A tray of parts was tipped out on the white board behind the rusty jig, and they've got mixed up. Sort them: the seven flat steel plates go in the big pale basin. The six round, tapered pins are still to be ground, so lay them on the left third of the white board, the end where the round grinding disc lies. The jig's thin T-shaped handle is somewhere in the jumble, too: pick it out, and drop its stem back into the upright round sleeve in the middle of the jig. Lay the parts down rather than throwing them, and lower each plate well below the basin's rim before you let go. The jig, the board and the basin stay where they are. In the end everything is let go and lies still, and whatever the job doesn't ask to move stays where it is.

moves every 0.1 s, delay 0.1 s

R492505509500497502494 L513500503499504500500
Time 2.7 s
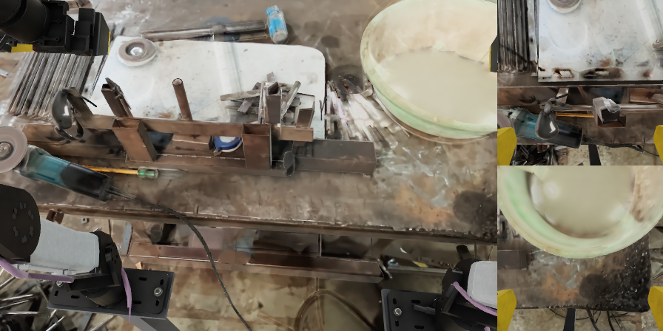C558 R600598346506588548600498492094 L432598362504587550600500492094

R485511518499493504494 L527500506497508500500
R472520533498489507485 L546500511496513500490
R463527545497486510488 L558499514495516500490
R455531553497485513481 L565499514494516501488
R452531557497486514487 L566499514494515501493
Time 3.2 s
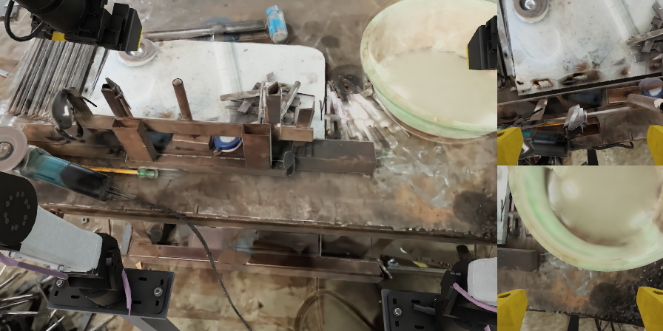C558 R592605355495590544600503504075 L448598366513588545596499474084

R450530558497487514480 L567500514495512502490
R449527559497489514487 L566501513495511502493
R451520558498491514482 L566501513496509503489
R453516555499492514488 L565502514496507503492
R460512545499494512487 L563512513495504504488
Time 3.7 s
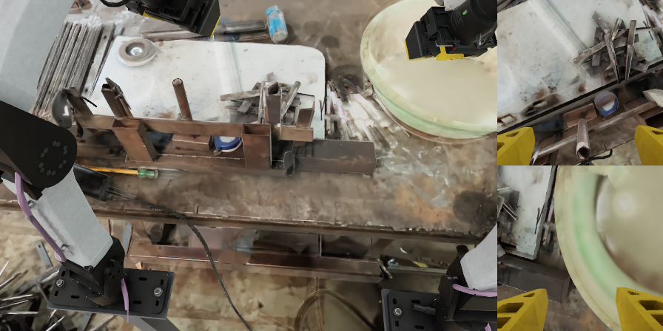C558 R574620377476591532596519519045 L480597374522590538588499452067

R465511536498495510493 L560522512494502505492
R476504520499497508500 L552539509492500507488
R484498510500499506500 L547549509492498508492
R491495501500500504500 L537559508492496509489
R493494501500500503500 L532563510493494508492
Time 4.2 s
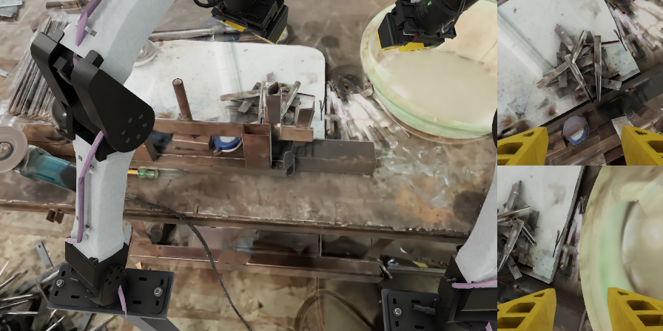C558 R565626388467590529594527522036 L505609379519594529584500446049

R493494501 L527563511494494508490
R493494501 L526565512494493509493
R494497500 L522557511495494508493
R496500498 L518549508496495507500
R498502498 L510526505499496504500
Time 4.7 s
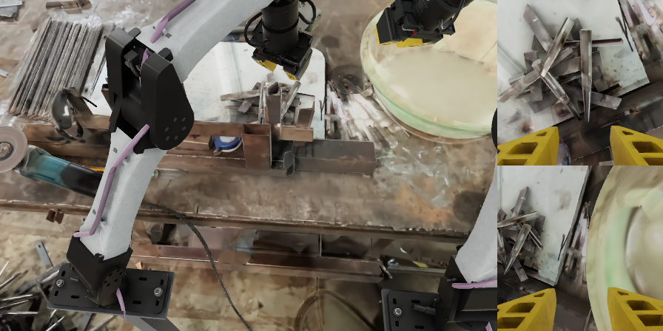C558 R564624389465589531593529523036 L517637382506598518586504450034

R499502498 L505508504502497502500
R500502499 L501499503502498501500
L500498502
hold
hold
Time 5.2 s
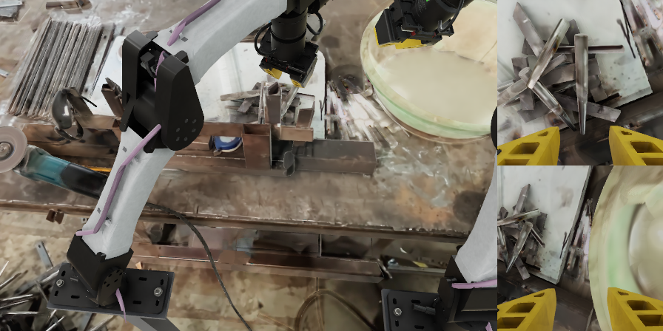C558 R564624388465589529593529523036 L518638383507598520587504451034

L498504498499499503500
L498506497499499503500
L498505498
L499503498
L498502499
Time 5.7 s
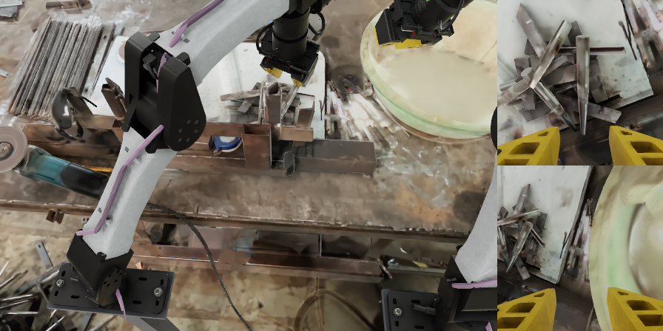C558 R564624388465589529593529523036 L518638383505598520588506452034

L499502499
L499502499
L499502499
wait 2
L500498501
L501498501
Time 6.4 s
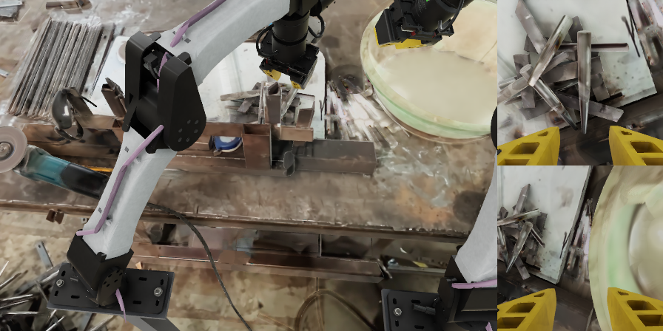C558 R564624388465589529593529523036 L518639383503598519588506452034

L501498501
L500510501499500500500
L500523501497500502500
L500537502496500503500
L501542504496500503500
L502544507497501501500
L503542508
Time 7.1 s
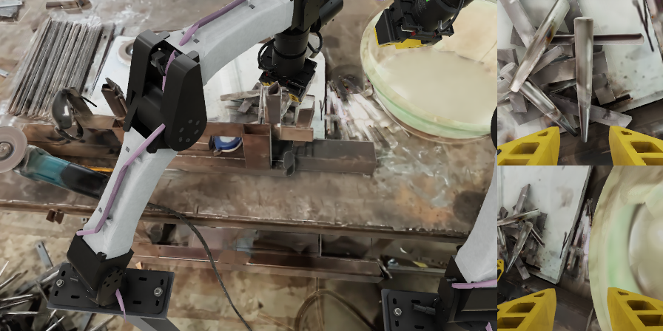C558 R564624388465589529593529523036 L517650382499599514587508452034

L504531508
L506521508501501497500
L505517509502501497500
L503517507
L501514505
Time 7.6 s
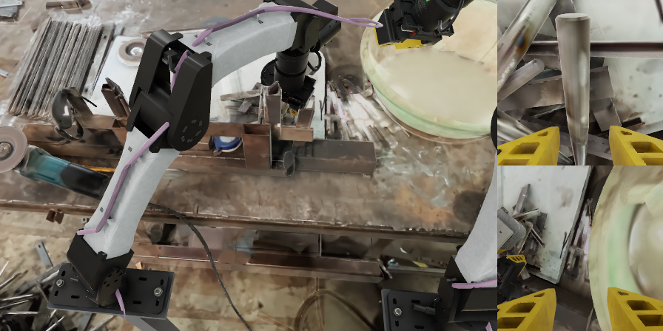C558 R564624388465589529593529523036 L518661383499599514587508452034

L501508505
L501504505
L500504504
L499504503
L499504503
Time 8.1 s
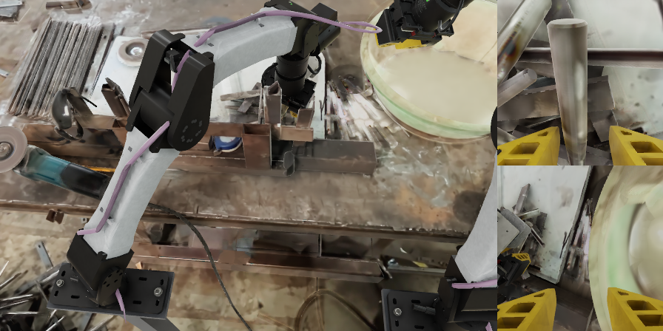C558 R564624388465589529593529523036 L518662383500599515587508452034

L499504502
L500502501
hold
hold
hold
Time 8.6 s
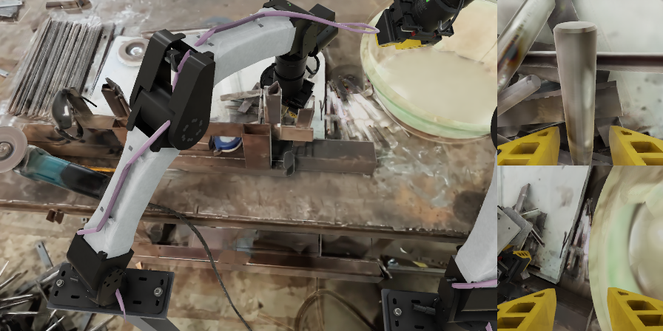C558 R564624388465589529593529522036 L518663384499599515587508451034

L501500500499500500467
L501500500499500500467
L501499500500500500487
L502500499500500499487
L502500499500500499486
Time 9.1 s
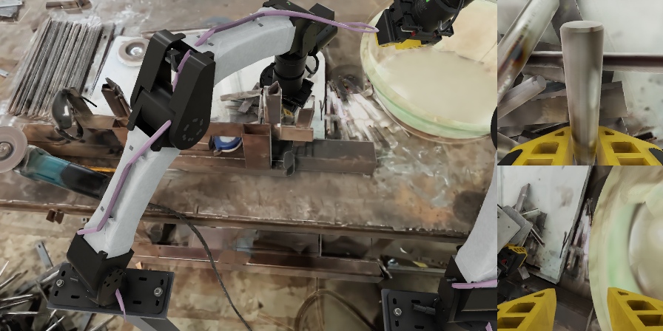C558 R564624388465589529593529522036 L517663384499599514587508451014

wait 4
L501497500
L501494500
L502488502
L504482503
L503470503502503499490
L498462501503505500490
L490449500503514503490
L486435501505523504490
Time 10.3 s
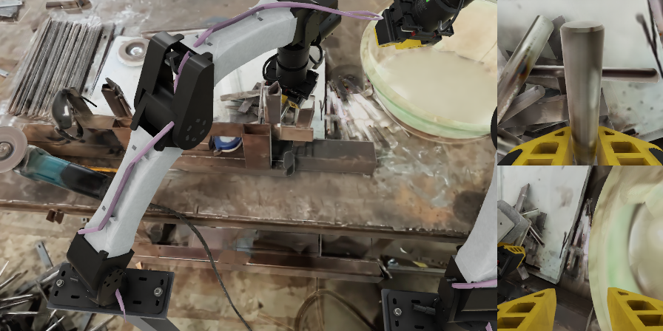C558 R564624388465589529593529522036 L520657386503599515586505449014

L464441511505528506490
L440460518503530509490
L417481523501527512490
L410486527503524511490
L416486529505524509490
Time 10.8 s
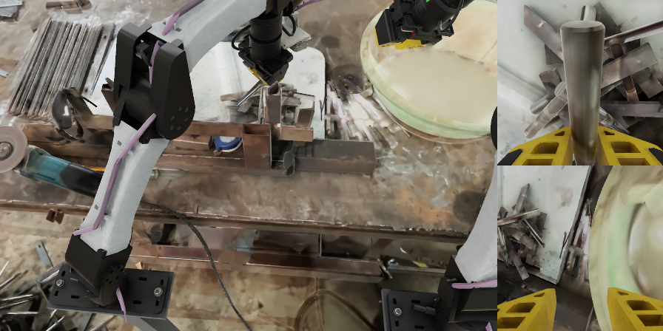C558 R564624388465589529593529522036 L499649392499599511565509425014

L426484532508525506490
L429484535509525506490
L428486534509525507490
L425486534508525508490
L423486534508524508490
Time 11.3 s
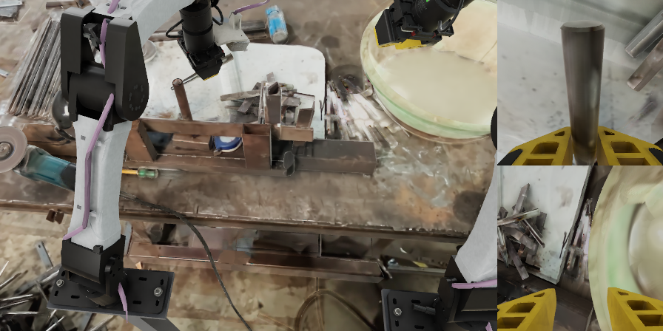C558 R564624388465589529593529522036 L471652403497599513547513413014

L424487533507525509490
L425490533506525510490
L430502533505527512490
L435515534503530513490
L453529526501531512490
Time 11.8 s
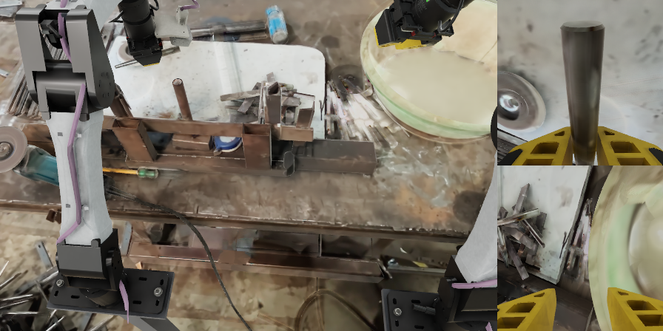C558 R564624388465589529593529522036 L438654416492598520520521404014

L469533521501531511490
L485519515502523509490
L495505510503515506490
L499496508503508504490
L499494504502504503490
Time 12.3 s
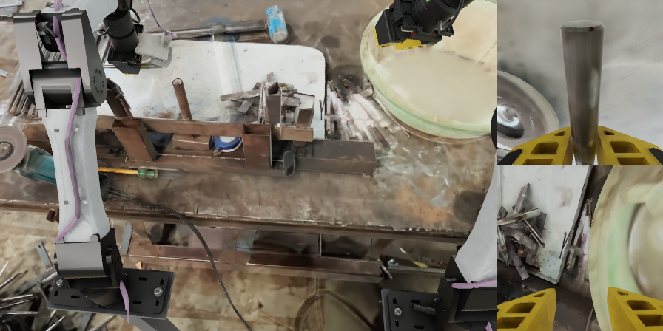C558 R564624388465589529593529522036 L429664420491597521496521402014

L499494501501502503490
L499494500501501503490
L499495500
L500495500
L500495500
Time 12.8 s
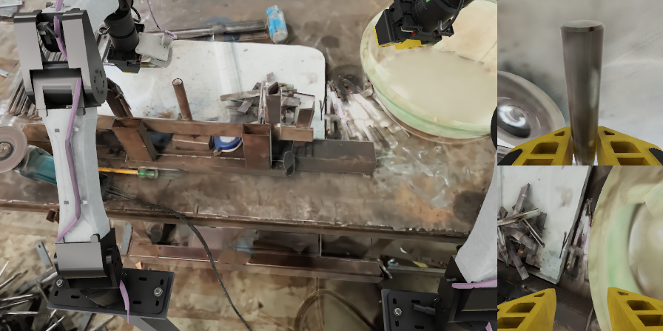C558 R564624388465589529593529522036 L429664421489597522492521403014

L499495500
L499495500
L499495500
L500495500
L500495500
L500496500
L500496500
L500496500
L500496500
L500496500
L500496500
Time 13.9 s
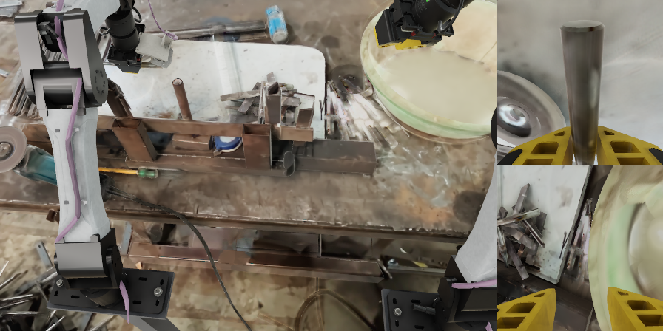C558 R564624388465589529593529522036 L429664421488597522492522403014

L500497499
hold
hold
hold
L500502499
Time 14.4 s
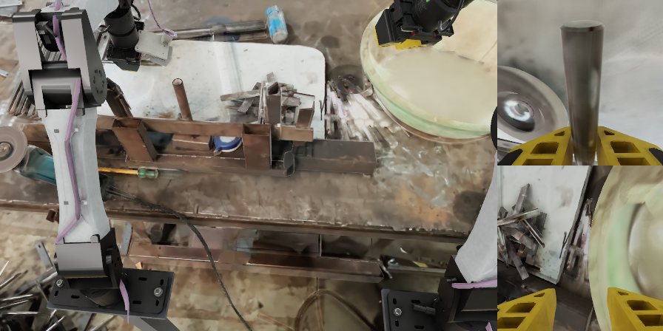C558 R564624388465589529593529522036 L429663421488597523492522403014

L500502500
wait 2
L500506501
L499510502
L499515502
L499517504
L499519505
L499520506
L499519505
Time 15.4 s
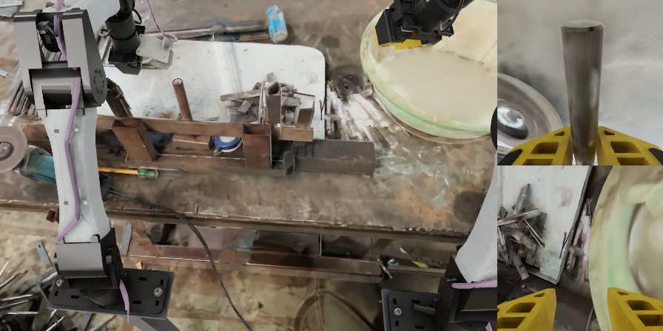C558 R564624388465589529593529522036 L429665421488597523492522403014

L499517504
L499516503499501499514
L500516502498501499507
L500516502498501499505
L501516500
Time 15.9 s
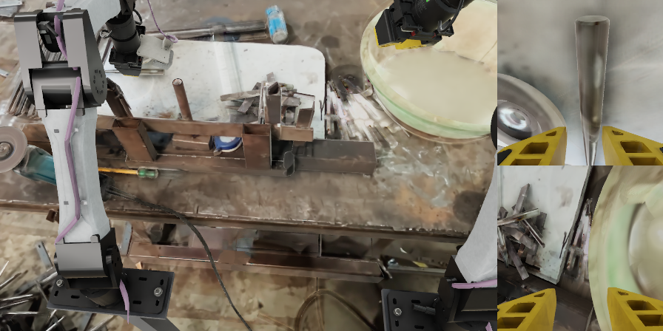C558 R564624388465589529593529522036 L429666422488596525492524403021

L501516500
L502515500
L502512499
L501512499
L501511497
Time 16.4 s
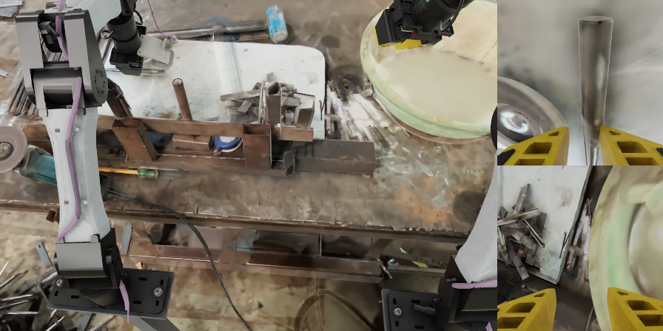C558 R564624388465589529593529522036 L429666423488596525491524403021

L502504496
L502498494
L503488492
L504478490
L509465489500493497500
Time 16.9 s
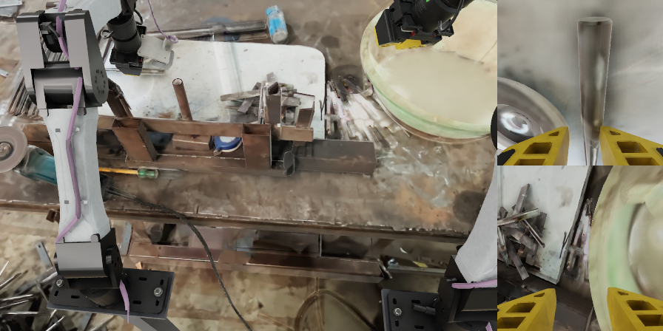C558 R564624388465589529593529522036 L430667422489597523491522403021

L513450490503486495500
L532442486506481492500
L552435481508480490500
L570434476509481489500
L577438473509482488500
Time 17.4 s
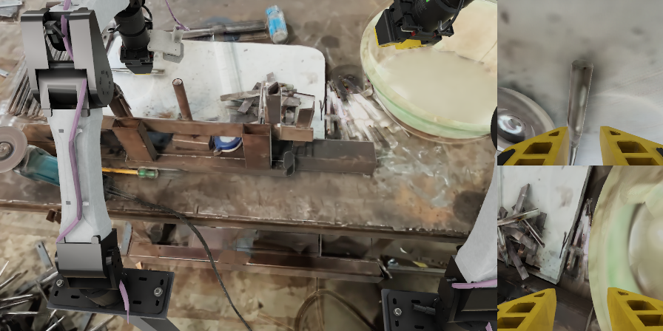C558 R564624388465589529593529522036 L443659417493598521508522403021

L577446472507481487505
L573454471505480486505
L570457471504479486505
L570455472504479486500
L571451472504479486500
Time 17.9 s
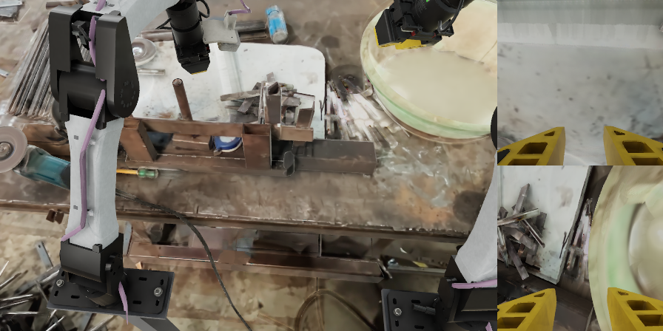C558 R564624388465589529593529522036 L476652407503598520526519405027

L572446475504479485500
L569447477503479485500
L565456477501479486500
L550471478497481489500
L538482480495483492500
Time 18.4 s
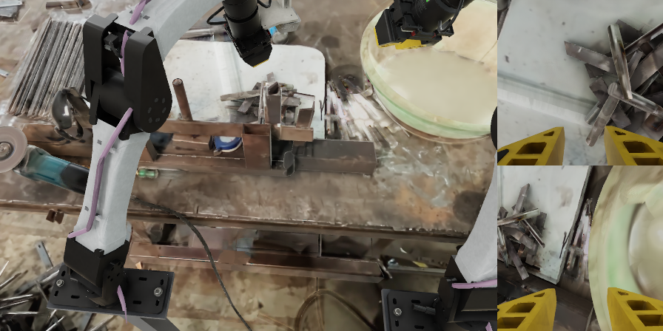C558 R564624388465589529593529522036 L507638399516596525545516412027

L517484486496487496500
L504483491499491498500
L494481495501493499500
L493481498502495499500
L494480499503496499500
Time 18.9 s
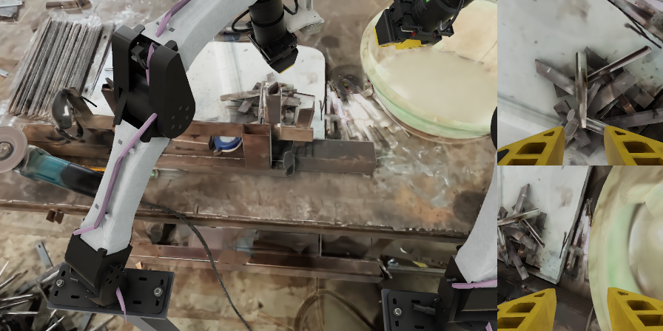C558 R564624388465589529593529522036 L513639396516597520552509415027

L495480500504497499500
L496480501504497498500
L496481502505498499500
L496481502505499499500
L497483502504500499500
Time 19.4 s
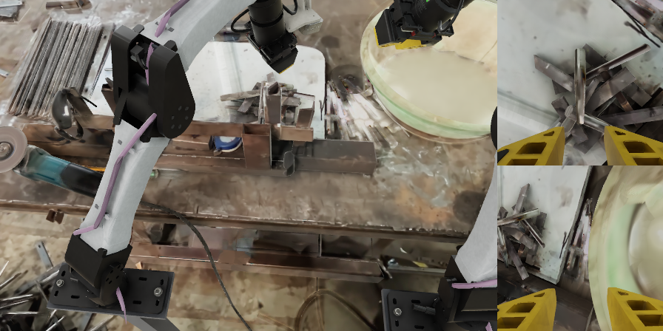C558 R564624388465589529593529522036 L513638395516597520554509416027

L498488501503500499500
L499495501
L499502500
L500505500
L500506500
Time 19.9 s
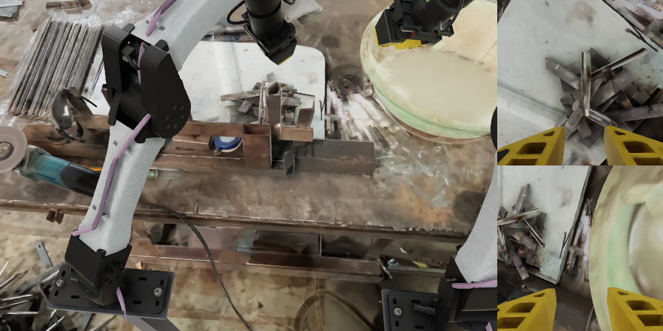C558 R564624388465589529593529522036 L512633395517595524555511417027

L500506500
L500506500
L500505500
L501503501
L501502501
L501502501
L501502501
L501514499502504508500
L501525496504508516500
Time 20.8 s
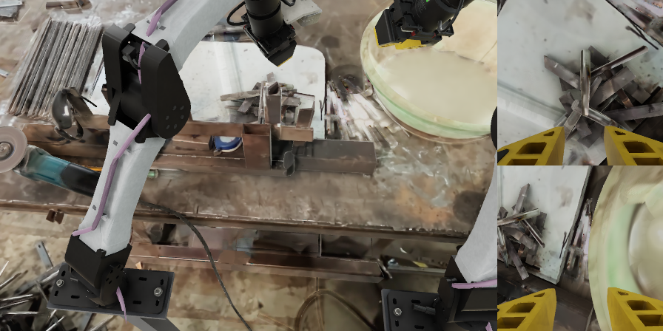C558 R564624388465589529593529522036 L512634395516596524555511417027

L501538496505512523495
L503544496505514525495
L503543501504511519500
L500545506502506513500
L498537508501503507500
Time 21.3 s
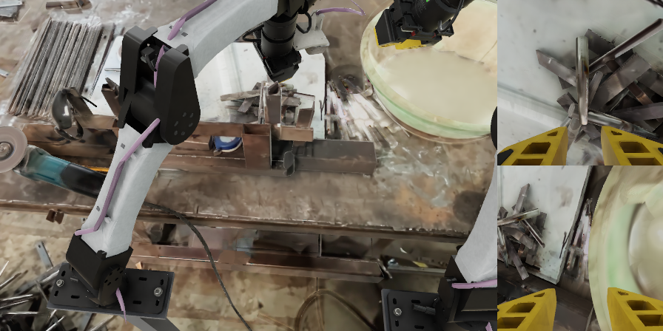C558 R564624388465589529593529522036 L513645393499596527540526412023

L498529510502501504500
L499524509
L499522509
L499517506
L499514504
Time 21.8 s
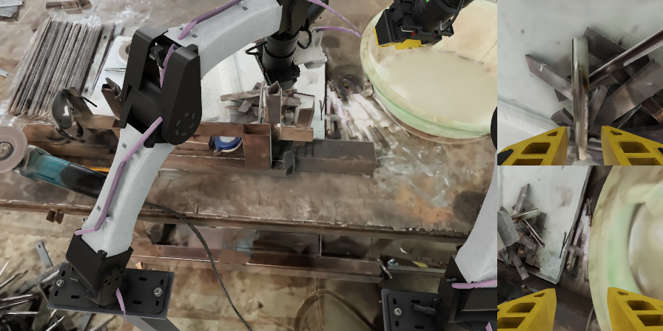C558 R564624388465589529593529522036 L512653396496595530537529412023

L499514501
L498514499498500503500
L498514499498500503500
L498514498497500503500
L498513498498500503500
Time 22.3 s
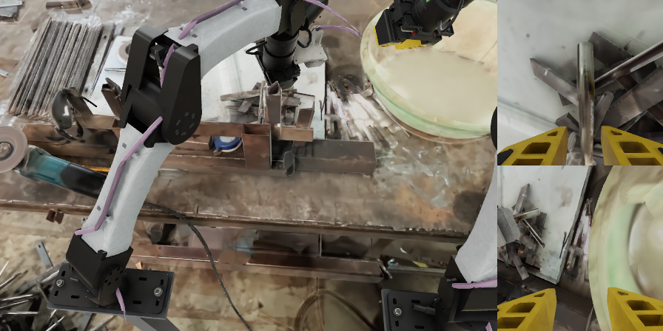C558 R564624388465589529593529522036 L512654397497595531537530412023

L498509498
L498503499
L500498500
L501498499
L501498499
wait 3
L500499500500500500478
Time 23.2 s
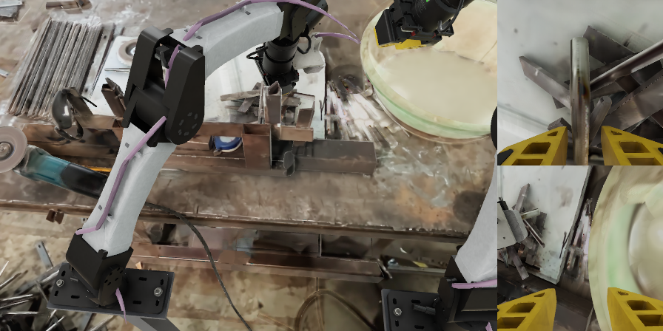C558 R564624388465589529593529522036 L512657396494596529537529412023

L500498500500500500478
L501500497498501499492
L501500497498501499492
L501500498498500499492
L501500497
L501500497
hold
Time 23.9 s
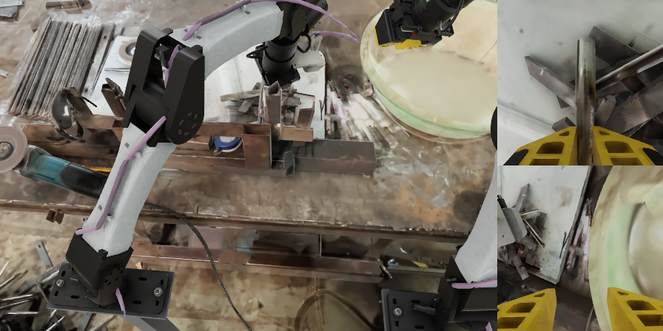C558 R564624388465589529593529522036 L511656397494595530537530412009

hold
L501489498500500499492
L501479497501500498492
L500464499505490496492
L499452502509481495492
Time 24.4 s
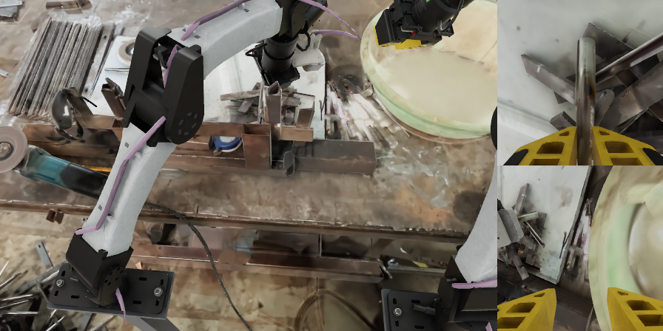C558 R564624388465589529593529522036 L511655396494596528537528411009

L494445506513471492492
L489446509515465492492
L477463510514460494492
L468470512514457494492
L459484515514456495492
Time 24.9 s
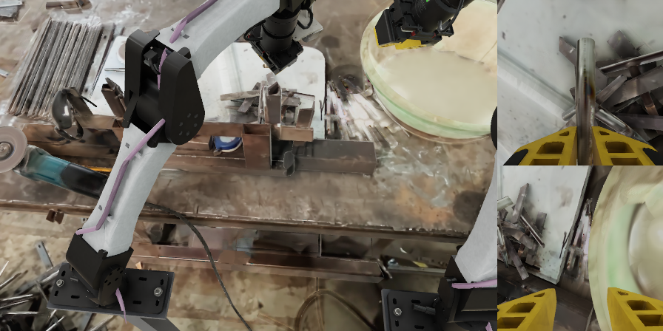C558 R564624388465589529593529522036 L510641396492594532566529430009

L452489517514455496492
L446488521517454496492
L447483525520454495492
L449481524522455496492
L452481524524456496492
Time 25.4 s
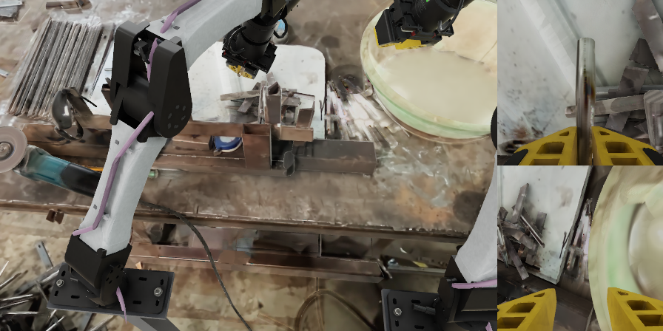C558 R564624388465589529593529522036 L491647399475593527592531478009

L451483523524457497492
L450485522524457498492
L449484522525457499492
L448484522525457501492
L448486521526457502492
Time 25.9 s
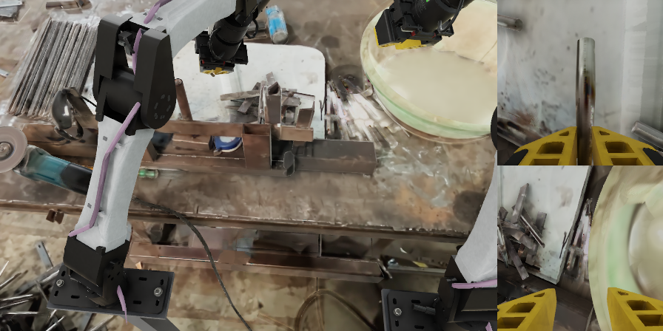C558 R564624388465589529593529522036 L475651403465590524592529525009

L447489520526458502492
L446494519525458504492
L445497518525459505492
L445501519526459506492
L446509518525460507492
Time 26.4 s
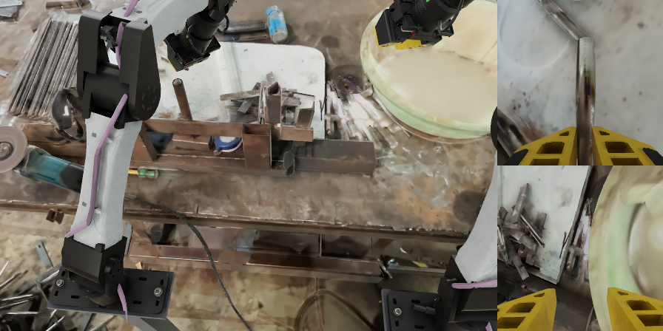C558 R564624388465589529593529522036 L458651408455586522567517572009

L448517516524461508492
L451521515524461508492
L456523513525463509492
L461523512526464510492
L471513509521475510492
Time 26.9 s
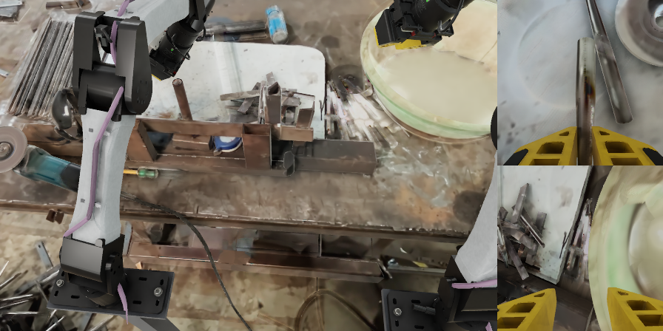C558 R564624388465589529593529522036 L441662412443581515522498597009

L480503508515484510492
L486494506511492509492
L487490506508496509492
L488489506507497509492
L488489504505498509492
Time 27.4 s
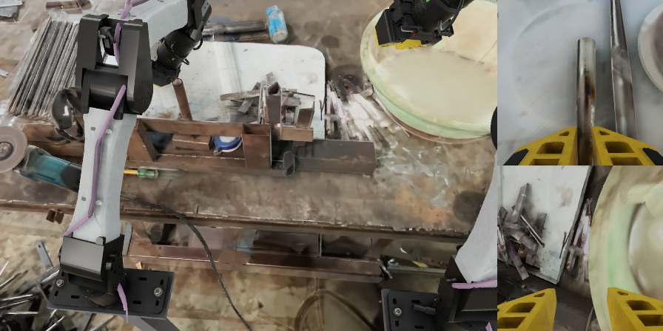C558 R564624388465589529593529522036 L439665413441579515510489599009

L488490503504499509492
L490492502503499507492
L493493501502500506492
L495494501501500503492
L497496500
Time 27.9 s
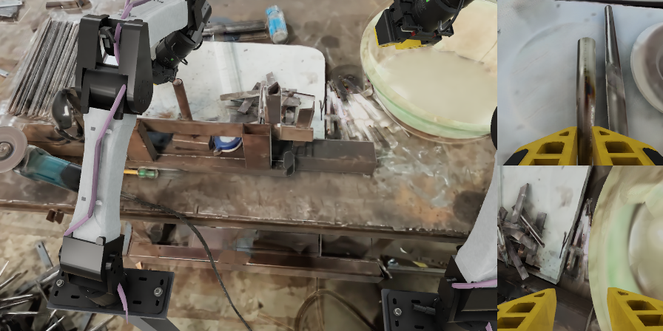C558 R564624388465589529593529522036 L436664414435574517509486599009

L499497500
L500497500
L500497500
L500497500
L501497500
L501497500
L501497500
L501498500
L501498500
L501498500
L499501500
L497506501
L495509501
L494512502
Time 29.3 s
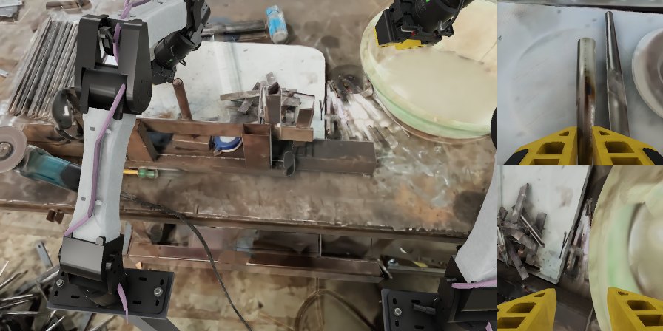C558 R564624388465589529593529522036 L435665413434574516509487599009

L495513503
L496513504
L498509505
L500506504
L501506503501500500514
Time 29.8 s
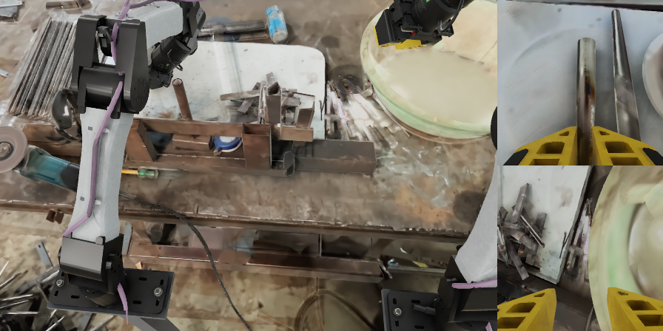C558 R564624388465589529593529522036 L433668414434573516509486599009

L501505501500500500507
L501506501500500500505
L502506501
L502506501
L501506500
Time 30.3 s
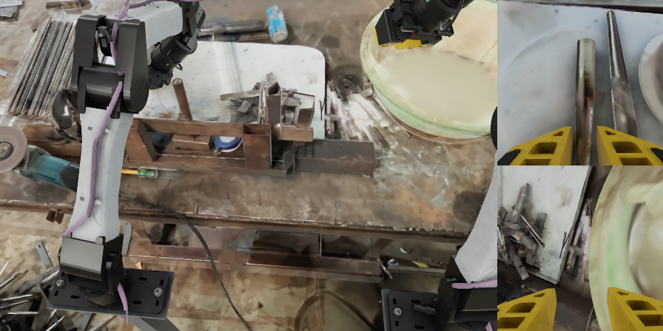C558 R564624388465589529593529522036 L433668414434573517509486599016

L501505500
L501506499
L501505499
L504499498
L507494497
L511486495
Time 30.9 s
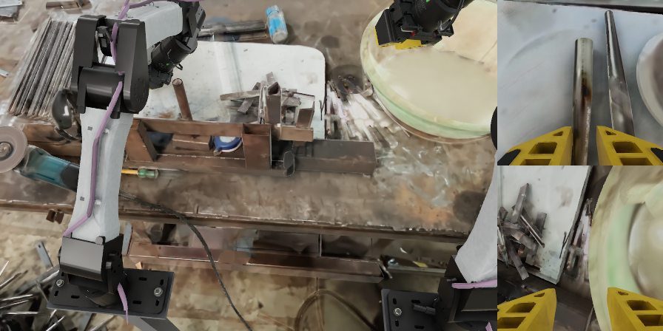C558 R564624388465589529593529522036 L433667414434573517509486599016

L515479494
L522472492494508496500
L525467490489515493500
L534463485485523490500
L542457483484529488500
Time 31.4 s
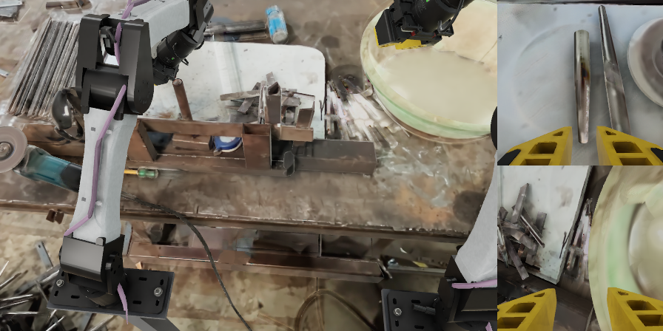C558 R564624388465589529593529522036 L438662413436575517516492598016

L554458480484534487506
L561465476484536488506
L562477473483538489506
L559485471481538490500
L556487472482538490500
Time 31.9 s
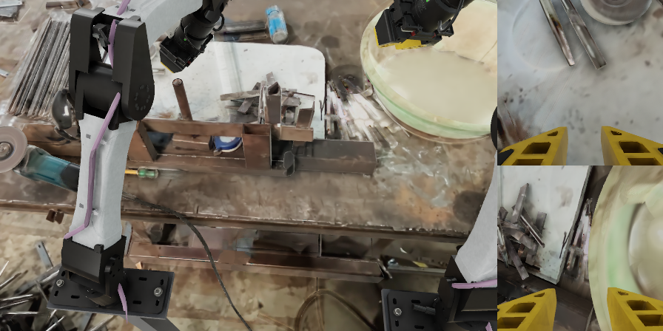C558 R564624388465589529593529522036 L461649406457586526558504582024

L554485473483538490500
L555481474485538489505
L556477474486539489505
L558474475488539488505
L557474475489540488500
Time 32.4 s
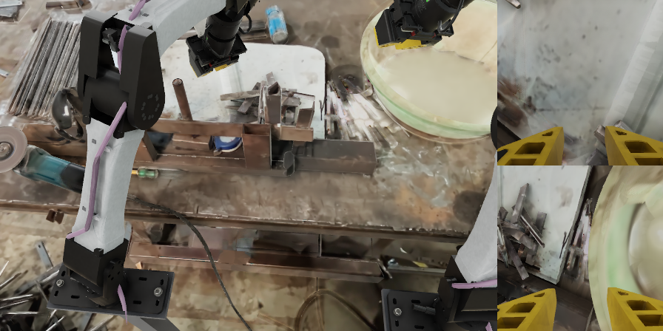C558 R564624388465589529593529522036 L479647399474594524586511550029

L557475473489540489500
L556476473488540489500
L551479475489536490500
L546490476488533492500
L529505480488523496500
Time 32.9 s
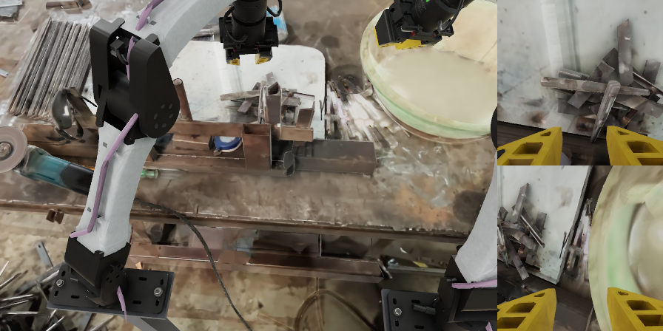C558 R564624388465589529593529522036 L500635392497597524600502505030

L516510484490514498500
L507509489493507498500
L506505493495504498500
L505504495496503498500
L506503496497502497500
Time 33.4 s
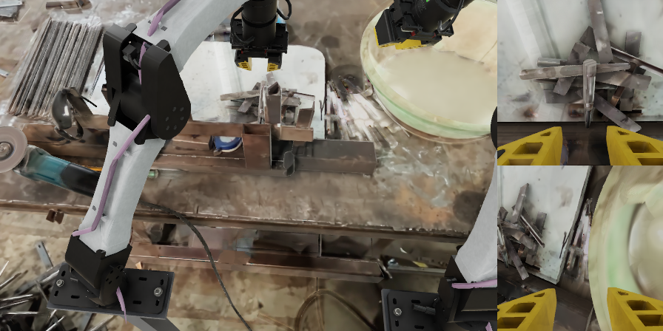C558 R564624388465589529593529522036 L504636389500599517600501490030

L505503498498501497500
L504503499
L502503500
L501502500
hold
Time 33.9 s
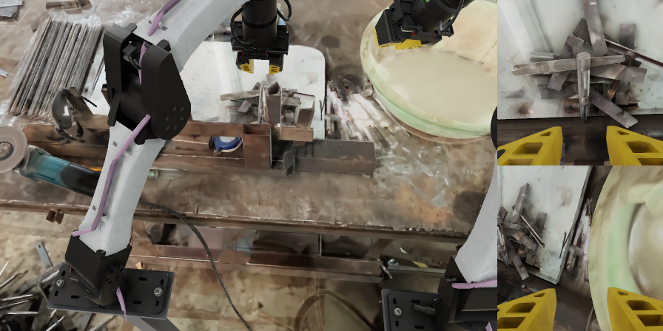C558 R564624388465589529593529522036 L505637387503599514599499489030

hold
hold
L500514500
L500526498
L500536497502499500500
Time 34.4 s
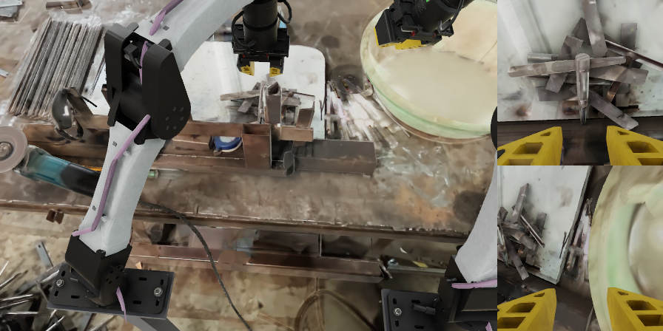C558 R564624388465589529593529522036 L505642387501599512599500489030

L504528501507499497500
L508514509511500494500
L512506515513499493500
L511500517512499493500
L508497514510499495500
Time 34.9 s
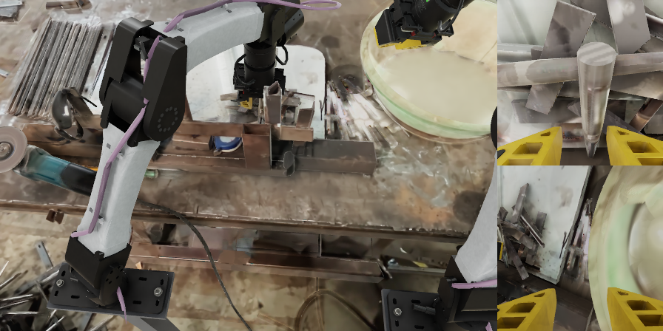C558 R564624388465589529593529522036 L504661385499600509599502489030

L506495512508499496500
L504495510507499497500
L502493508506499498500
L501491506505499499500
L501488505504499499500
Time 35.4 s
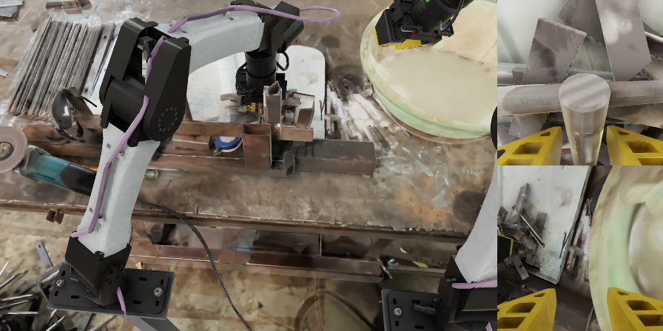C558 R564624388465589529593529522036 L505665387502599513599499489030

L500488504504499499500
L499488504504499500500
L500488504504499500500
L499488503503499500500
L500488502
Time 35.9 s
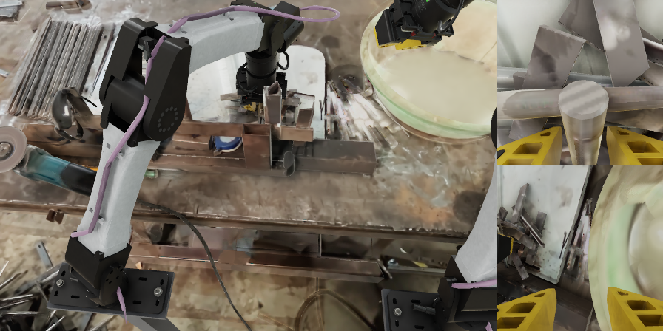C558 R564624388465589529593529522036 L505665387502599514599500489030

L500489502
L501490502
L501494501
L501498501
hold
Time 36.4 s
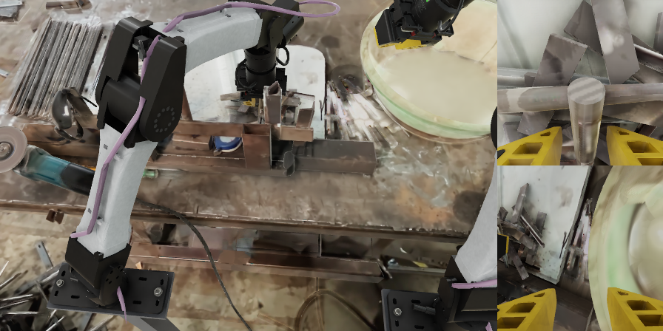C558 R564624388465589529593529522036 L505662388502599516599499490030

hold
hold
hold
hold
hold
L500501499500500500470
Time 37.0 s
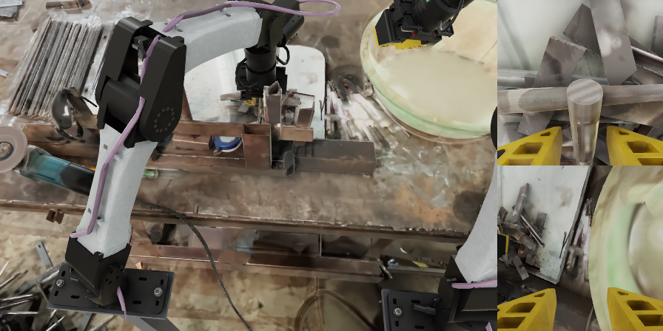C558 R564624388465589529593529522036 L505661388503599517599499490030

L501501499500500500470
L500501499500500500487
L500501499499500500486
L500501499499500500486
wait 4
L501498500
L501495500
L501491502
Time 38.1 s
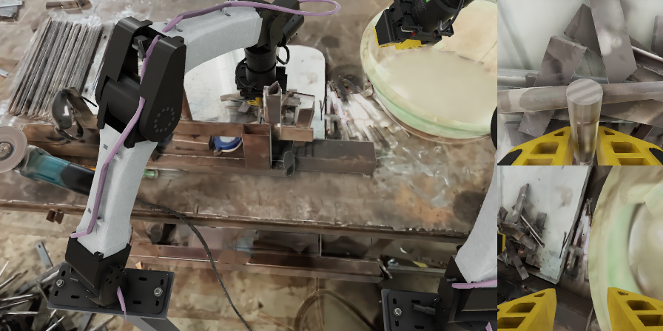C558 R564624388465589529593529522036 L505661388502599517599499490015

L501488503
L501481502
L499477500499499499490
L495468499496494498490
L491459499494490496490
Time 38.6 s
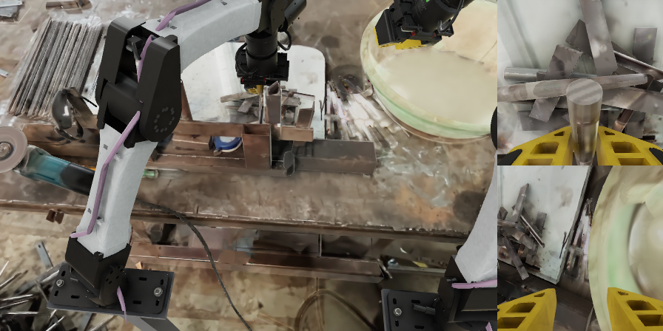C558 R564624388465589529593529522036 L506652389504598518600498490015

L471464504492480494490
L448481507489472493490
L426506508486465494490
L418511509487462493490
L422507510492462491490
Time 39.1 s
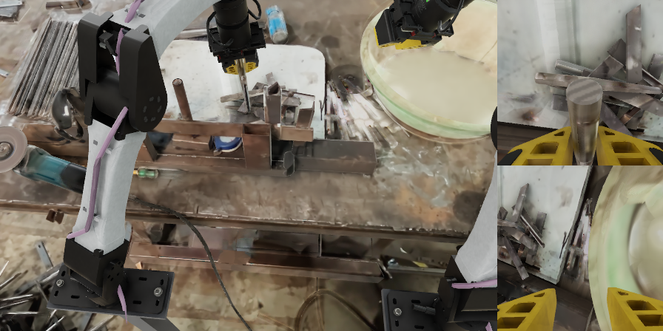C558 R564624388465589529593529522036 L486644393505599509596493526015

L430503514496463489490
L434503517498464489490
L434505519498464489490
L432508519498464489490
L432510517497463489490
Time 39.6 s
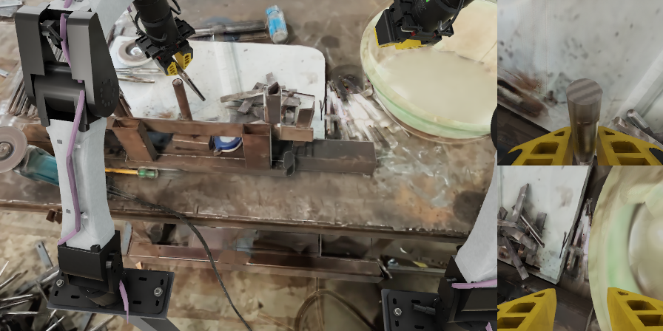C558 R564624388465589529593529522036 L458646399511599507574487566015

L431513516496464488490
L432517517495464488490
L438529519495466487490
L444538518494467487490
L467546513494474487490
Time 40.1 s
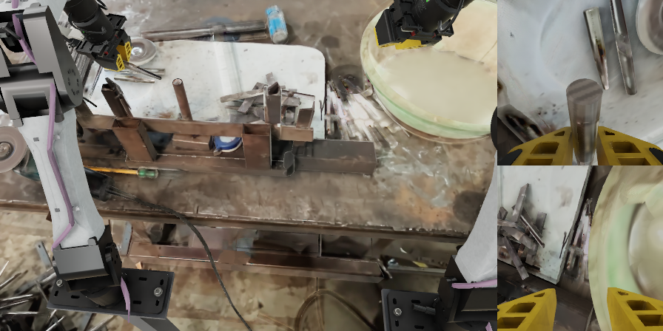C558 R564624388465589529593529522036 L427649405517598512532483593015

L486548512495480488490
L499534509498488491490
L507523506499494493490
L506515503499497495490
L505513501499499496490
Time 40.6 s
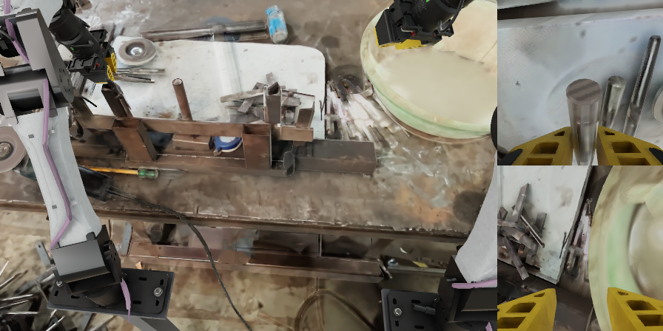C558 R564624388465589529593529522036 L419660408522597513510484598015

L505513499498500496490
L505513499498500496490
L504512498497500497490
L503510498498500498490
L501506498
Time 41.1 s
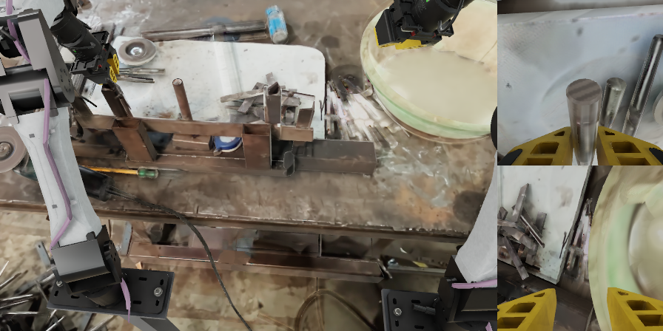C558 R564624388465589529593529522036 L420663408525596512509485599015

hold
L500498501
L499498501
L499498500
L499498500
L499498500
L500498500
L499498500
L500498500
hold
R490504497499496498500 L500503501
R479508494498492496500 L501507501
R463515489496486492500 L502511501
R452521485494481490500 L502514501
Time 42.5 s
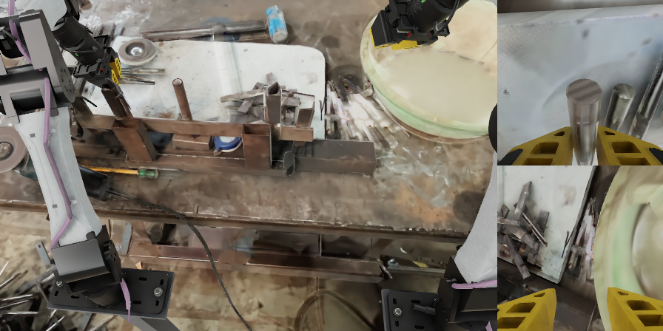C558 R558625387465590527592527528036 L420665408526596512509485599015

R445527483493478487500 L503514502
R444527483493477485500 L503515503
R444526482494476484500 L503512502
R445524481494475483500 L502510501
R450524480495477483500 L501507501499500500514
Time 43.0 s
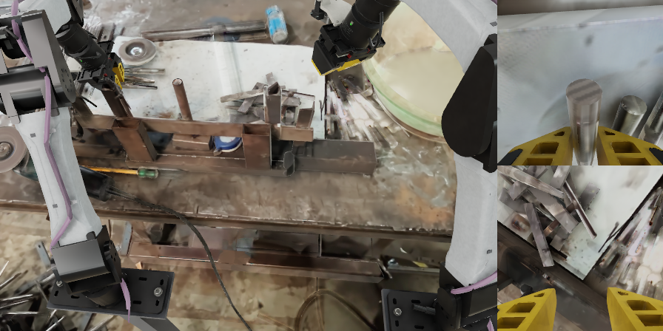C558 R532635380474596510582517555036 L421668409526596513509484598015

R455524481495479483500 L501506500498500500507
R466521482495483485500 L501506500498500500505
R474517485496485486500 L501506500
R490511488496491490500 L500499499
R502506492497495492500 L498491498
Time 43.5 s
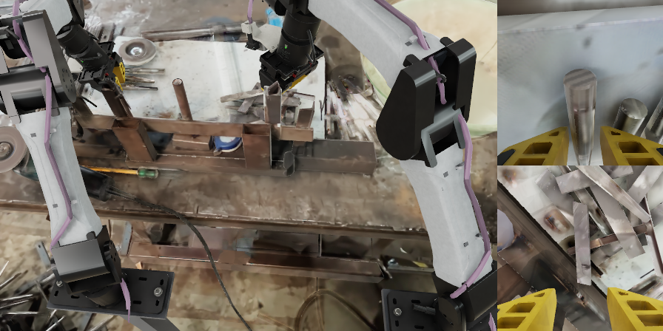C558 R513641376485599503568508573036 L421669409526596512509485598021

R508504494497498494500 L496480497
R508503497498499496500 L494472496
R506503498498500497500 L494478495
R506504499498500497500 L496486493
R504504498498499497500 L498494493
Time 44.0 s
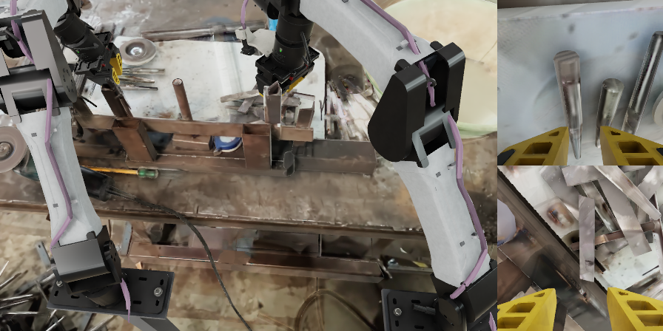C558 R514641374489599501568507573036 L421663409526596512509485598021

R503503499 L498495494
R501502499 L497495496
L497495497
L497495498
L497495499
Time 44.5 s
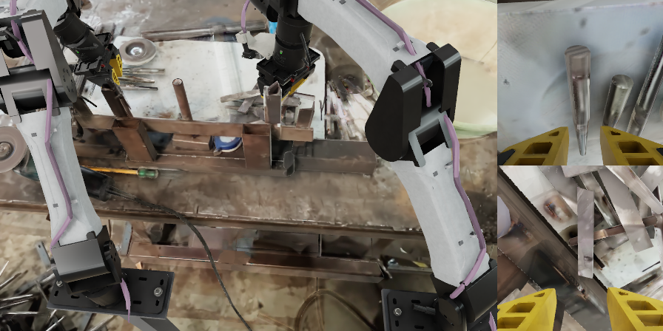C558 R515642374491600499567507574036 L421663408526596510510487599021

L497495500
L497496500
L498496501
L499496501
L500496501
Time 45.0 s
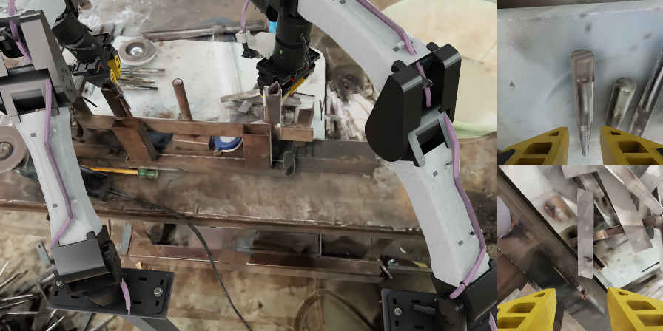C558 R515642374491600500567507574036 L420662408526596510510487599021

L500496501
L500496501
L500497501
L500498501
hold
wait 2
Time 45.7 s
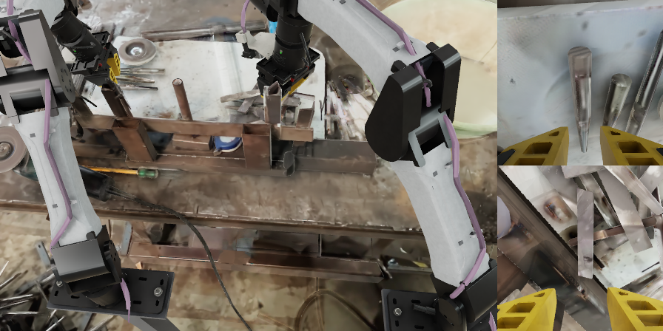C558 R515642374491600500567507574036 L420661408526596511510486599021

R494511505503501498500 L501493500505510499500
R488522509506501496500 L501485499510520498500
R484537513508501493500 L505478498514528498500
R479547513509501491500 L509476496516532497500
R481548513508501493500 L515479494516535497500
R487544513506502496500 L520483494516536497500
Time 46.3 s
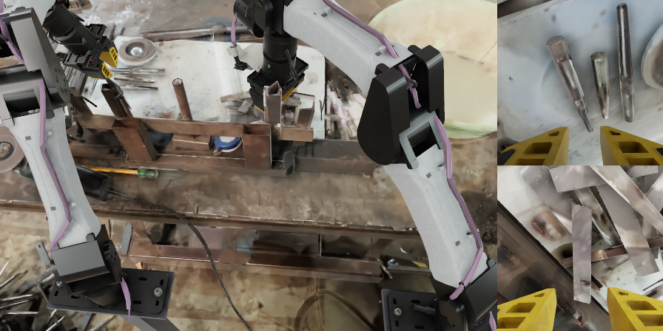C558 R511652376497600505567498575036 L421654408529594517533473590021

R494533512505502498500 L525486494516537498504
R497524511504502500500 L528487494517537498500
R498520508503502500500 L532486495517537498500
R499519505502502500500 L537485495518538498500
R500515503 L539487496519538497500
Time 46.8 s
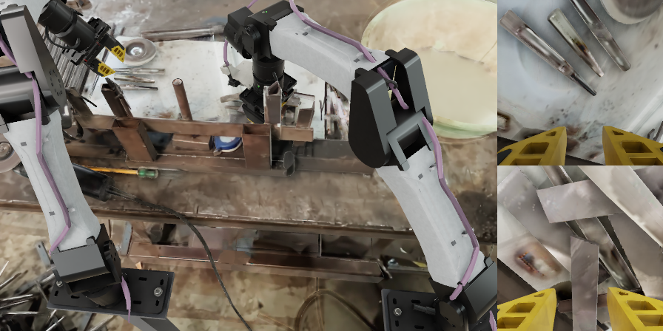C558 R508664379499600509566493575036 L429646404538590520569458559024

R501511502 L538489495519537497500
R502507501 L535490496519536497500
R502506500 L534489497520536497500
R502506499 L535489496521536497505
R503505499 L536489495522536497505
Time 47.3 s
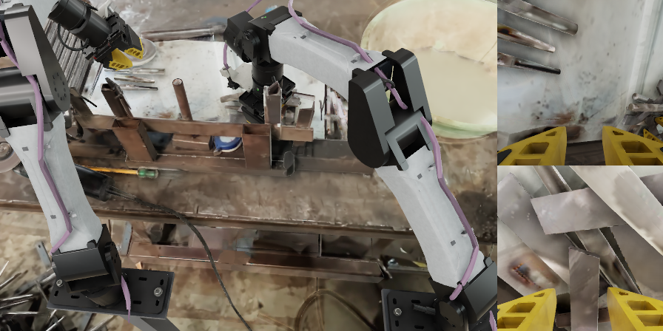C558 R508666380499599510566493574036 L440642402546586520584450520025

R503504499 L536488495522536496500
R502502500 L536487497523536496500
L526492499517526496500
L517497499510516496500
L510500500505509496500
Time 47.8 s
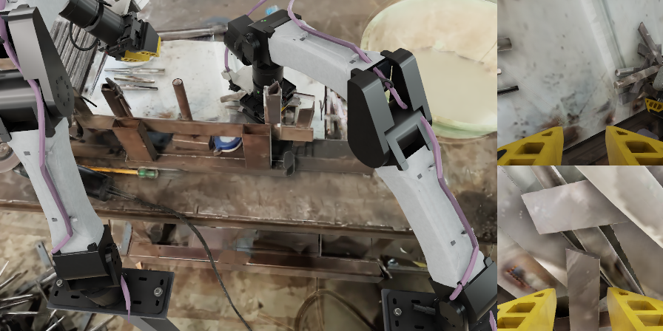C558 R509667380500600510567493573036 L451637400555581520583451474029

L508501501503505496500
L507501501502503496500
L507501501501503496500
L506501501501502497500
L505501501
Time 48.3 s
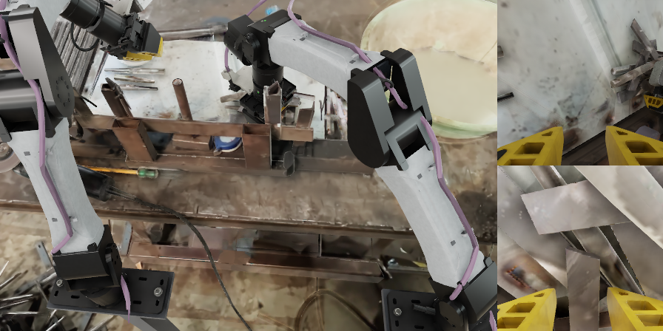C558 R509667380500600510567493573036 L452637400557580520581450470029

L503502501
L502502500
L501502500
L500502500
L500502499
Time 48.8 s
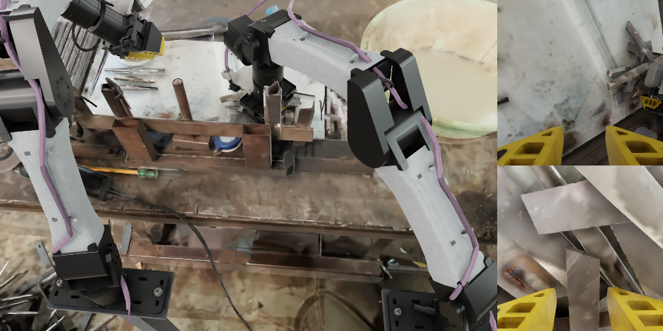C558 R509667380500600510567493573036 L453637401558579520580449469029

L499502500
L499502500
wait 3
R500499499500500500464
R500499499500500500464
R499498500501500500481
R500498501501500500481
R500498501501500500480
R500498501
R500497501
R500498501
R500498501
R500498501
R500498501
R500498501
R500498501
R500498501
R500498501
R500498501
R500498501
R500498501
R500498501
R500498501
R500487500501500501490
R500477500502500502490
R500460500503497503490
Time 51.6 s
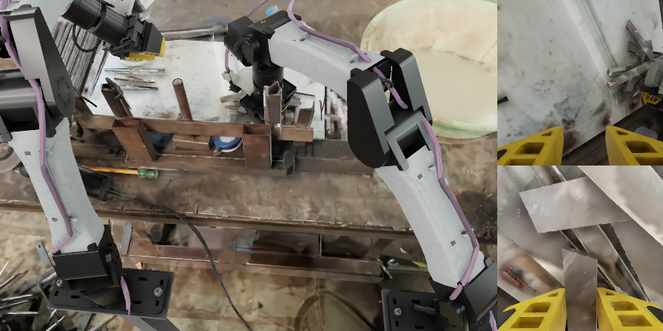C558 R509667380502599510567491573020 L453637401558579520580449469029

R498445500503495505490
R505428501504492506490
R513419499503490506490
R537431497500491505490
R558446497497493503490
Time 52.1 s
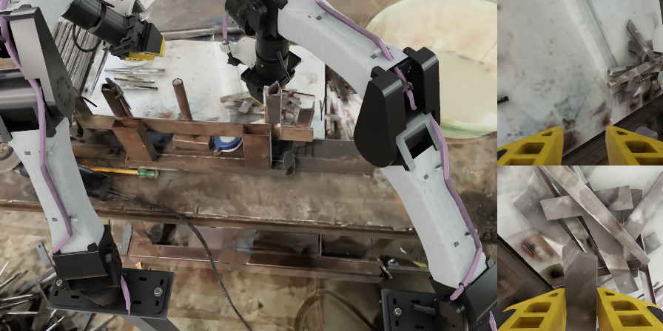C558 R510646382497598518564489576020 L452637401558579520580449469029

R574468495493497501490
R577482497491499501490
R572495499491500502490
R568500499491501503490
R567501499493502504490
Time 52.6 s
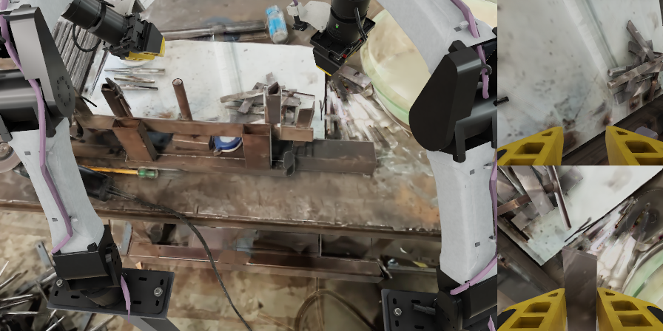C558 R543634385499599513568491573020 L452637401558579520580449469029

R567499501495503505490
R567499501497503506490
R566500503498504506490
R565504503498502507490
R564507505499501507490
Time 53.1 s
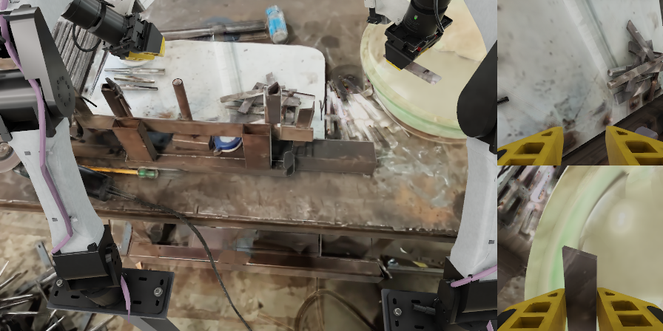C558 R576634387501600508577494564020 L452637401558579520580449469029

R553526508500496508490
R542544511501492508490
R518567513501487508490
R499578515502484508490
R487570518504483508490
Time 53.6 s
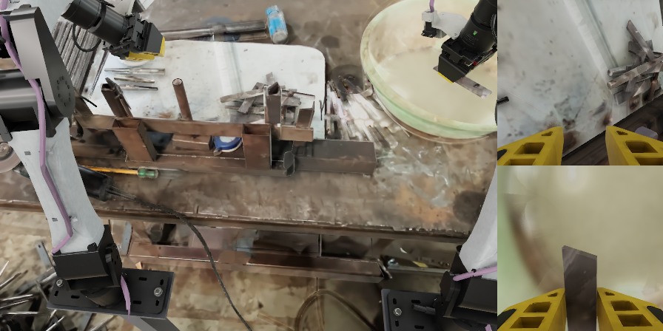C558 R600646386498600506578498563020 L452637401558579520580449469029

R486558522506485507490
R488538521506489506490
R489525516504492506490
R488517510502494506490
R487514505500495506490
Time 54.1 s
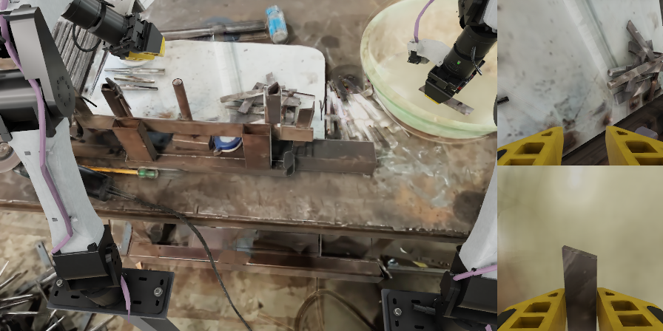C558 R600661390496599510570496572020 L452637401558579520580449469029

R487515502499496506490
R487515501498497507490
R488514500497497506490
R492510499498498504490
R496504500
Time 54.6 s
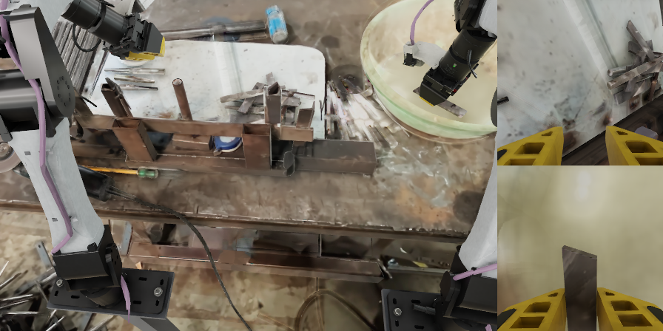C558 R597665390491599508568500574020 L452637401558579520580449469029

R499498501
R500497501
R501497500
R501497500
R501497500
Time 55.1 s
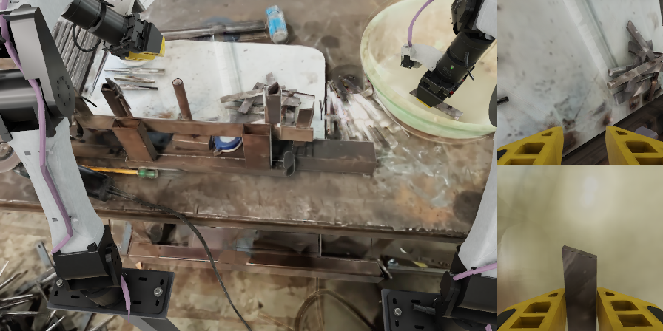C558 R596665391490599509567500574020 L452637401558579520580449469029

R501497500
R501498500
R501498500
R501498500
R501498500
R501502500 L511501498503508504500
R500507501 L522502497507517508500
R500511501 L533503496510525512500
R500513501 L539504495511530514500
R500515502 L537506495512532516500
R500517502 L533507494512532516500
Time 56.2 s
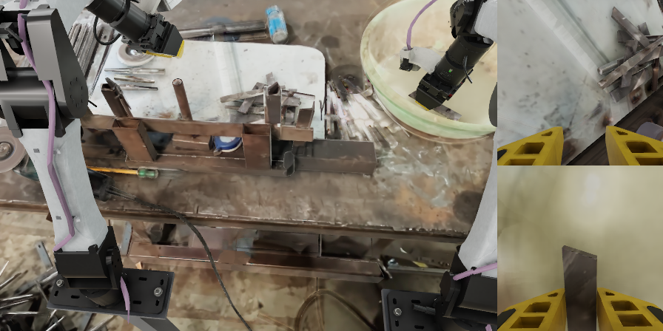C558 R596668390490599509567500574020 L466637400553584513573463443029

R500514502 L531507494512533516500
R499513501 L531507494512533516500
R499511500498500500514 L531507494511534516500
R499510500498500500514 L531507493511534516500
R499510499498500500513 L531507494510534516500
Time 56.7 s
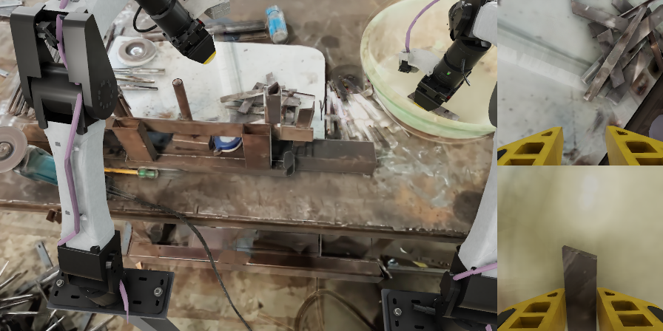C558 R596669391490599511567499574026 L479638399542590508551483415029

R500510499 L530507493510534516500
R500503498 L529507493509533515505
R501495497 L527508492508533515505
R502482497 L515506494504523511500
R503472497 L503506495502514508500
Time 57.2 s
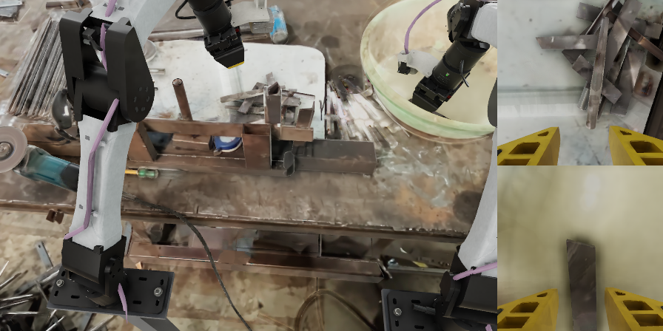C558 R596669391490599509567500574033 L495638398530595506513502401033

R503474499 L495505495499506505500
R503481498 L492504497499503504500
R503486497 L494503498499502502500
R503487498 L495503499
R503487499 L497502499
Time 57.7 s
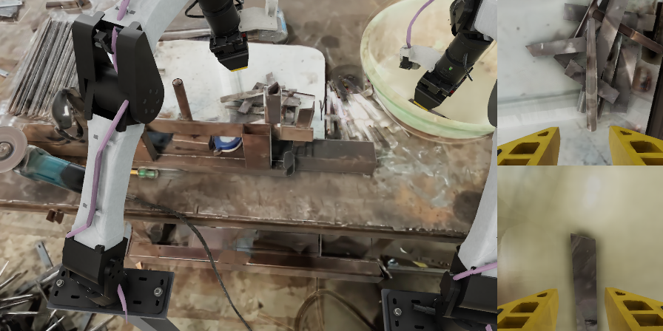C558 R596666390489599508567501574033 L496639397526596505504504400033

R503487500 L498502499
R503487501 L499502498
R503488502 L500502498
R502489502 L500502498
R502492502
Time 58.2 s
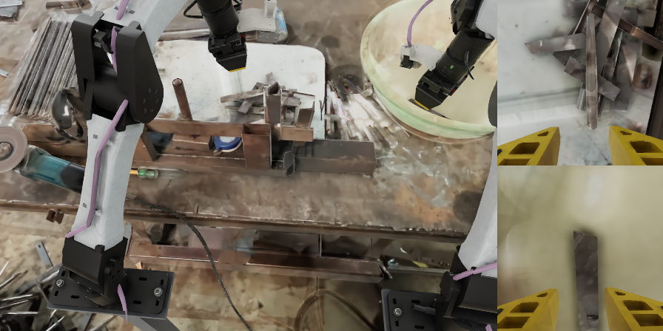C558 R596664390490599508567501574033 L495640396526597504504503400033

R501497501
hold
R500502499
R500502499
R500502499
R500502499 L501498501
R500502499
R500502499
R500502499
R499502499
R499502499
R500489499500506502500 L499511500497500501500
R501475498501512503500 L498523499494500502500
R501453497503520506500 L498539498491501503500
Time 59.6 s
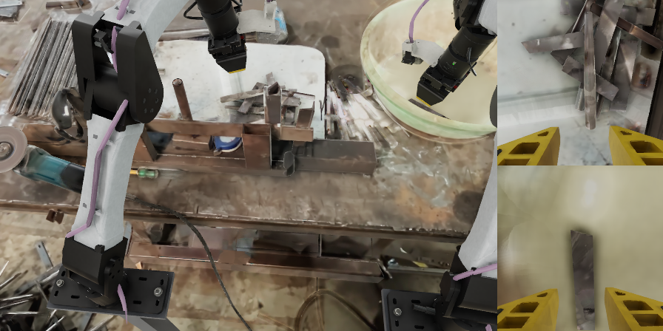C558 R596662390490599509568500574033 L495641396525597503504502400033

R502432499506527509500 L498552497487501504500
R492419500508532513500 L500554496489501503500
R481417497508535516500 L502550496493501502500
R457434494504532520500 L504536496497501500500
R438451493502528523500 L507524500
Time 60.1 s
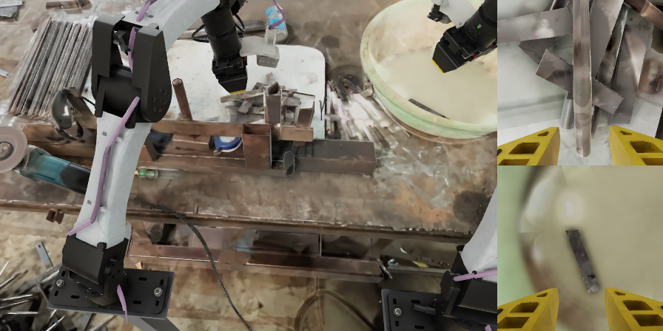C558 R596634390485596524590502544033 L494659394520598491504490401033

R423470496499521523500 L508517502
R419481498498516523500 L507516501
R431489500497513520500 L505513499
R445493502498512518500 L505508498
R467494505500510512500 L505505498
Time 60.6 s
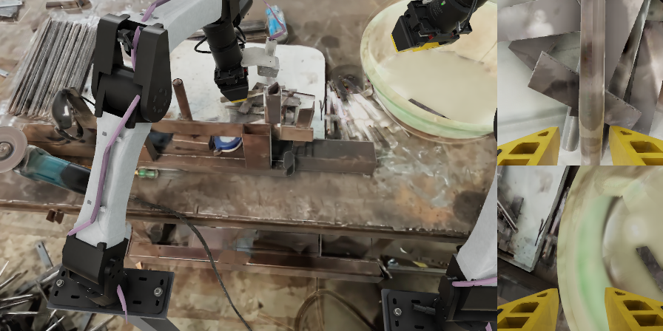C558 R568626387469592526593523529033 L494663396521598494504493400033

R482494505501507508500 L504504496
R491494506502505505500 L504504495
R494495506502503504500 L503504495
R494495505503502504500 L503504495
R494495505503501503500 L502503496
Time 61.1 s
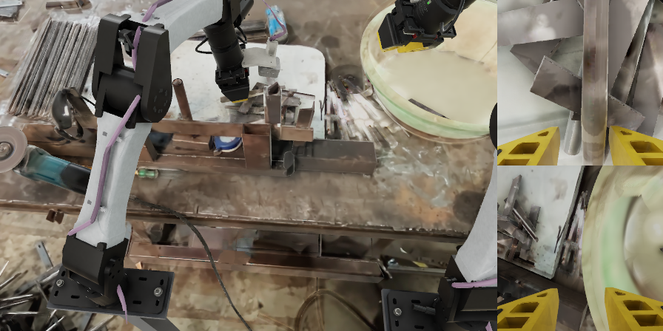C558 R565625387467591526593528522033 L495664396521598494503493400033

R495496504502500502500 L502502497
R496497503
R497498502
R498498502
R499499502
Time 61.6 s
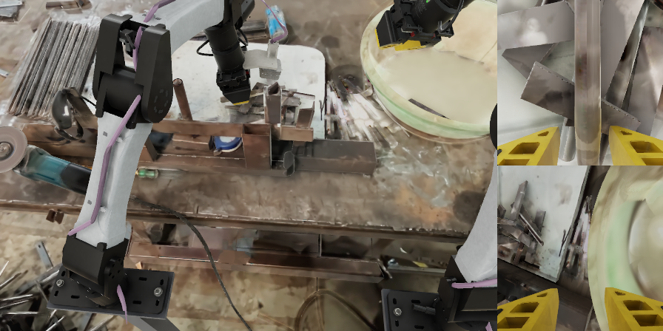C558 R564625388465589528593530522033 L496664395522597493503492400033

R500499502
R501499502
hold
hold
R501504500
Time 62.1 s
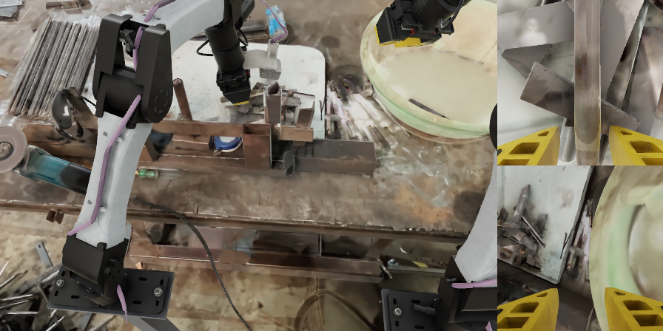C558 R564623389465589529593529523033 L496664395522597492503491400033

R501504499
R500504499
R501504499 L500500500500500500467
R501504499 L499500500500500500467
R500504499 L500500501500500500486
R500504499 L499500502500500500486
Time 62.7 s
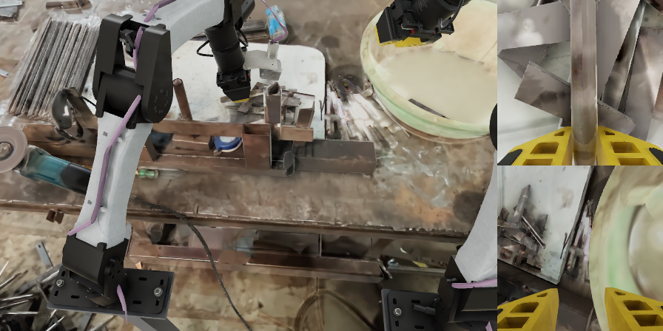C558 R564623389465589529593529523033 L496664394522597492503491400015

R500504499 L499499502500500500486
R501504499 L499499502
R500504499 L499499502
R500503499 L499499502
R500503499 L500499502
R501503499
R500503499
R500503500
R501502500
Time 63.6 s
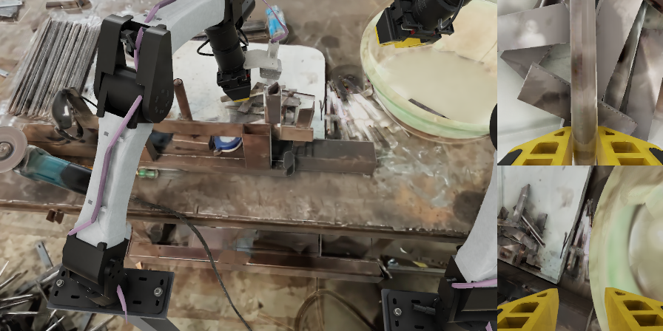C558 R564624389465589529593529523033 L496664395522597492503491400015

hold
hold
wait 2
L499490500
L498479500
L496465499502504501490
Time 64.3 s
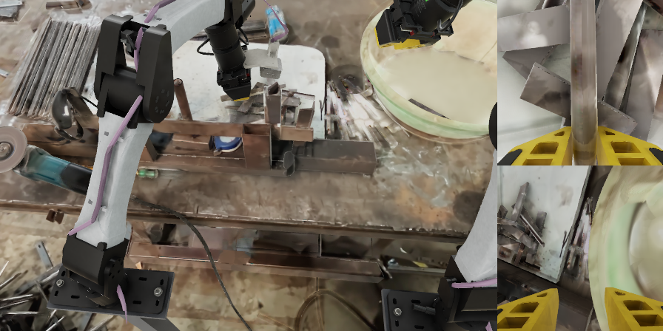C558 R564624388465589528593530523033 L496662395522597492503491400015

L494456497502508502490
L473460496503509505490
L451467496503509507490
L428486496501506510490
L414488501504503509490
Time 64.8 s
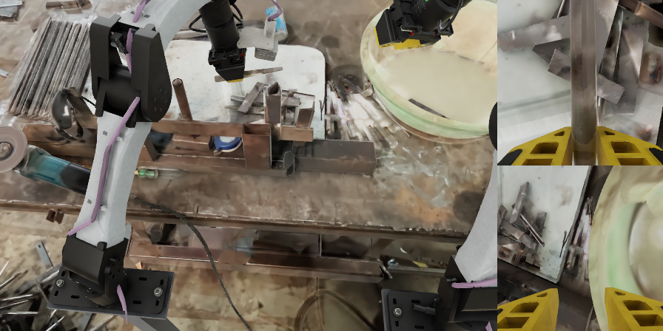C558 R564624388465589528593529523033 L488652396519598493495493400015

L412487505507502508490
L417487508509502507490
L422489510510503507490
L423493510509503508490
L422495508507502508490
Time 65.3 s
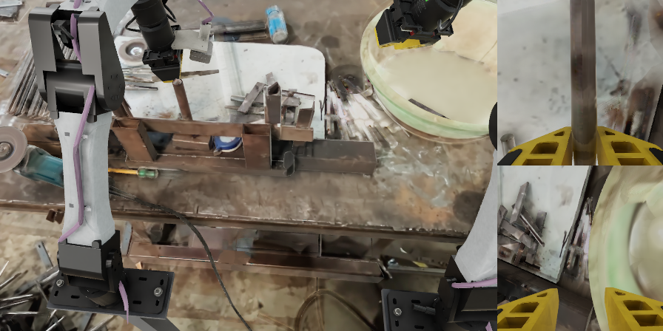C558 R564624388465589528593529523033 L456652398512599495500495400015

L421494508506502509490
L425503507505504509490
L431513506503506509490
L452525505502510509490
L470538502500512508490
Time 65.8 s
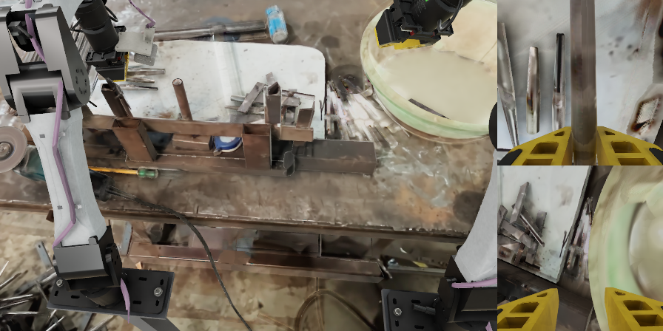C558 R564624388465589528593529523033 L424655402504600501501501400015

L485533499498511506490
L495521500499508504490
L497507503501505504490
L497502500501503503490
L498501498500502503490
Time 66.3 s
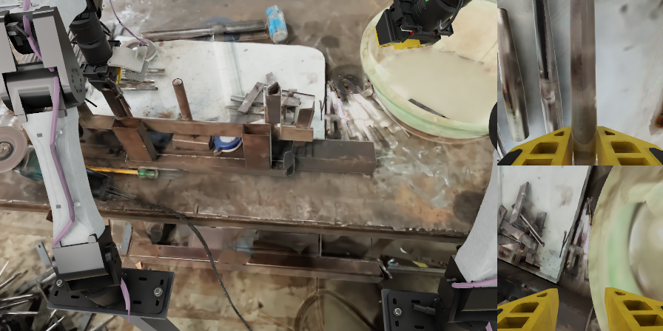C558 R564624388465589528593529523033 L421663402501600500493500400015

L499501497499502503490
L499500496
L500499498
L500498498
L499496500
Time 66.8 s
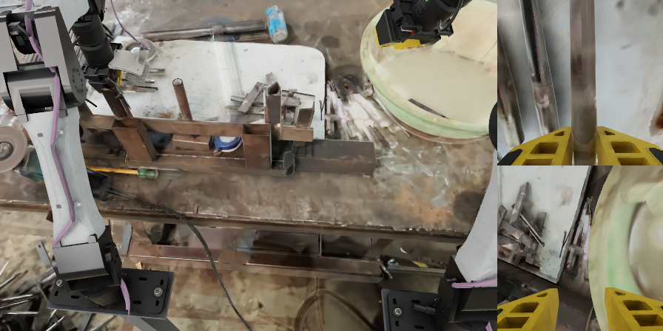C558 R564624388465589528593529523033 L421664401499600499491498400015

L499496500
L500496500
L500497500
R486499505501501499500 L500501500
R472499510502501497500 L500505501
R451499517502501496500 L500509501
R436502522503502495500 L500510502
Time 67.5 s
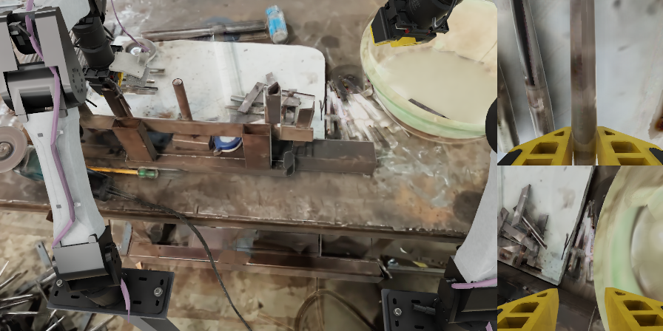C558 R557623390467590530593526525033 L421666401498600498491498400015

R429505526503504494500 L500512503
R430507526503507494500 L499512504
R435517527504511494500 L499509504
R440529524504515493500 L500507503
R451545520503517493500 L500505502501499499514
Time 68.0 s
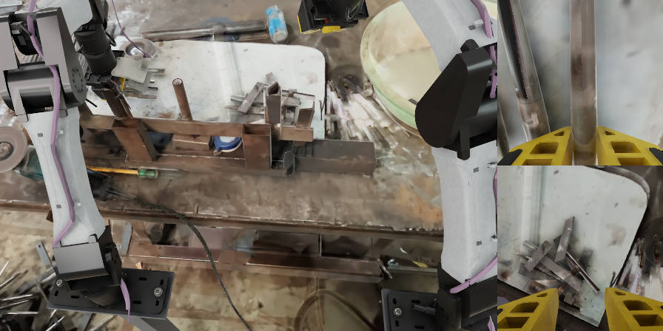C558 R526626400473589536595518526033 L421669401498600499491499400015

R457553522505517494500 L500504501500499499507
R469551520504516495500 L500503501500499499505
R478546520504515496500 L500503501
R489531517503512497500 L500496500
R495514513504508499500 L500489500
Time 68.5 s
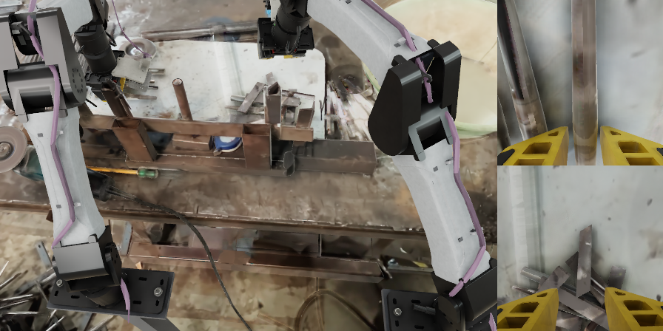C558 R513644403485591538598510514033 L421669402498600500491500400021

R498499510505506501500 L501479500
R497494508505504501500 L501470500
R498495505503503501500 L501475499
R498495504503502501500 L501484496
R498497503 L501491495
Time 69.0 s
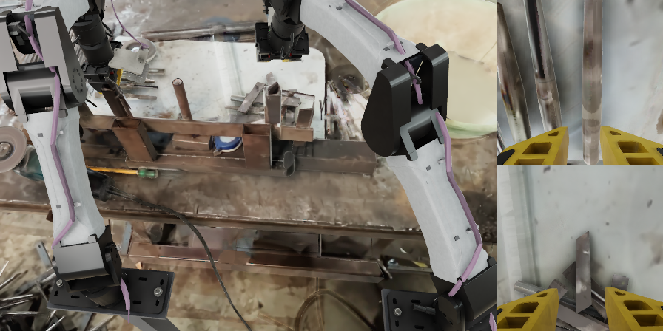C558 R512646406487590541599510510033 L420664402498600500491500400021

R498499502 L501492496
L501492498
R499501499 L501492499
R499501498 L501492500
R500501498 L501493501
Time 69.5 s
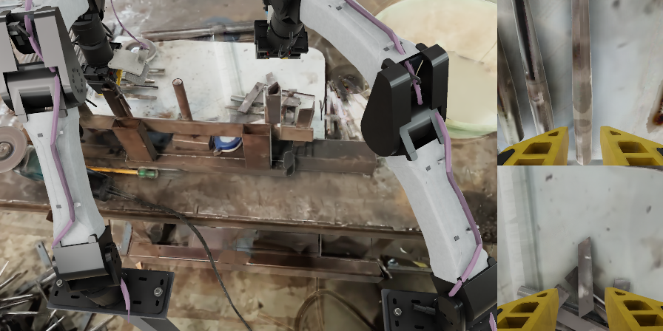C558 R512645406487589543599510509033 L421663401498600498491498400021

R500501498 L501494501
L501497501
hold
hold
L500502500
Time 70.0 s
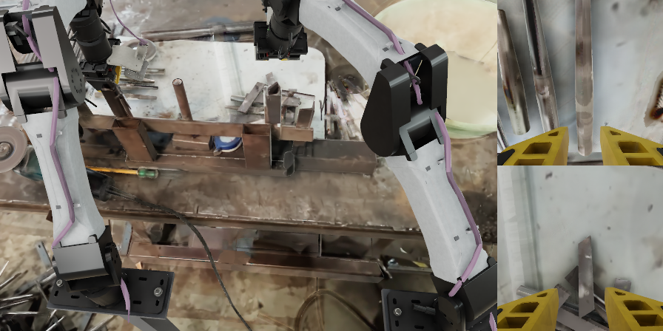C558 R512646406487590543599510509033 L421661402499600500491500400021

L500502500
L500502500
L500502500
L500502500
L500502500
L500502500
R500511502 L501496500502490496500
R499523505 L502489500504479492500
R498535510 L507482500505471489500
R496537516 L509477500506466486500
R494534521504500502500 L513476500505465484500
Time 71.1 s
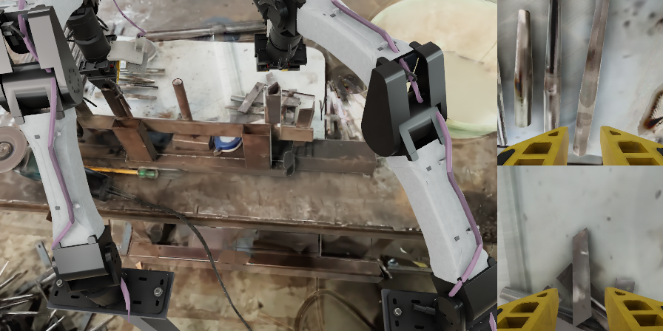C558 R512654405489591540599508509033 L422658402505600503509503400021

R494537523503500501500 L518478499504464482500
R496538520 L524480500502464480504
R499538517 L529480499500464479500
R500530515 L534479501498465478500
R500522516 L539478500497466476500
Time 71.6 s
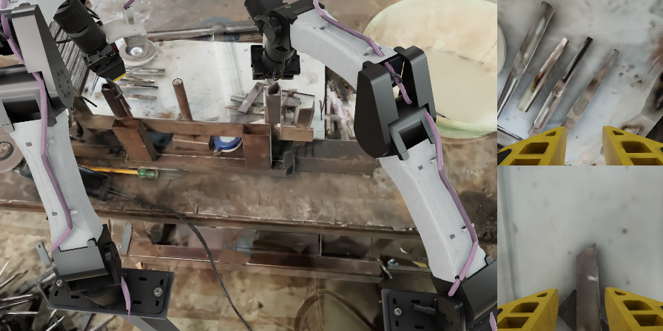C558 R510664410488590541599509509033 L430648401524596513555498416025

R500516515 L540480500495467475500
R501514511 L542482500493469475500
R502514509 L541482501491470474500
R503514507 L539483501489470474500
R503514508 L538483500487471474505
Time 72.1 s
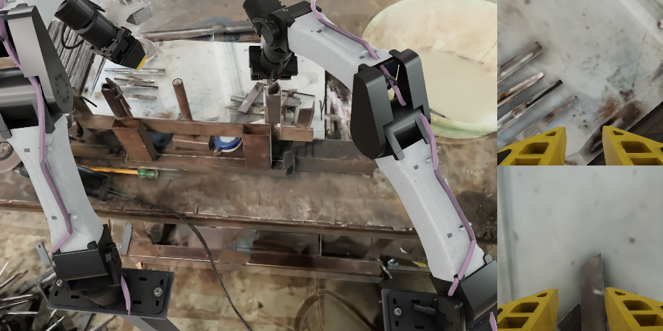C558 R509664411487589543599510509033 L443642400544588517578472445025

R503514507 L538482501486473474505
R502514506 L528486502490481481500
R502511503 L517491502494489488500
R501504501 L509495502498494494500
L505497502500497497500
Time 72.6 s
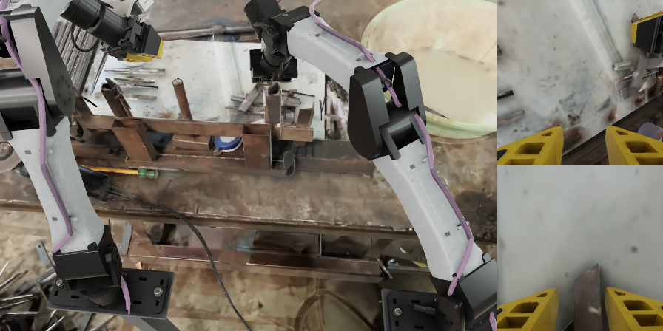C558 R509668413488589543599509509033 L451638400557580518581450468029

L504498502
L504498502
L503498501
L502499501
hold
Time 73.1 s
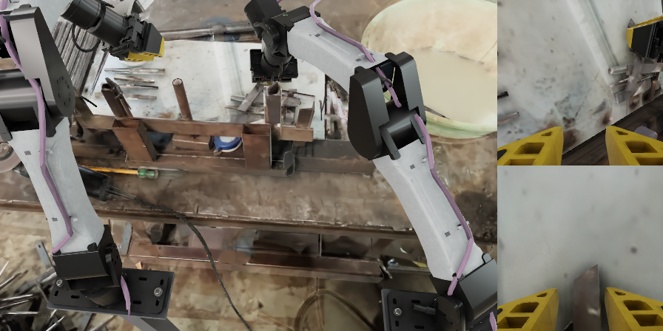C558 R509668413488589543599509509033 L452637400558579520580449470029

hold
hold
hold
hold
R500499499500500500467
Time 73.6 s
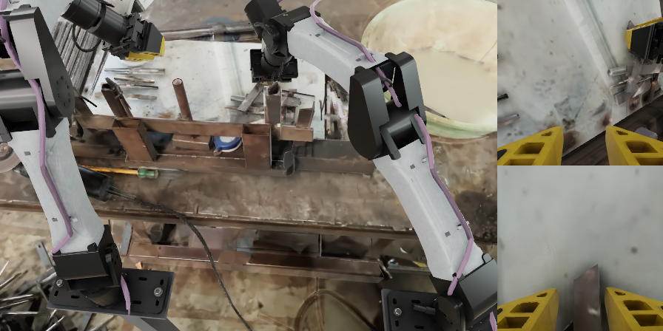C558 R509668413487589543599509510033 L452637401558579520580449470029

R500499500500500500467
R500499500500500500482
R501499500500501500482
R501499500500500500482
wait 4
R500490497
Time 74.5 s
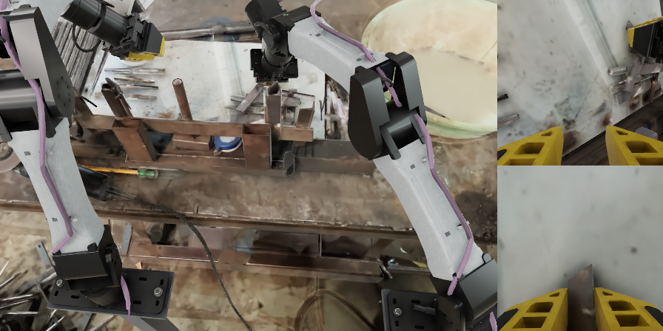C558 R509668413487589543599510510018 L452637401558579520580449469029

R501479496502500501490
R501464496504498502490
R502448497506496503490
R504426500508494504490
R507410503511493505490
R519403501511493504490
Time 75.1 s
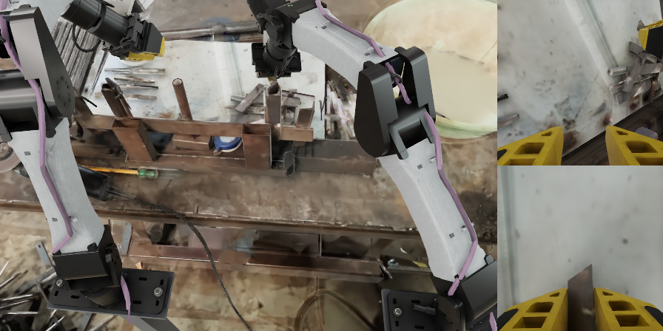C558 R510660411485589543599510513018 L452637401558579520580449469029

R532402499510494504490
R548413493508496502490
R557424489506498501490
R565442484504499500490
R567457482503500499490
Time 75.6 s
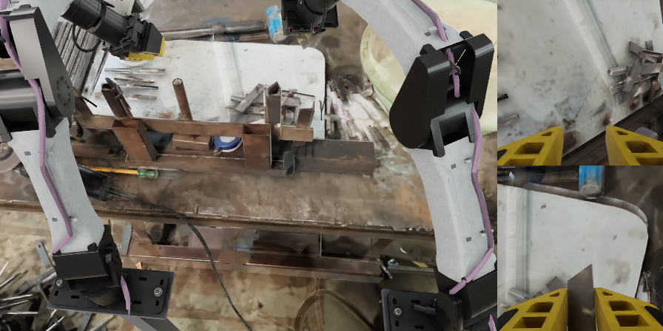C558 R526631411481585550598512518018 L452637401558579520580449469029

R569472481502501499490
R569478484504502500490
R569481487507503500490
R569481490509504501490
R568480492512504500490
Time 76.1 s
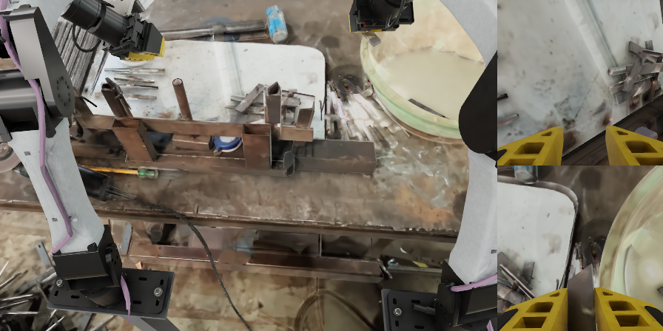C558 R558626402487587547599509510018 L452637401558579520580449469029

R567479494513504500490
R567485494514505499490
R566489495514505499490
R565500496514505498490
R563506498514504497490
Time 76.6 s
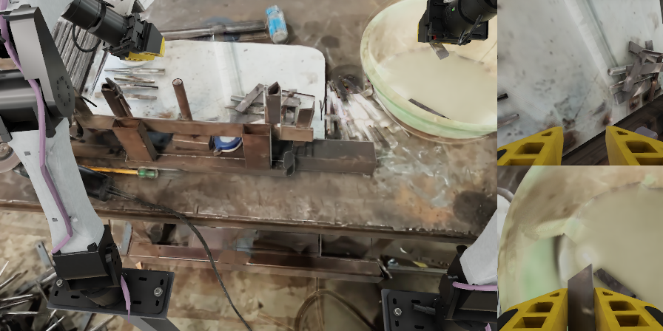C558 R589628395494585553600509498018 L452637401558579520580449469029

R558517501515502496490
R554524504516500495490
R542532515517497494490
R533536527518494493490
R520539542518491493490
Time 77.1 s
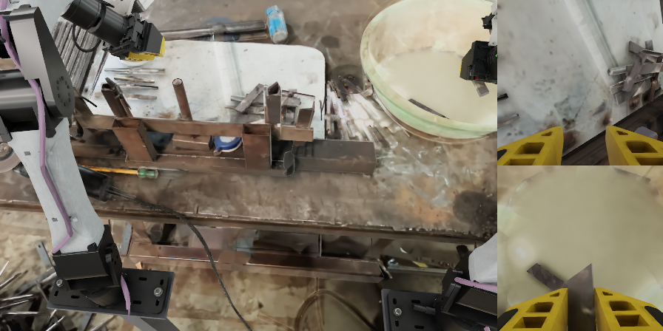C558 R613645390500582557599507490018 L452637401558579520580449469029

R509547550516488494490
R503542546514489495490
R501531541513490495490
R500509531513493495490
R498495524511494496490
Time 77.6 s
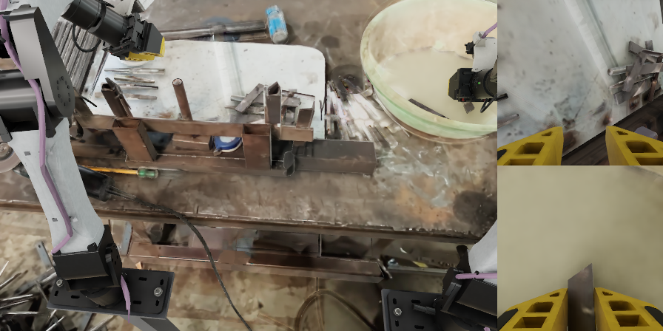C558 R617666400498577564600503500018 L452637401558579520580449469029

R497488518510496497490
R496490514507496499490
R496492512506497499490
R496493510505497500490
R497494509504498500490
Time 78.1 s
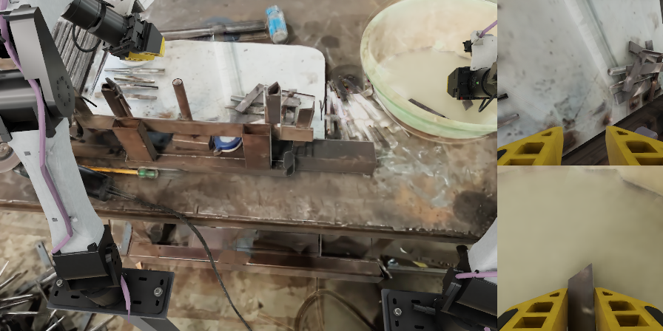C558 R617665404497573569600500503018 L452637401558579520580449469029

R498496507503499500490
R499498504
R500499503
hold
hold
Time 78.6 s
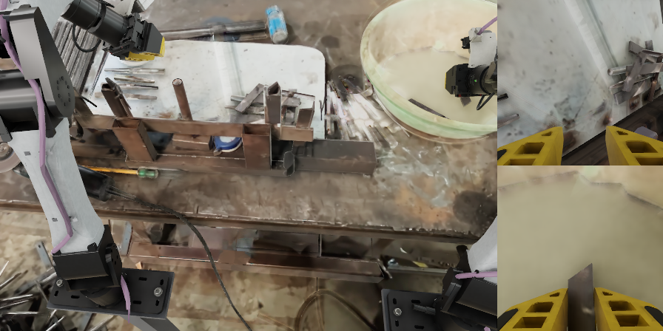C558 R616664406496571570600500505018 L452637401558579520580449469029

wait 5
R501504502
R501508504
R500511506
R500513506
R500512506
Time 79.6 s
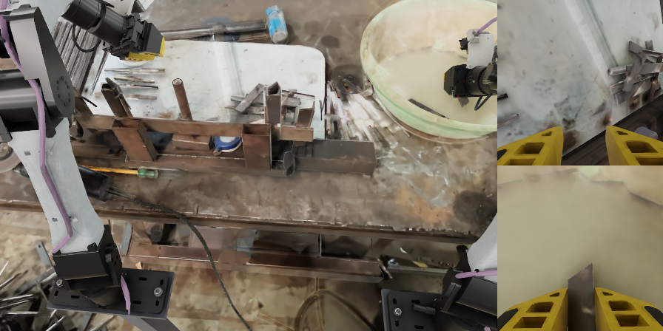C558 R616667407496571570600500505018 L452637401558579520580449469029

R502510507
R502505506
R503502504
R502499502501501499514
R502498502501501499514
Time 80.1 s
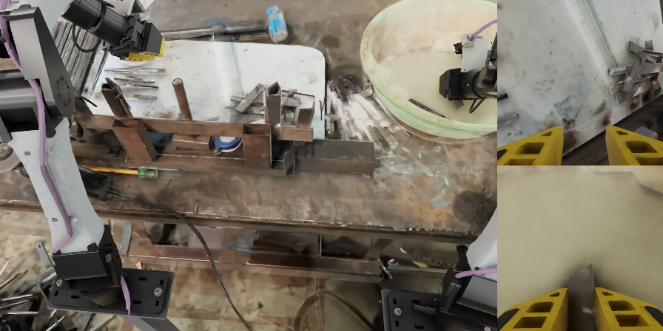C558 R615671409496571570600501506018 L452637401558579520580449469029

R502499501501501499513
hold
R501502498
R501503497
R500503497
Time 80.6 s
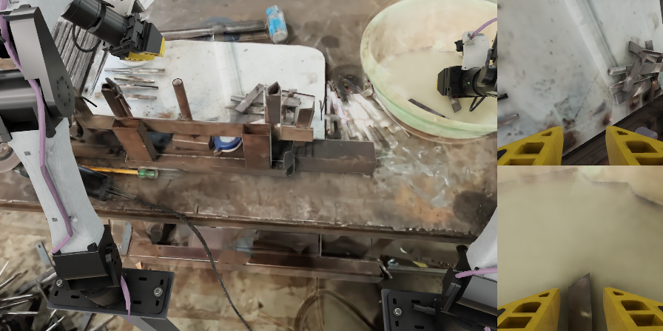C558 R616669410496570571600500505030 L452637401558579520580449469029

R500503497
R500498493
R500492490
R500484484
R500475479
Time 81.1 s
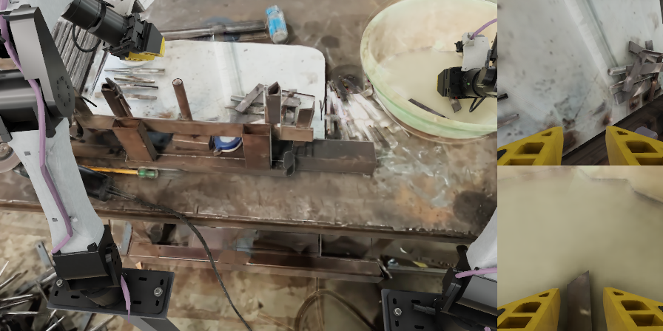C558 R616670409497571571600500505030 L452637401558579520580449469029

R501460478499498498500
R502451480499496495500
R502441476497494493500
R503435471495492491500
R497426469493489488500
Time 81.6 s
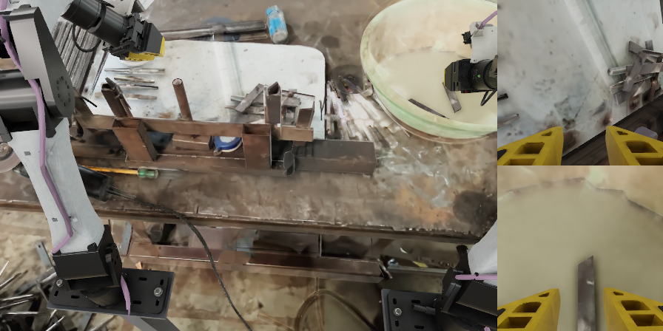C558 R614657403497572569600497508030 L452637401558579520580449469029

R491420467492486486500
R470431469491478485500
R452445469488473485500
R431467473486467485500
R421480475486464485500
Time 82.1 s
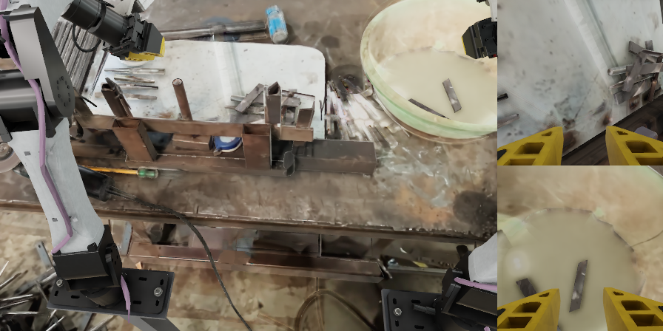C558 R607628397495575566594480529030 L452637401558579520580449469029

R421488475488464485500
R424489477491464486500
R426490479494465486500
R428492482495465487500
R428498484495465487500
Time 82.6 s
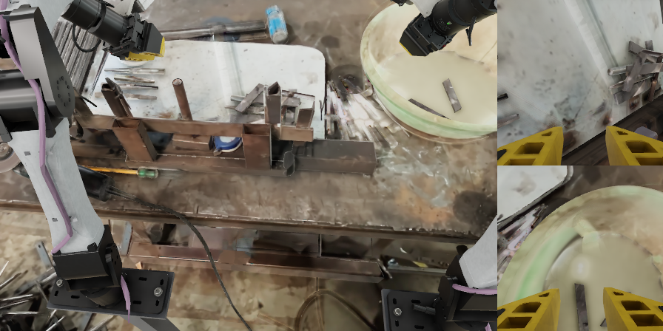C558 R573623393481583552565471570030 L452637401558579520580449469029

R429503486495464486500
R429508486495464486500
R430508486495464485500
R431511486496465485500
R433515486496465485500
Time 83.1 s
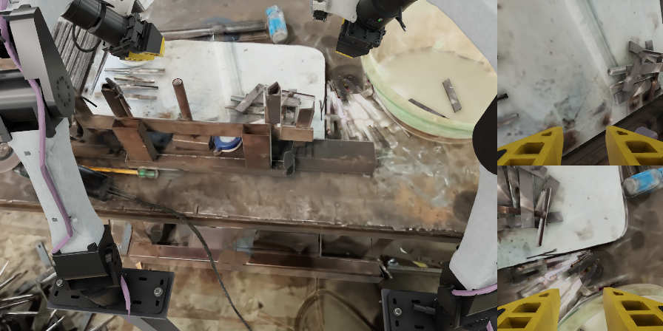C558 R539622391471587540521465591030 L452637401558579520580449469029

R437526484496466485500
R439533485496467485500
R446540486496469485500
R450543488497471486500
R462539489498475488500
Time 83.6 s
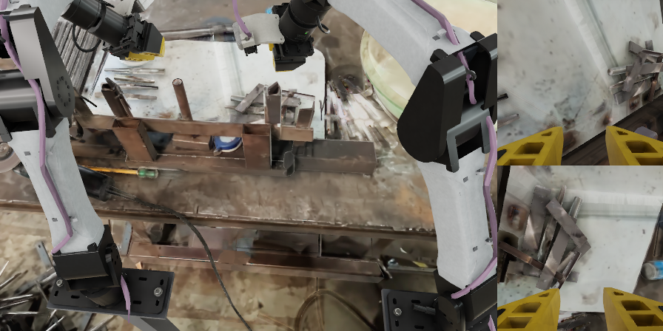C558 R509632389470591528476465590030 L452637401558579520580449469029

R472534490498479489500
R488520492498487492500
R499509494498492495500
R507504493497496496500
R508502494497497497500
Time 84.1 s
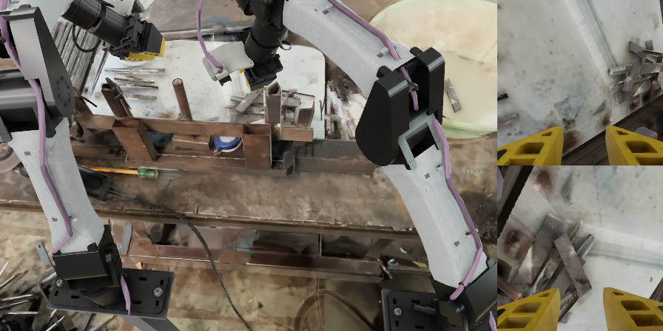C558 R497642388473594523456467583030 L452637401558579520580449469029

R508501494497498497500
R508501495497499497500
R507501496498499498500
R505502497
R503503498
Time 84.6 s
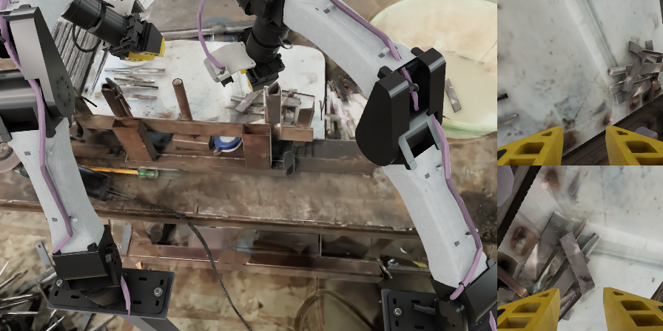C558 R498642386474594521453469583030 L452637401558579520580449469029

R502503497
R501501498
hold
R500498500
R500498500
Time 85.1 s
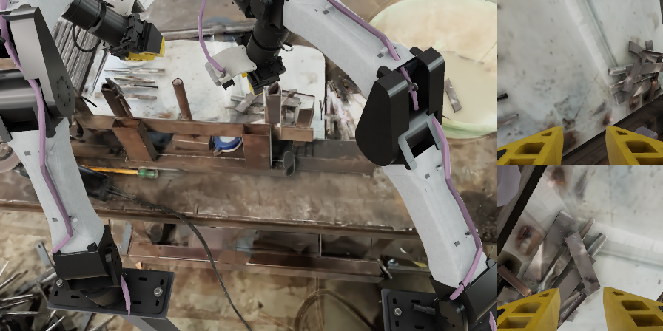C558 R499643386475595519452471583030 L452637401558579520580449469029

R500497501
R499495501
R498493502
R498493502
R499493501
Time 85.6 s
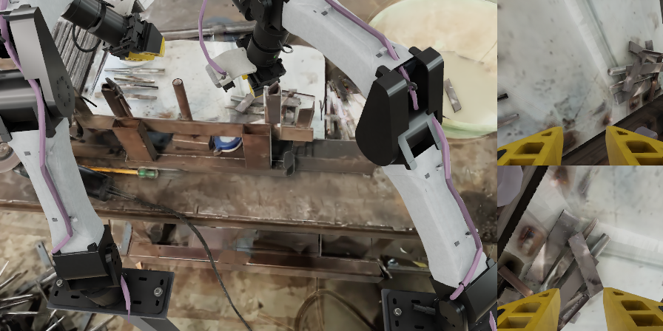C558 R499644385476595519452472583030 L452637401558579520580449469029

R499494501
R499494501
R499494500
R500494500
R500495501
R500497501
hold
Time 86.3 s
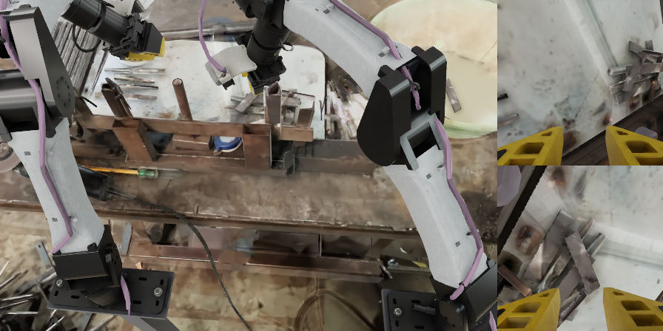C558 R499643385475595520452470583030 L452637401558579520580449469029

hold
hold
hold
hold
R500503500
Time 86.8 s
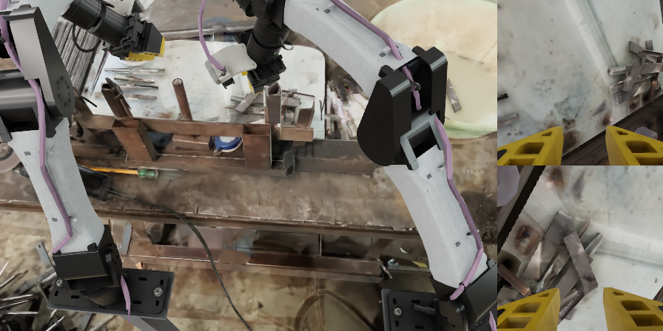C558 R499642386474594521453469582030 L452637401558579520580449469029

R500503499
R500503500
R497514502
R494526504498500499500
R491541506497500498506
R489554506495501497506
R490562506494501496500
R492564504494501496500
R494552501494501496500
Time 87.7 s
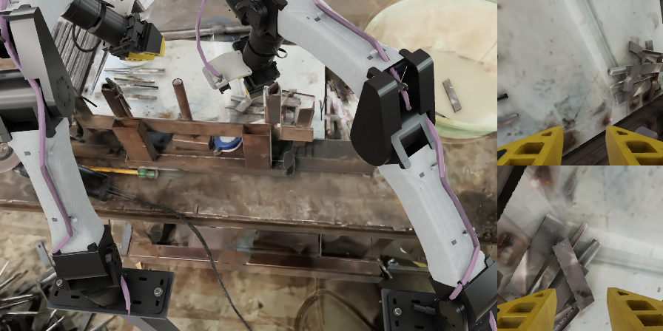C558 R496651389474594521453469583036 L452637401558579520580449469029

R494541501495501496500
R493535501495501497500
R494532499495501496500
R497527495495501496500
R499523492495500496500
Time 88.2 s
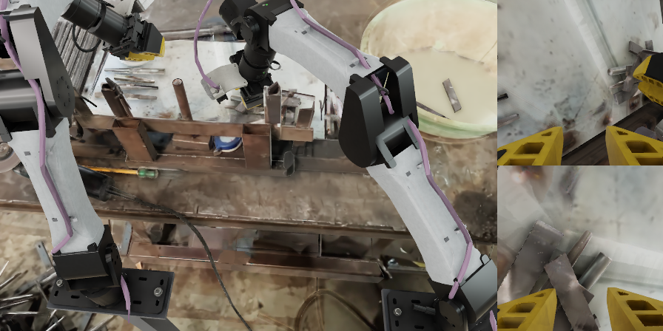C558 R494660392476595519453471583036 L452637401558579520580449469029

R500521491495500496500
R500520492495500496500
R499520492495500496500
R499520492496500497500
R500520492496500497500
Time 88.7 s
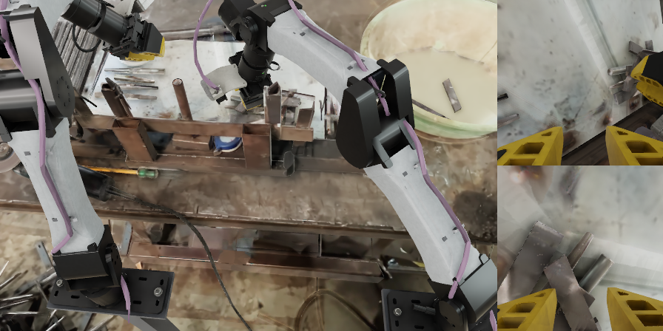C558 R494661391476595518452473584036 L452637401558579520580449469029

R501515494497501497500
R500505499
hold
R501499502
R500499502
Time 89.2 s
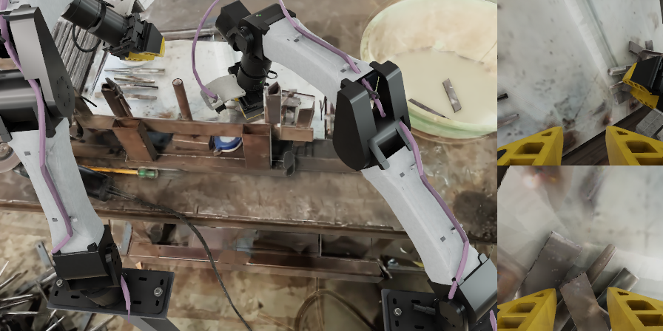C558 R494666389479597514452477585036 L452637401558579520580449469029

R500499502
hold
hold
hold
hold
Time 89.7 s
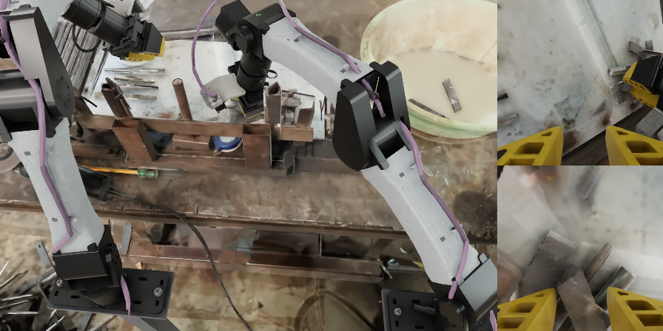C558 R494665390479597515452476585036 L452637401558579520580449469029

hold
hold
R501500500500500500464
R501500500500500500464
R500500500500500500476
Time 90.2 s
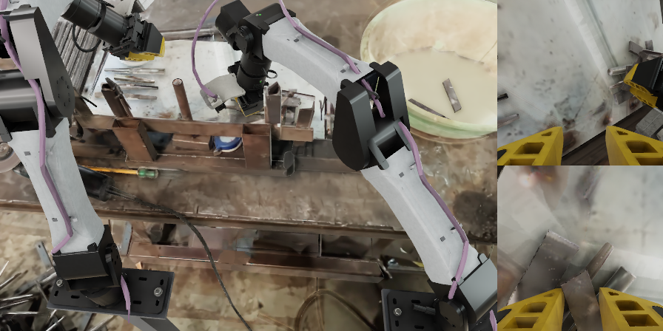C558 R494665390479597515452476585025 L452637401558579520580449469029

R500500500500500500476
R500500500500500500476
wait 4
R501489499502500502490
R502478499504500504490
R502460499506500506490
R502442500507500508490
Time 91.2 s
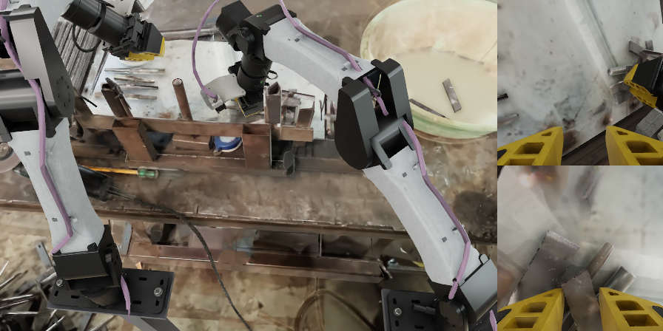C558 R495665389479597515452476585025 L452637401558579520580449469029

R509420502508501510490
R517403502509502512490
R536402501507505510490
R555409501504508508490
R571429497498511505490
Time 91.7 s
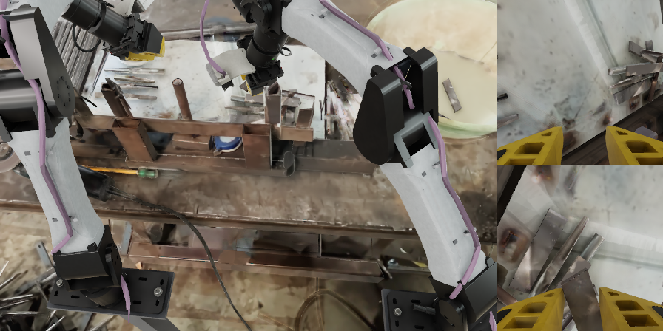C558 R501645389473594521457469585025 L452637401558579520580449469029

R578447494494512502490
R580463490492513501490
R580472488492513501490
R579477486491513501490
R579479486491514502490
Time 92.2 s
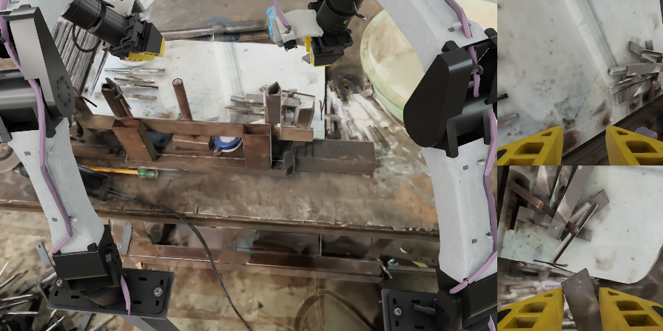C558 R537632391479596517480479596025 L452637401558579520580449469029

R578483487492514503490
R577485486492515503490
R576487486494516504490
R574489486496516505490
R572496487497516506490
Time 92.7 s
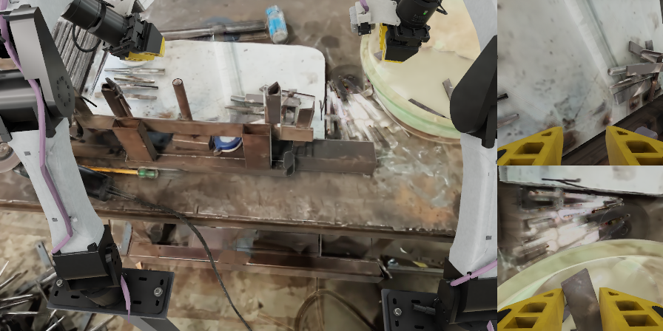C558 R568632391482598511503490599025 L452637401558579520580449469029

R570501488498516506490
R557518491498513506490
R544533496498509506490
R519549501499503506490
R499556507502498506490
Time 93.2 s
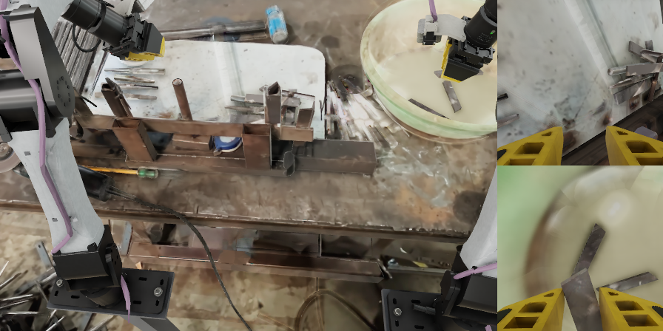C558 R598645387479598505529501596025 L452637401558579520580449469029

R488556510503495506490
R486549512504495505490
R489528514506496504490
R491512510505496503490
R493500507504497503490
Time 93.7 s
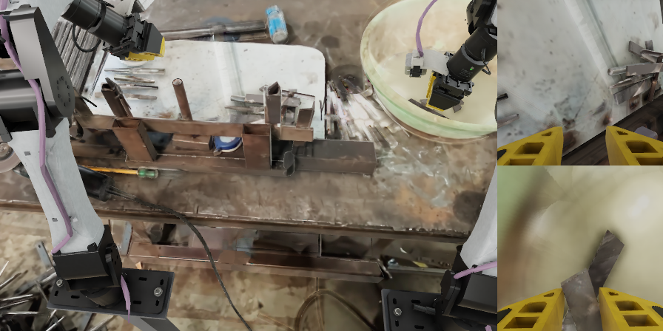C558 R596663388476597504526503596024 L452637401558579520580449469029

R494498503503497503490
R493498501502498503490
R493498500501498503490
R494498499
R495498498
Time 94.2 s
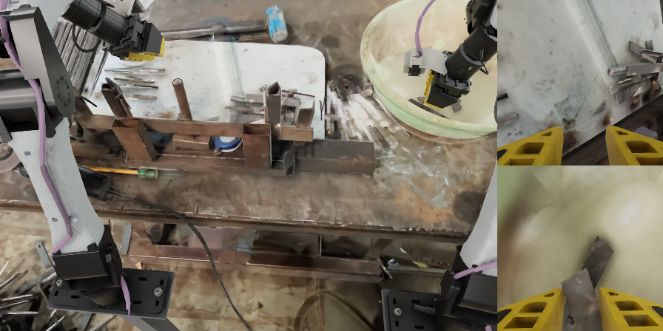C558 R595663390475596506525500597024 L452637401558579520580449469029

R497499497
R498499497
R499499497
R500498498
R500498499
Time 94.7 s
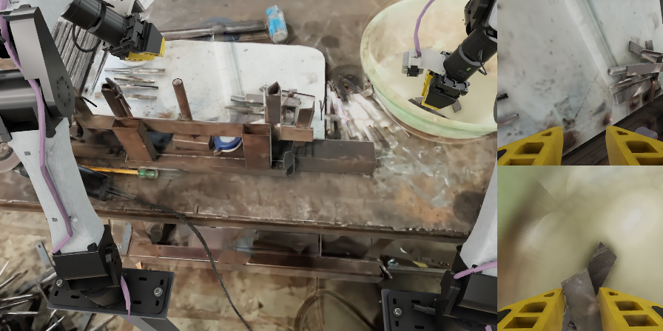C558 R594663389473596506524501597024 L452637401558579520580449469029

R500498499
R501498499
R501498500
R501498500
R501498500
R501498501
hold
R500503501
R499507501
R498511502
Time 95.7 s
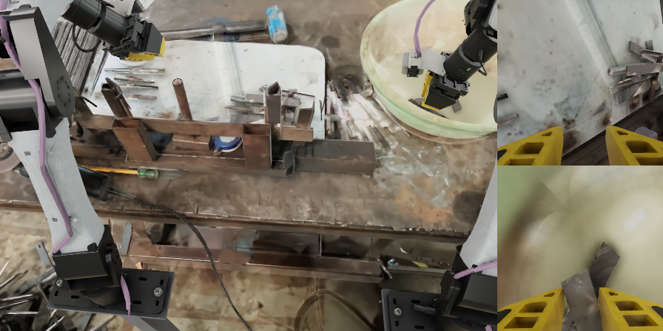C558 R594664388473596505524502597024 L452637401558579520580449469029

R498513503
R498514506
R499516506
R500513506
R500511505
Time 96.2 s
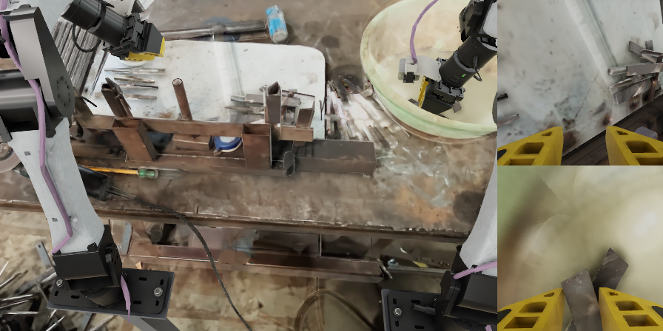C558 R593667388473596505523502597024 L452637401558579520580449469029

R500509504501501499514
R500508503501501499514
R500508502500501499513
R501506502
R501505502
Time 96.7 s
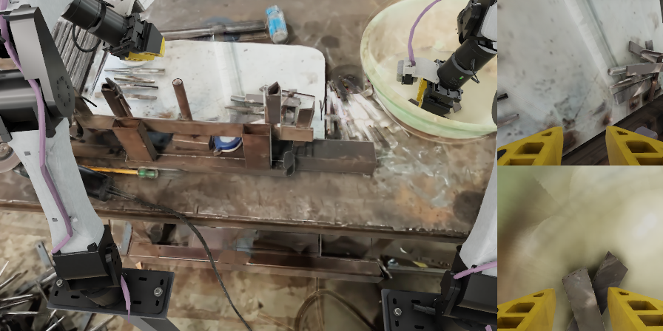C558 R593668389473596506523500597037 L452637401558579520580449469029

R501505501
R501505500
R501504499
R502497498
R503491497
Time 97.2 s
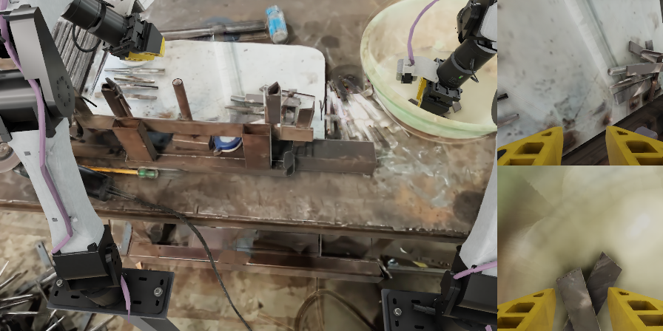C558 R593668390474596508524499597037 L452637401558579520580449469029

R505481496
R507471497
R509460499501502499500
R509454498502505498500
R510441495502508497500
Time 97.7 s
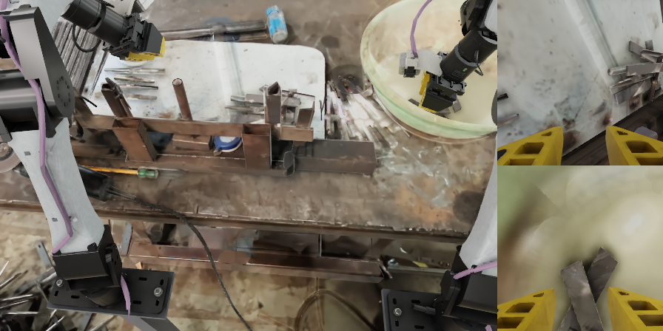C558 R593662390474596506525501597037 L452637401558579520580449469029

R512426494503511496500
R509409494505513495500
R505403491506514494500
R483416487504512494500
R463433484502509494500
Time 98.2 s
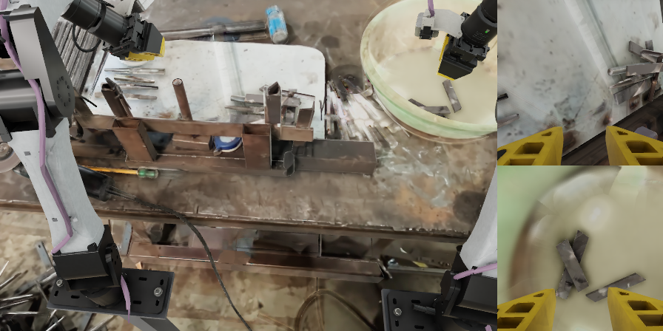C558 R596639392481597515536493593037 L452637401558579520580449469029

R439456484500503495500
R428470488501499495500
R429477491503497496500
R434479495505497496500
R436480498507497497500
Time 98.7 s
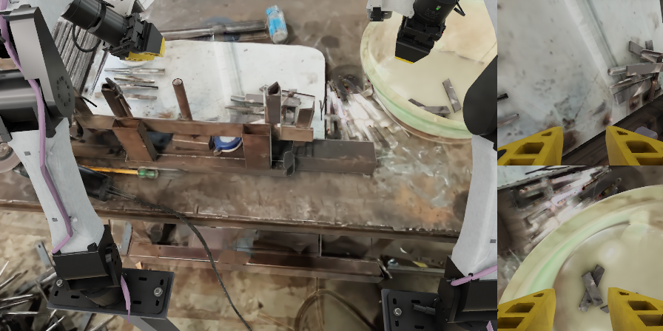C558 R569628389487598513532492594037 L452637401558579520580449469029

R435480501510497497500
R434488503510498498500
R433497504508499498500
R434507509509501499500
R435517512509502500500
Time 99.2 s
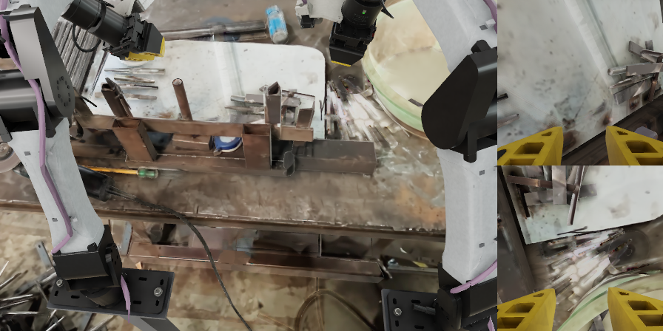C558 R539625386489598519522484596037 L452637401558579520580449469029

R441526512508504500500
R446532513507504500500
R457533514506505500500
R465531515506505500500
R481517514505505500500
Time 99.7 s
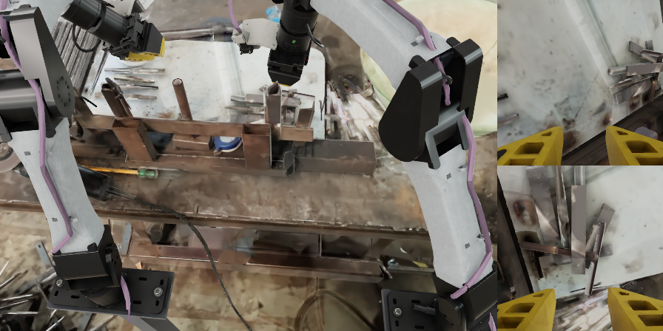C558 R513639385490597523521480596037 L452637401558579520580449469029

R492505513505504501500
R499497512505503502500
R500493511505503502500
R500493510505502502500
R501493508504502501500
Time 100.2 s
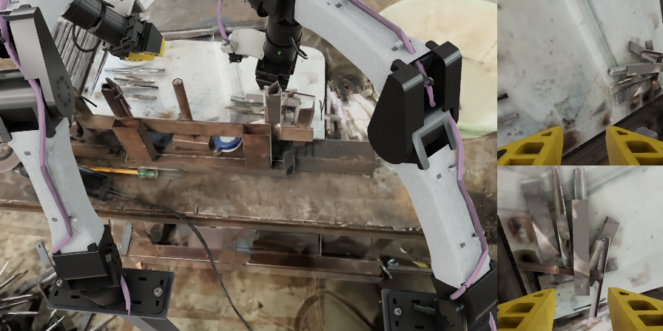C558 R511642386491597524523478595037 L452637401558579520580449469029

R501494507503501501500
R501495505
R500495504
R499495503
R499496502
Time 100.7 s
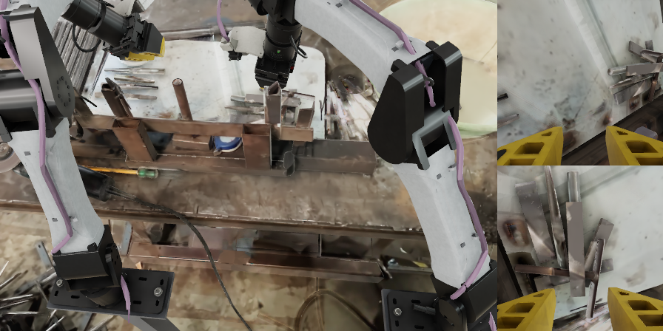C558 R511641388491596527524476594037 L452637401558579520580449469029

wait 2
R500502499
R500502499
R501502499
R501502499
R500502499
R501502499
R500502499
R500502499
R499515501498500499500
R497527502496500498500
R496541504495500497500
R495551505494500496500
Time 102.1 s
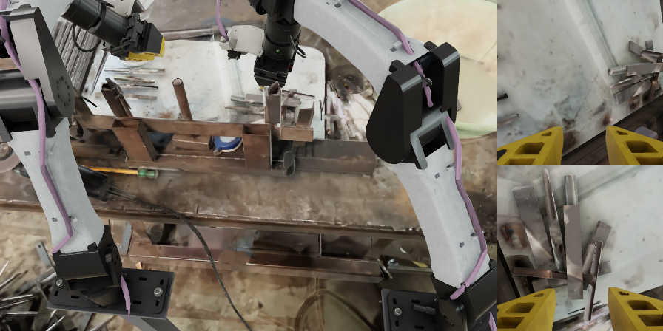C558 R510645389491596525524477594037 L452637401558579520580449469029

R495548506496500497500
R496541507
R497529507
R497521507
R497518507
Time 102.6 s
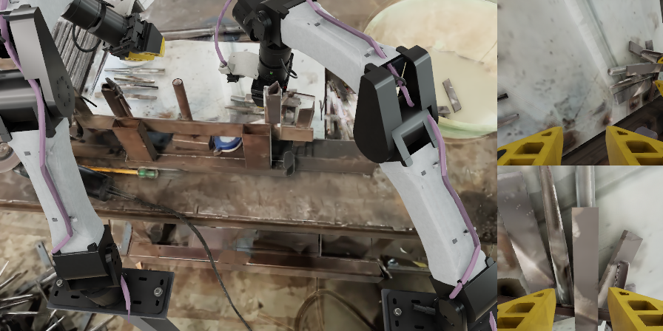C558 R509659390494598521523481595037 L452637401558579520580449469029

R498519506
R499516504
R500513502
R501509501
R502507500
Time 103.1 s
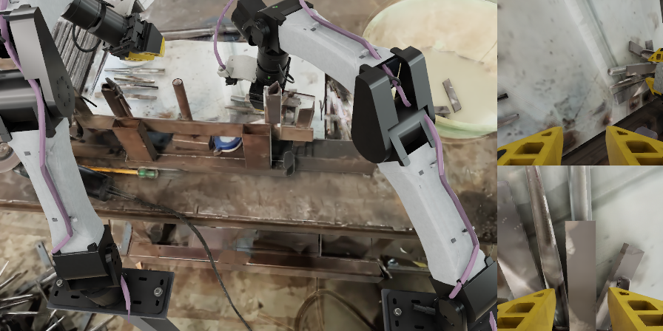C558 R508662392493597522523480595037 L452637401558579520580449469029

R502507500
R502507499
R502507499
R502505499
hold
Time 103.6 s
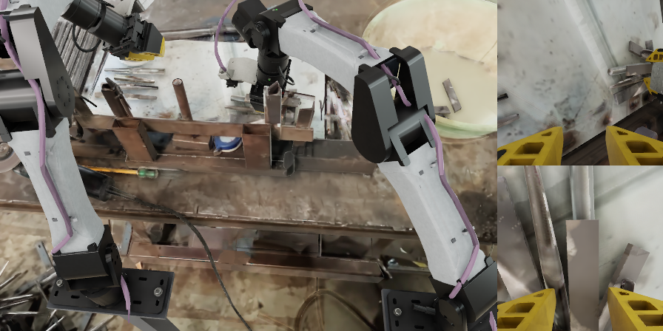C558 R509664391494597522524480595037 L452637401558579520580449469029

hold
hold
hold
hold
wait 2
R500499500500500500463
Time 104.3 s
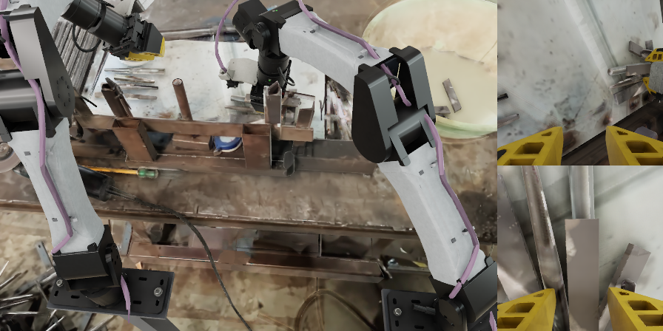C558 R509664392494597522524480595037 L452637401558579520580449469029

R500499500500500500463
R500500499500500500480
R499499499499500500480
R499500499499500500480
hold
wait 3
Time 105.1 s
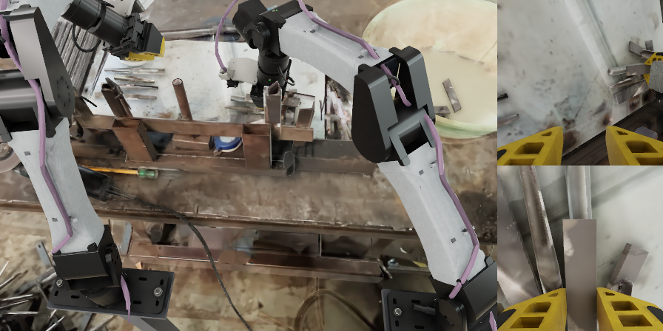C558 R509664392494597522524480595020 L452637401558579520580449469029

hold
hold
R501489499501500501490
R501478498502500502490
R501462498504501504490
R502446499505502505490
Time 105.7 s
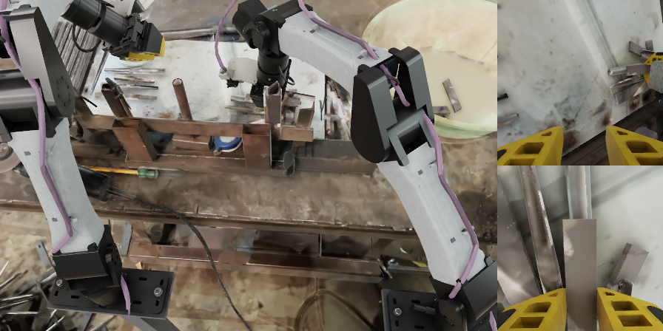C558 R509664392495597522523480595020 L452637401558579520580449469029

R509423501508504508490
R514402506511507512490
R532397509512512514490
R546399510511516514490
R561418508507520511490
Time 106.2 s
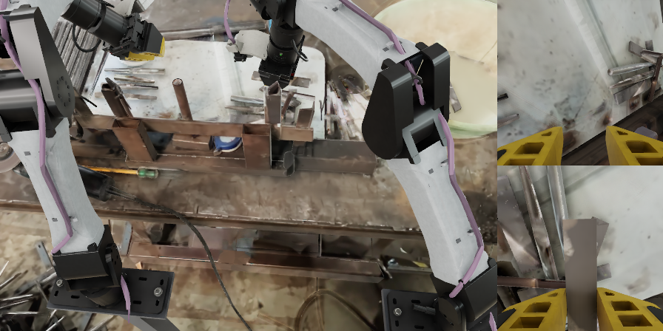C558 R515645393491596525531478593020 L452637401558579520580449469029

R568434508504521509490
R571452506502522508490
R573462505502522508490
R573467504502522508490
R573470505502523507490
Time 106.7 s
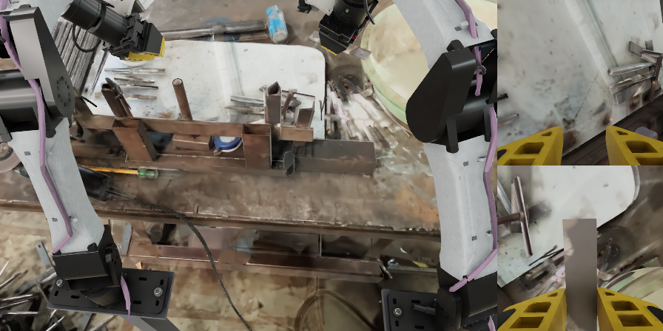C558 R549630399493596527561482577020 L452637401558579520580449469029

R571475507503522507490
R570478508504522507490
R569489510505522507490
R569496512505522507490
R565510514505521507490
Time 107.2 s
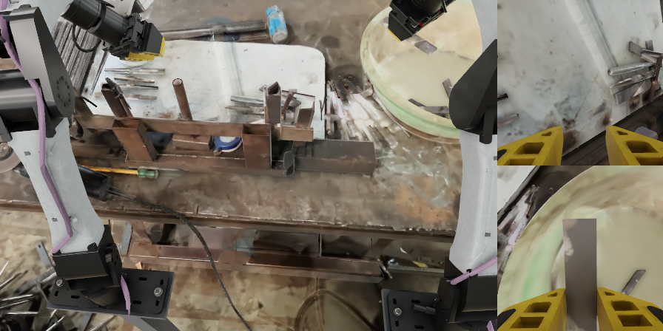C558 R581629402497596527583487555020 L452637401558579520580449469029

R561520517504521507490
R546541519502517508490
R534553523501514508490
R516564524501510507490
R503566527502506506490
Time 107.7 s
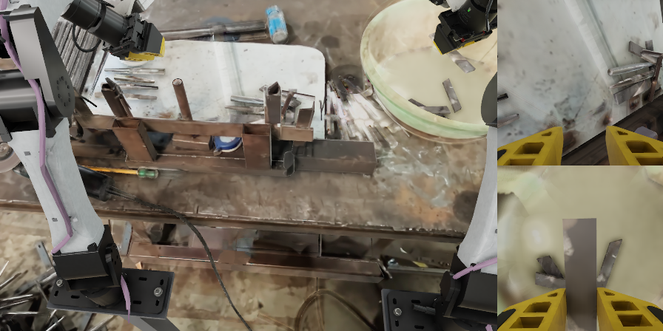C558 R603647404497598522594496533020 L452637401558579520580449469029

R495555525504504506490
R494541525506503505490
R495518522507502503490
R496503518508501502490
R496494513507501501490
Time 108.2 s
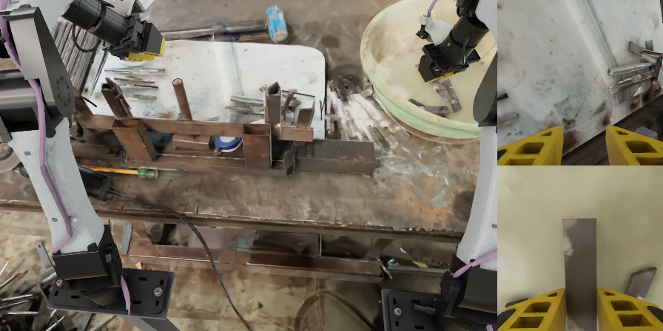C558 R603666407493598518595501530020 L452637401558579520580449469029

R496491511507500501490
R495492509505500501490
R495492507505500501490
R496492506504500501490
R496492505504500501490
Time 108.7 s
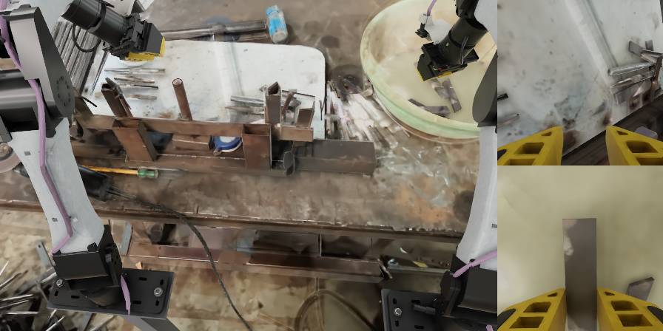C558 R603667409493597521596501529020 L452637401558579520580449469029

R497490504503500500490
R498490503
R500490501
R501490501
R501491501
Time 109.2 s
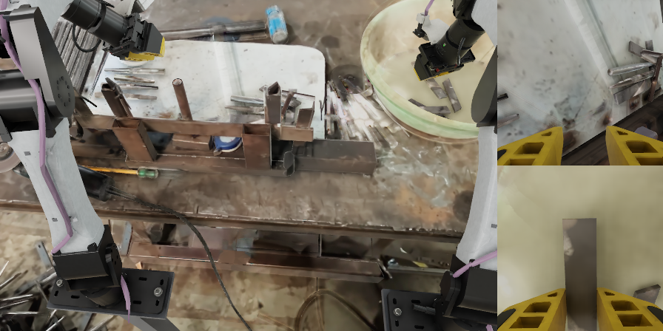C558 R601667410492597523596501530020 L452637401558579520580449469029

R501493500
R501497500
hold
R501502499
R501502499
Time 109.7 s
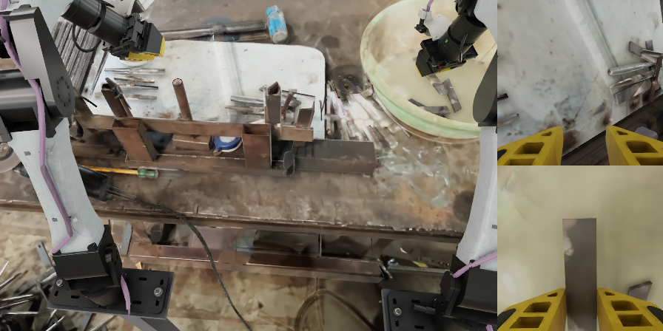C558 R601664411492597524596500530020 L452637401558579520580449469029

R501502499
R501502499
R501502499
R501501499
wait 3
R501506500 L511502499504509504500
R501510501 L521504499507518509500
R500514502 L530506498510527513500
R500518503 L533507499512531515500
R500521503 L530511499512533516500
R500523504 L526515498511533516500
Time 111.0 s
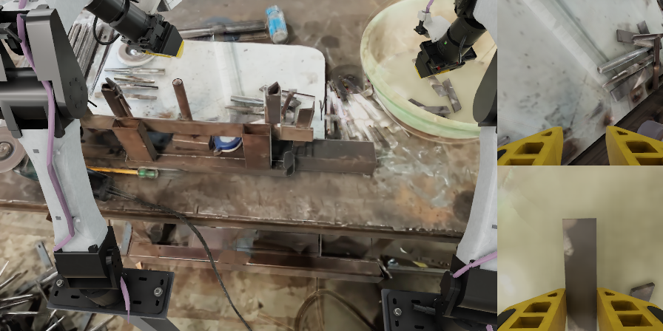C558 R601665411492597524596500530020 L463636400554583514574462444029

R500522503 L525515498511533517500
R500519503 L526514498510533516500
R500517502499500500514 L527513498510534516500
R499518501498500500514 L527513498510534516500
R499518500498500500513 L525514497509535516500
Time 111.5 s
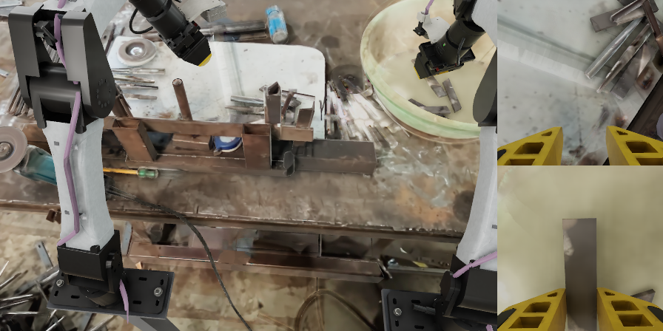C558 R602666412492596526596499530026 L477639399543590508548484414029

R499518499 L525515497508535516500
R499511496497500501500 L525515497507535516500
R500503494496500501500 L525515496507535516500
R500491492497500501500 L524515495506535516500
R501481491 L523514495505535515500
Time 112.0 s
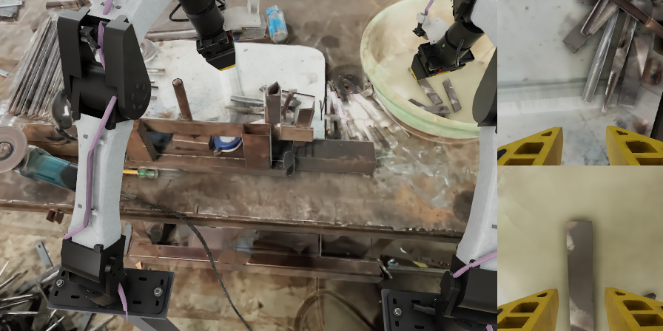C558 R602667412492596526596500530033 L491642399529595504507502400029

R501481494 L512513495502524512500
R502482497 L501512495499514509500
R502485498 L492510494497506506500
R502486499 L491507498498503504500
R502485500 L493507500498501503500
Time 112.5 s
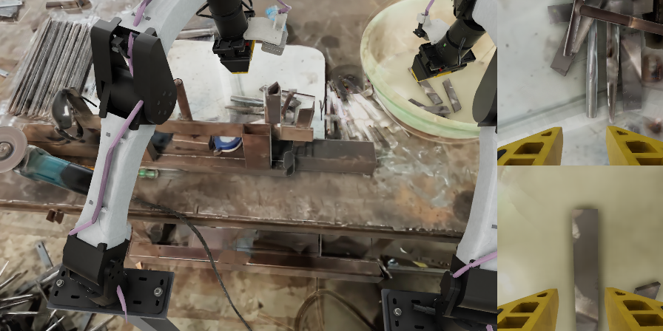C558 R601666410492597523596501530033 L498643397521598503481507402029

R502485500 L494507500498500503500
R502486501 L495507500498500502500
R501488501 L497506500
R500489501 L498503500
R500490502
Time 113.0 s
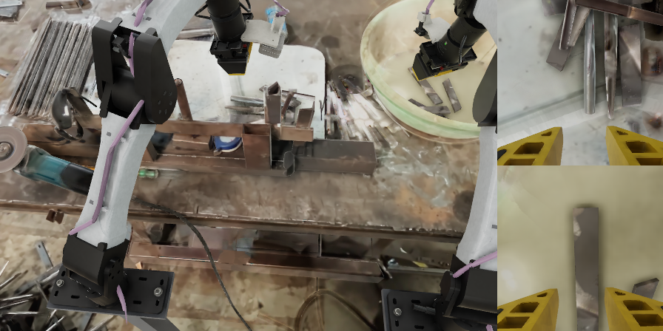C558 R601665409492597522596501530033 L496645397519598501480505402029

R500493502
R500498502 L501502499
hold
R499503499
R499503499
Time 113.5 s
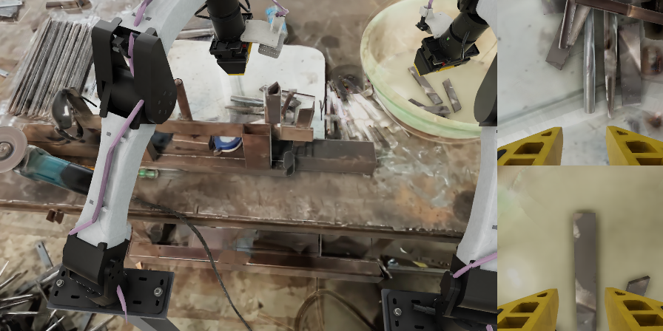C558 R601662410492597524595501530033 L496645397519598501480505402029

R500503499
R500503499
R500503499
R500503499
R500503499
R500503499
R500502500
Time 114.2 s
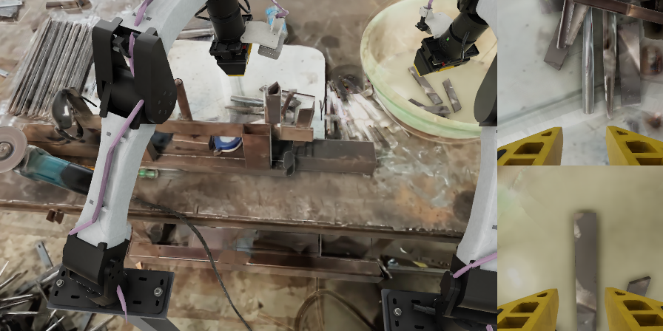C558 R601662410492597524595501530033 L496645397519598501480504402029

hold
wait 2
R500488499501502501500 L499512501498500501500
R501475498502504502500 L498524502496500502500
R501454495503507504500 L499538502493501504495
R502435494505510506500 L499548501490501505495
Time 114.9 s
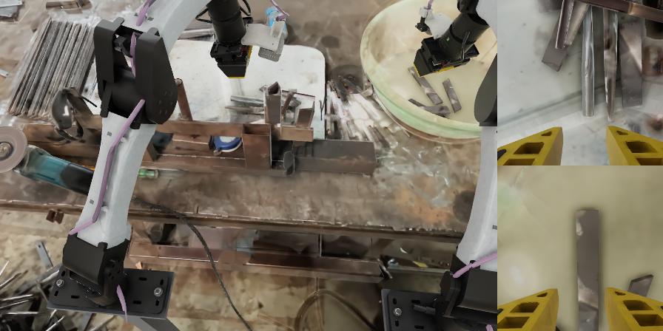C558 R601660409491597524596502529033 L496650397517598498480501402028

R496421489507512509500 L500545500492501504500
R489419482506513511500 L500535499496501502500
R469433472502510513500 L501519500499501501500
R454448468499507514500 L503511502
R440470465496503515500 L505506504502501500500
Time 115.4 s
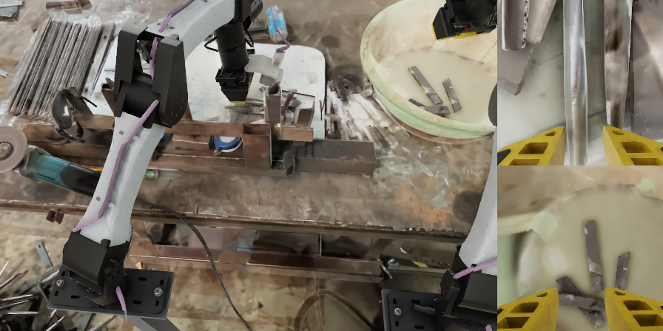C558 R598630405485592536598509517033 L495667396513598488480491402025

R428485464494499515500 L503510502
R427495467494496513500 L501508501
R432495473496496512500 L500507500
R446493481499498510500 L500505499
R456492486500499509500 L500504499
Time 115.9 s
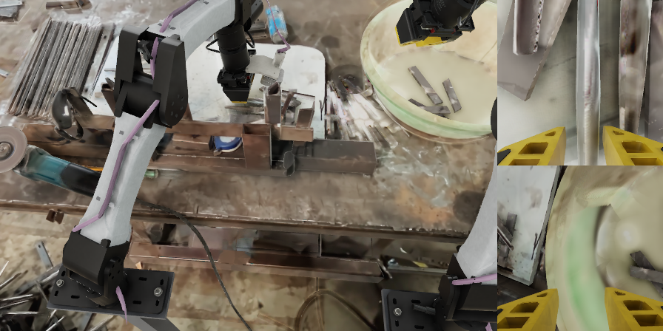C558 R570626390469591528594525523033 L496668397513599489480492402025

R474494494500500506500 L500504498
R487497499500501504500 L500504498
R495500502 L500503498
R497501502 L500502499
R497501501
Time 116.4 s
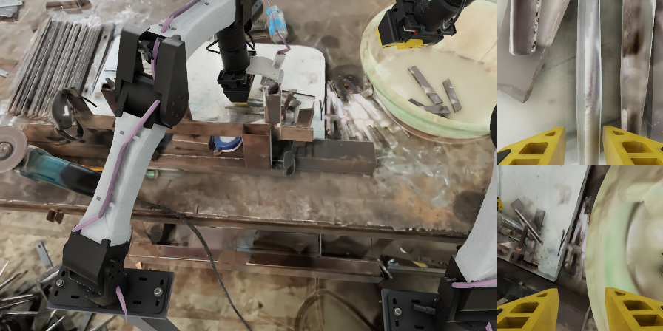C558 R565624388465589528593529524033 L496669397513599489480492402025

R497501501
R498501501
R498502500
R498502500
R498502500
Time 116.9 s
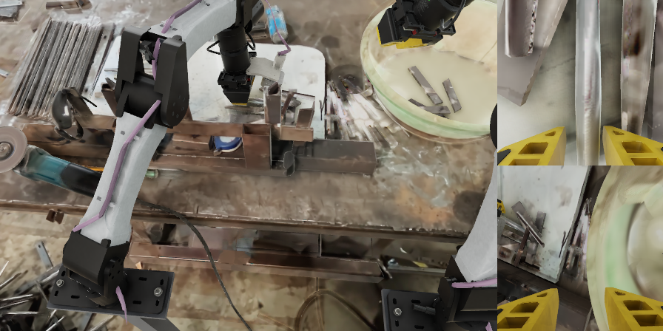C558 R564624389465589529593530523033 L496669397512599489480491402025

hold
hold
hold
hold
hold
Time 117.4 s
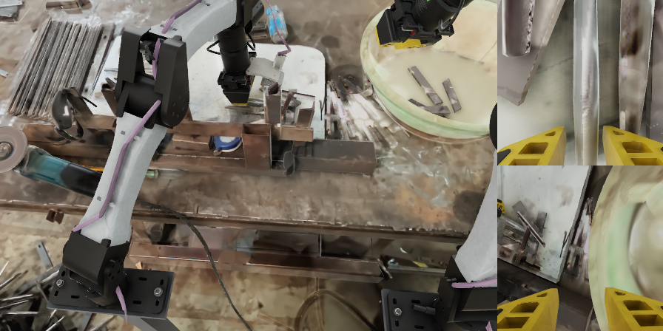C558 R564624388464589528593530523033 L496669397512599488480491402025

hold
L500499500500500500475
L500499500500500500475
L500500500500500500487
L500500500500500499487
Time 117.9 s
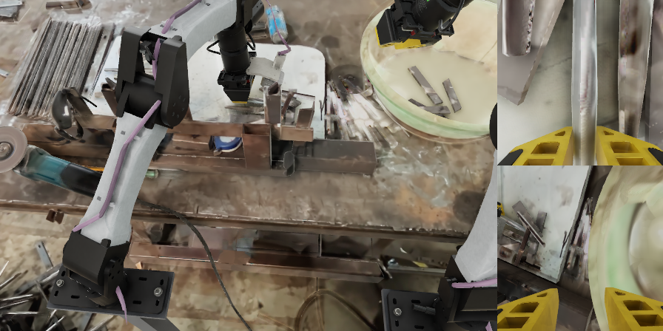C558 R564624388464589528593530523033 L496669397512599488480491402014

L500500500500500499487
L500500500
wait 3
L498498501
L495497501
L488496503
L482496503501500499490
L477490504
L472485506502499499490
L477472507503500500490
L484460505504502499490
L482442503505505499490
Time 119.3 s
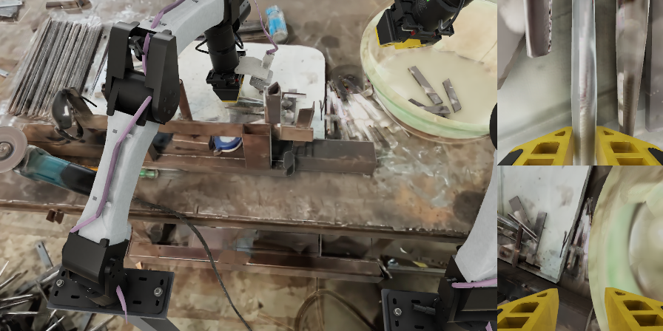C558 R564624388464589528593530523033 L488668398512598487480489403014

L480427501507507498490
L456438497506504498490
L433454492504500499490
L416468491503497500490
L415476499505495499490
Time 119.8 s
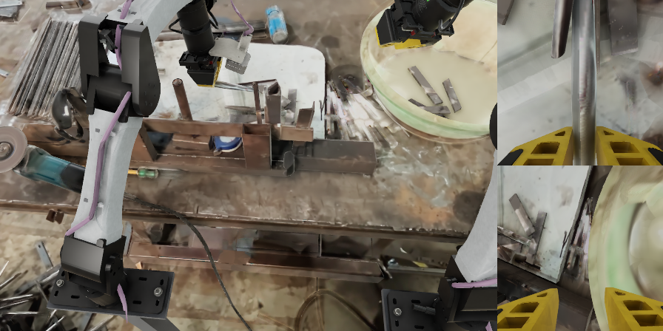C558 R564624388464589528593530523033 L474655397512599488478491403014

L419484503507495499490
L424488502507496500490
L425487501507496500490
L424485501509495501490
L426491501509496501490
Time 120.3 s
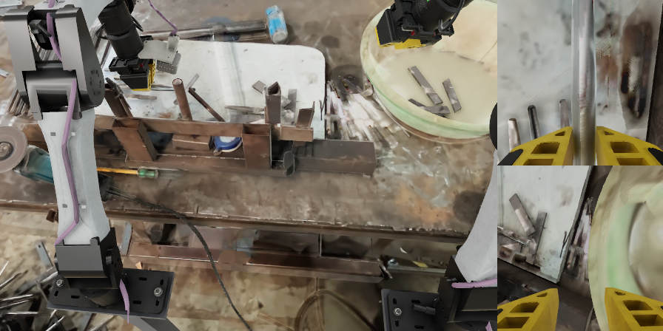C558 R564624388464589528593530523033 L440656395514598489491490401014

L429499500509498502490
L452512501508503502490
L472521502507507503490
L489513504506508502490
L499500508506507502490
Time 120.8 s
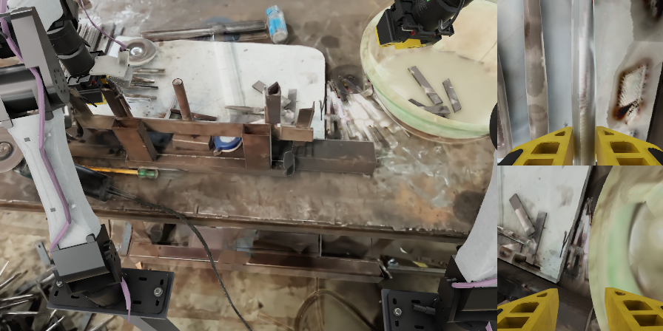C558 R564624388464589528593530523033 L417664393514599493496494400014

L499492509506504502490
L500491506504502502490
L501491503503502501490
L501491501
L501491501
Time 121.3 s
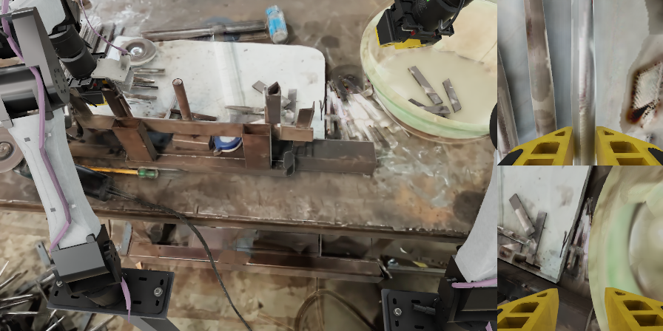C558 R564624388464589528593530523033 L417666395513599496492498400014

L500491501
L500491501
L499492501
L500494500
L500497500
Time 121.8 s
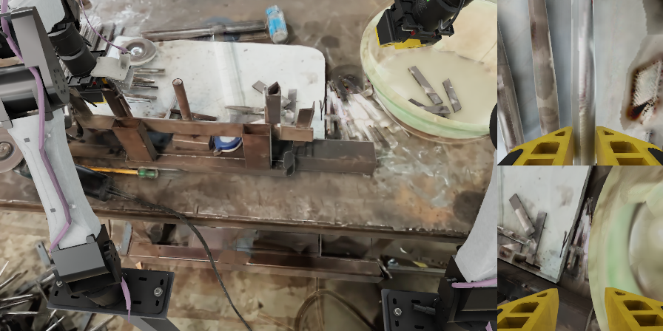C558 R564624388464589528593530523033 L417664395513599498491499400014

hold
hold
hold
R487500502501496498500 L500505499
R474500504502492496500 L500510500
R455499508504486493500 L501514500
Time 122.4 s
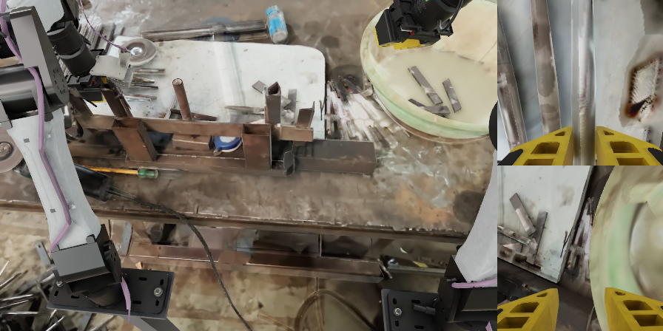C558 R561625389464589527592529525033 L417663395513599498491499400014

R444498510505482491500 L501518500
R438499511506479490500 L501520501
R438502510506479489500 L501521502
R443515509506480487500 L500517502
R447528508506481485500 L500514502
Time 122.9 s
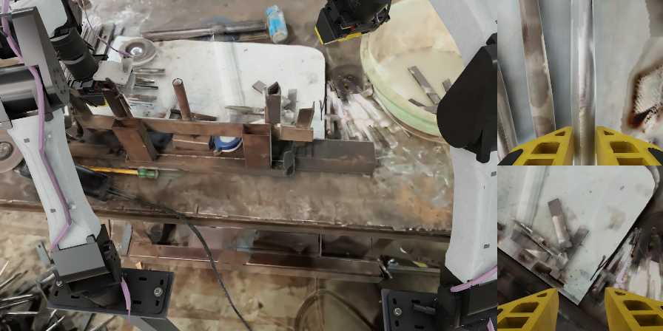C558 R532625394465590526583518552033 L417667395513599498491500400014

R458542506504483485500 L500512501499499500514
R466549508504485485500 L500511501499499500507
R478544511504489488505 L500511500499499500505
R485538513504492490505 L500511500
R494522511504495493500 L500504499
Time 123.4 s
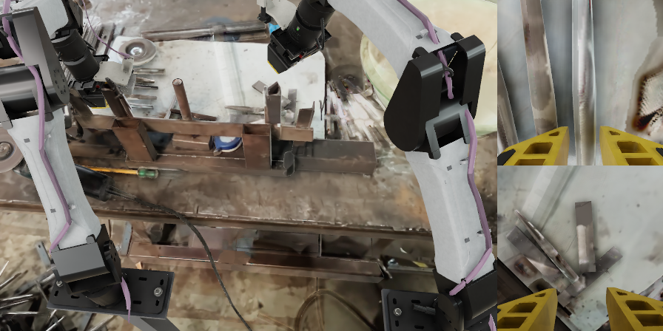C558 R516641394473594520573506568036 L417667395512599499490501400021

R499509509504497496500 L499496498
R501497508504499498500 L498486498
R502493507504499499500 L497476499
R502494506503499499500 L497479499
R503499503 L498487497
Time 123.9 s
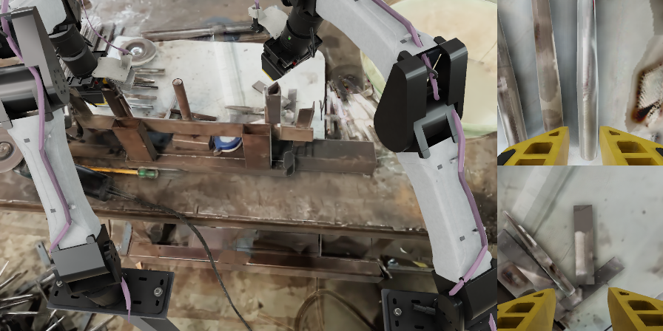C558 R515646396476595521571503570037 L417664396512599500490501400021

R503500502 L499495494497499500500
R503502501 L498496495
R502502501 L498496497
L498496498
L498496499
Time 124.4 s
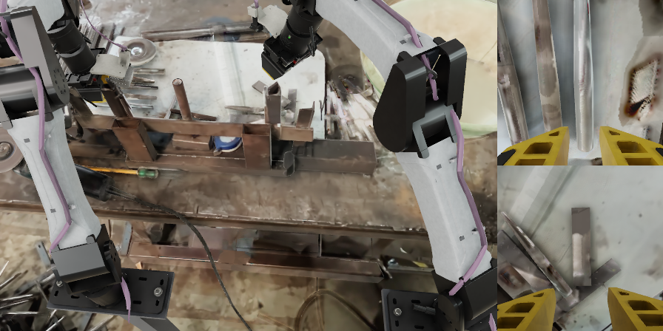C558 R515645396477595522571501571037 L417663395512599498490499400021

L498497500
L498498501
hold
hold
hold
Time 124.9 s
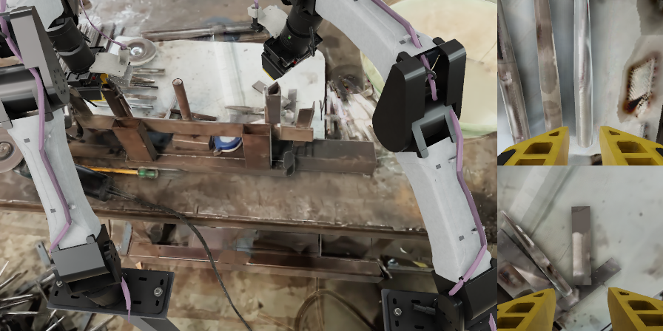C558 R515645396477595522571501571037 L417662395512599498491499400021

hold
R496511503 L501493500501490497500
R493523507 L502486501502479494500
R489537511501501500507 L507479502503471491500
R487549513500501500507 L511472503504466488500
R486549512 L519470503504464486500
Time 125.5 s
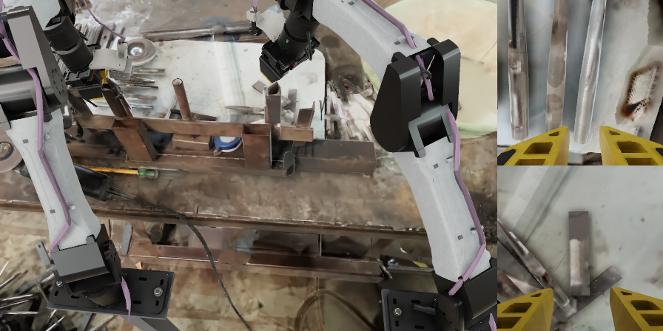C558 R514653399477595521571501571043 L417658396516599502513500401021

R485543511 L525472503502463484500
R486530508 L533475503499463481504
R488521506 L539477505498464480500
R490517505 L545479505496465478505
R491517504 L551478505495467477500
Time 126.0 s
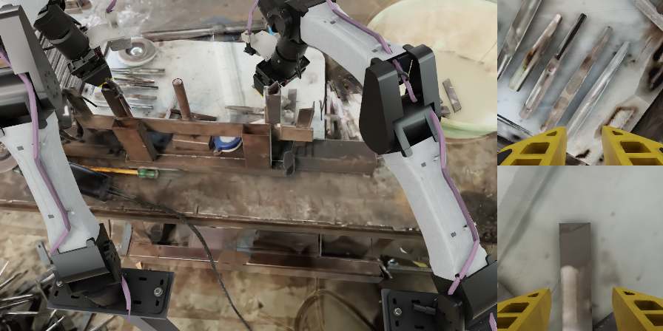C558 R511665402477595522571501571043 L425648397529595512554494416025

R492514502 L551478507494467476500
R494511500 L548479508493467476500
R494507499 L546480508491468476500
R494504499 L545480508490469475500
R494503499 L544480508489471475500
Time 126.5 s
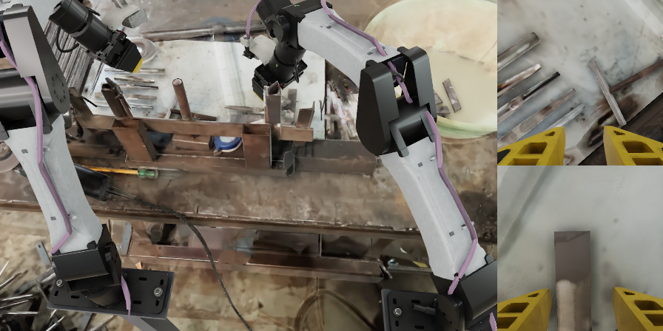C558 R511668403477595522571501571043 L440642398544589515576472442026

R495503499 L542480508488472476500
R496504498 L530483507492481482500
R498504498 L519488506497488488500
R500504498 L510491505500494492500
R501502499 L507492505503498495500
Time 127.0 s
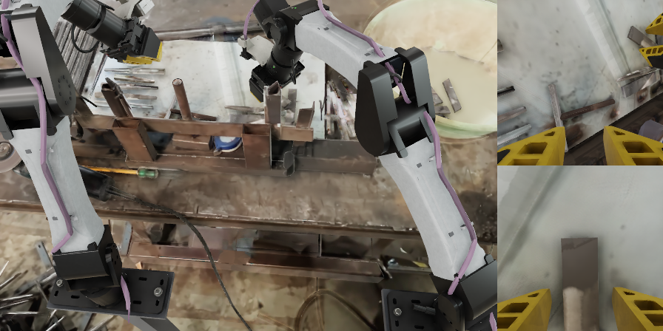C558 R509669402477595522571501570043 L451639400555581517582451470026

L506493504504500496500
L506493504504500496500
L505494503504501497500
L503496502503501498500
L502499501
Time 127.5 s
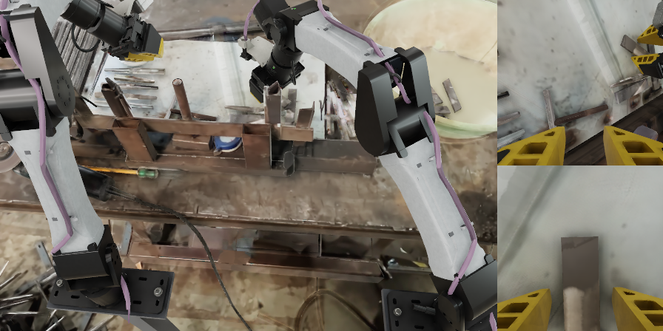C558 R509669402477595522571501570043 L452637401558579520580448470026

hold
hold
hold
hold
R501500500500500500460
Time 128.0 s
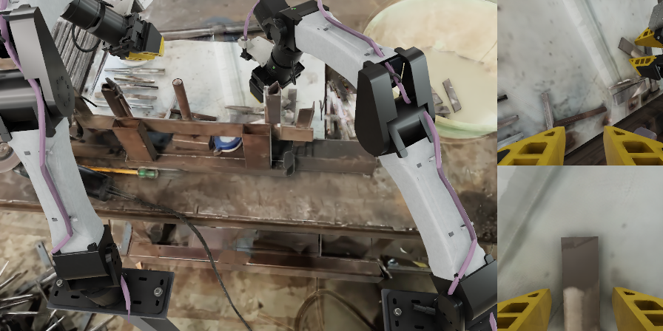C558 R509669402477595522571501570043 L452637401559578520580448469026

R501500500500500500460
R501500500500500500476
R501500500500500500476
R500500500500500500476
hold
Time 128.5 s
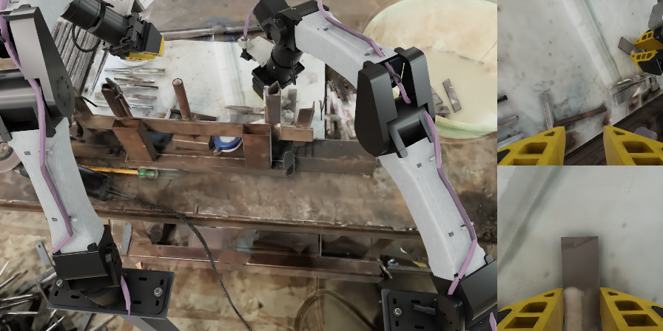C558 R509669402477595522571501570024 L452637401559578520580448469026

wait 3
R501489499501500501490
R502479498502500501490
R502463498504500503490
R502448498506500504490
R506424499508500505490
R509403503511501506490
R523392505513504507490
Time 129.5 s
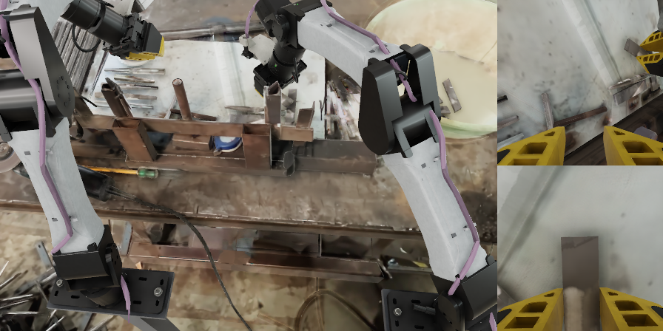C558 R510664400477595522571501570024 L452637401559578520580448469026

R536390505515506508490
R557404501510509505490
R568420500505511502490
R573443498501512501490
R574456495500512500490
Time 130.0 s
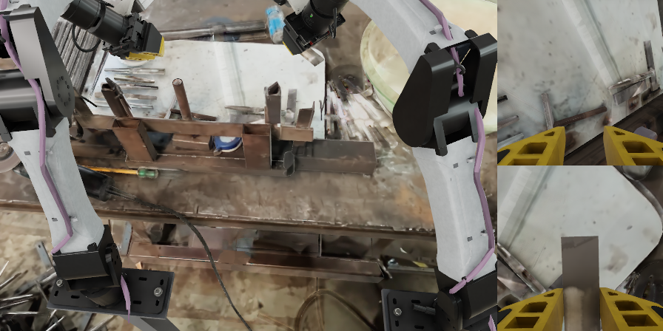C558 R530633405477591534580498560024 L452637401559578520580448469026

R575466490499513500490
R576466490500513501490
R575467493502514501490
R575470495503514501490
R573474494502514501490
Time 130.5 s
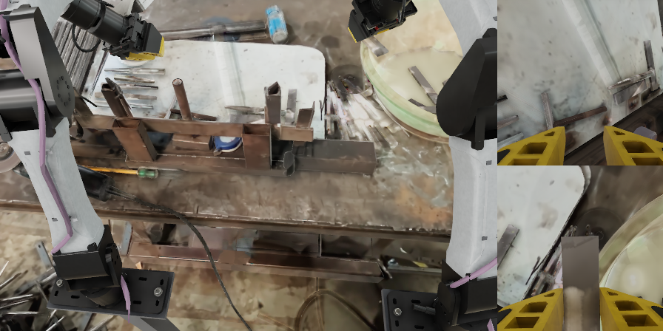C558 R560631404486594532591499542024 L452637401559578520580448469026

R572476494502514501490
R572478494503514501490
R572479495504514501490
R571485498505514501490
R569491500506514501490
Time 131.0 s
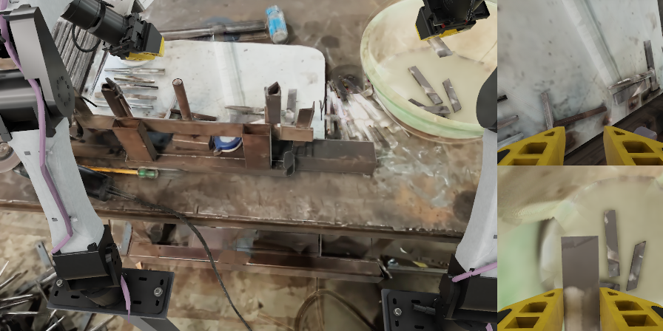C558 R596631402495595530599500517024 L452637401559578520580448469026

R566504503506512501490
R563517506506511501490
R551538512505508500490
R541551518506505500490
R525558526507501500490
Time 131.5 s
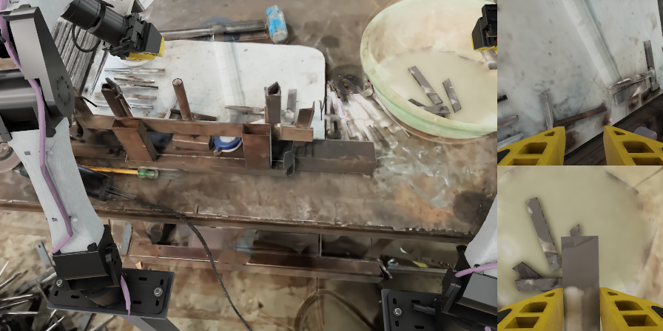C558 R620640399500595531600501499024 L452637401559579520580448469026

R513557532508498499490
R506544534510497499490
R504533533510497498490
R502513527510497498490
R500498522509497498490
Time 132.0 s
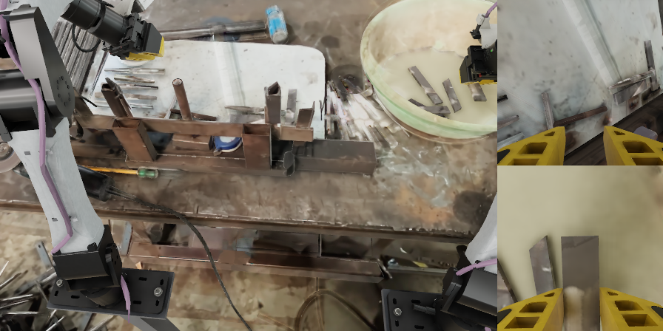C558 R625666404500595530600501497024 L452637401559579520580448469026

R498490516508497499490
R497489513506497499490
R497490510505497500490
R496490509505498500490
R497490508504498500490
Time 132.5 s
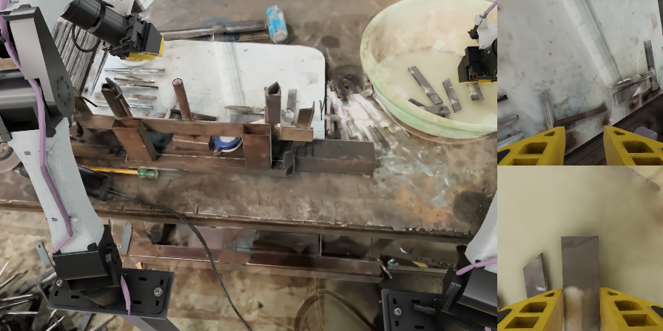C558 R625667407500594534600500498024 L452637401559579520580448469026

R498491507503499500490
R499492504
R501492503
R502492503
R502493503
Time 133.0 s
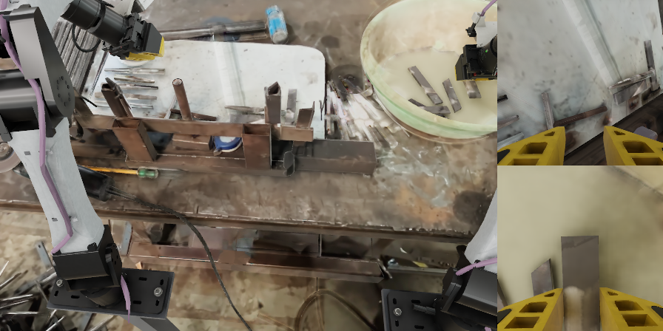C558 R624666408499593536600501499024 L452637401559579520580448469026

R501494501
R501498499
R500500498
R500500498
hold
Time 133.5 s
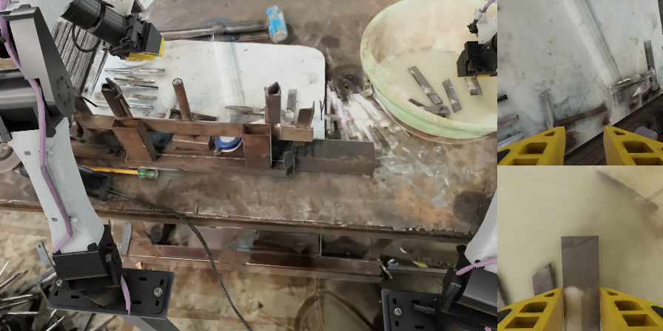C558 R624665409500593537600500499024 L452637401559579520580448469026

hold
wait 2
R501504501 L513502498503510504500
R501508502 L525504495507520508500
R501512503 L536506494511529510505
R501516504 L540507495513535512500
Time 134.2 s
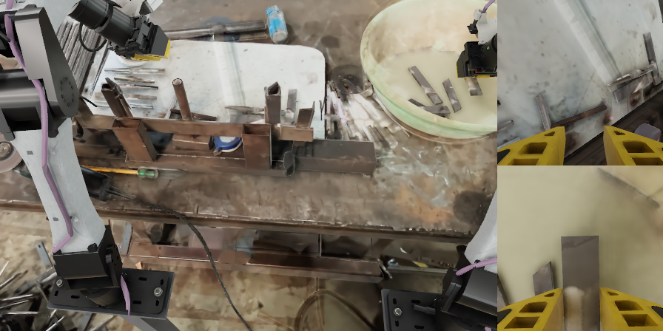C558 R624665409500593537600501499024 L457638399557580516578453459027

R501521504 L538508497514536512500
R500525504 L536512498514537512500
R500526502 L535517496513538512500
R499527500 L535519496512539512500
R498525498497500501514 L535518496512539511500
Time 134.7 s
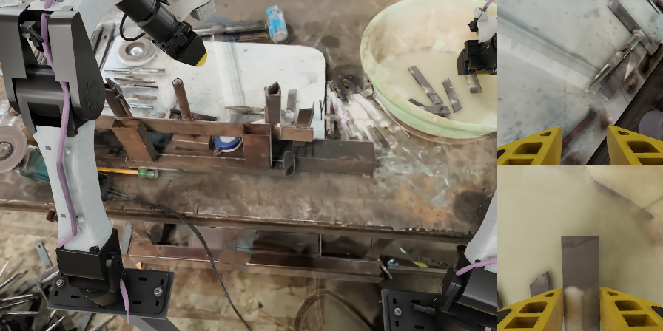C558 R625665411501592540600500499024 L477638396550586505550476417031

R498523498497500501514 L535517497511539511500
R498522498497500501513 L535517495511539510500
R497522496497500501500 L535517495510540510500
R497515493496500501500 L534518493509539510500
R497505491496500501500 L532517494508538510500
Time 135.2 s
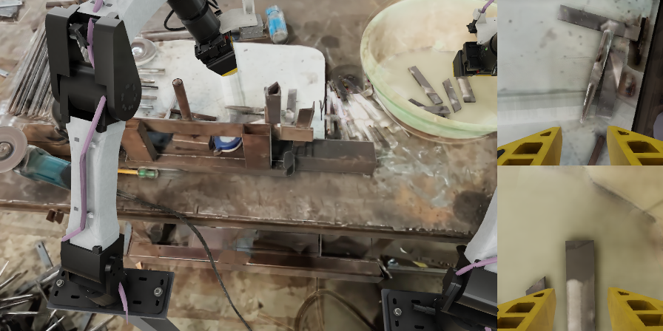C558 R625667411501592540600499499037 L493641394541591498509493401031

R498488491 L518516495504526507500
R499476489 L505514496501515505500
R499476490 L495513497498506504500
R500476493 L493511501498502503500
R501474496 L494510502498501502500
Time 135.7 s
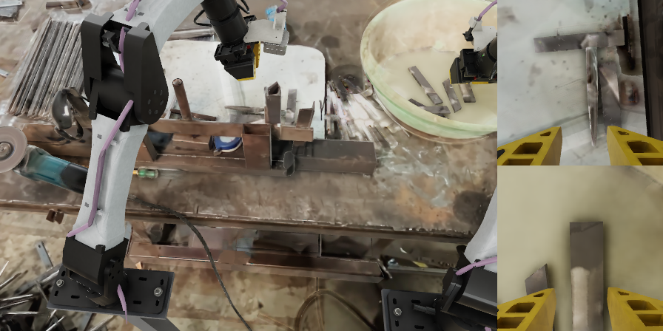C558 R624669408499594535600501499037 L502643392534594494481501402031

R502474498503500499500 L495510502497500502500
R502474499503500499500 L496509502
R502475499503500499500 L497508502
R502477499503500499500 L499503500
R503484500
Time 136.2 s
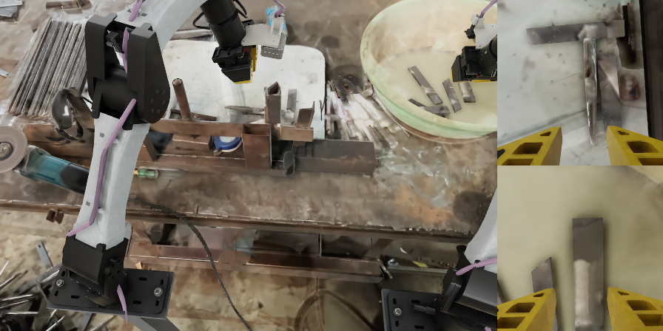C558 R624666408499593536600501499037 L500646392532594491481497402031

R502493501 L501497501
R501501500 L501498501
R500503501
R501503501
R501503502
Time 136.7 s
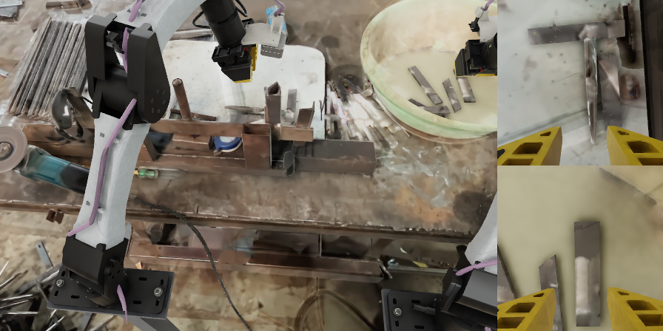C558 R624662408500593537600500500037 L500645392533594492481498402031

R501504501
R500504501
R500505501
R500505501
R500505500
R500506500
R500506500
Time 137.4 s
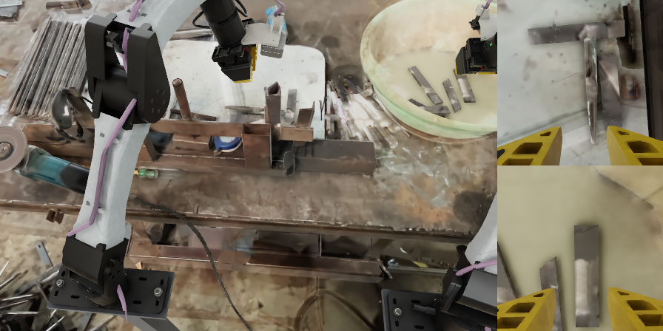C558 R624661408500592538600500500037 L500645392533594492481498402031

R500492497499501501500 L502512498497500501500
R500478494500502503500 L504525497493499503500
R499455490500504505500 L507539495490499505495
R498437486500506506500 L508549493487498507495
R488424480500506508500 L508543491489499506500
R475420473500505510500 L510532490492500505500
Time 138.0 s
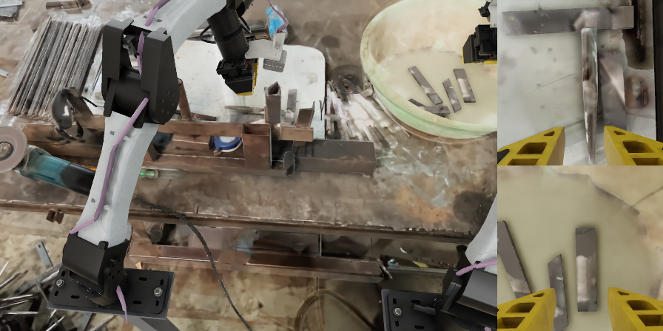C558 R624651408498592539600503498037 L500658392528594482483487402026

R451434466498500512500 L508519491496500504500
R435445464498497512500 L507514494497500503500
R418461467498492512500 L505514495498500503500
R410476471497489511500 L504517495497500503500
R411485473497488511500 L503513496498500502500
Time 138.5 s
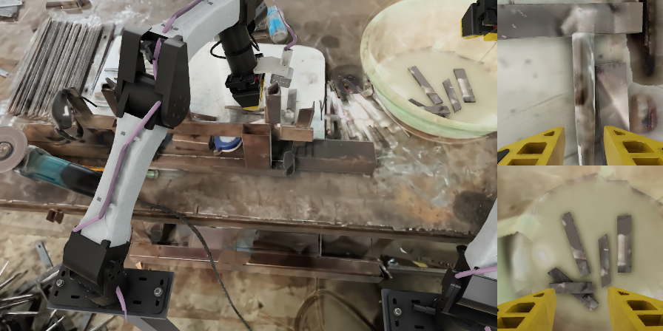C558 R602629399484591538599516503037 L503666389525594476483480403026

R417488475497489510500 L502509496
R423486476498490509500 L502506496
R427482477499490508500 L501504497
R438482479500491507500 L501503497
R449484481499493507500 L501503497
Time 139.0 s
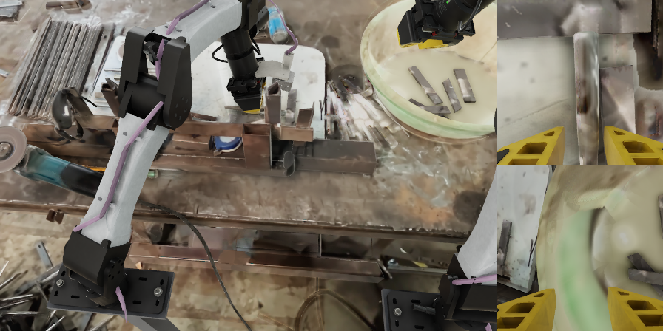C558 R571628392469590530595526520037 L503668389525594476483480404026

R471487484499497505500 L501503497
R487490488499500503500 L501503497
R496491489 L500503498
R498491490 L499502499
R498491490 L498502499
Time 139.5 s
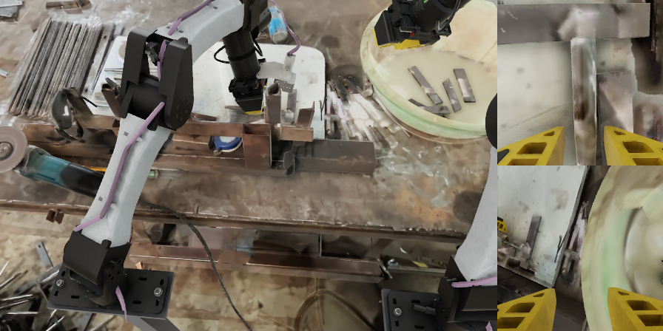C558 R564627391465589528593529523037 L504668388524594475483479404026

R498491490
R498491491
R498494494
R498498497
R498503499
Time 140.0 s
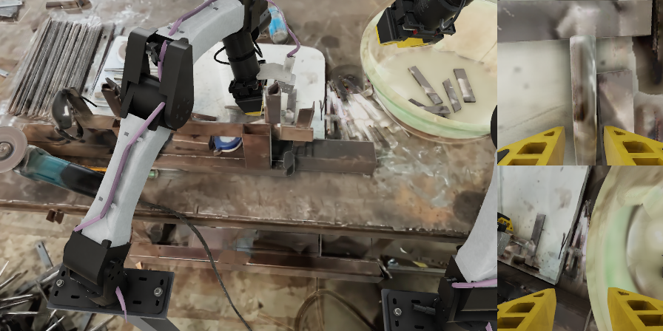C558 R564624389465589530593529522037 L504669388524594475483479404026

R498504500
R499503500
hold
hold
hold
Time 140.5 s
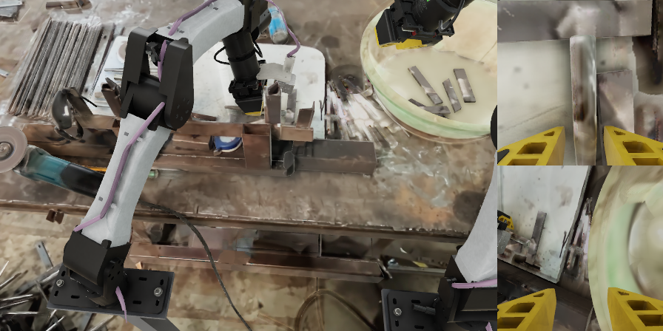C558 R564624388465589529593530522037 L504669388524594475483479404026

hold
L500499500500500500474
L500499500500500500474
L500499502501500500486
L501499502501500500486
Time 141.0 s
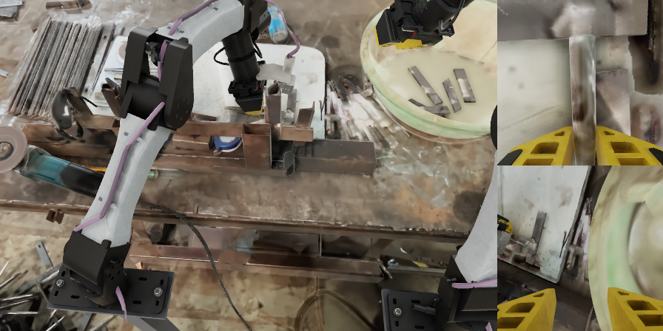C558 R564624388465589529593530522037 L504669388523594474483478404014

L501499502501500500486
L501499502
L500499503
L500499502
L500499502
L501499502
L501499502
L501499502
L501499502
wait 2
L502499499
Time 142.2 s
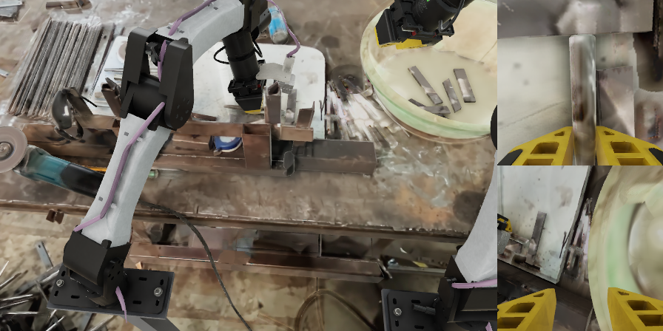C558 R564624388465589529593530522037 L503669388522594476483479404014

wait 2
L500489500501500498490
L499478501
L497462500504502496490
L497447498507505495490
L473448494505506497490
L451444494506506497490
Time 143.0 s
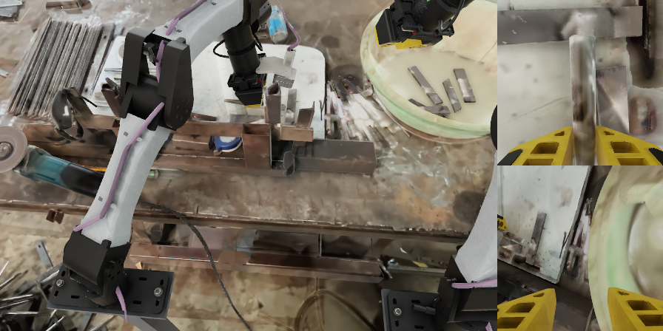C558 R564624388465589529593530522037 L503663389523595477480481404014

L429453497505503498490
L416467497504501500490
L415481498504499501490
L418490497504499501490
L422491498506499500490
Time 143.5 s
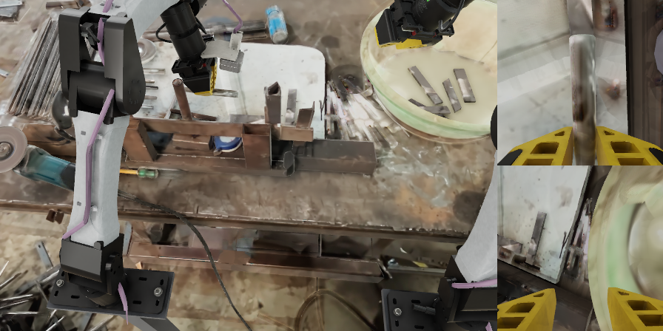C558 R564624388465589529593530522037 L475654388525594478485482403015

L422489500508498500490
L421487501509497500490
L421486500509497501490
L426495499508499501490
L430504496507501502490
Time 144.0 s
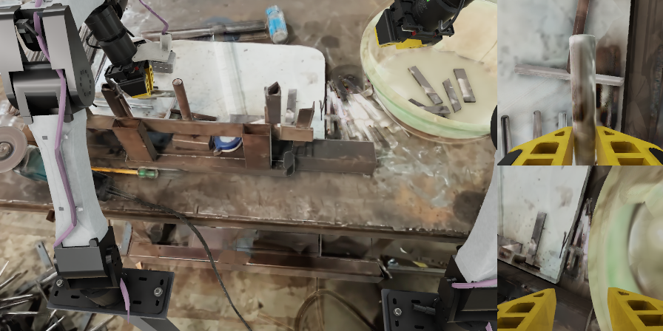C558 R564624388465589529593530522037 L438655389527595486498486401015

L454517494506506502490
L475527494506511502490
L492521496505510502490
L501508500505509501490
L501498503505506501490
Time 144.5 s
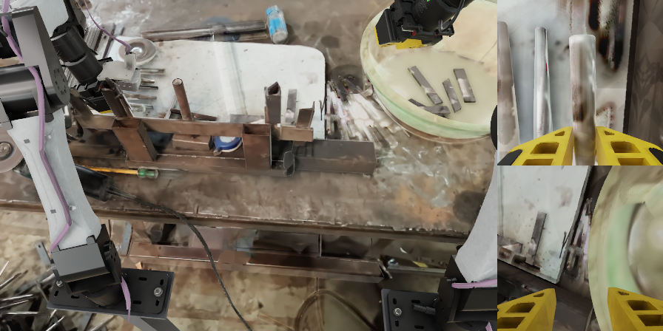C558 R564624388465589529593530522037 L425663387526596488495489401015

L501495500503504501490
L501495498502503501490
L501495497501503501490
L501495497
L501494497
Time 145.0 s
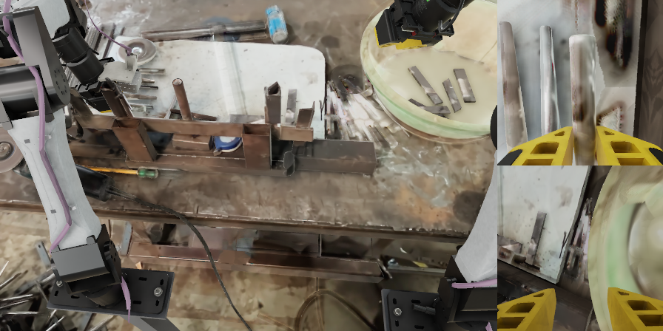C558 R564624388465589529593530522037 L425664388525596489492491401015

L501494498
L500494499
L500495500
L500497499
hold
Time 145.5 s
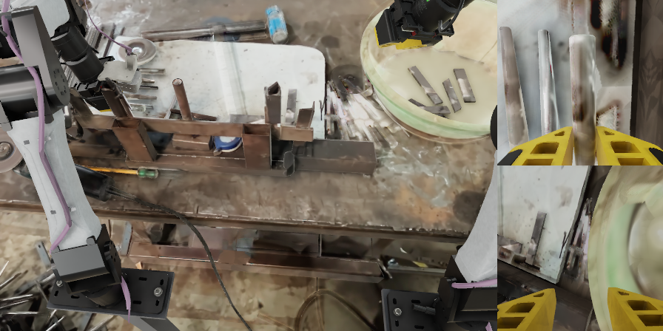C558 R564624388465589529593530522037 L425663388525596490491492401015

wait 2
R488504499501492497500 L501504499
R476508498502485494500 L502509499
R459514496504475491500 L502513499
R449517495506468488500 L502515501
R447519495508464487500 L501516503
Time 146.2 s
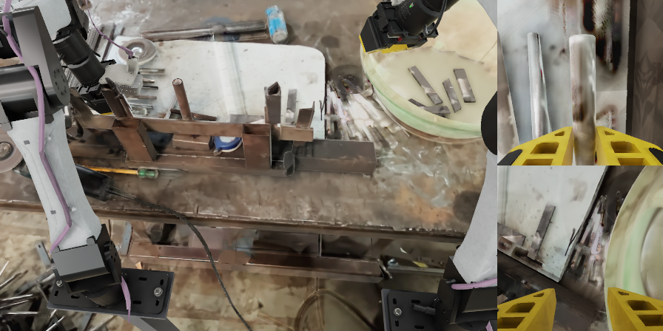C558 R555627387464590524589525537037 L426664386525596488490490401015

R448520495509463486500 L501517504
R450520496509463486500 L501514505
R450518497510463486500 L500509506
R449515499511463487500 L500506506501499500514
R448512500512462488500 L500506504501499500507
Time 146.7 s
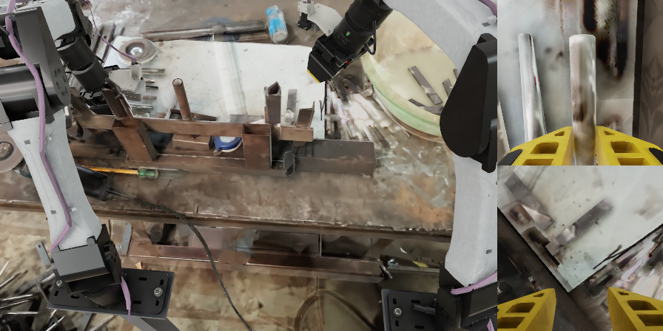C558 R530639383470594513560509579037 L427668386525596489490491401015

R448511500512462488500 L500506504501499500505
R448512498511462488505 L500506504
R456511496509467488505 L499499503
R463510495507471489500 L498492502
R482504496505481492500 L496482502
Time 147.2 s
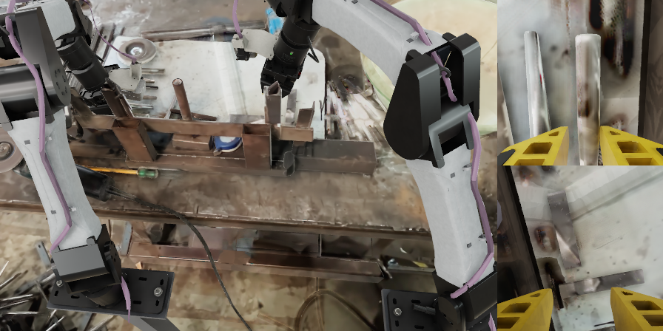C558 R507645383475596512519493598041 L426668387525596490490492401021

R496499497503489494500 L494473502
R505496497501495496500 L495478501
R505495499501498497500 L497487497
R505494501 L499494494497500499500
R504494501 L498496495
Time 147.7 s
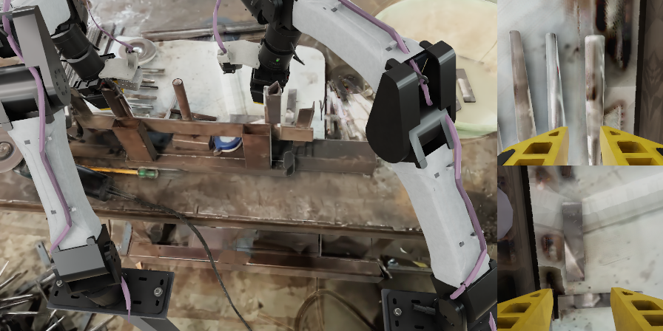C558 R505646382477597511509491599041 L426662389524597491490493401021

R503496500 L498496498
R502498500 L498496499
L498497500
L498500499
L498501499
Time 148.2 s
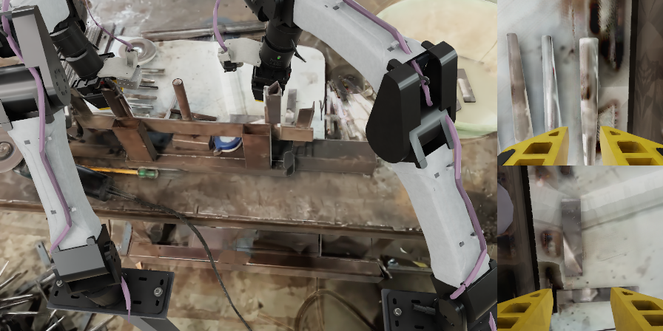C558 R506645382479597512509490599041 L426661388525596490490492401021

hold
hold
hold
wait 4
R498513500498500499500 L501493502500488498500
R496525500496500498500 L502486503500476497500
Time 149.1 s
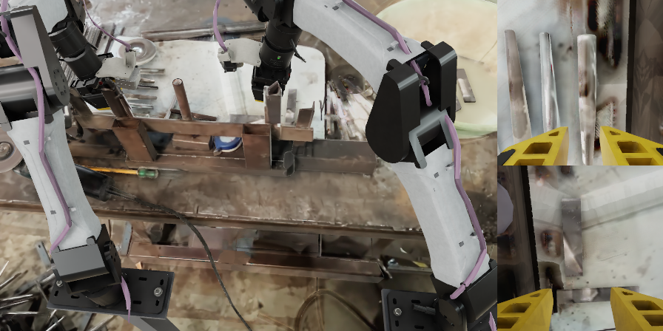C558 R506645382479597511509490599041 L425660388525596490491492401021

R494539500493500496500 L505479505500466495500
R493547500492500495500 L509472507501460494500
R493543500494500496500 L516469509500458492500
R494535497495500497500 L522469511499457489500
R493522497 L529471514497458487505
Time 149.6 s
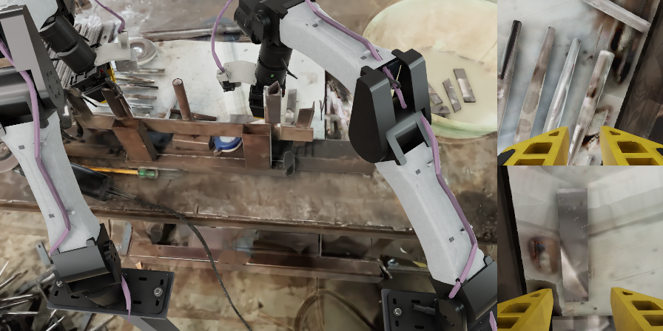C558 R505661383485599503508498600041 L427653389531595499528490405021

R492517498 L535473516495458485505
R493517497499500499500 L541473518494459483505
R495520495497500498500 L546472520493461482500
R496518495497500498500 L545471521492461481500
R497511495 L542470522492461480500
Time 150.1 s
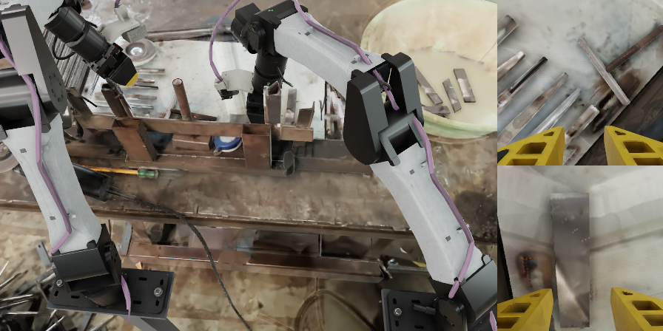C558 R504669383486599501508500600041 L440646394545589508569471433027

R496502497 L539469522491462480500
R496499497 L538468522491464479500
R496500497 L528474518494474484500
R496500497 L518480514498484489500
R496500497 L509484511502491494500
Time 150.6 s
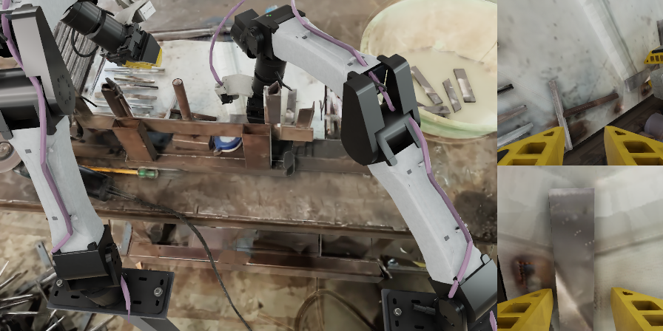C558 R504669383486599500508501600041 L451641398556581514580451466027

R496499497 L505485510504495497500
R497500497 L504486509505498498500
R497499498 L504487508506499498500
R497500497 L504488507506500499500
R497500498 L503492504504500499500
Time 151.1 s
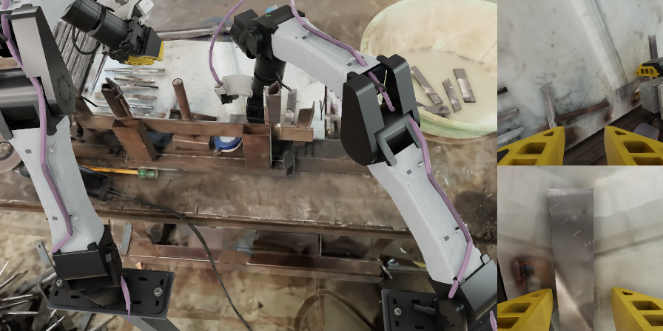C558 R504669383487599501508500600041 L452638400558579518580448471027

R497500498 L502496502
R497500498
R497500498
R497500498 L500502500
R498500498 L500502500
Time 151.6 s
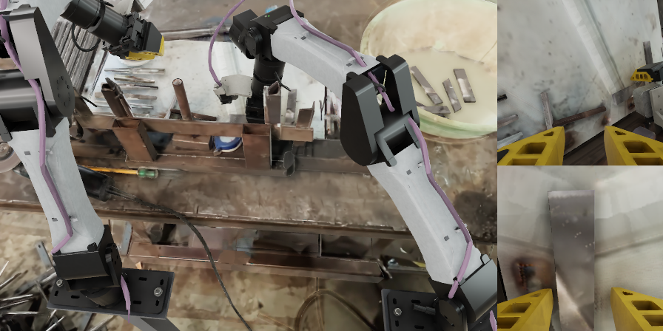C558 R504669383487599501508500600041 L452636401559579520580448469027

hold
hold
hold
hold
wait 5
R502500500
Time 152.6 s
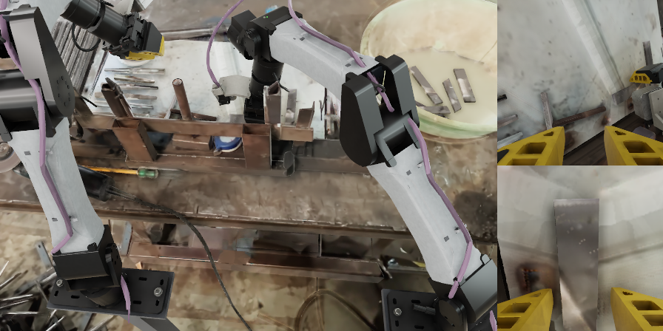C558 R503669382486599501508500600041 L453636401559579520580448469027

R502500500
R503500501
R502500501
R502500501500500499460
R502500501500500499460
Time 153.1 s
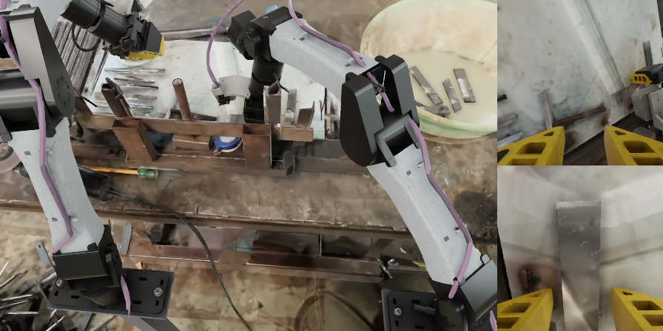C558 R502669382485599501508501600024 L453636401559578520580448469027

R503500502500500499476
R503500502501500499476
R503500503501500499476
R503500503
R502500503
R502500503
R502500503
R502500503
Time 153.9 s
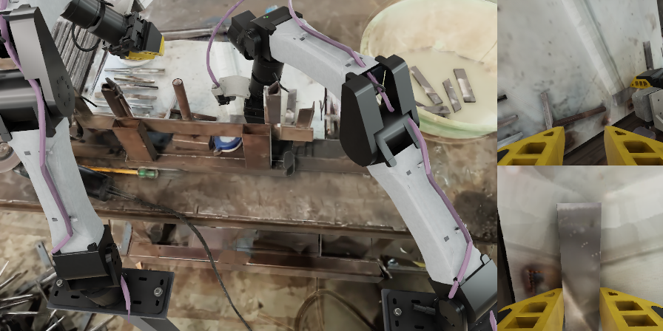C558 R502669381485599500508501600024 L453636401559578520580448469027

R501500502
R501500502
hold
hold
hold
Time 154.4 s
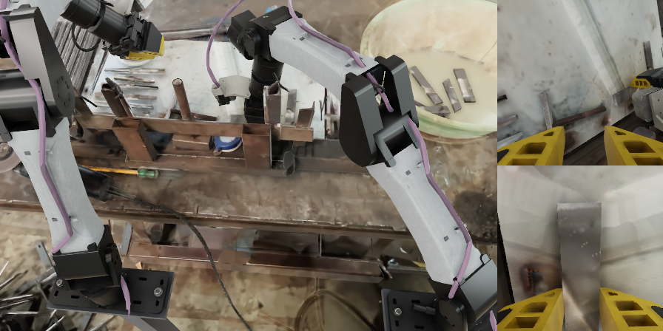C558 R502669382486599500507501600024 L453636401559579520580448469027

R500489501502501501490
R501479501504501502490
R501462501506500504490
R500446500508499506490
R504423501511499508490
R506405501513499510490
R520400504514501510490
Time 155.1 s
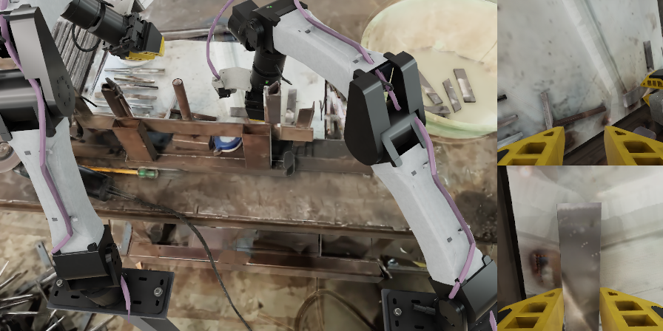C558 R503660382484599504507497600024 L453637401559579520580448469027

R532402507514503510490
R550415509512506508490
R560427510510508506490
R567443510507510504490
R570455508504511503490
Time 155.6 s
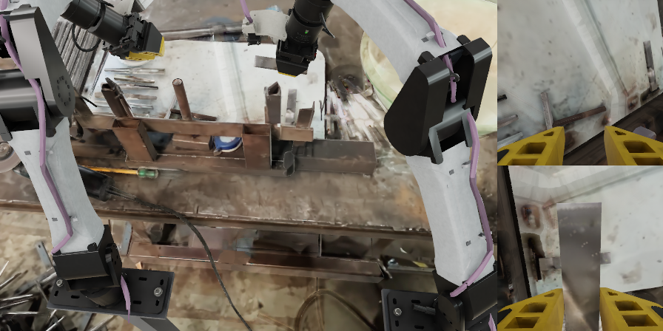C558 R520632387478596519516484597024 L453637401559579520580448469027

R572468507501512501490
R572475507499512501490
R572477508501512501490
R570481509502512501490
R570491509501513501490
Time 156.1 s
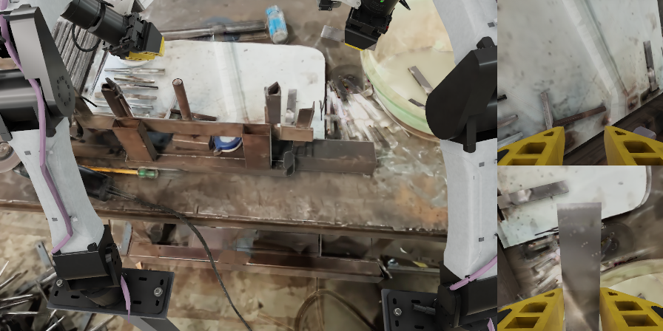C558 R552624394484596522535484592024 L453637401559579520580448469027

R569493510502513502490
R568499513504512502490
R568507516504512501490
R563521518503510501490
R560532520502509501490
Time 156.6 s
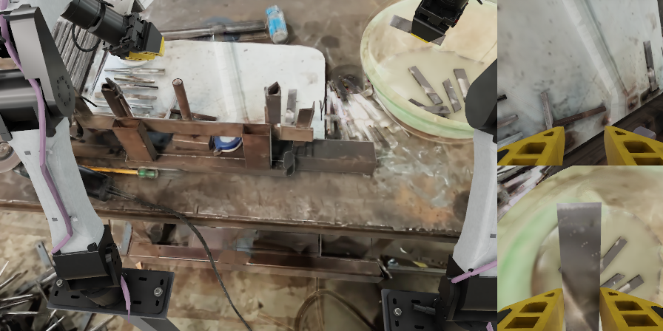C558 R584625398491596525554483582024 L453637401559579520580448469027

R546550519498505502490
R535562519496502502490
R516569517493498503490
R502571514492495504490
R493560512492493504490
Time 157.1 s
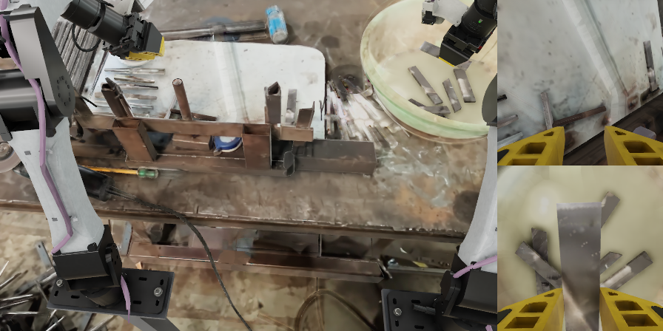C558 R603647402493598516562492578024 L453637401559579520580448469027

R490549508492494504490
R490525507496495503490
R490505505500496503490
R490492501502497502490
R491489501502498502490
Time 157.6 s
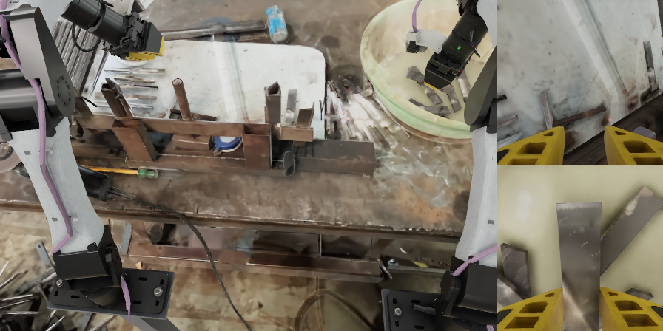C558 R603665404491599506558501581024 L453637401559579520580448469027

R491489501502498502490
R491489501502499502490
R492489501502499502490
R494490501502499502490
R497490501
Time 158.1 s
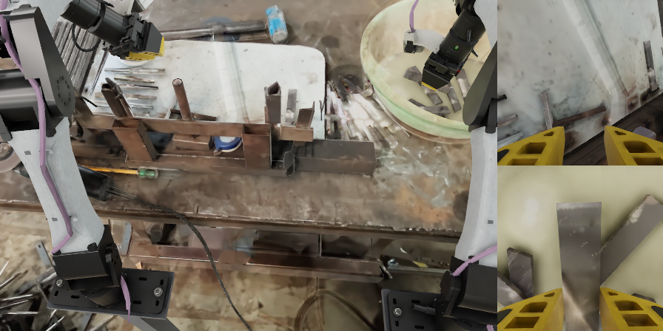C558 R601665404490599506557501582024 L453637401559579520580448469027

R500490501
R501490501
R501491502
R501494502
R501498501
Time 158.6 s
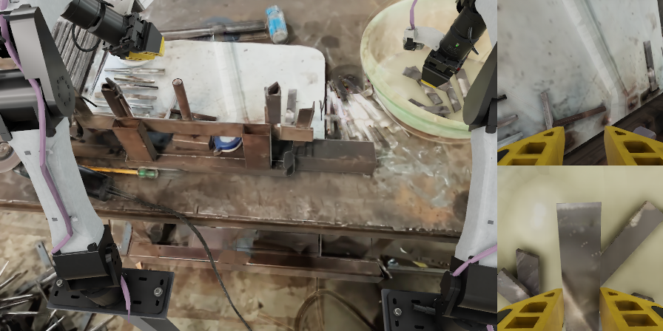C558 R601663404488599507557501582024 L453637401559579520580448469027

hold
R501503499
R501503499
R501504499
R501504499
R501503499
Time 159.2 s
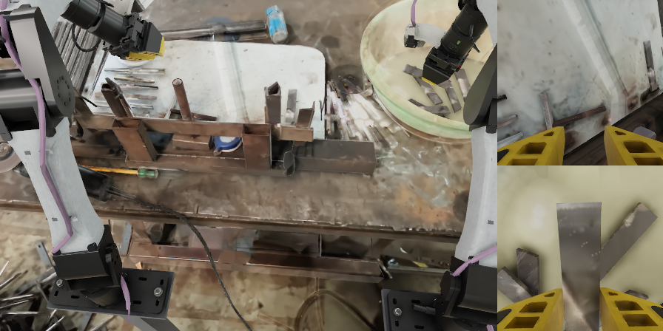C558 R601662404488599508557500582024 L453637401559579520580448469027

R501502500
hold
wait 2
R501505501 L502502497492491502500
R500510502 L503505494484482505500
R500514502 L505507491478474507500
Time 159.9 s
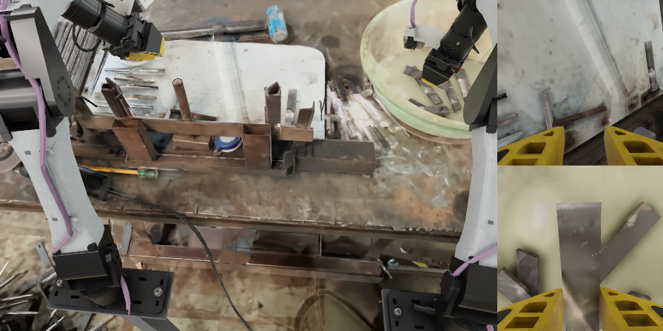C558 R601664404488599507557501582024 L453638400556580519582448476027

R499515501 L504506490476469508500
R500514502 L501506490476465509500
R500513503 L499505490476462510500
R500506504 L498505490478460511500
R500501504 L498505489479459511500
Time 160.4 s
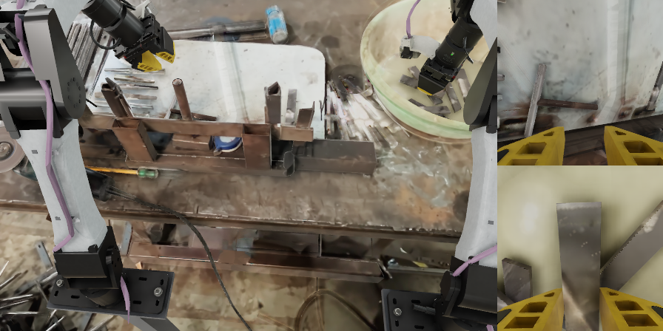C558 R601670404488599506557502582024 L456641397542590512588457521027

R499499502502500500514 L498506489480458512500
R499499500501500500514 L498505488481458513500
R499499500501501500513 L497505489483457514500
L497506489485457514500
R499496498 L496509488486456515500
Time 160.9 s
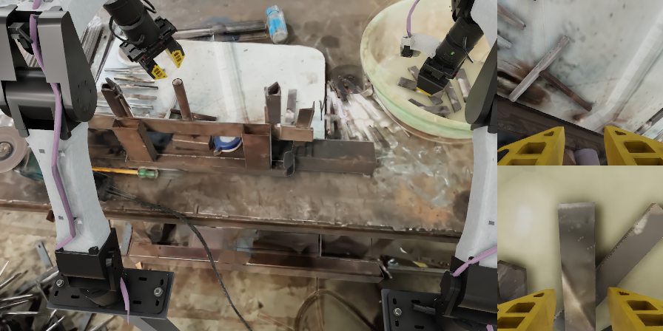C558 R601669405489599509557499582037 L459642394526596508575475561027

R500491497 L496511487487455516500
R501481495 L496511487489455517500
R502472496 L496510487490455517500
R502478496 L493506491493466513500
R500491494497500501500 L491503494496477510500
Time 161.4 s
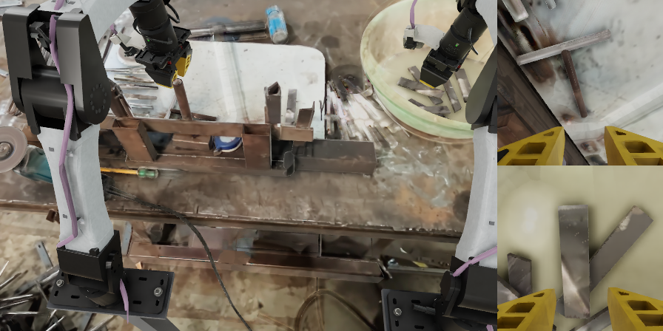C558 R601662406489599512557496582037 L461645390508600502541495591027

R499506490494500501500 L489502495497486507500
R499508492494500501500 L490501496498492505500
R501508495496500501500 L491501496498494504500
R501509497497500500500 L492501496498496503500
R500514496496500500500 L494501496498497503500
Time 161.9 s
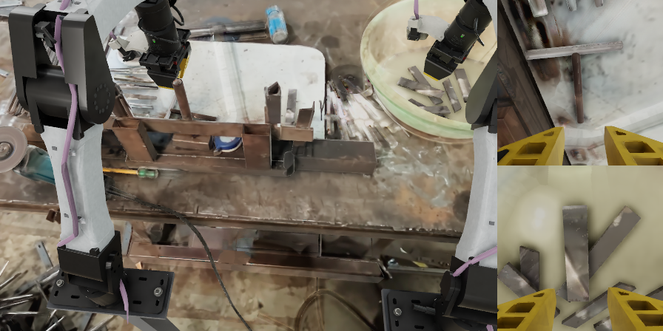C558 R601657405489599511557497582037 L460646389503600501528498596027

R499514496496500501500 L496501497
R501514496496500500500 L498501498
R501512497497500500500
R500507498
R501502500
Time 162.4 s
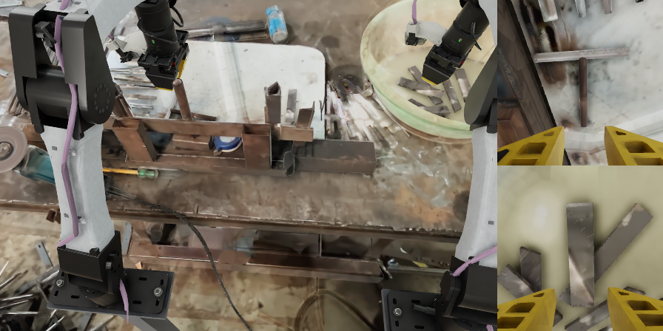C558 R601661404488599507557501582037 L459646388501600500526500597027

R501499502
R501499502
R501499502
R501499502
R501499501
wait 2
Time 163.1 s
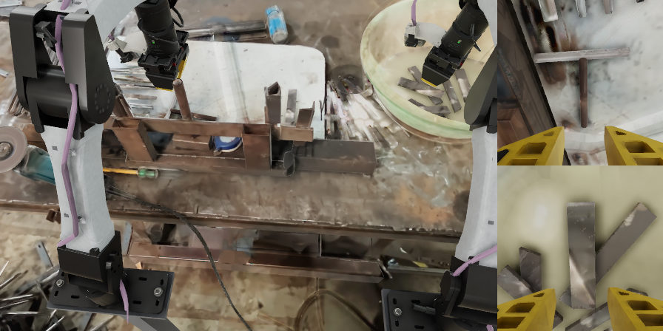C558 R601661404488599508557500582037 L459646388501600500526500597027

R501498500
R500497500
R500497500
R501485500503506501500 L500512500
R502472499506511502500 L500525501
R501450499509519505500 L500539501
R502426502514526506500 L501546502502501501500
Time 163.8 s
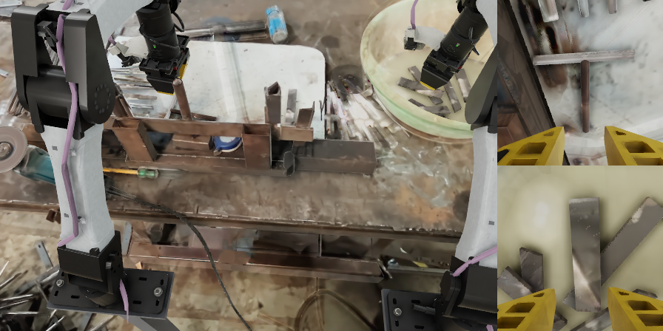C558 R601661402488599507561502579037 L459652387500600498526502597027

R497411503516532509500 L502544506503501500500
R491409498514535513500 L502539508504500500500
R471421490509534517500 L501529510505500500500
R455434483506533520500 L501522508504500500500
R440453476502528522500 L500517507504500500500
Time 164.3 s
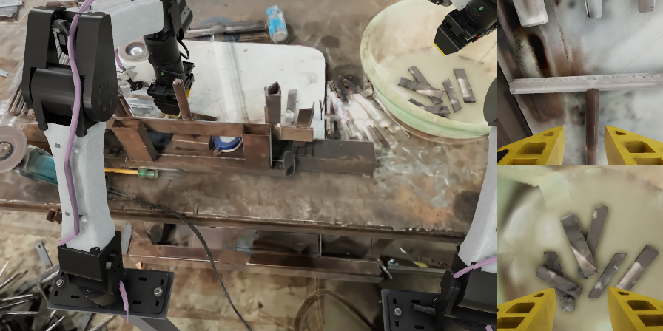C558 R600636402485596525585499553037 L459665387500600497526502597027

R426465476501523522500 L500517505
R424474482501519521500 L499513502
R428478486501517519500 L499509501
R442479491502515517500 L499505501
R452479493502513515500 L499504500
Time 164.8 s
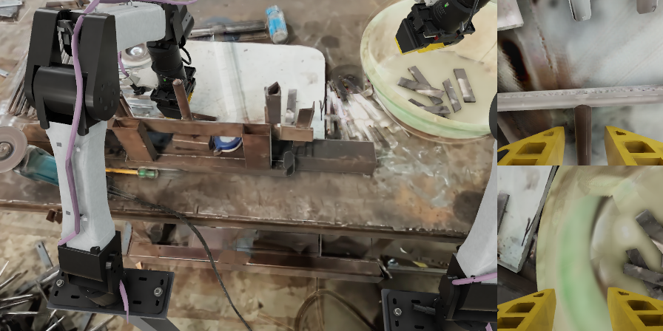C558 R571629389471593523593522530037 L459669388501600500526499597027

R471480499504510511500 L498504499
R484481502505507507500 L498504499
R492483504505504505500 L498503499
R494484504505502504500
R494484503505501503500
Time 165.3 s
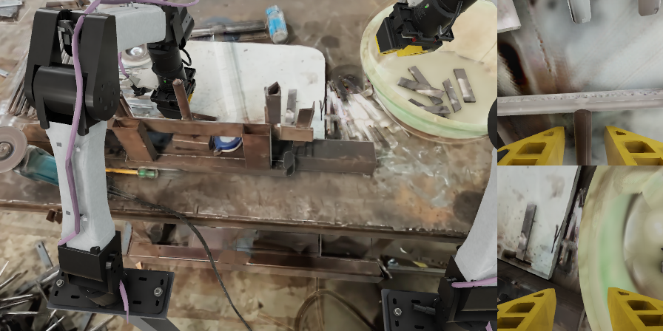C558 R565628388467591524593528522037 L459670388500600501526499597027

R494484503505501503500
R495485502505501502500
R496487502504500502500
R497492502503500501500
R498498501
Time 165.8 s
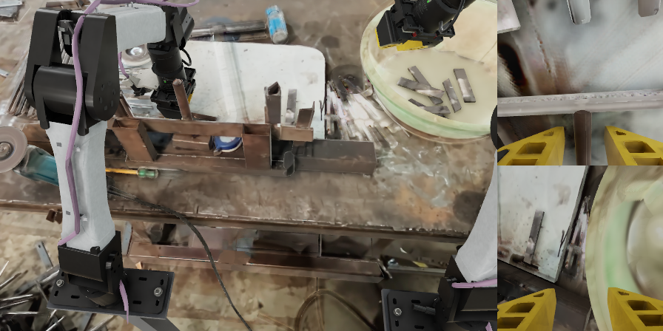C558 R564624388465589529593530522037 L459670388500600501526499597027

hold
hold
hold
hold
hold
L500500499499500500473
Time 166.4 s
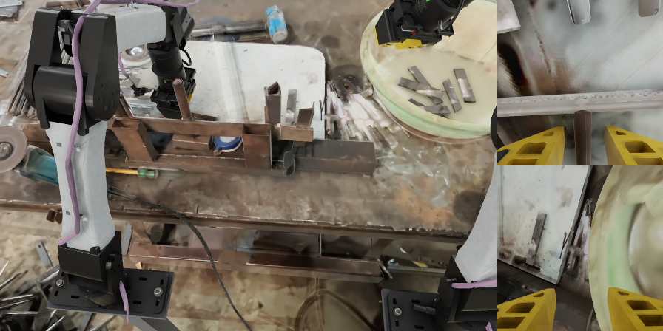C558 R564624389465589529593530522037 L459670388500600501526499597027

L500500499499500500473
L501500500500500500490
L501500500500500500491
L500500500500500500491
L500500500500500500491
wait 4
R489495495500499502500 L500490500
R477489491501498503500 L500480500
R458479482502497506500 L500464501505506498491
R444472477502497509500 L501449503511511497491
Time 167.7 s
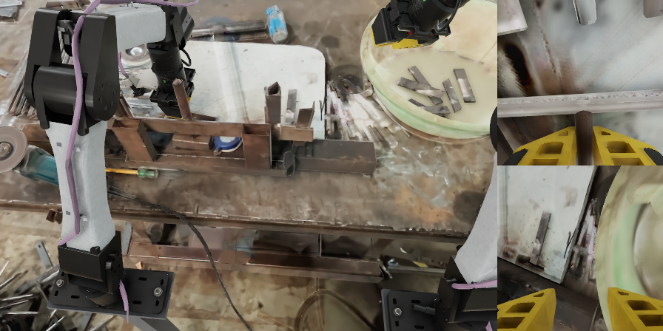C558 R560623387464588529592530524037 L459669388499600499526501597010

R435466473502496512500 L502428504519518495491
R432465473501497514500 L503410504525523494491
R432466472499497515500 L503402503529527495491
R431466473498497516500 L504404502530529496491
R433465475497497516500 L504409500529530499491
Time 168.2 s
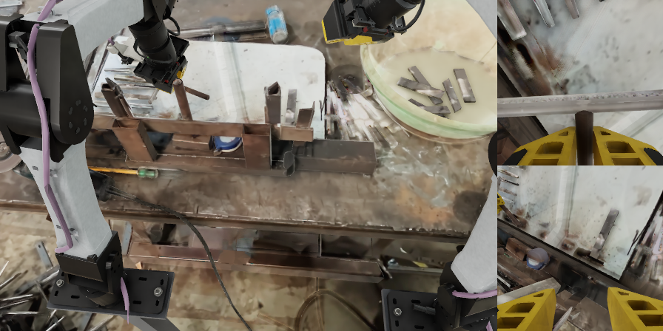C558 R531609374449581527584542533037 L459641389506596526549474583010

R435461477498498516500 L504411500529530500491
R446464482498499515500 L505409501531530502491
R455471486497499513500 L506401503534529503491
R474484495497501508500 L506395503536527504491
R486493502497501505500 L506392502536526505491
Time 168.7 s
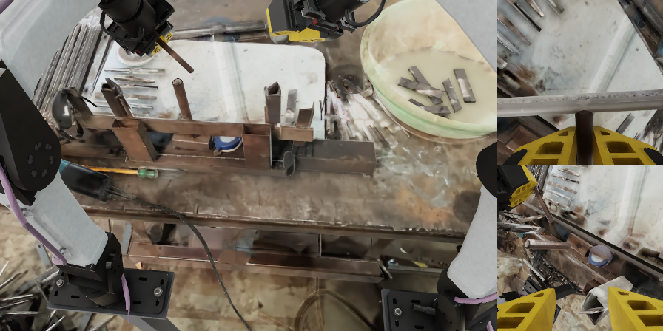C558 R510596364435572524575555537037 L459613389514585551573456552010

R493502506498501502500 L506394498536525507491
R495505507 L506397494536524508491
R495505507 L507403489537523509491
R495505507 L508406485538523510491
R496505506 L511411476540523511491
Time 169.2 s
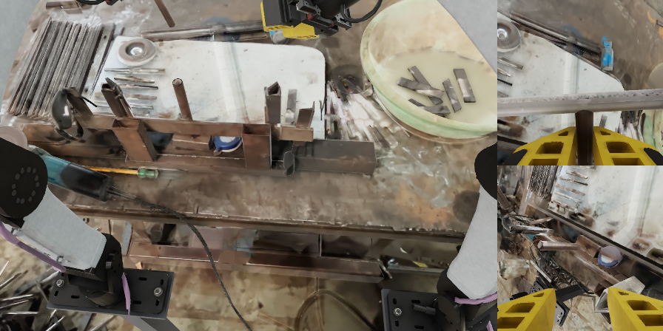C558 R509595365435572524575557535037 L460584388523565572588454514010

R497504504 L515412469542524511491
R498501503 L519427459544524510491
L523445453545525510491
L524471455544524510491
L522482461546522509491
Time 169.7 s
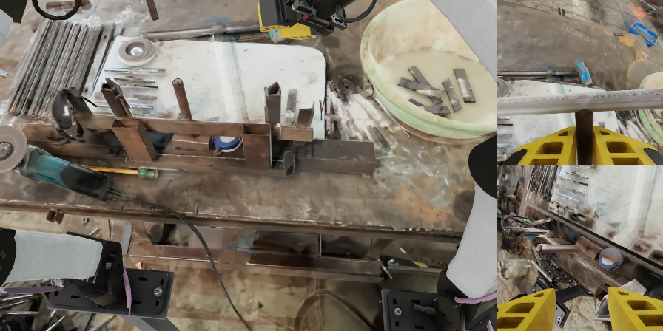C558 R508596366434572523574557535037 L464573375533544584592467480010

L519491471545518507491
L517493477545515505491
L514485484543512503491
L511479487541510501491
L509469490535508499491
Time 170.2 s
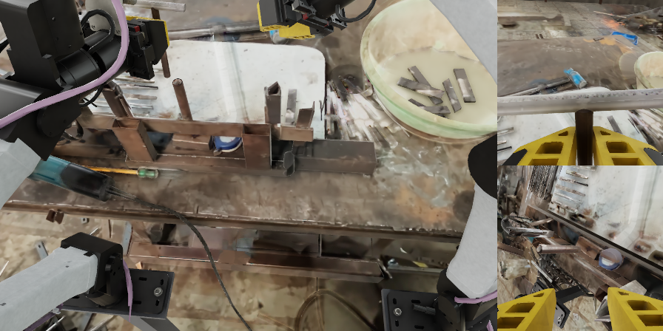C558 R508596366434572523574557535037 L468591365544524586590489457010

L508466490529506497491
L507466490524506496491
L506471490520505496491
L505470491517504496491
L505468491515504496491
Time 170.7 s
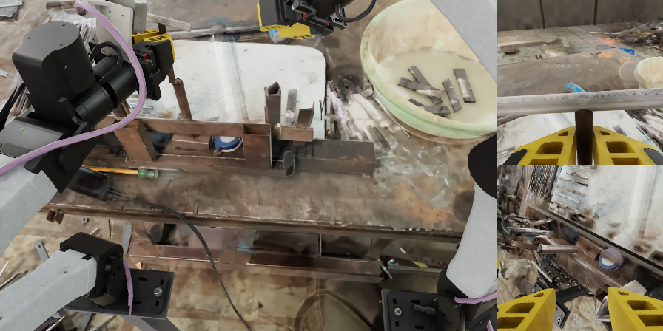C558 R508596366434572523574557535037 L469595364547512588588497453010

L504468492514504497491
L503469492513504497491
L503469492513504497491
L504469492513504497491
L503471493512503497491
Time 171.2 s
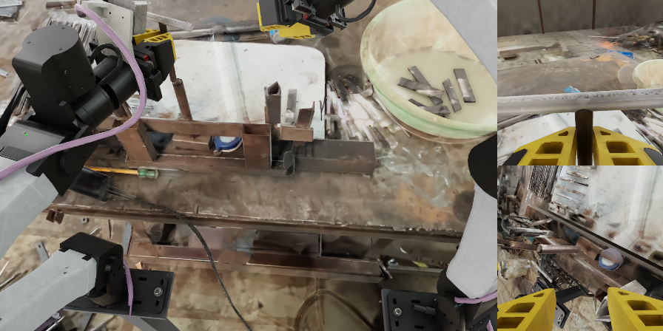C558 R508596366434572523574557535037 L470594364548509587588498452010

L502477495509502497491
L502485497506502498491
L501492499503501499491
L501496500
hold
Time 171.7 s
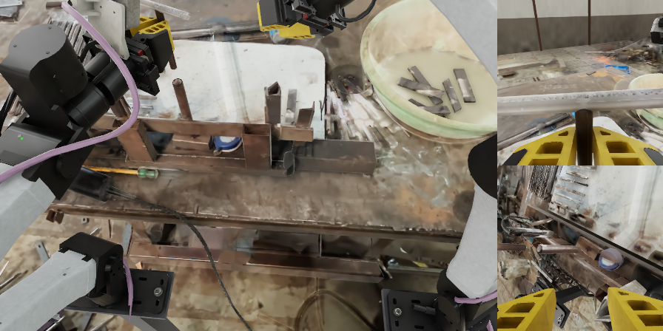C558 R508596366434572523574557535037 L470587362550499586586501450010

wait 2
L499503499
L499507499
L500511498
L500515498
L500518499
L499517501
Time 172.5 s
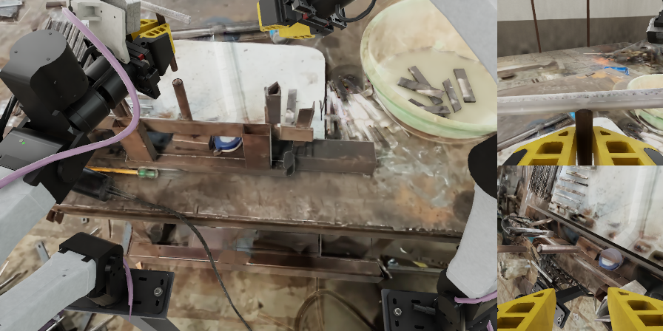C558 R508596366434572523574557535037 L471589361551498586586501449010

L499516501
L499514501
L499514500
L499514500
L499515500
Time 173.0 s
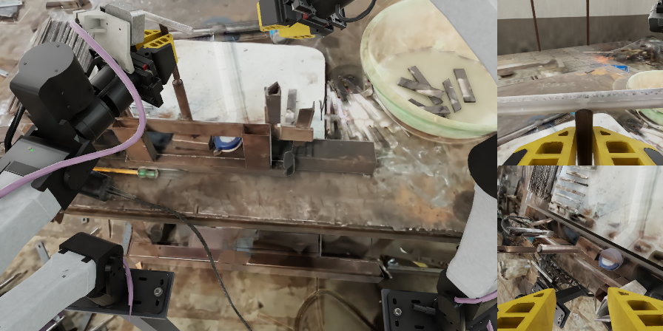C558 R508596366434572523574557535037 L471593361551499586586501449010

L499515501
L499515501
L499514501
L499513501
L499512501
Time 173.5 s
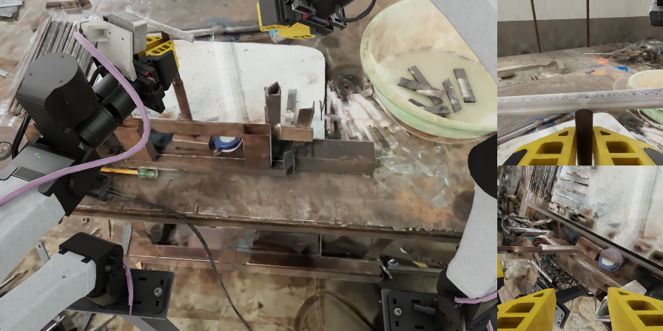C558 R508596366434572523574557535037 L471595361551497586586501449010

L499512501
L499511501
L499512501
L499512501
L499511501
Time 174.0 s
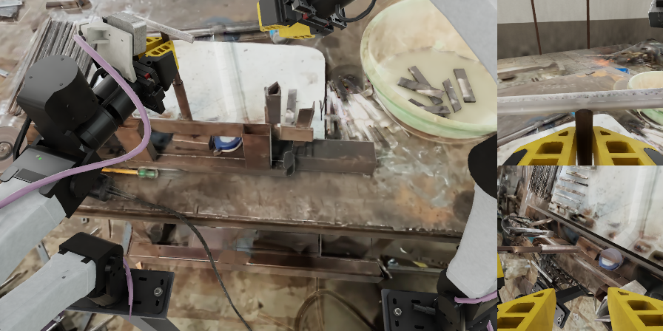C558 R508596366434572523574557535037 L471596361551497586586501449010

L500507501
L500503500
L500502500
L500502500
L500503500
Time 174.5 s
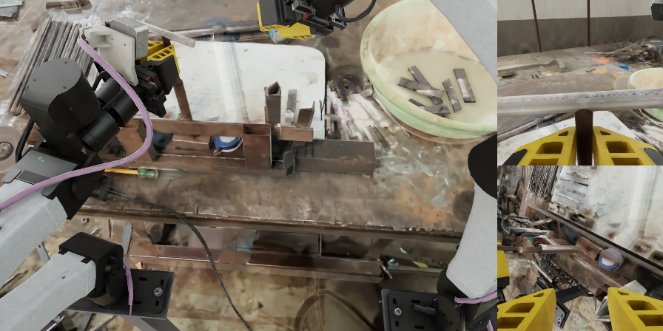C558 R508596366434572523574557535037 L471598361550498586586501450010

hold
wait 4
R503510504498503497500 L500509500
R506521509496505493500 L500517500
R510538516493509488500 L500523500
R514552521490512483500 L500522500
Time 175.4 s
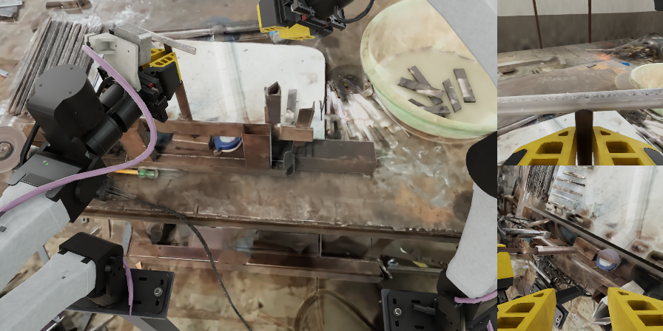C558 R509600368438575523577555532037 L470604361550501587587501450010

R518562524488515479500 L500511500
R521566526487517477500 L500501500503501499491
R523566526487519476500 L500494500503501498515
R525565526488519475500 L500493500503501498515
R526561523488519476500 L501492499503501498512
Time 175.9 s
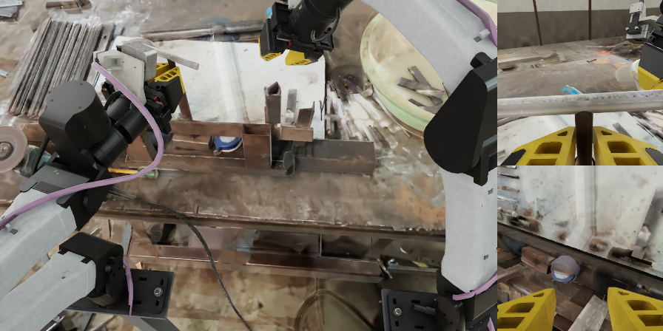C558 R512623377460590519591538514037 L470608361550501587587501450018

R526558521489519476500 L501493500503501499500
R525548515490517479500 L497496495
R524539511491515481500 L494498491
R521523503494510487500 L492500487
R517510497496507491500 L491502485
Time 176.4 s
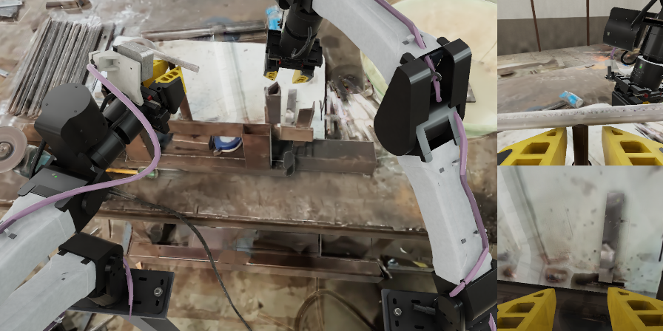C558 R517644387484598514599517495037 L470606359551497586586501449024

R515503493497505493500 L490505483497500501500
R512501493497504495500 L489511481495500502500
R510501493497503496500 L488517480493500502500
R509501493497503496500 L487519479492500502500
R508501494498503497500 L492519487492501502500
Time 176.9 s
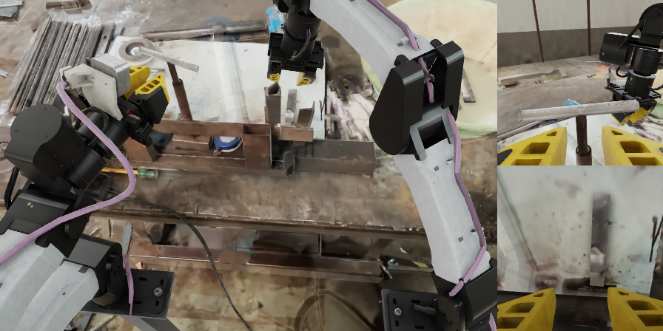C558 R519645387489599513599512492037 L465601351550491586587503450024

R506500496498502497500 L498519494491501502500
R504499497 L502518500491502502500
R501495500 L501514500493501502500
R499497502 L500510501495501501500
R499497502 L501508501496500501500
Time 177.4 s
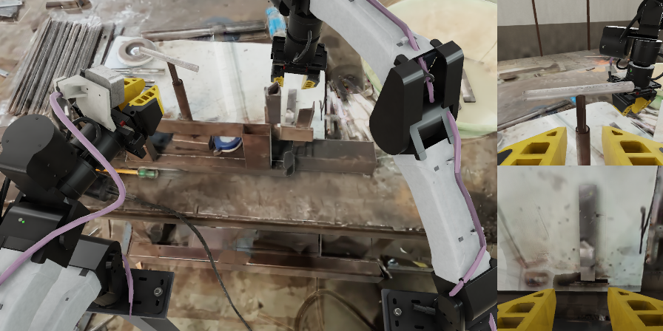C558 R521646385493599510599508489037 L464604348551495586586502449024

R499500502 L500506501
L500504501
L499502501
hold
hold
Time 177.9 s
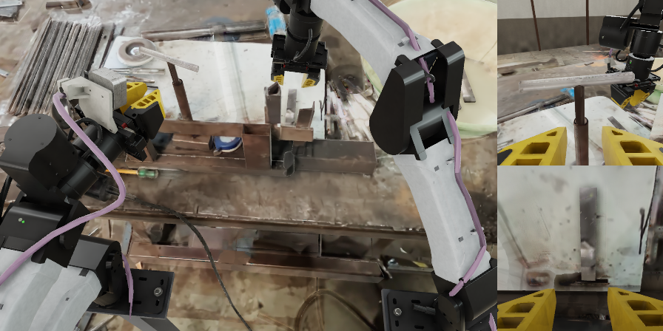C558 R521645386492599511599509489037 L464606348551498586586501449024

hold
L499498501
L499498500
L499498500
L499498500
L499498500
L500498500
R499513500498500500500 L500498500
R499526500497500499500 L500498500
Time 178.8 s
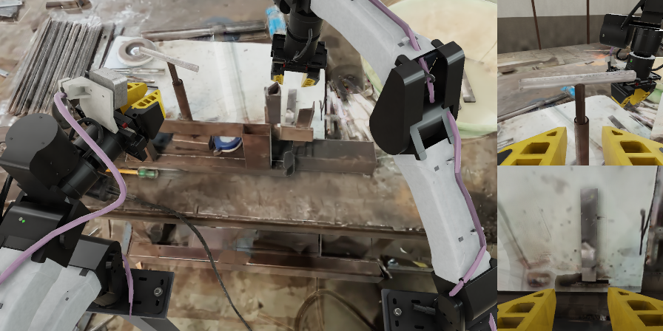C558 R521645386492599512599509489037 L464607349551499586586501449024

R500541499492500497500 L499498500
R501551498489500495500 L500498499
R500549499491500496500 L501498499
R500542497493500497500 L501498499
R500528496496500498500 L500498499
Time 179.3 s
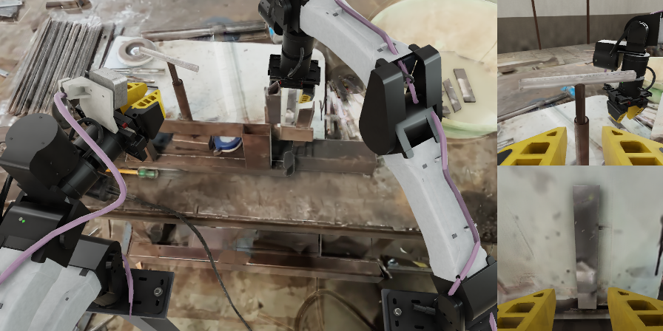C558 R521660387497600503599504488037 L464607349551499586586501449024

R500521497497500499500 L499498500
R500522497496500499500 L500498500
R501524495495500498500 L501498499
R501521493495500498500
R502515493496500498500
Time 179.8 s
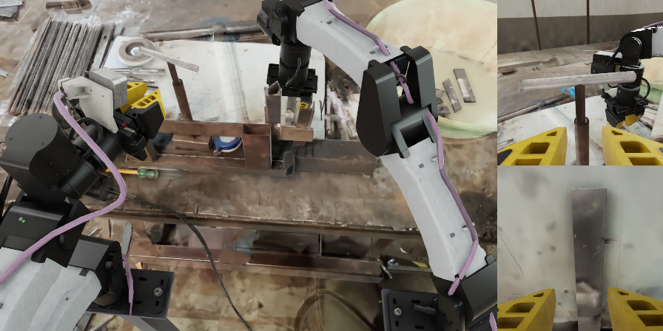C558 R520666387497600502599503488037 L464606349551498586586501449024

R502509493496500499500
R502507493496500499500
R502507493496500499500
R501507493497500499500
R501507494497500499500
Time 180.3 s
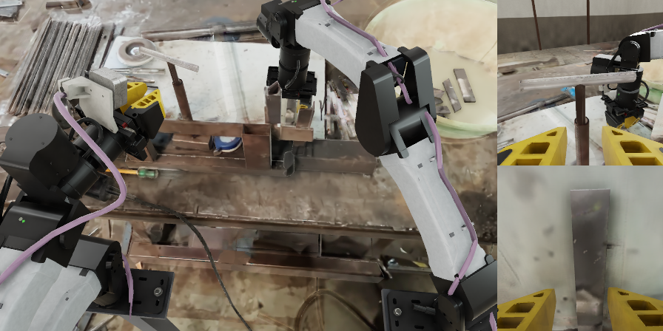C558 R520668387497600502599503488037 L464606349551498586586501449024

R501506494497500499500
R500502497
R500501497
R500500498
hold
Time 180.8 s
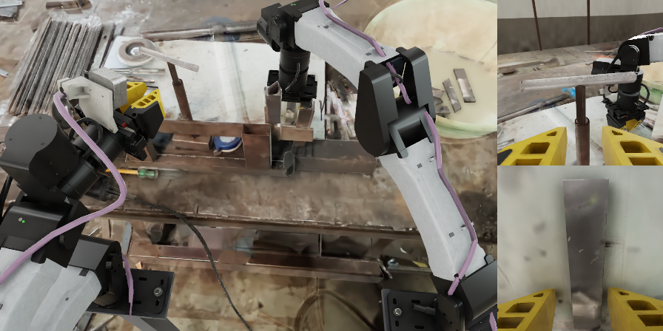C558 R521669386498600500599502488037 L463606348551498586586501449024

hold
hold
hold
R500500500500500500463
R500500500500500500463
R499500501500500500481
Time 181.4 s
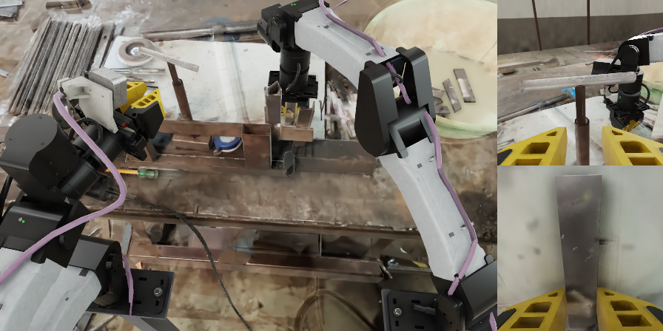C558 R521669386499600499599500488020 L463606348551498586586501449024

R499500502501500501480
R499500502501500501480
R499500502
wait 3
R499489500502499501490
R499479500504499502490
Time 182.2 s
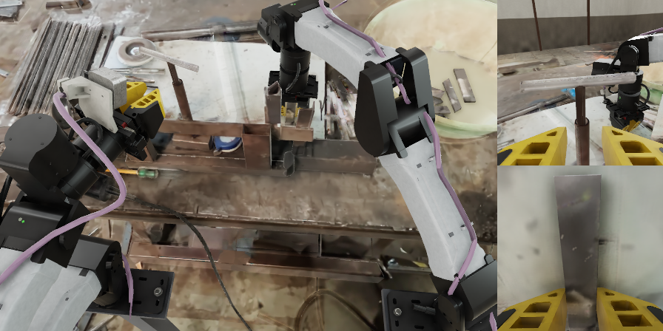C558 R521669386499600499599500488020 L463606348551498586586501449024

R499462500506497503490
R500446501509495504490
R504422502512492506490
R509402502515491507490
R523395502516491506490
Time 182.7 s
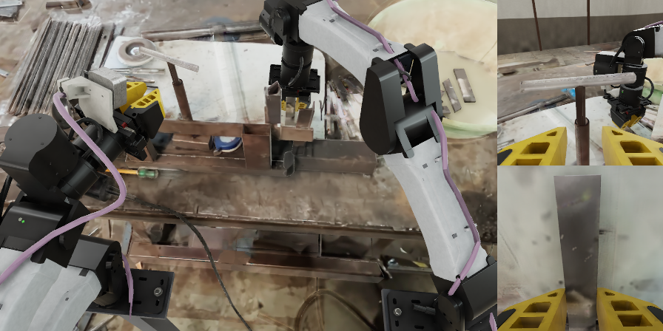C558 R521662386496600502600504492020 L463606348551498586586501449024

R535396503517492505490
R555410503515496502490
R566423502513498500490
R573440501509500498490
R576452499506501496490
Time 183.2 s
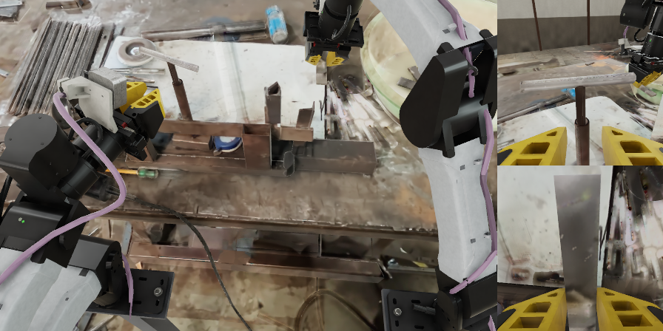C558 R540631390490598519599511496020 L463606348551498586586501449024

R578466497504503495490
R578472498504504495490
R578473498505504496490
R578474499505504495490
R578478499505505495490
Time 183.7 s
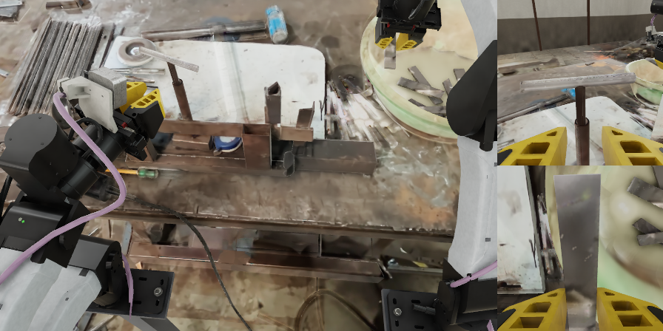C558 R570628392495598518599507486020 L463606348551498586586501449024

R577481499505505495490
R576487502506504494490
R575494504506503494490
R571509506502501494490
R569522509499499495490
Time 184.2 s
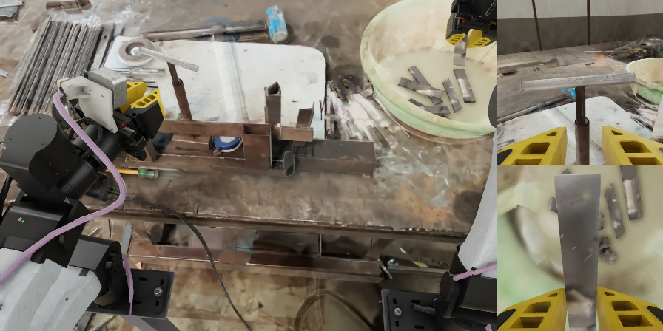C558 R602627391501598520597504475020 L463606348551498586586501449024

R556542510495495496490
R544554508493492497490
R525559504491489499490
R513561505490487500490
R505554506491487500490
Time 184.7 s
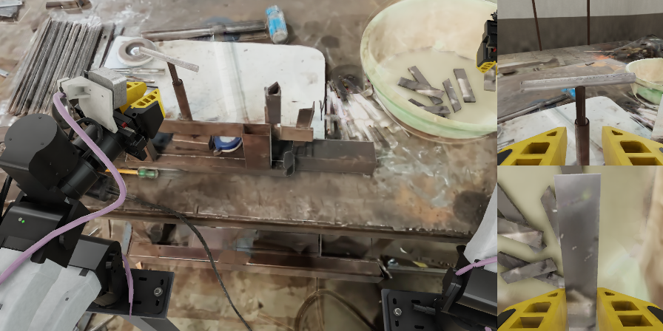C558 R622648392500600508597502477020 L463606348551498586586501449024

R503546505492488500490
R502524503495492499490
R502505503499495498490
R502490504502496498490
R502485504503497497490
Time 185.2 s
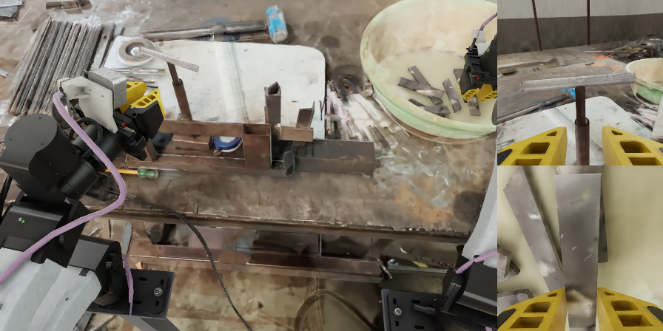C558 R622667392496600497599503486020 L463606348551498586586501449024

R502485504503498497490
R502485504503498497490
R502486503502498498490
R501488502
R499492500
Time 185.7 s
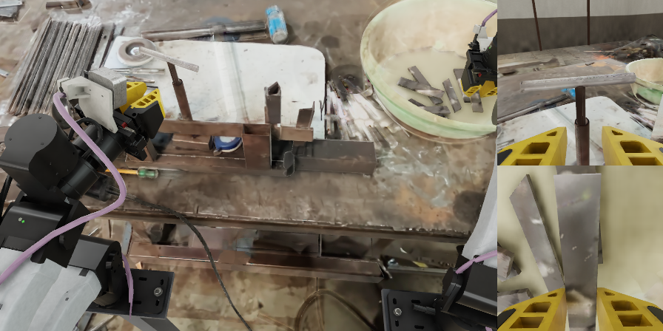C558 R623664394498600500599502488020 L463606348551498586586501449024

R498499497
R498502496
R498502498
R499502499
hold
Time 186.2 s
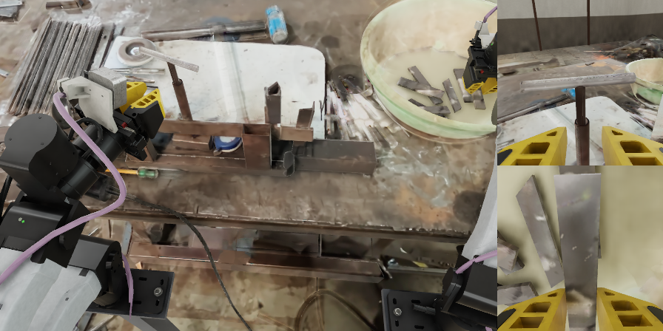C558 R623663394499600500599501488020 L463606348551498586586501449024

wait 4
R500499502
R500498502
R501498502
R501503502
R501507502
R500512502
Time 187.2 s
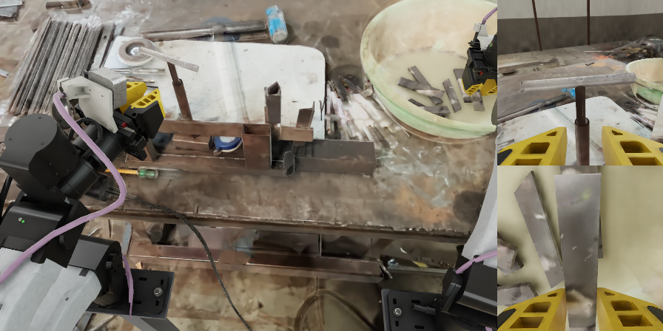C558 R623664393498600499599501488020 L463606348551498586586501449024

R500514501
R501511502
R501509504503501499490
R502503504503501499490
R501497504503501499490
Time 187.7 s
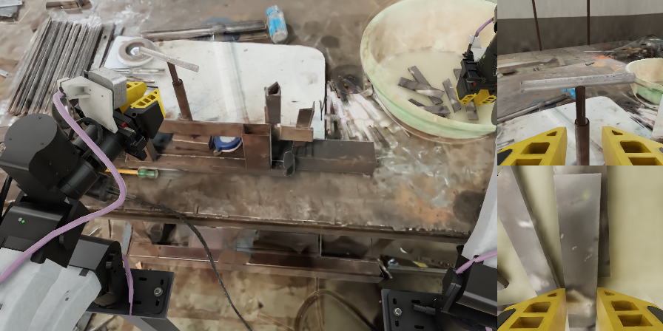C558 R623671393498600497599502488020 L463606348551498586586501449024

R502495504503501499514
R501495503502501499514
R501494501501501499513
R500494500
R500494500
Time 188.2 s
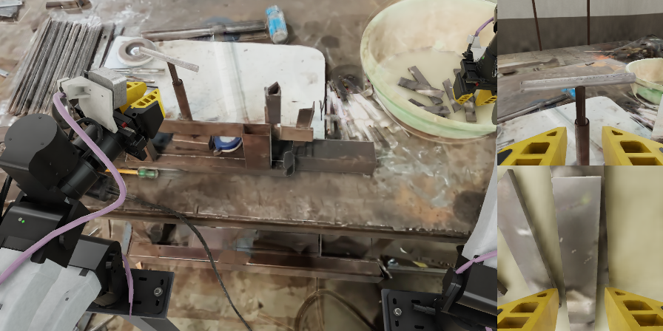C558 R623671394498600499599501488033 L463606348551498586586501449024

R500495500
R500497500
hold
R500494499
R500487499
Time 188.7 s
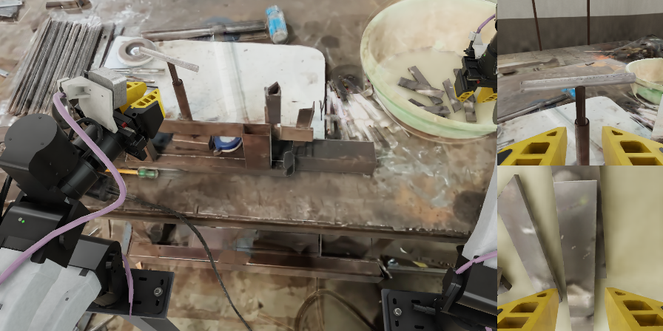C558 R623669394499600500599501488033 L463606348551498586586501449024

R500478499
R499474499
R499472497502500500500
R498472495504499499500
R498464494508499498500
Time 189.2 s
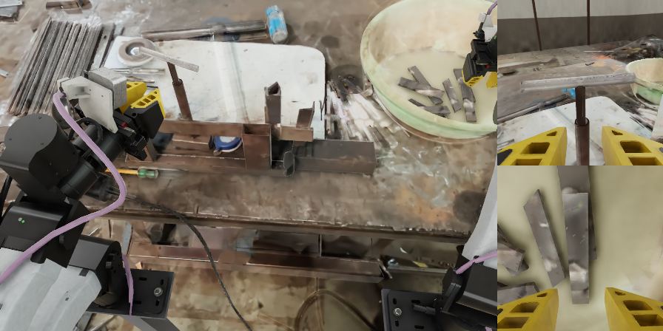C558 R623658395501600504599500488033 L463606348551498586586501449024

R499448498514499495500
R502436505520499493500
R503434508522499492500
R503446509519499494500
R503461509515499495500
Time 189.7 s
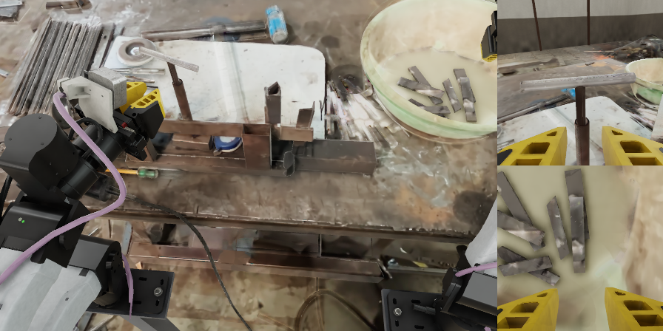C558 R622635392507597522599496487033 L463606348551498586586501449024

R503483508508499497500
R503498508504499499500
R502505507
R502506507
R502506507
R502506507
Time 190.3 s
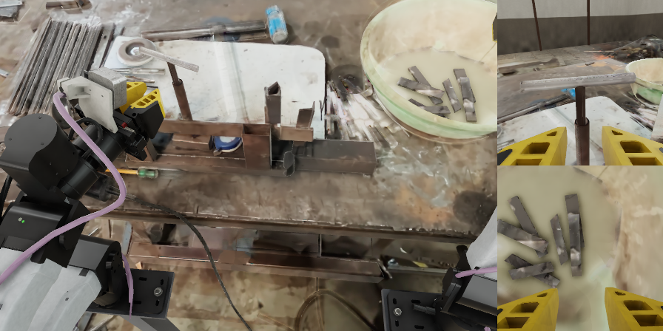C558 R623626393510594531599494487033 L463606348551498586586501449024

R502506506
R502505504
R501505502
R501505501
R501504500
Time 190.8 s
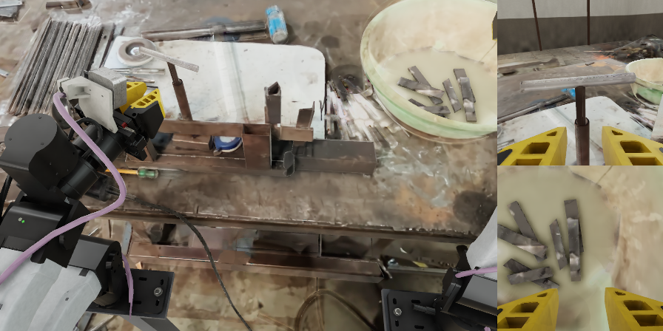C558 R623627394511594533599493487033 L463606348551498586586501449024

R501503500
R501503500
R501503500
R501503500
R501503500
R500503500
R500502500
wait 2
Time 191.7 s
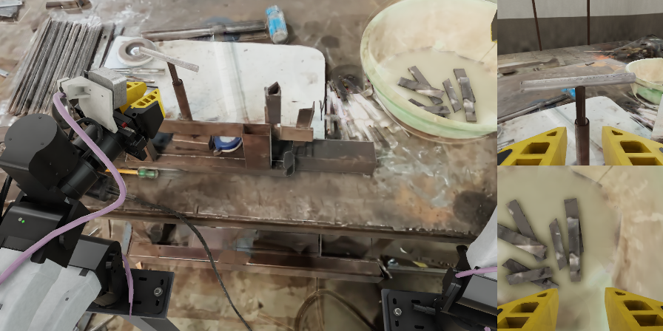C558 R623628394511594532599493487033 L463606348551498586586501449024

hold
hold
hold
hold
hold
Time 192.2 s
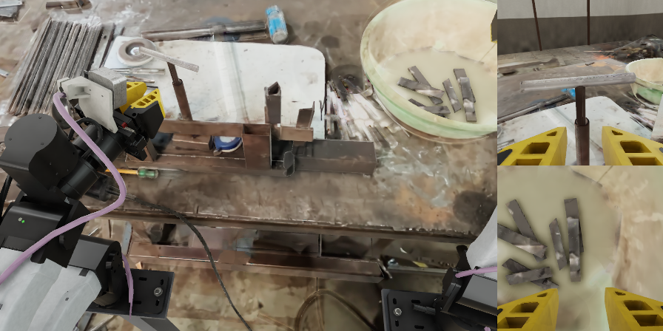C558 R623628394511594532599493487033 L463606348551498586586501449024

hold
hold
hold
hold
hold
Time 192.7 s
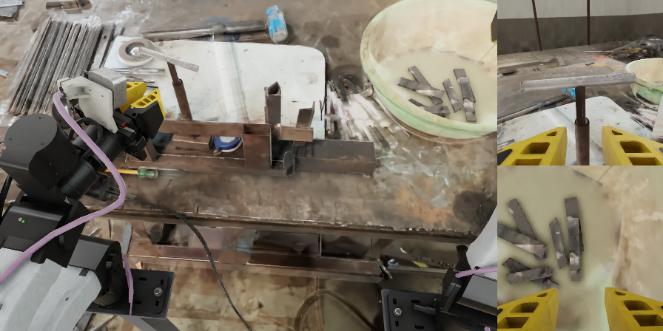C558 R623628394511594532599493487033 L463606348551498586586501449024

hold
hold
hold
hold
hold
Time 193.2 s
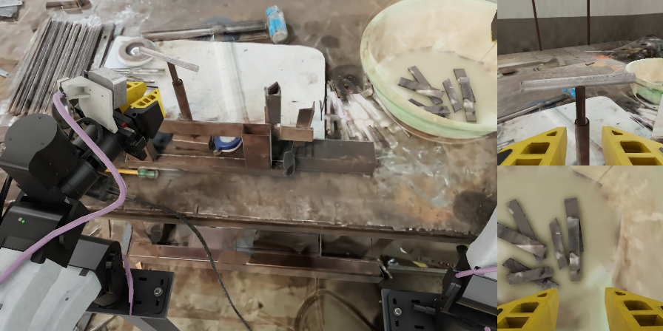C558 R623628394511594532599493487033 L463606348551498586586501449024

done
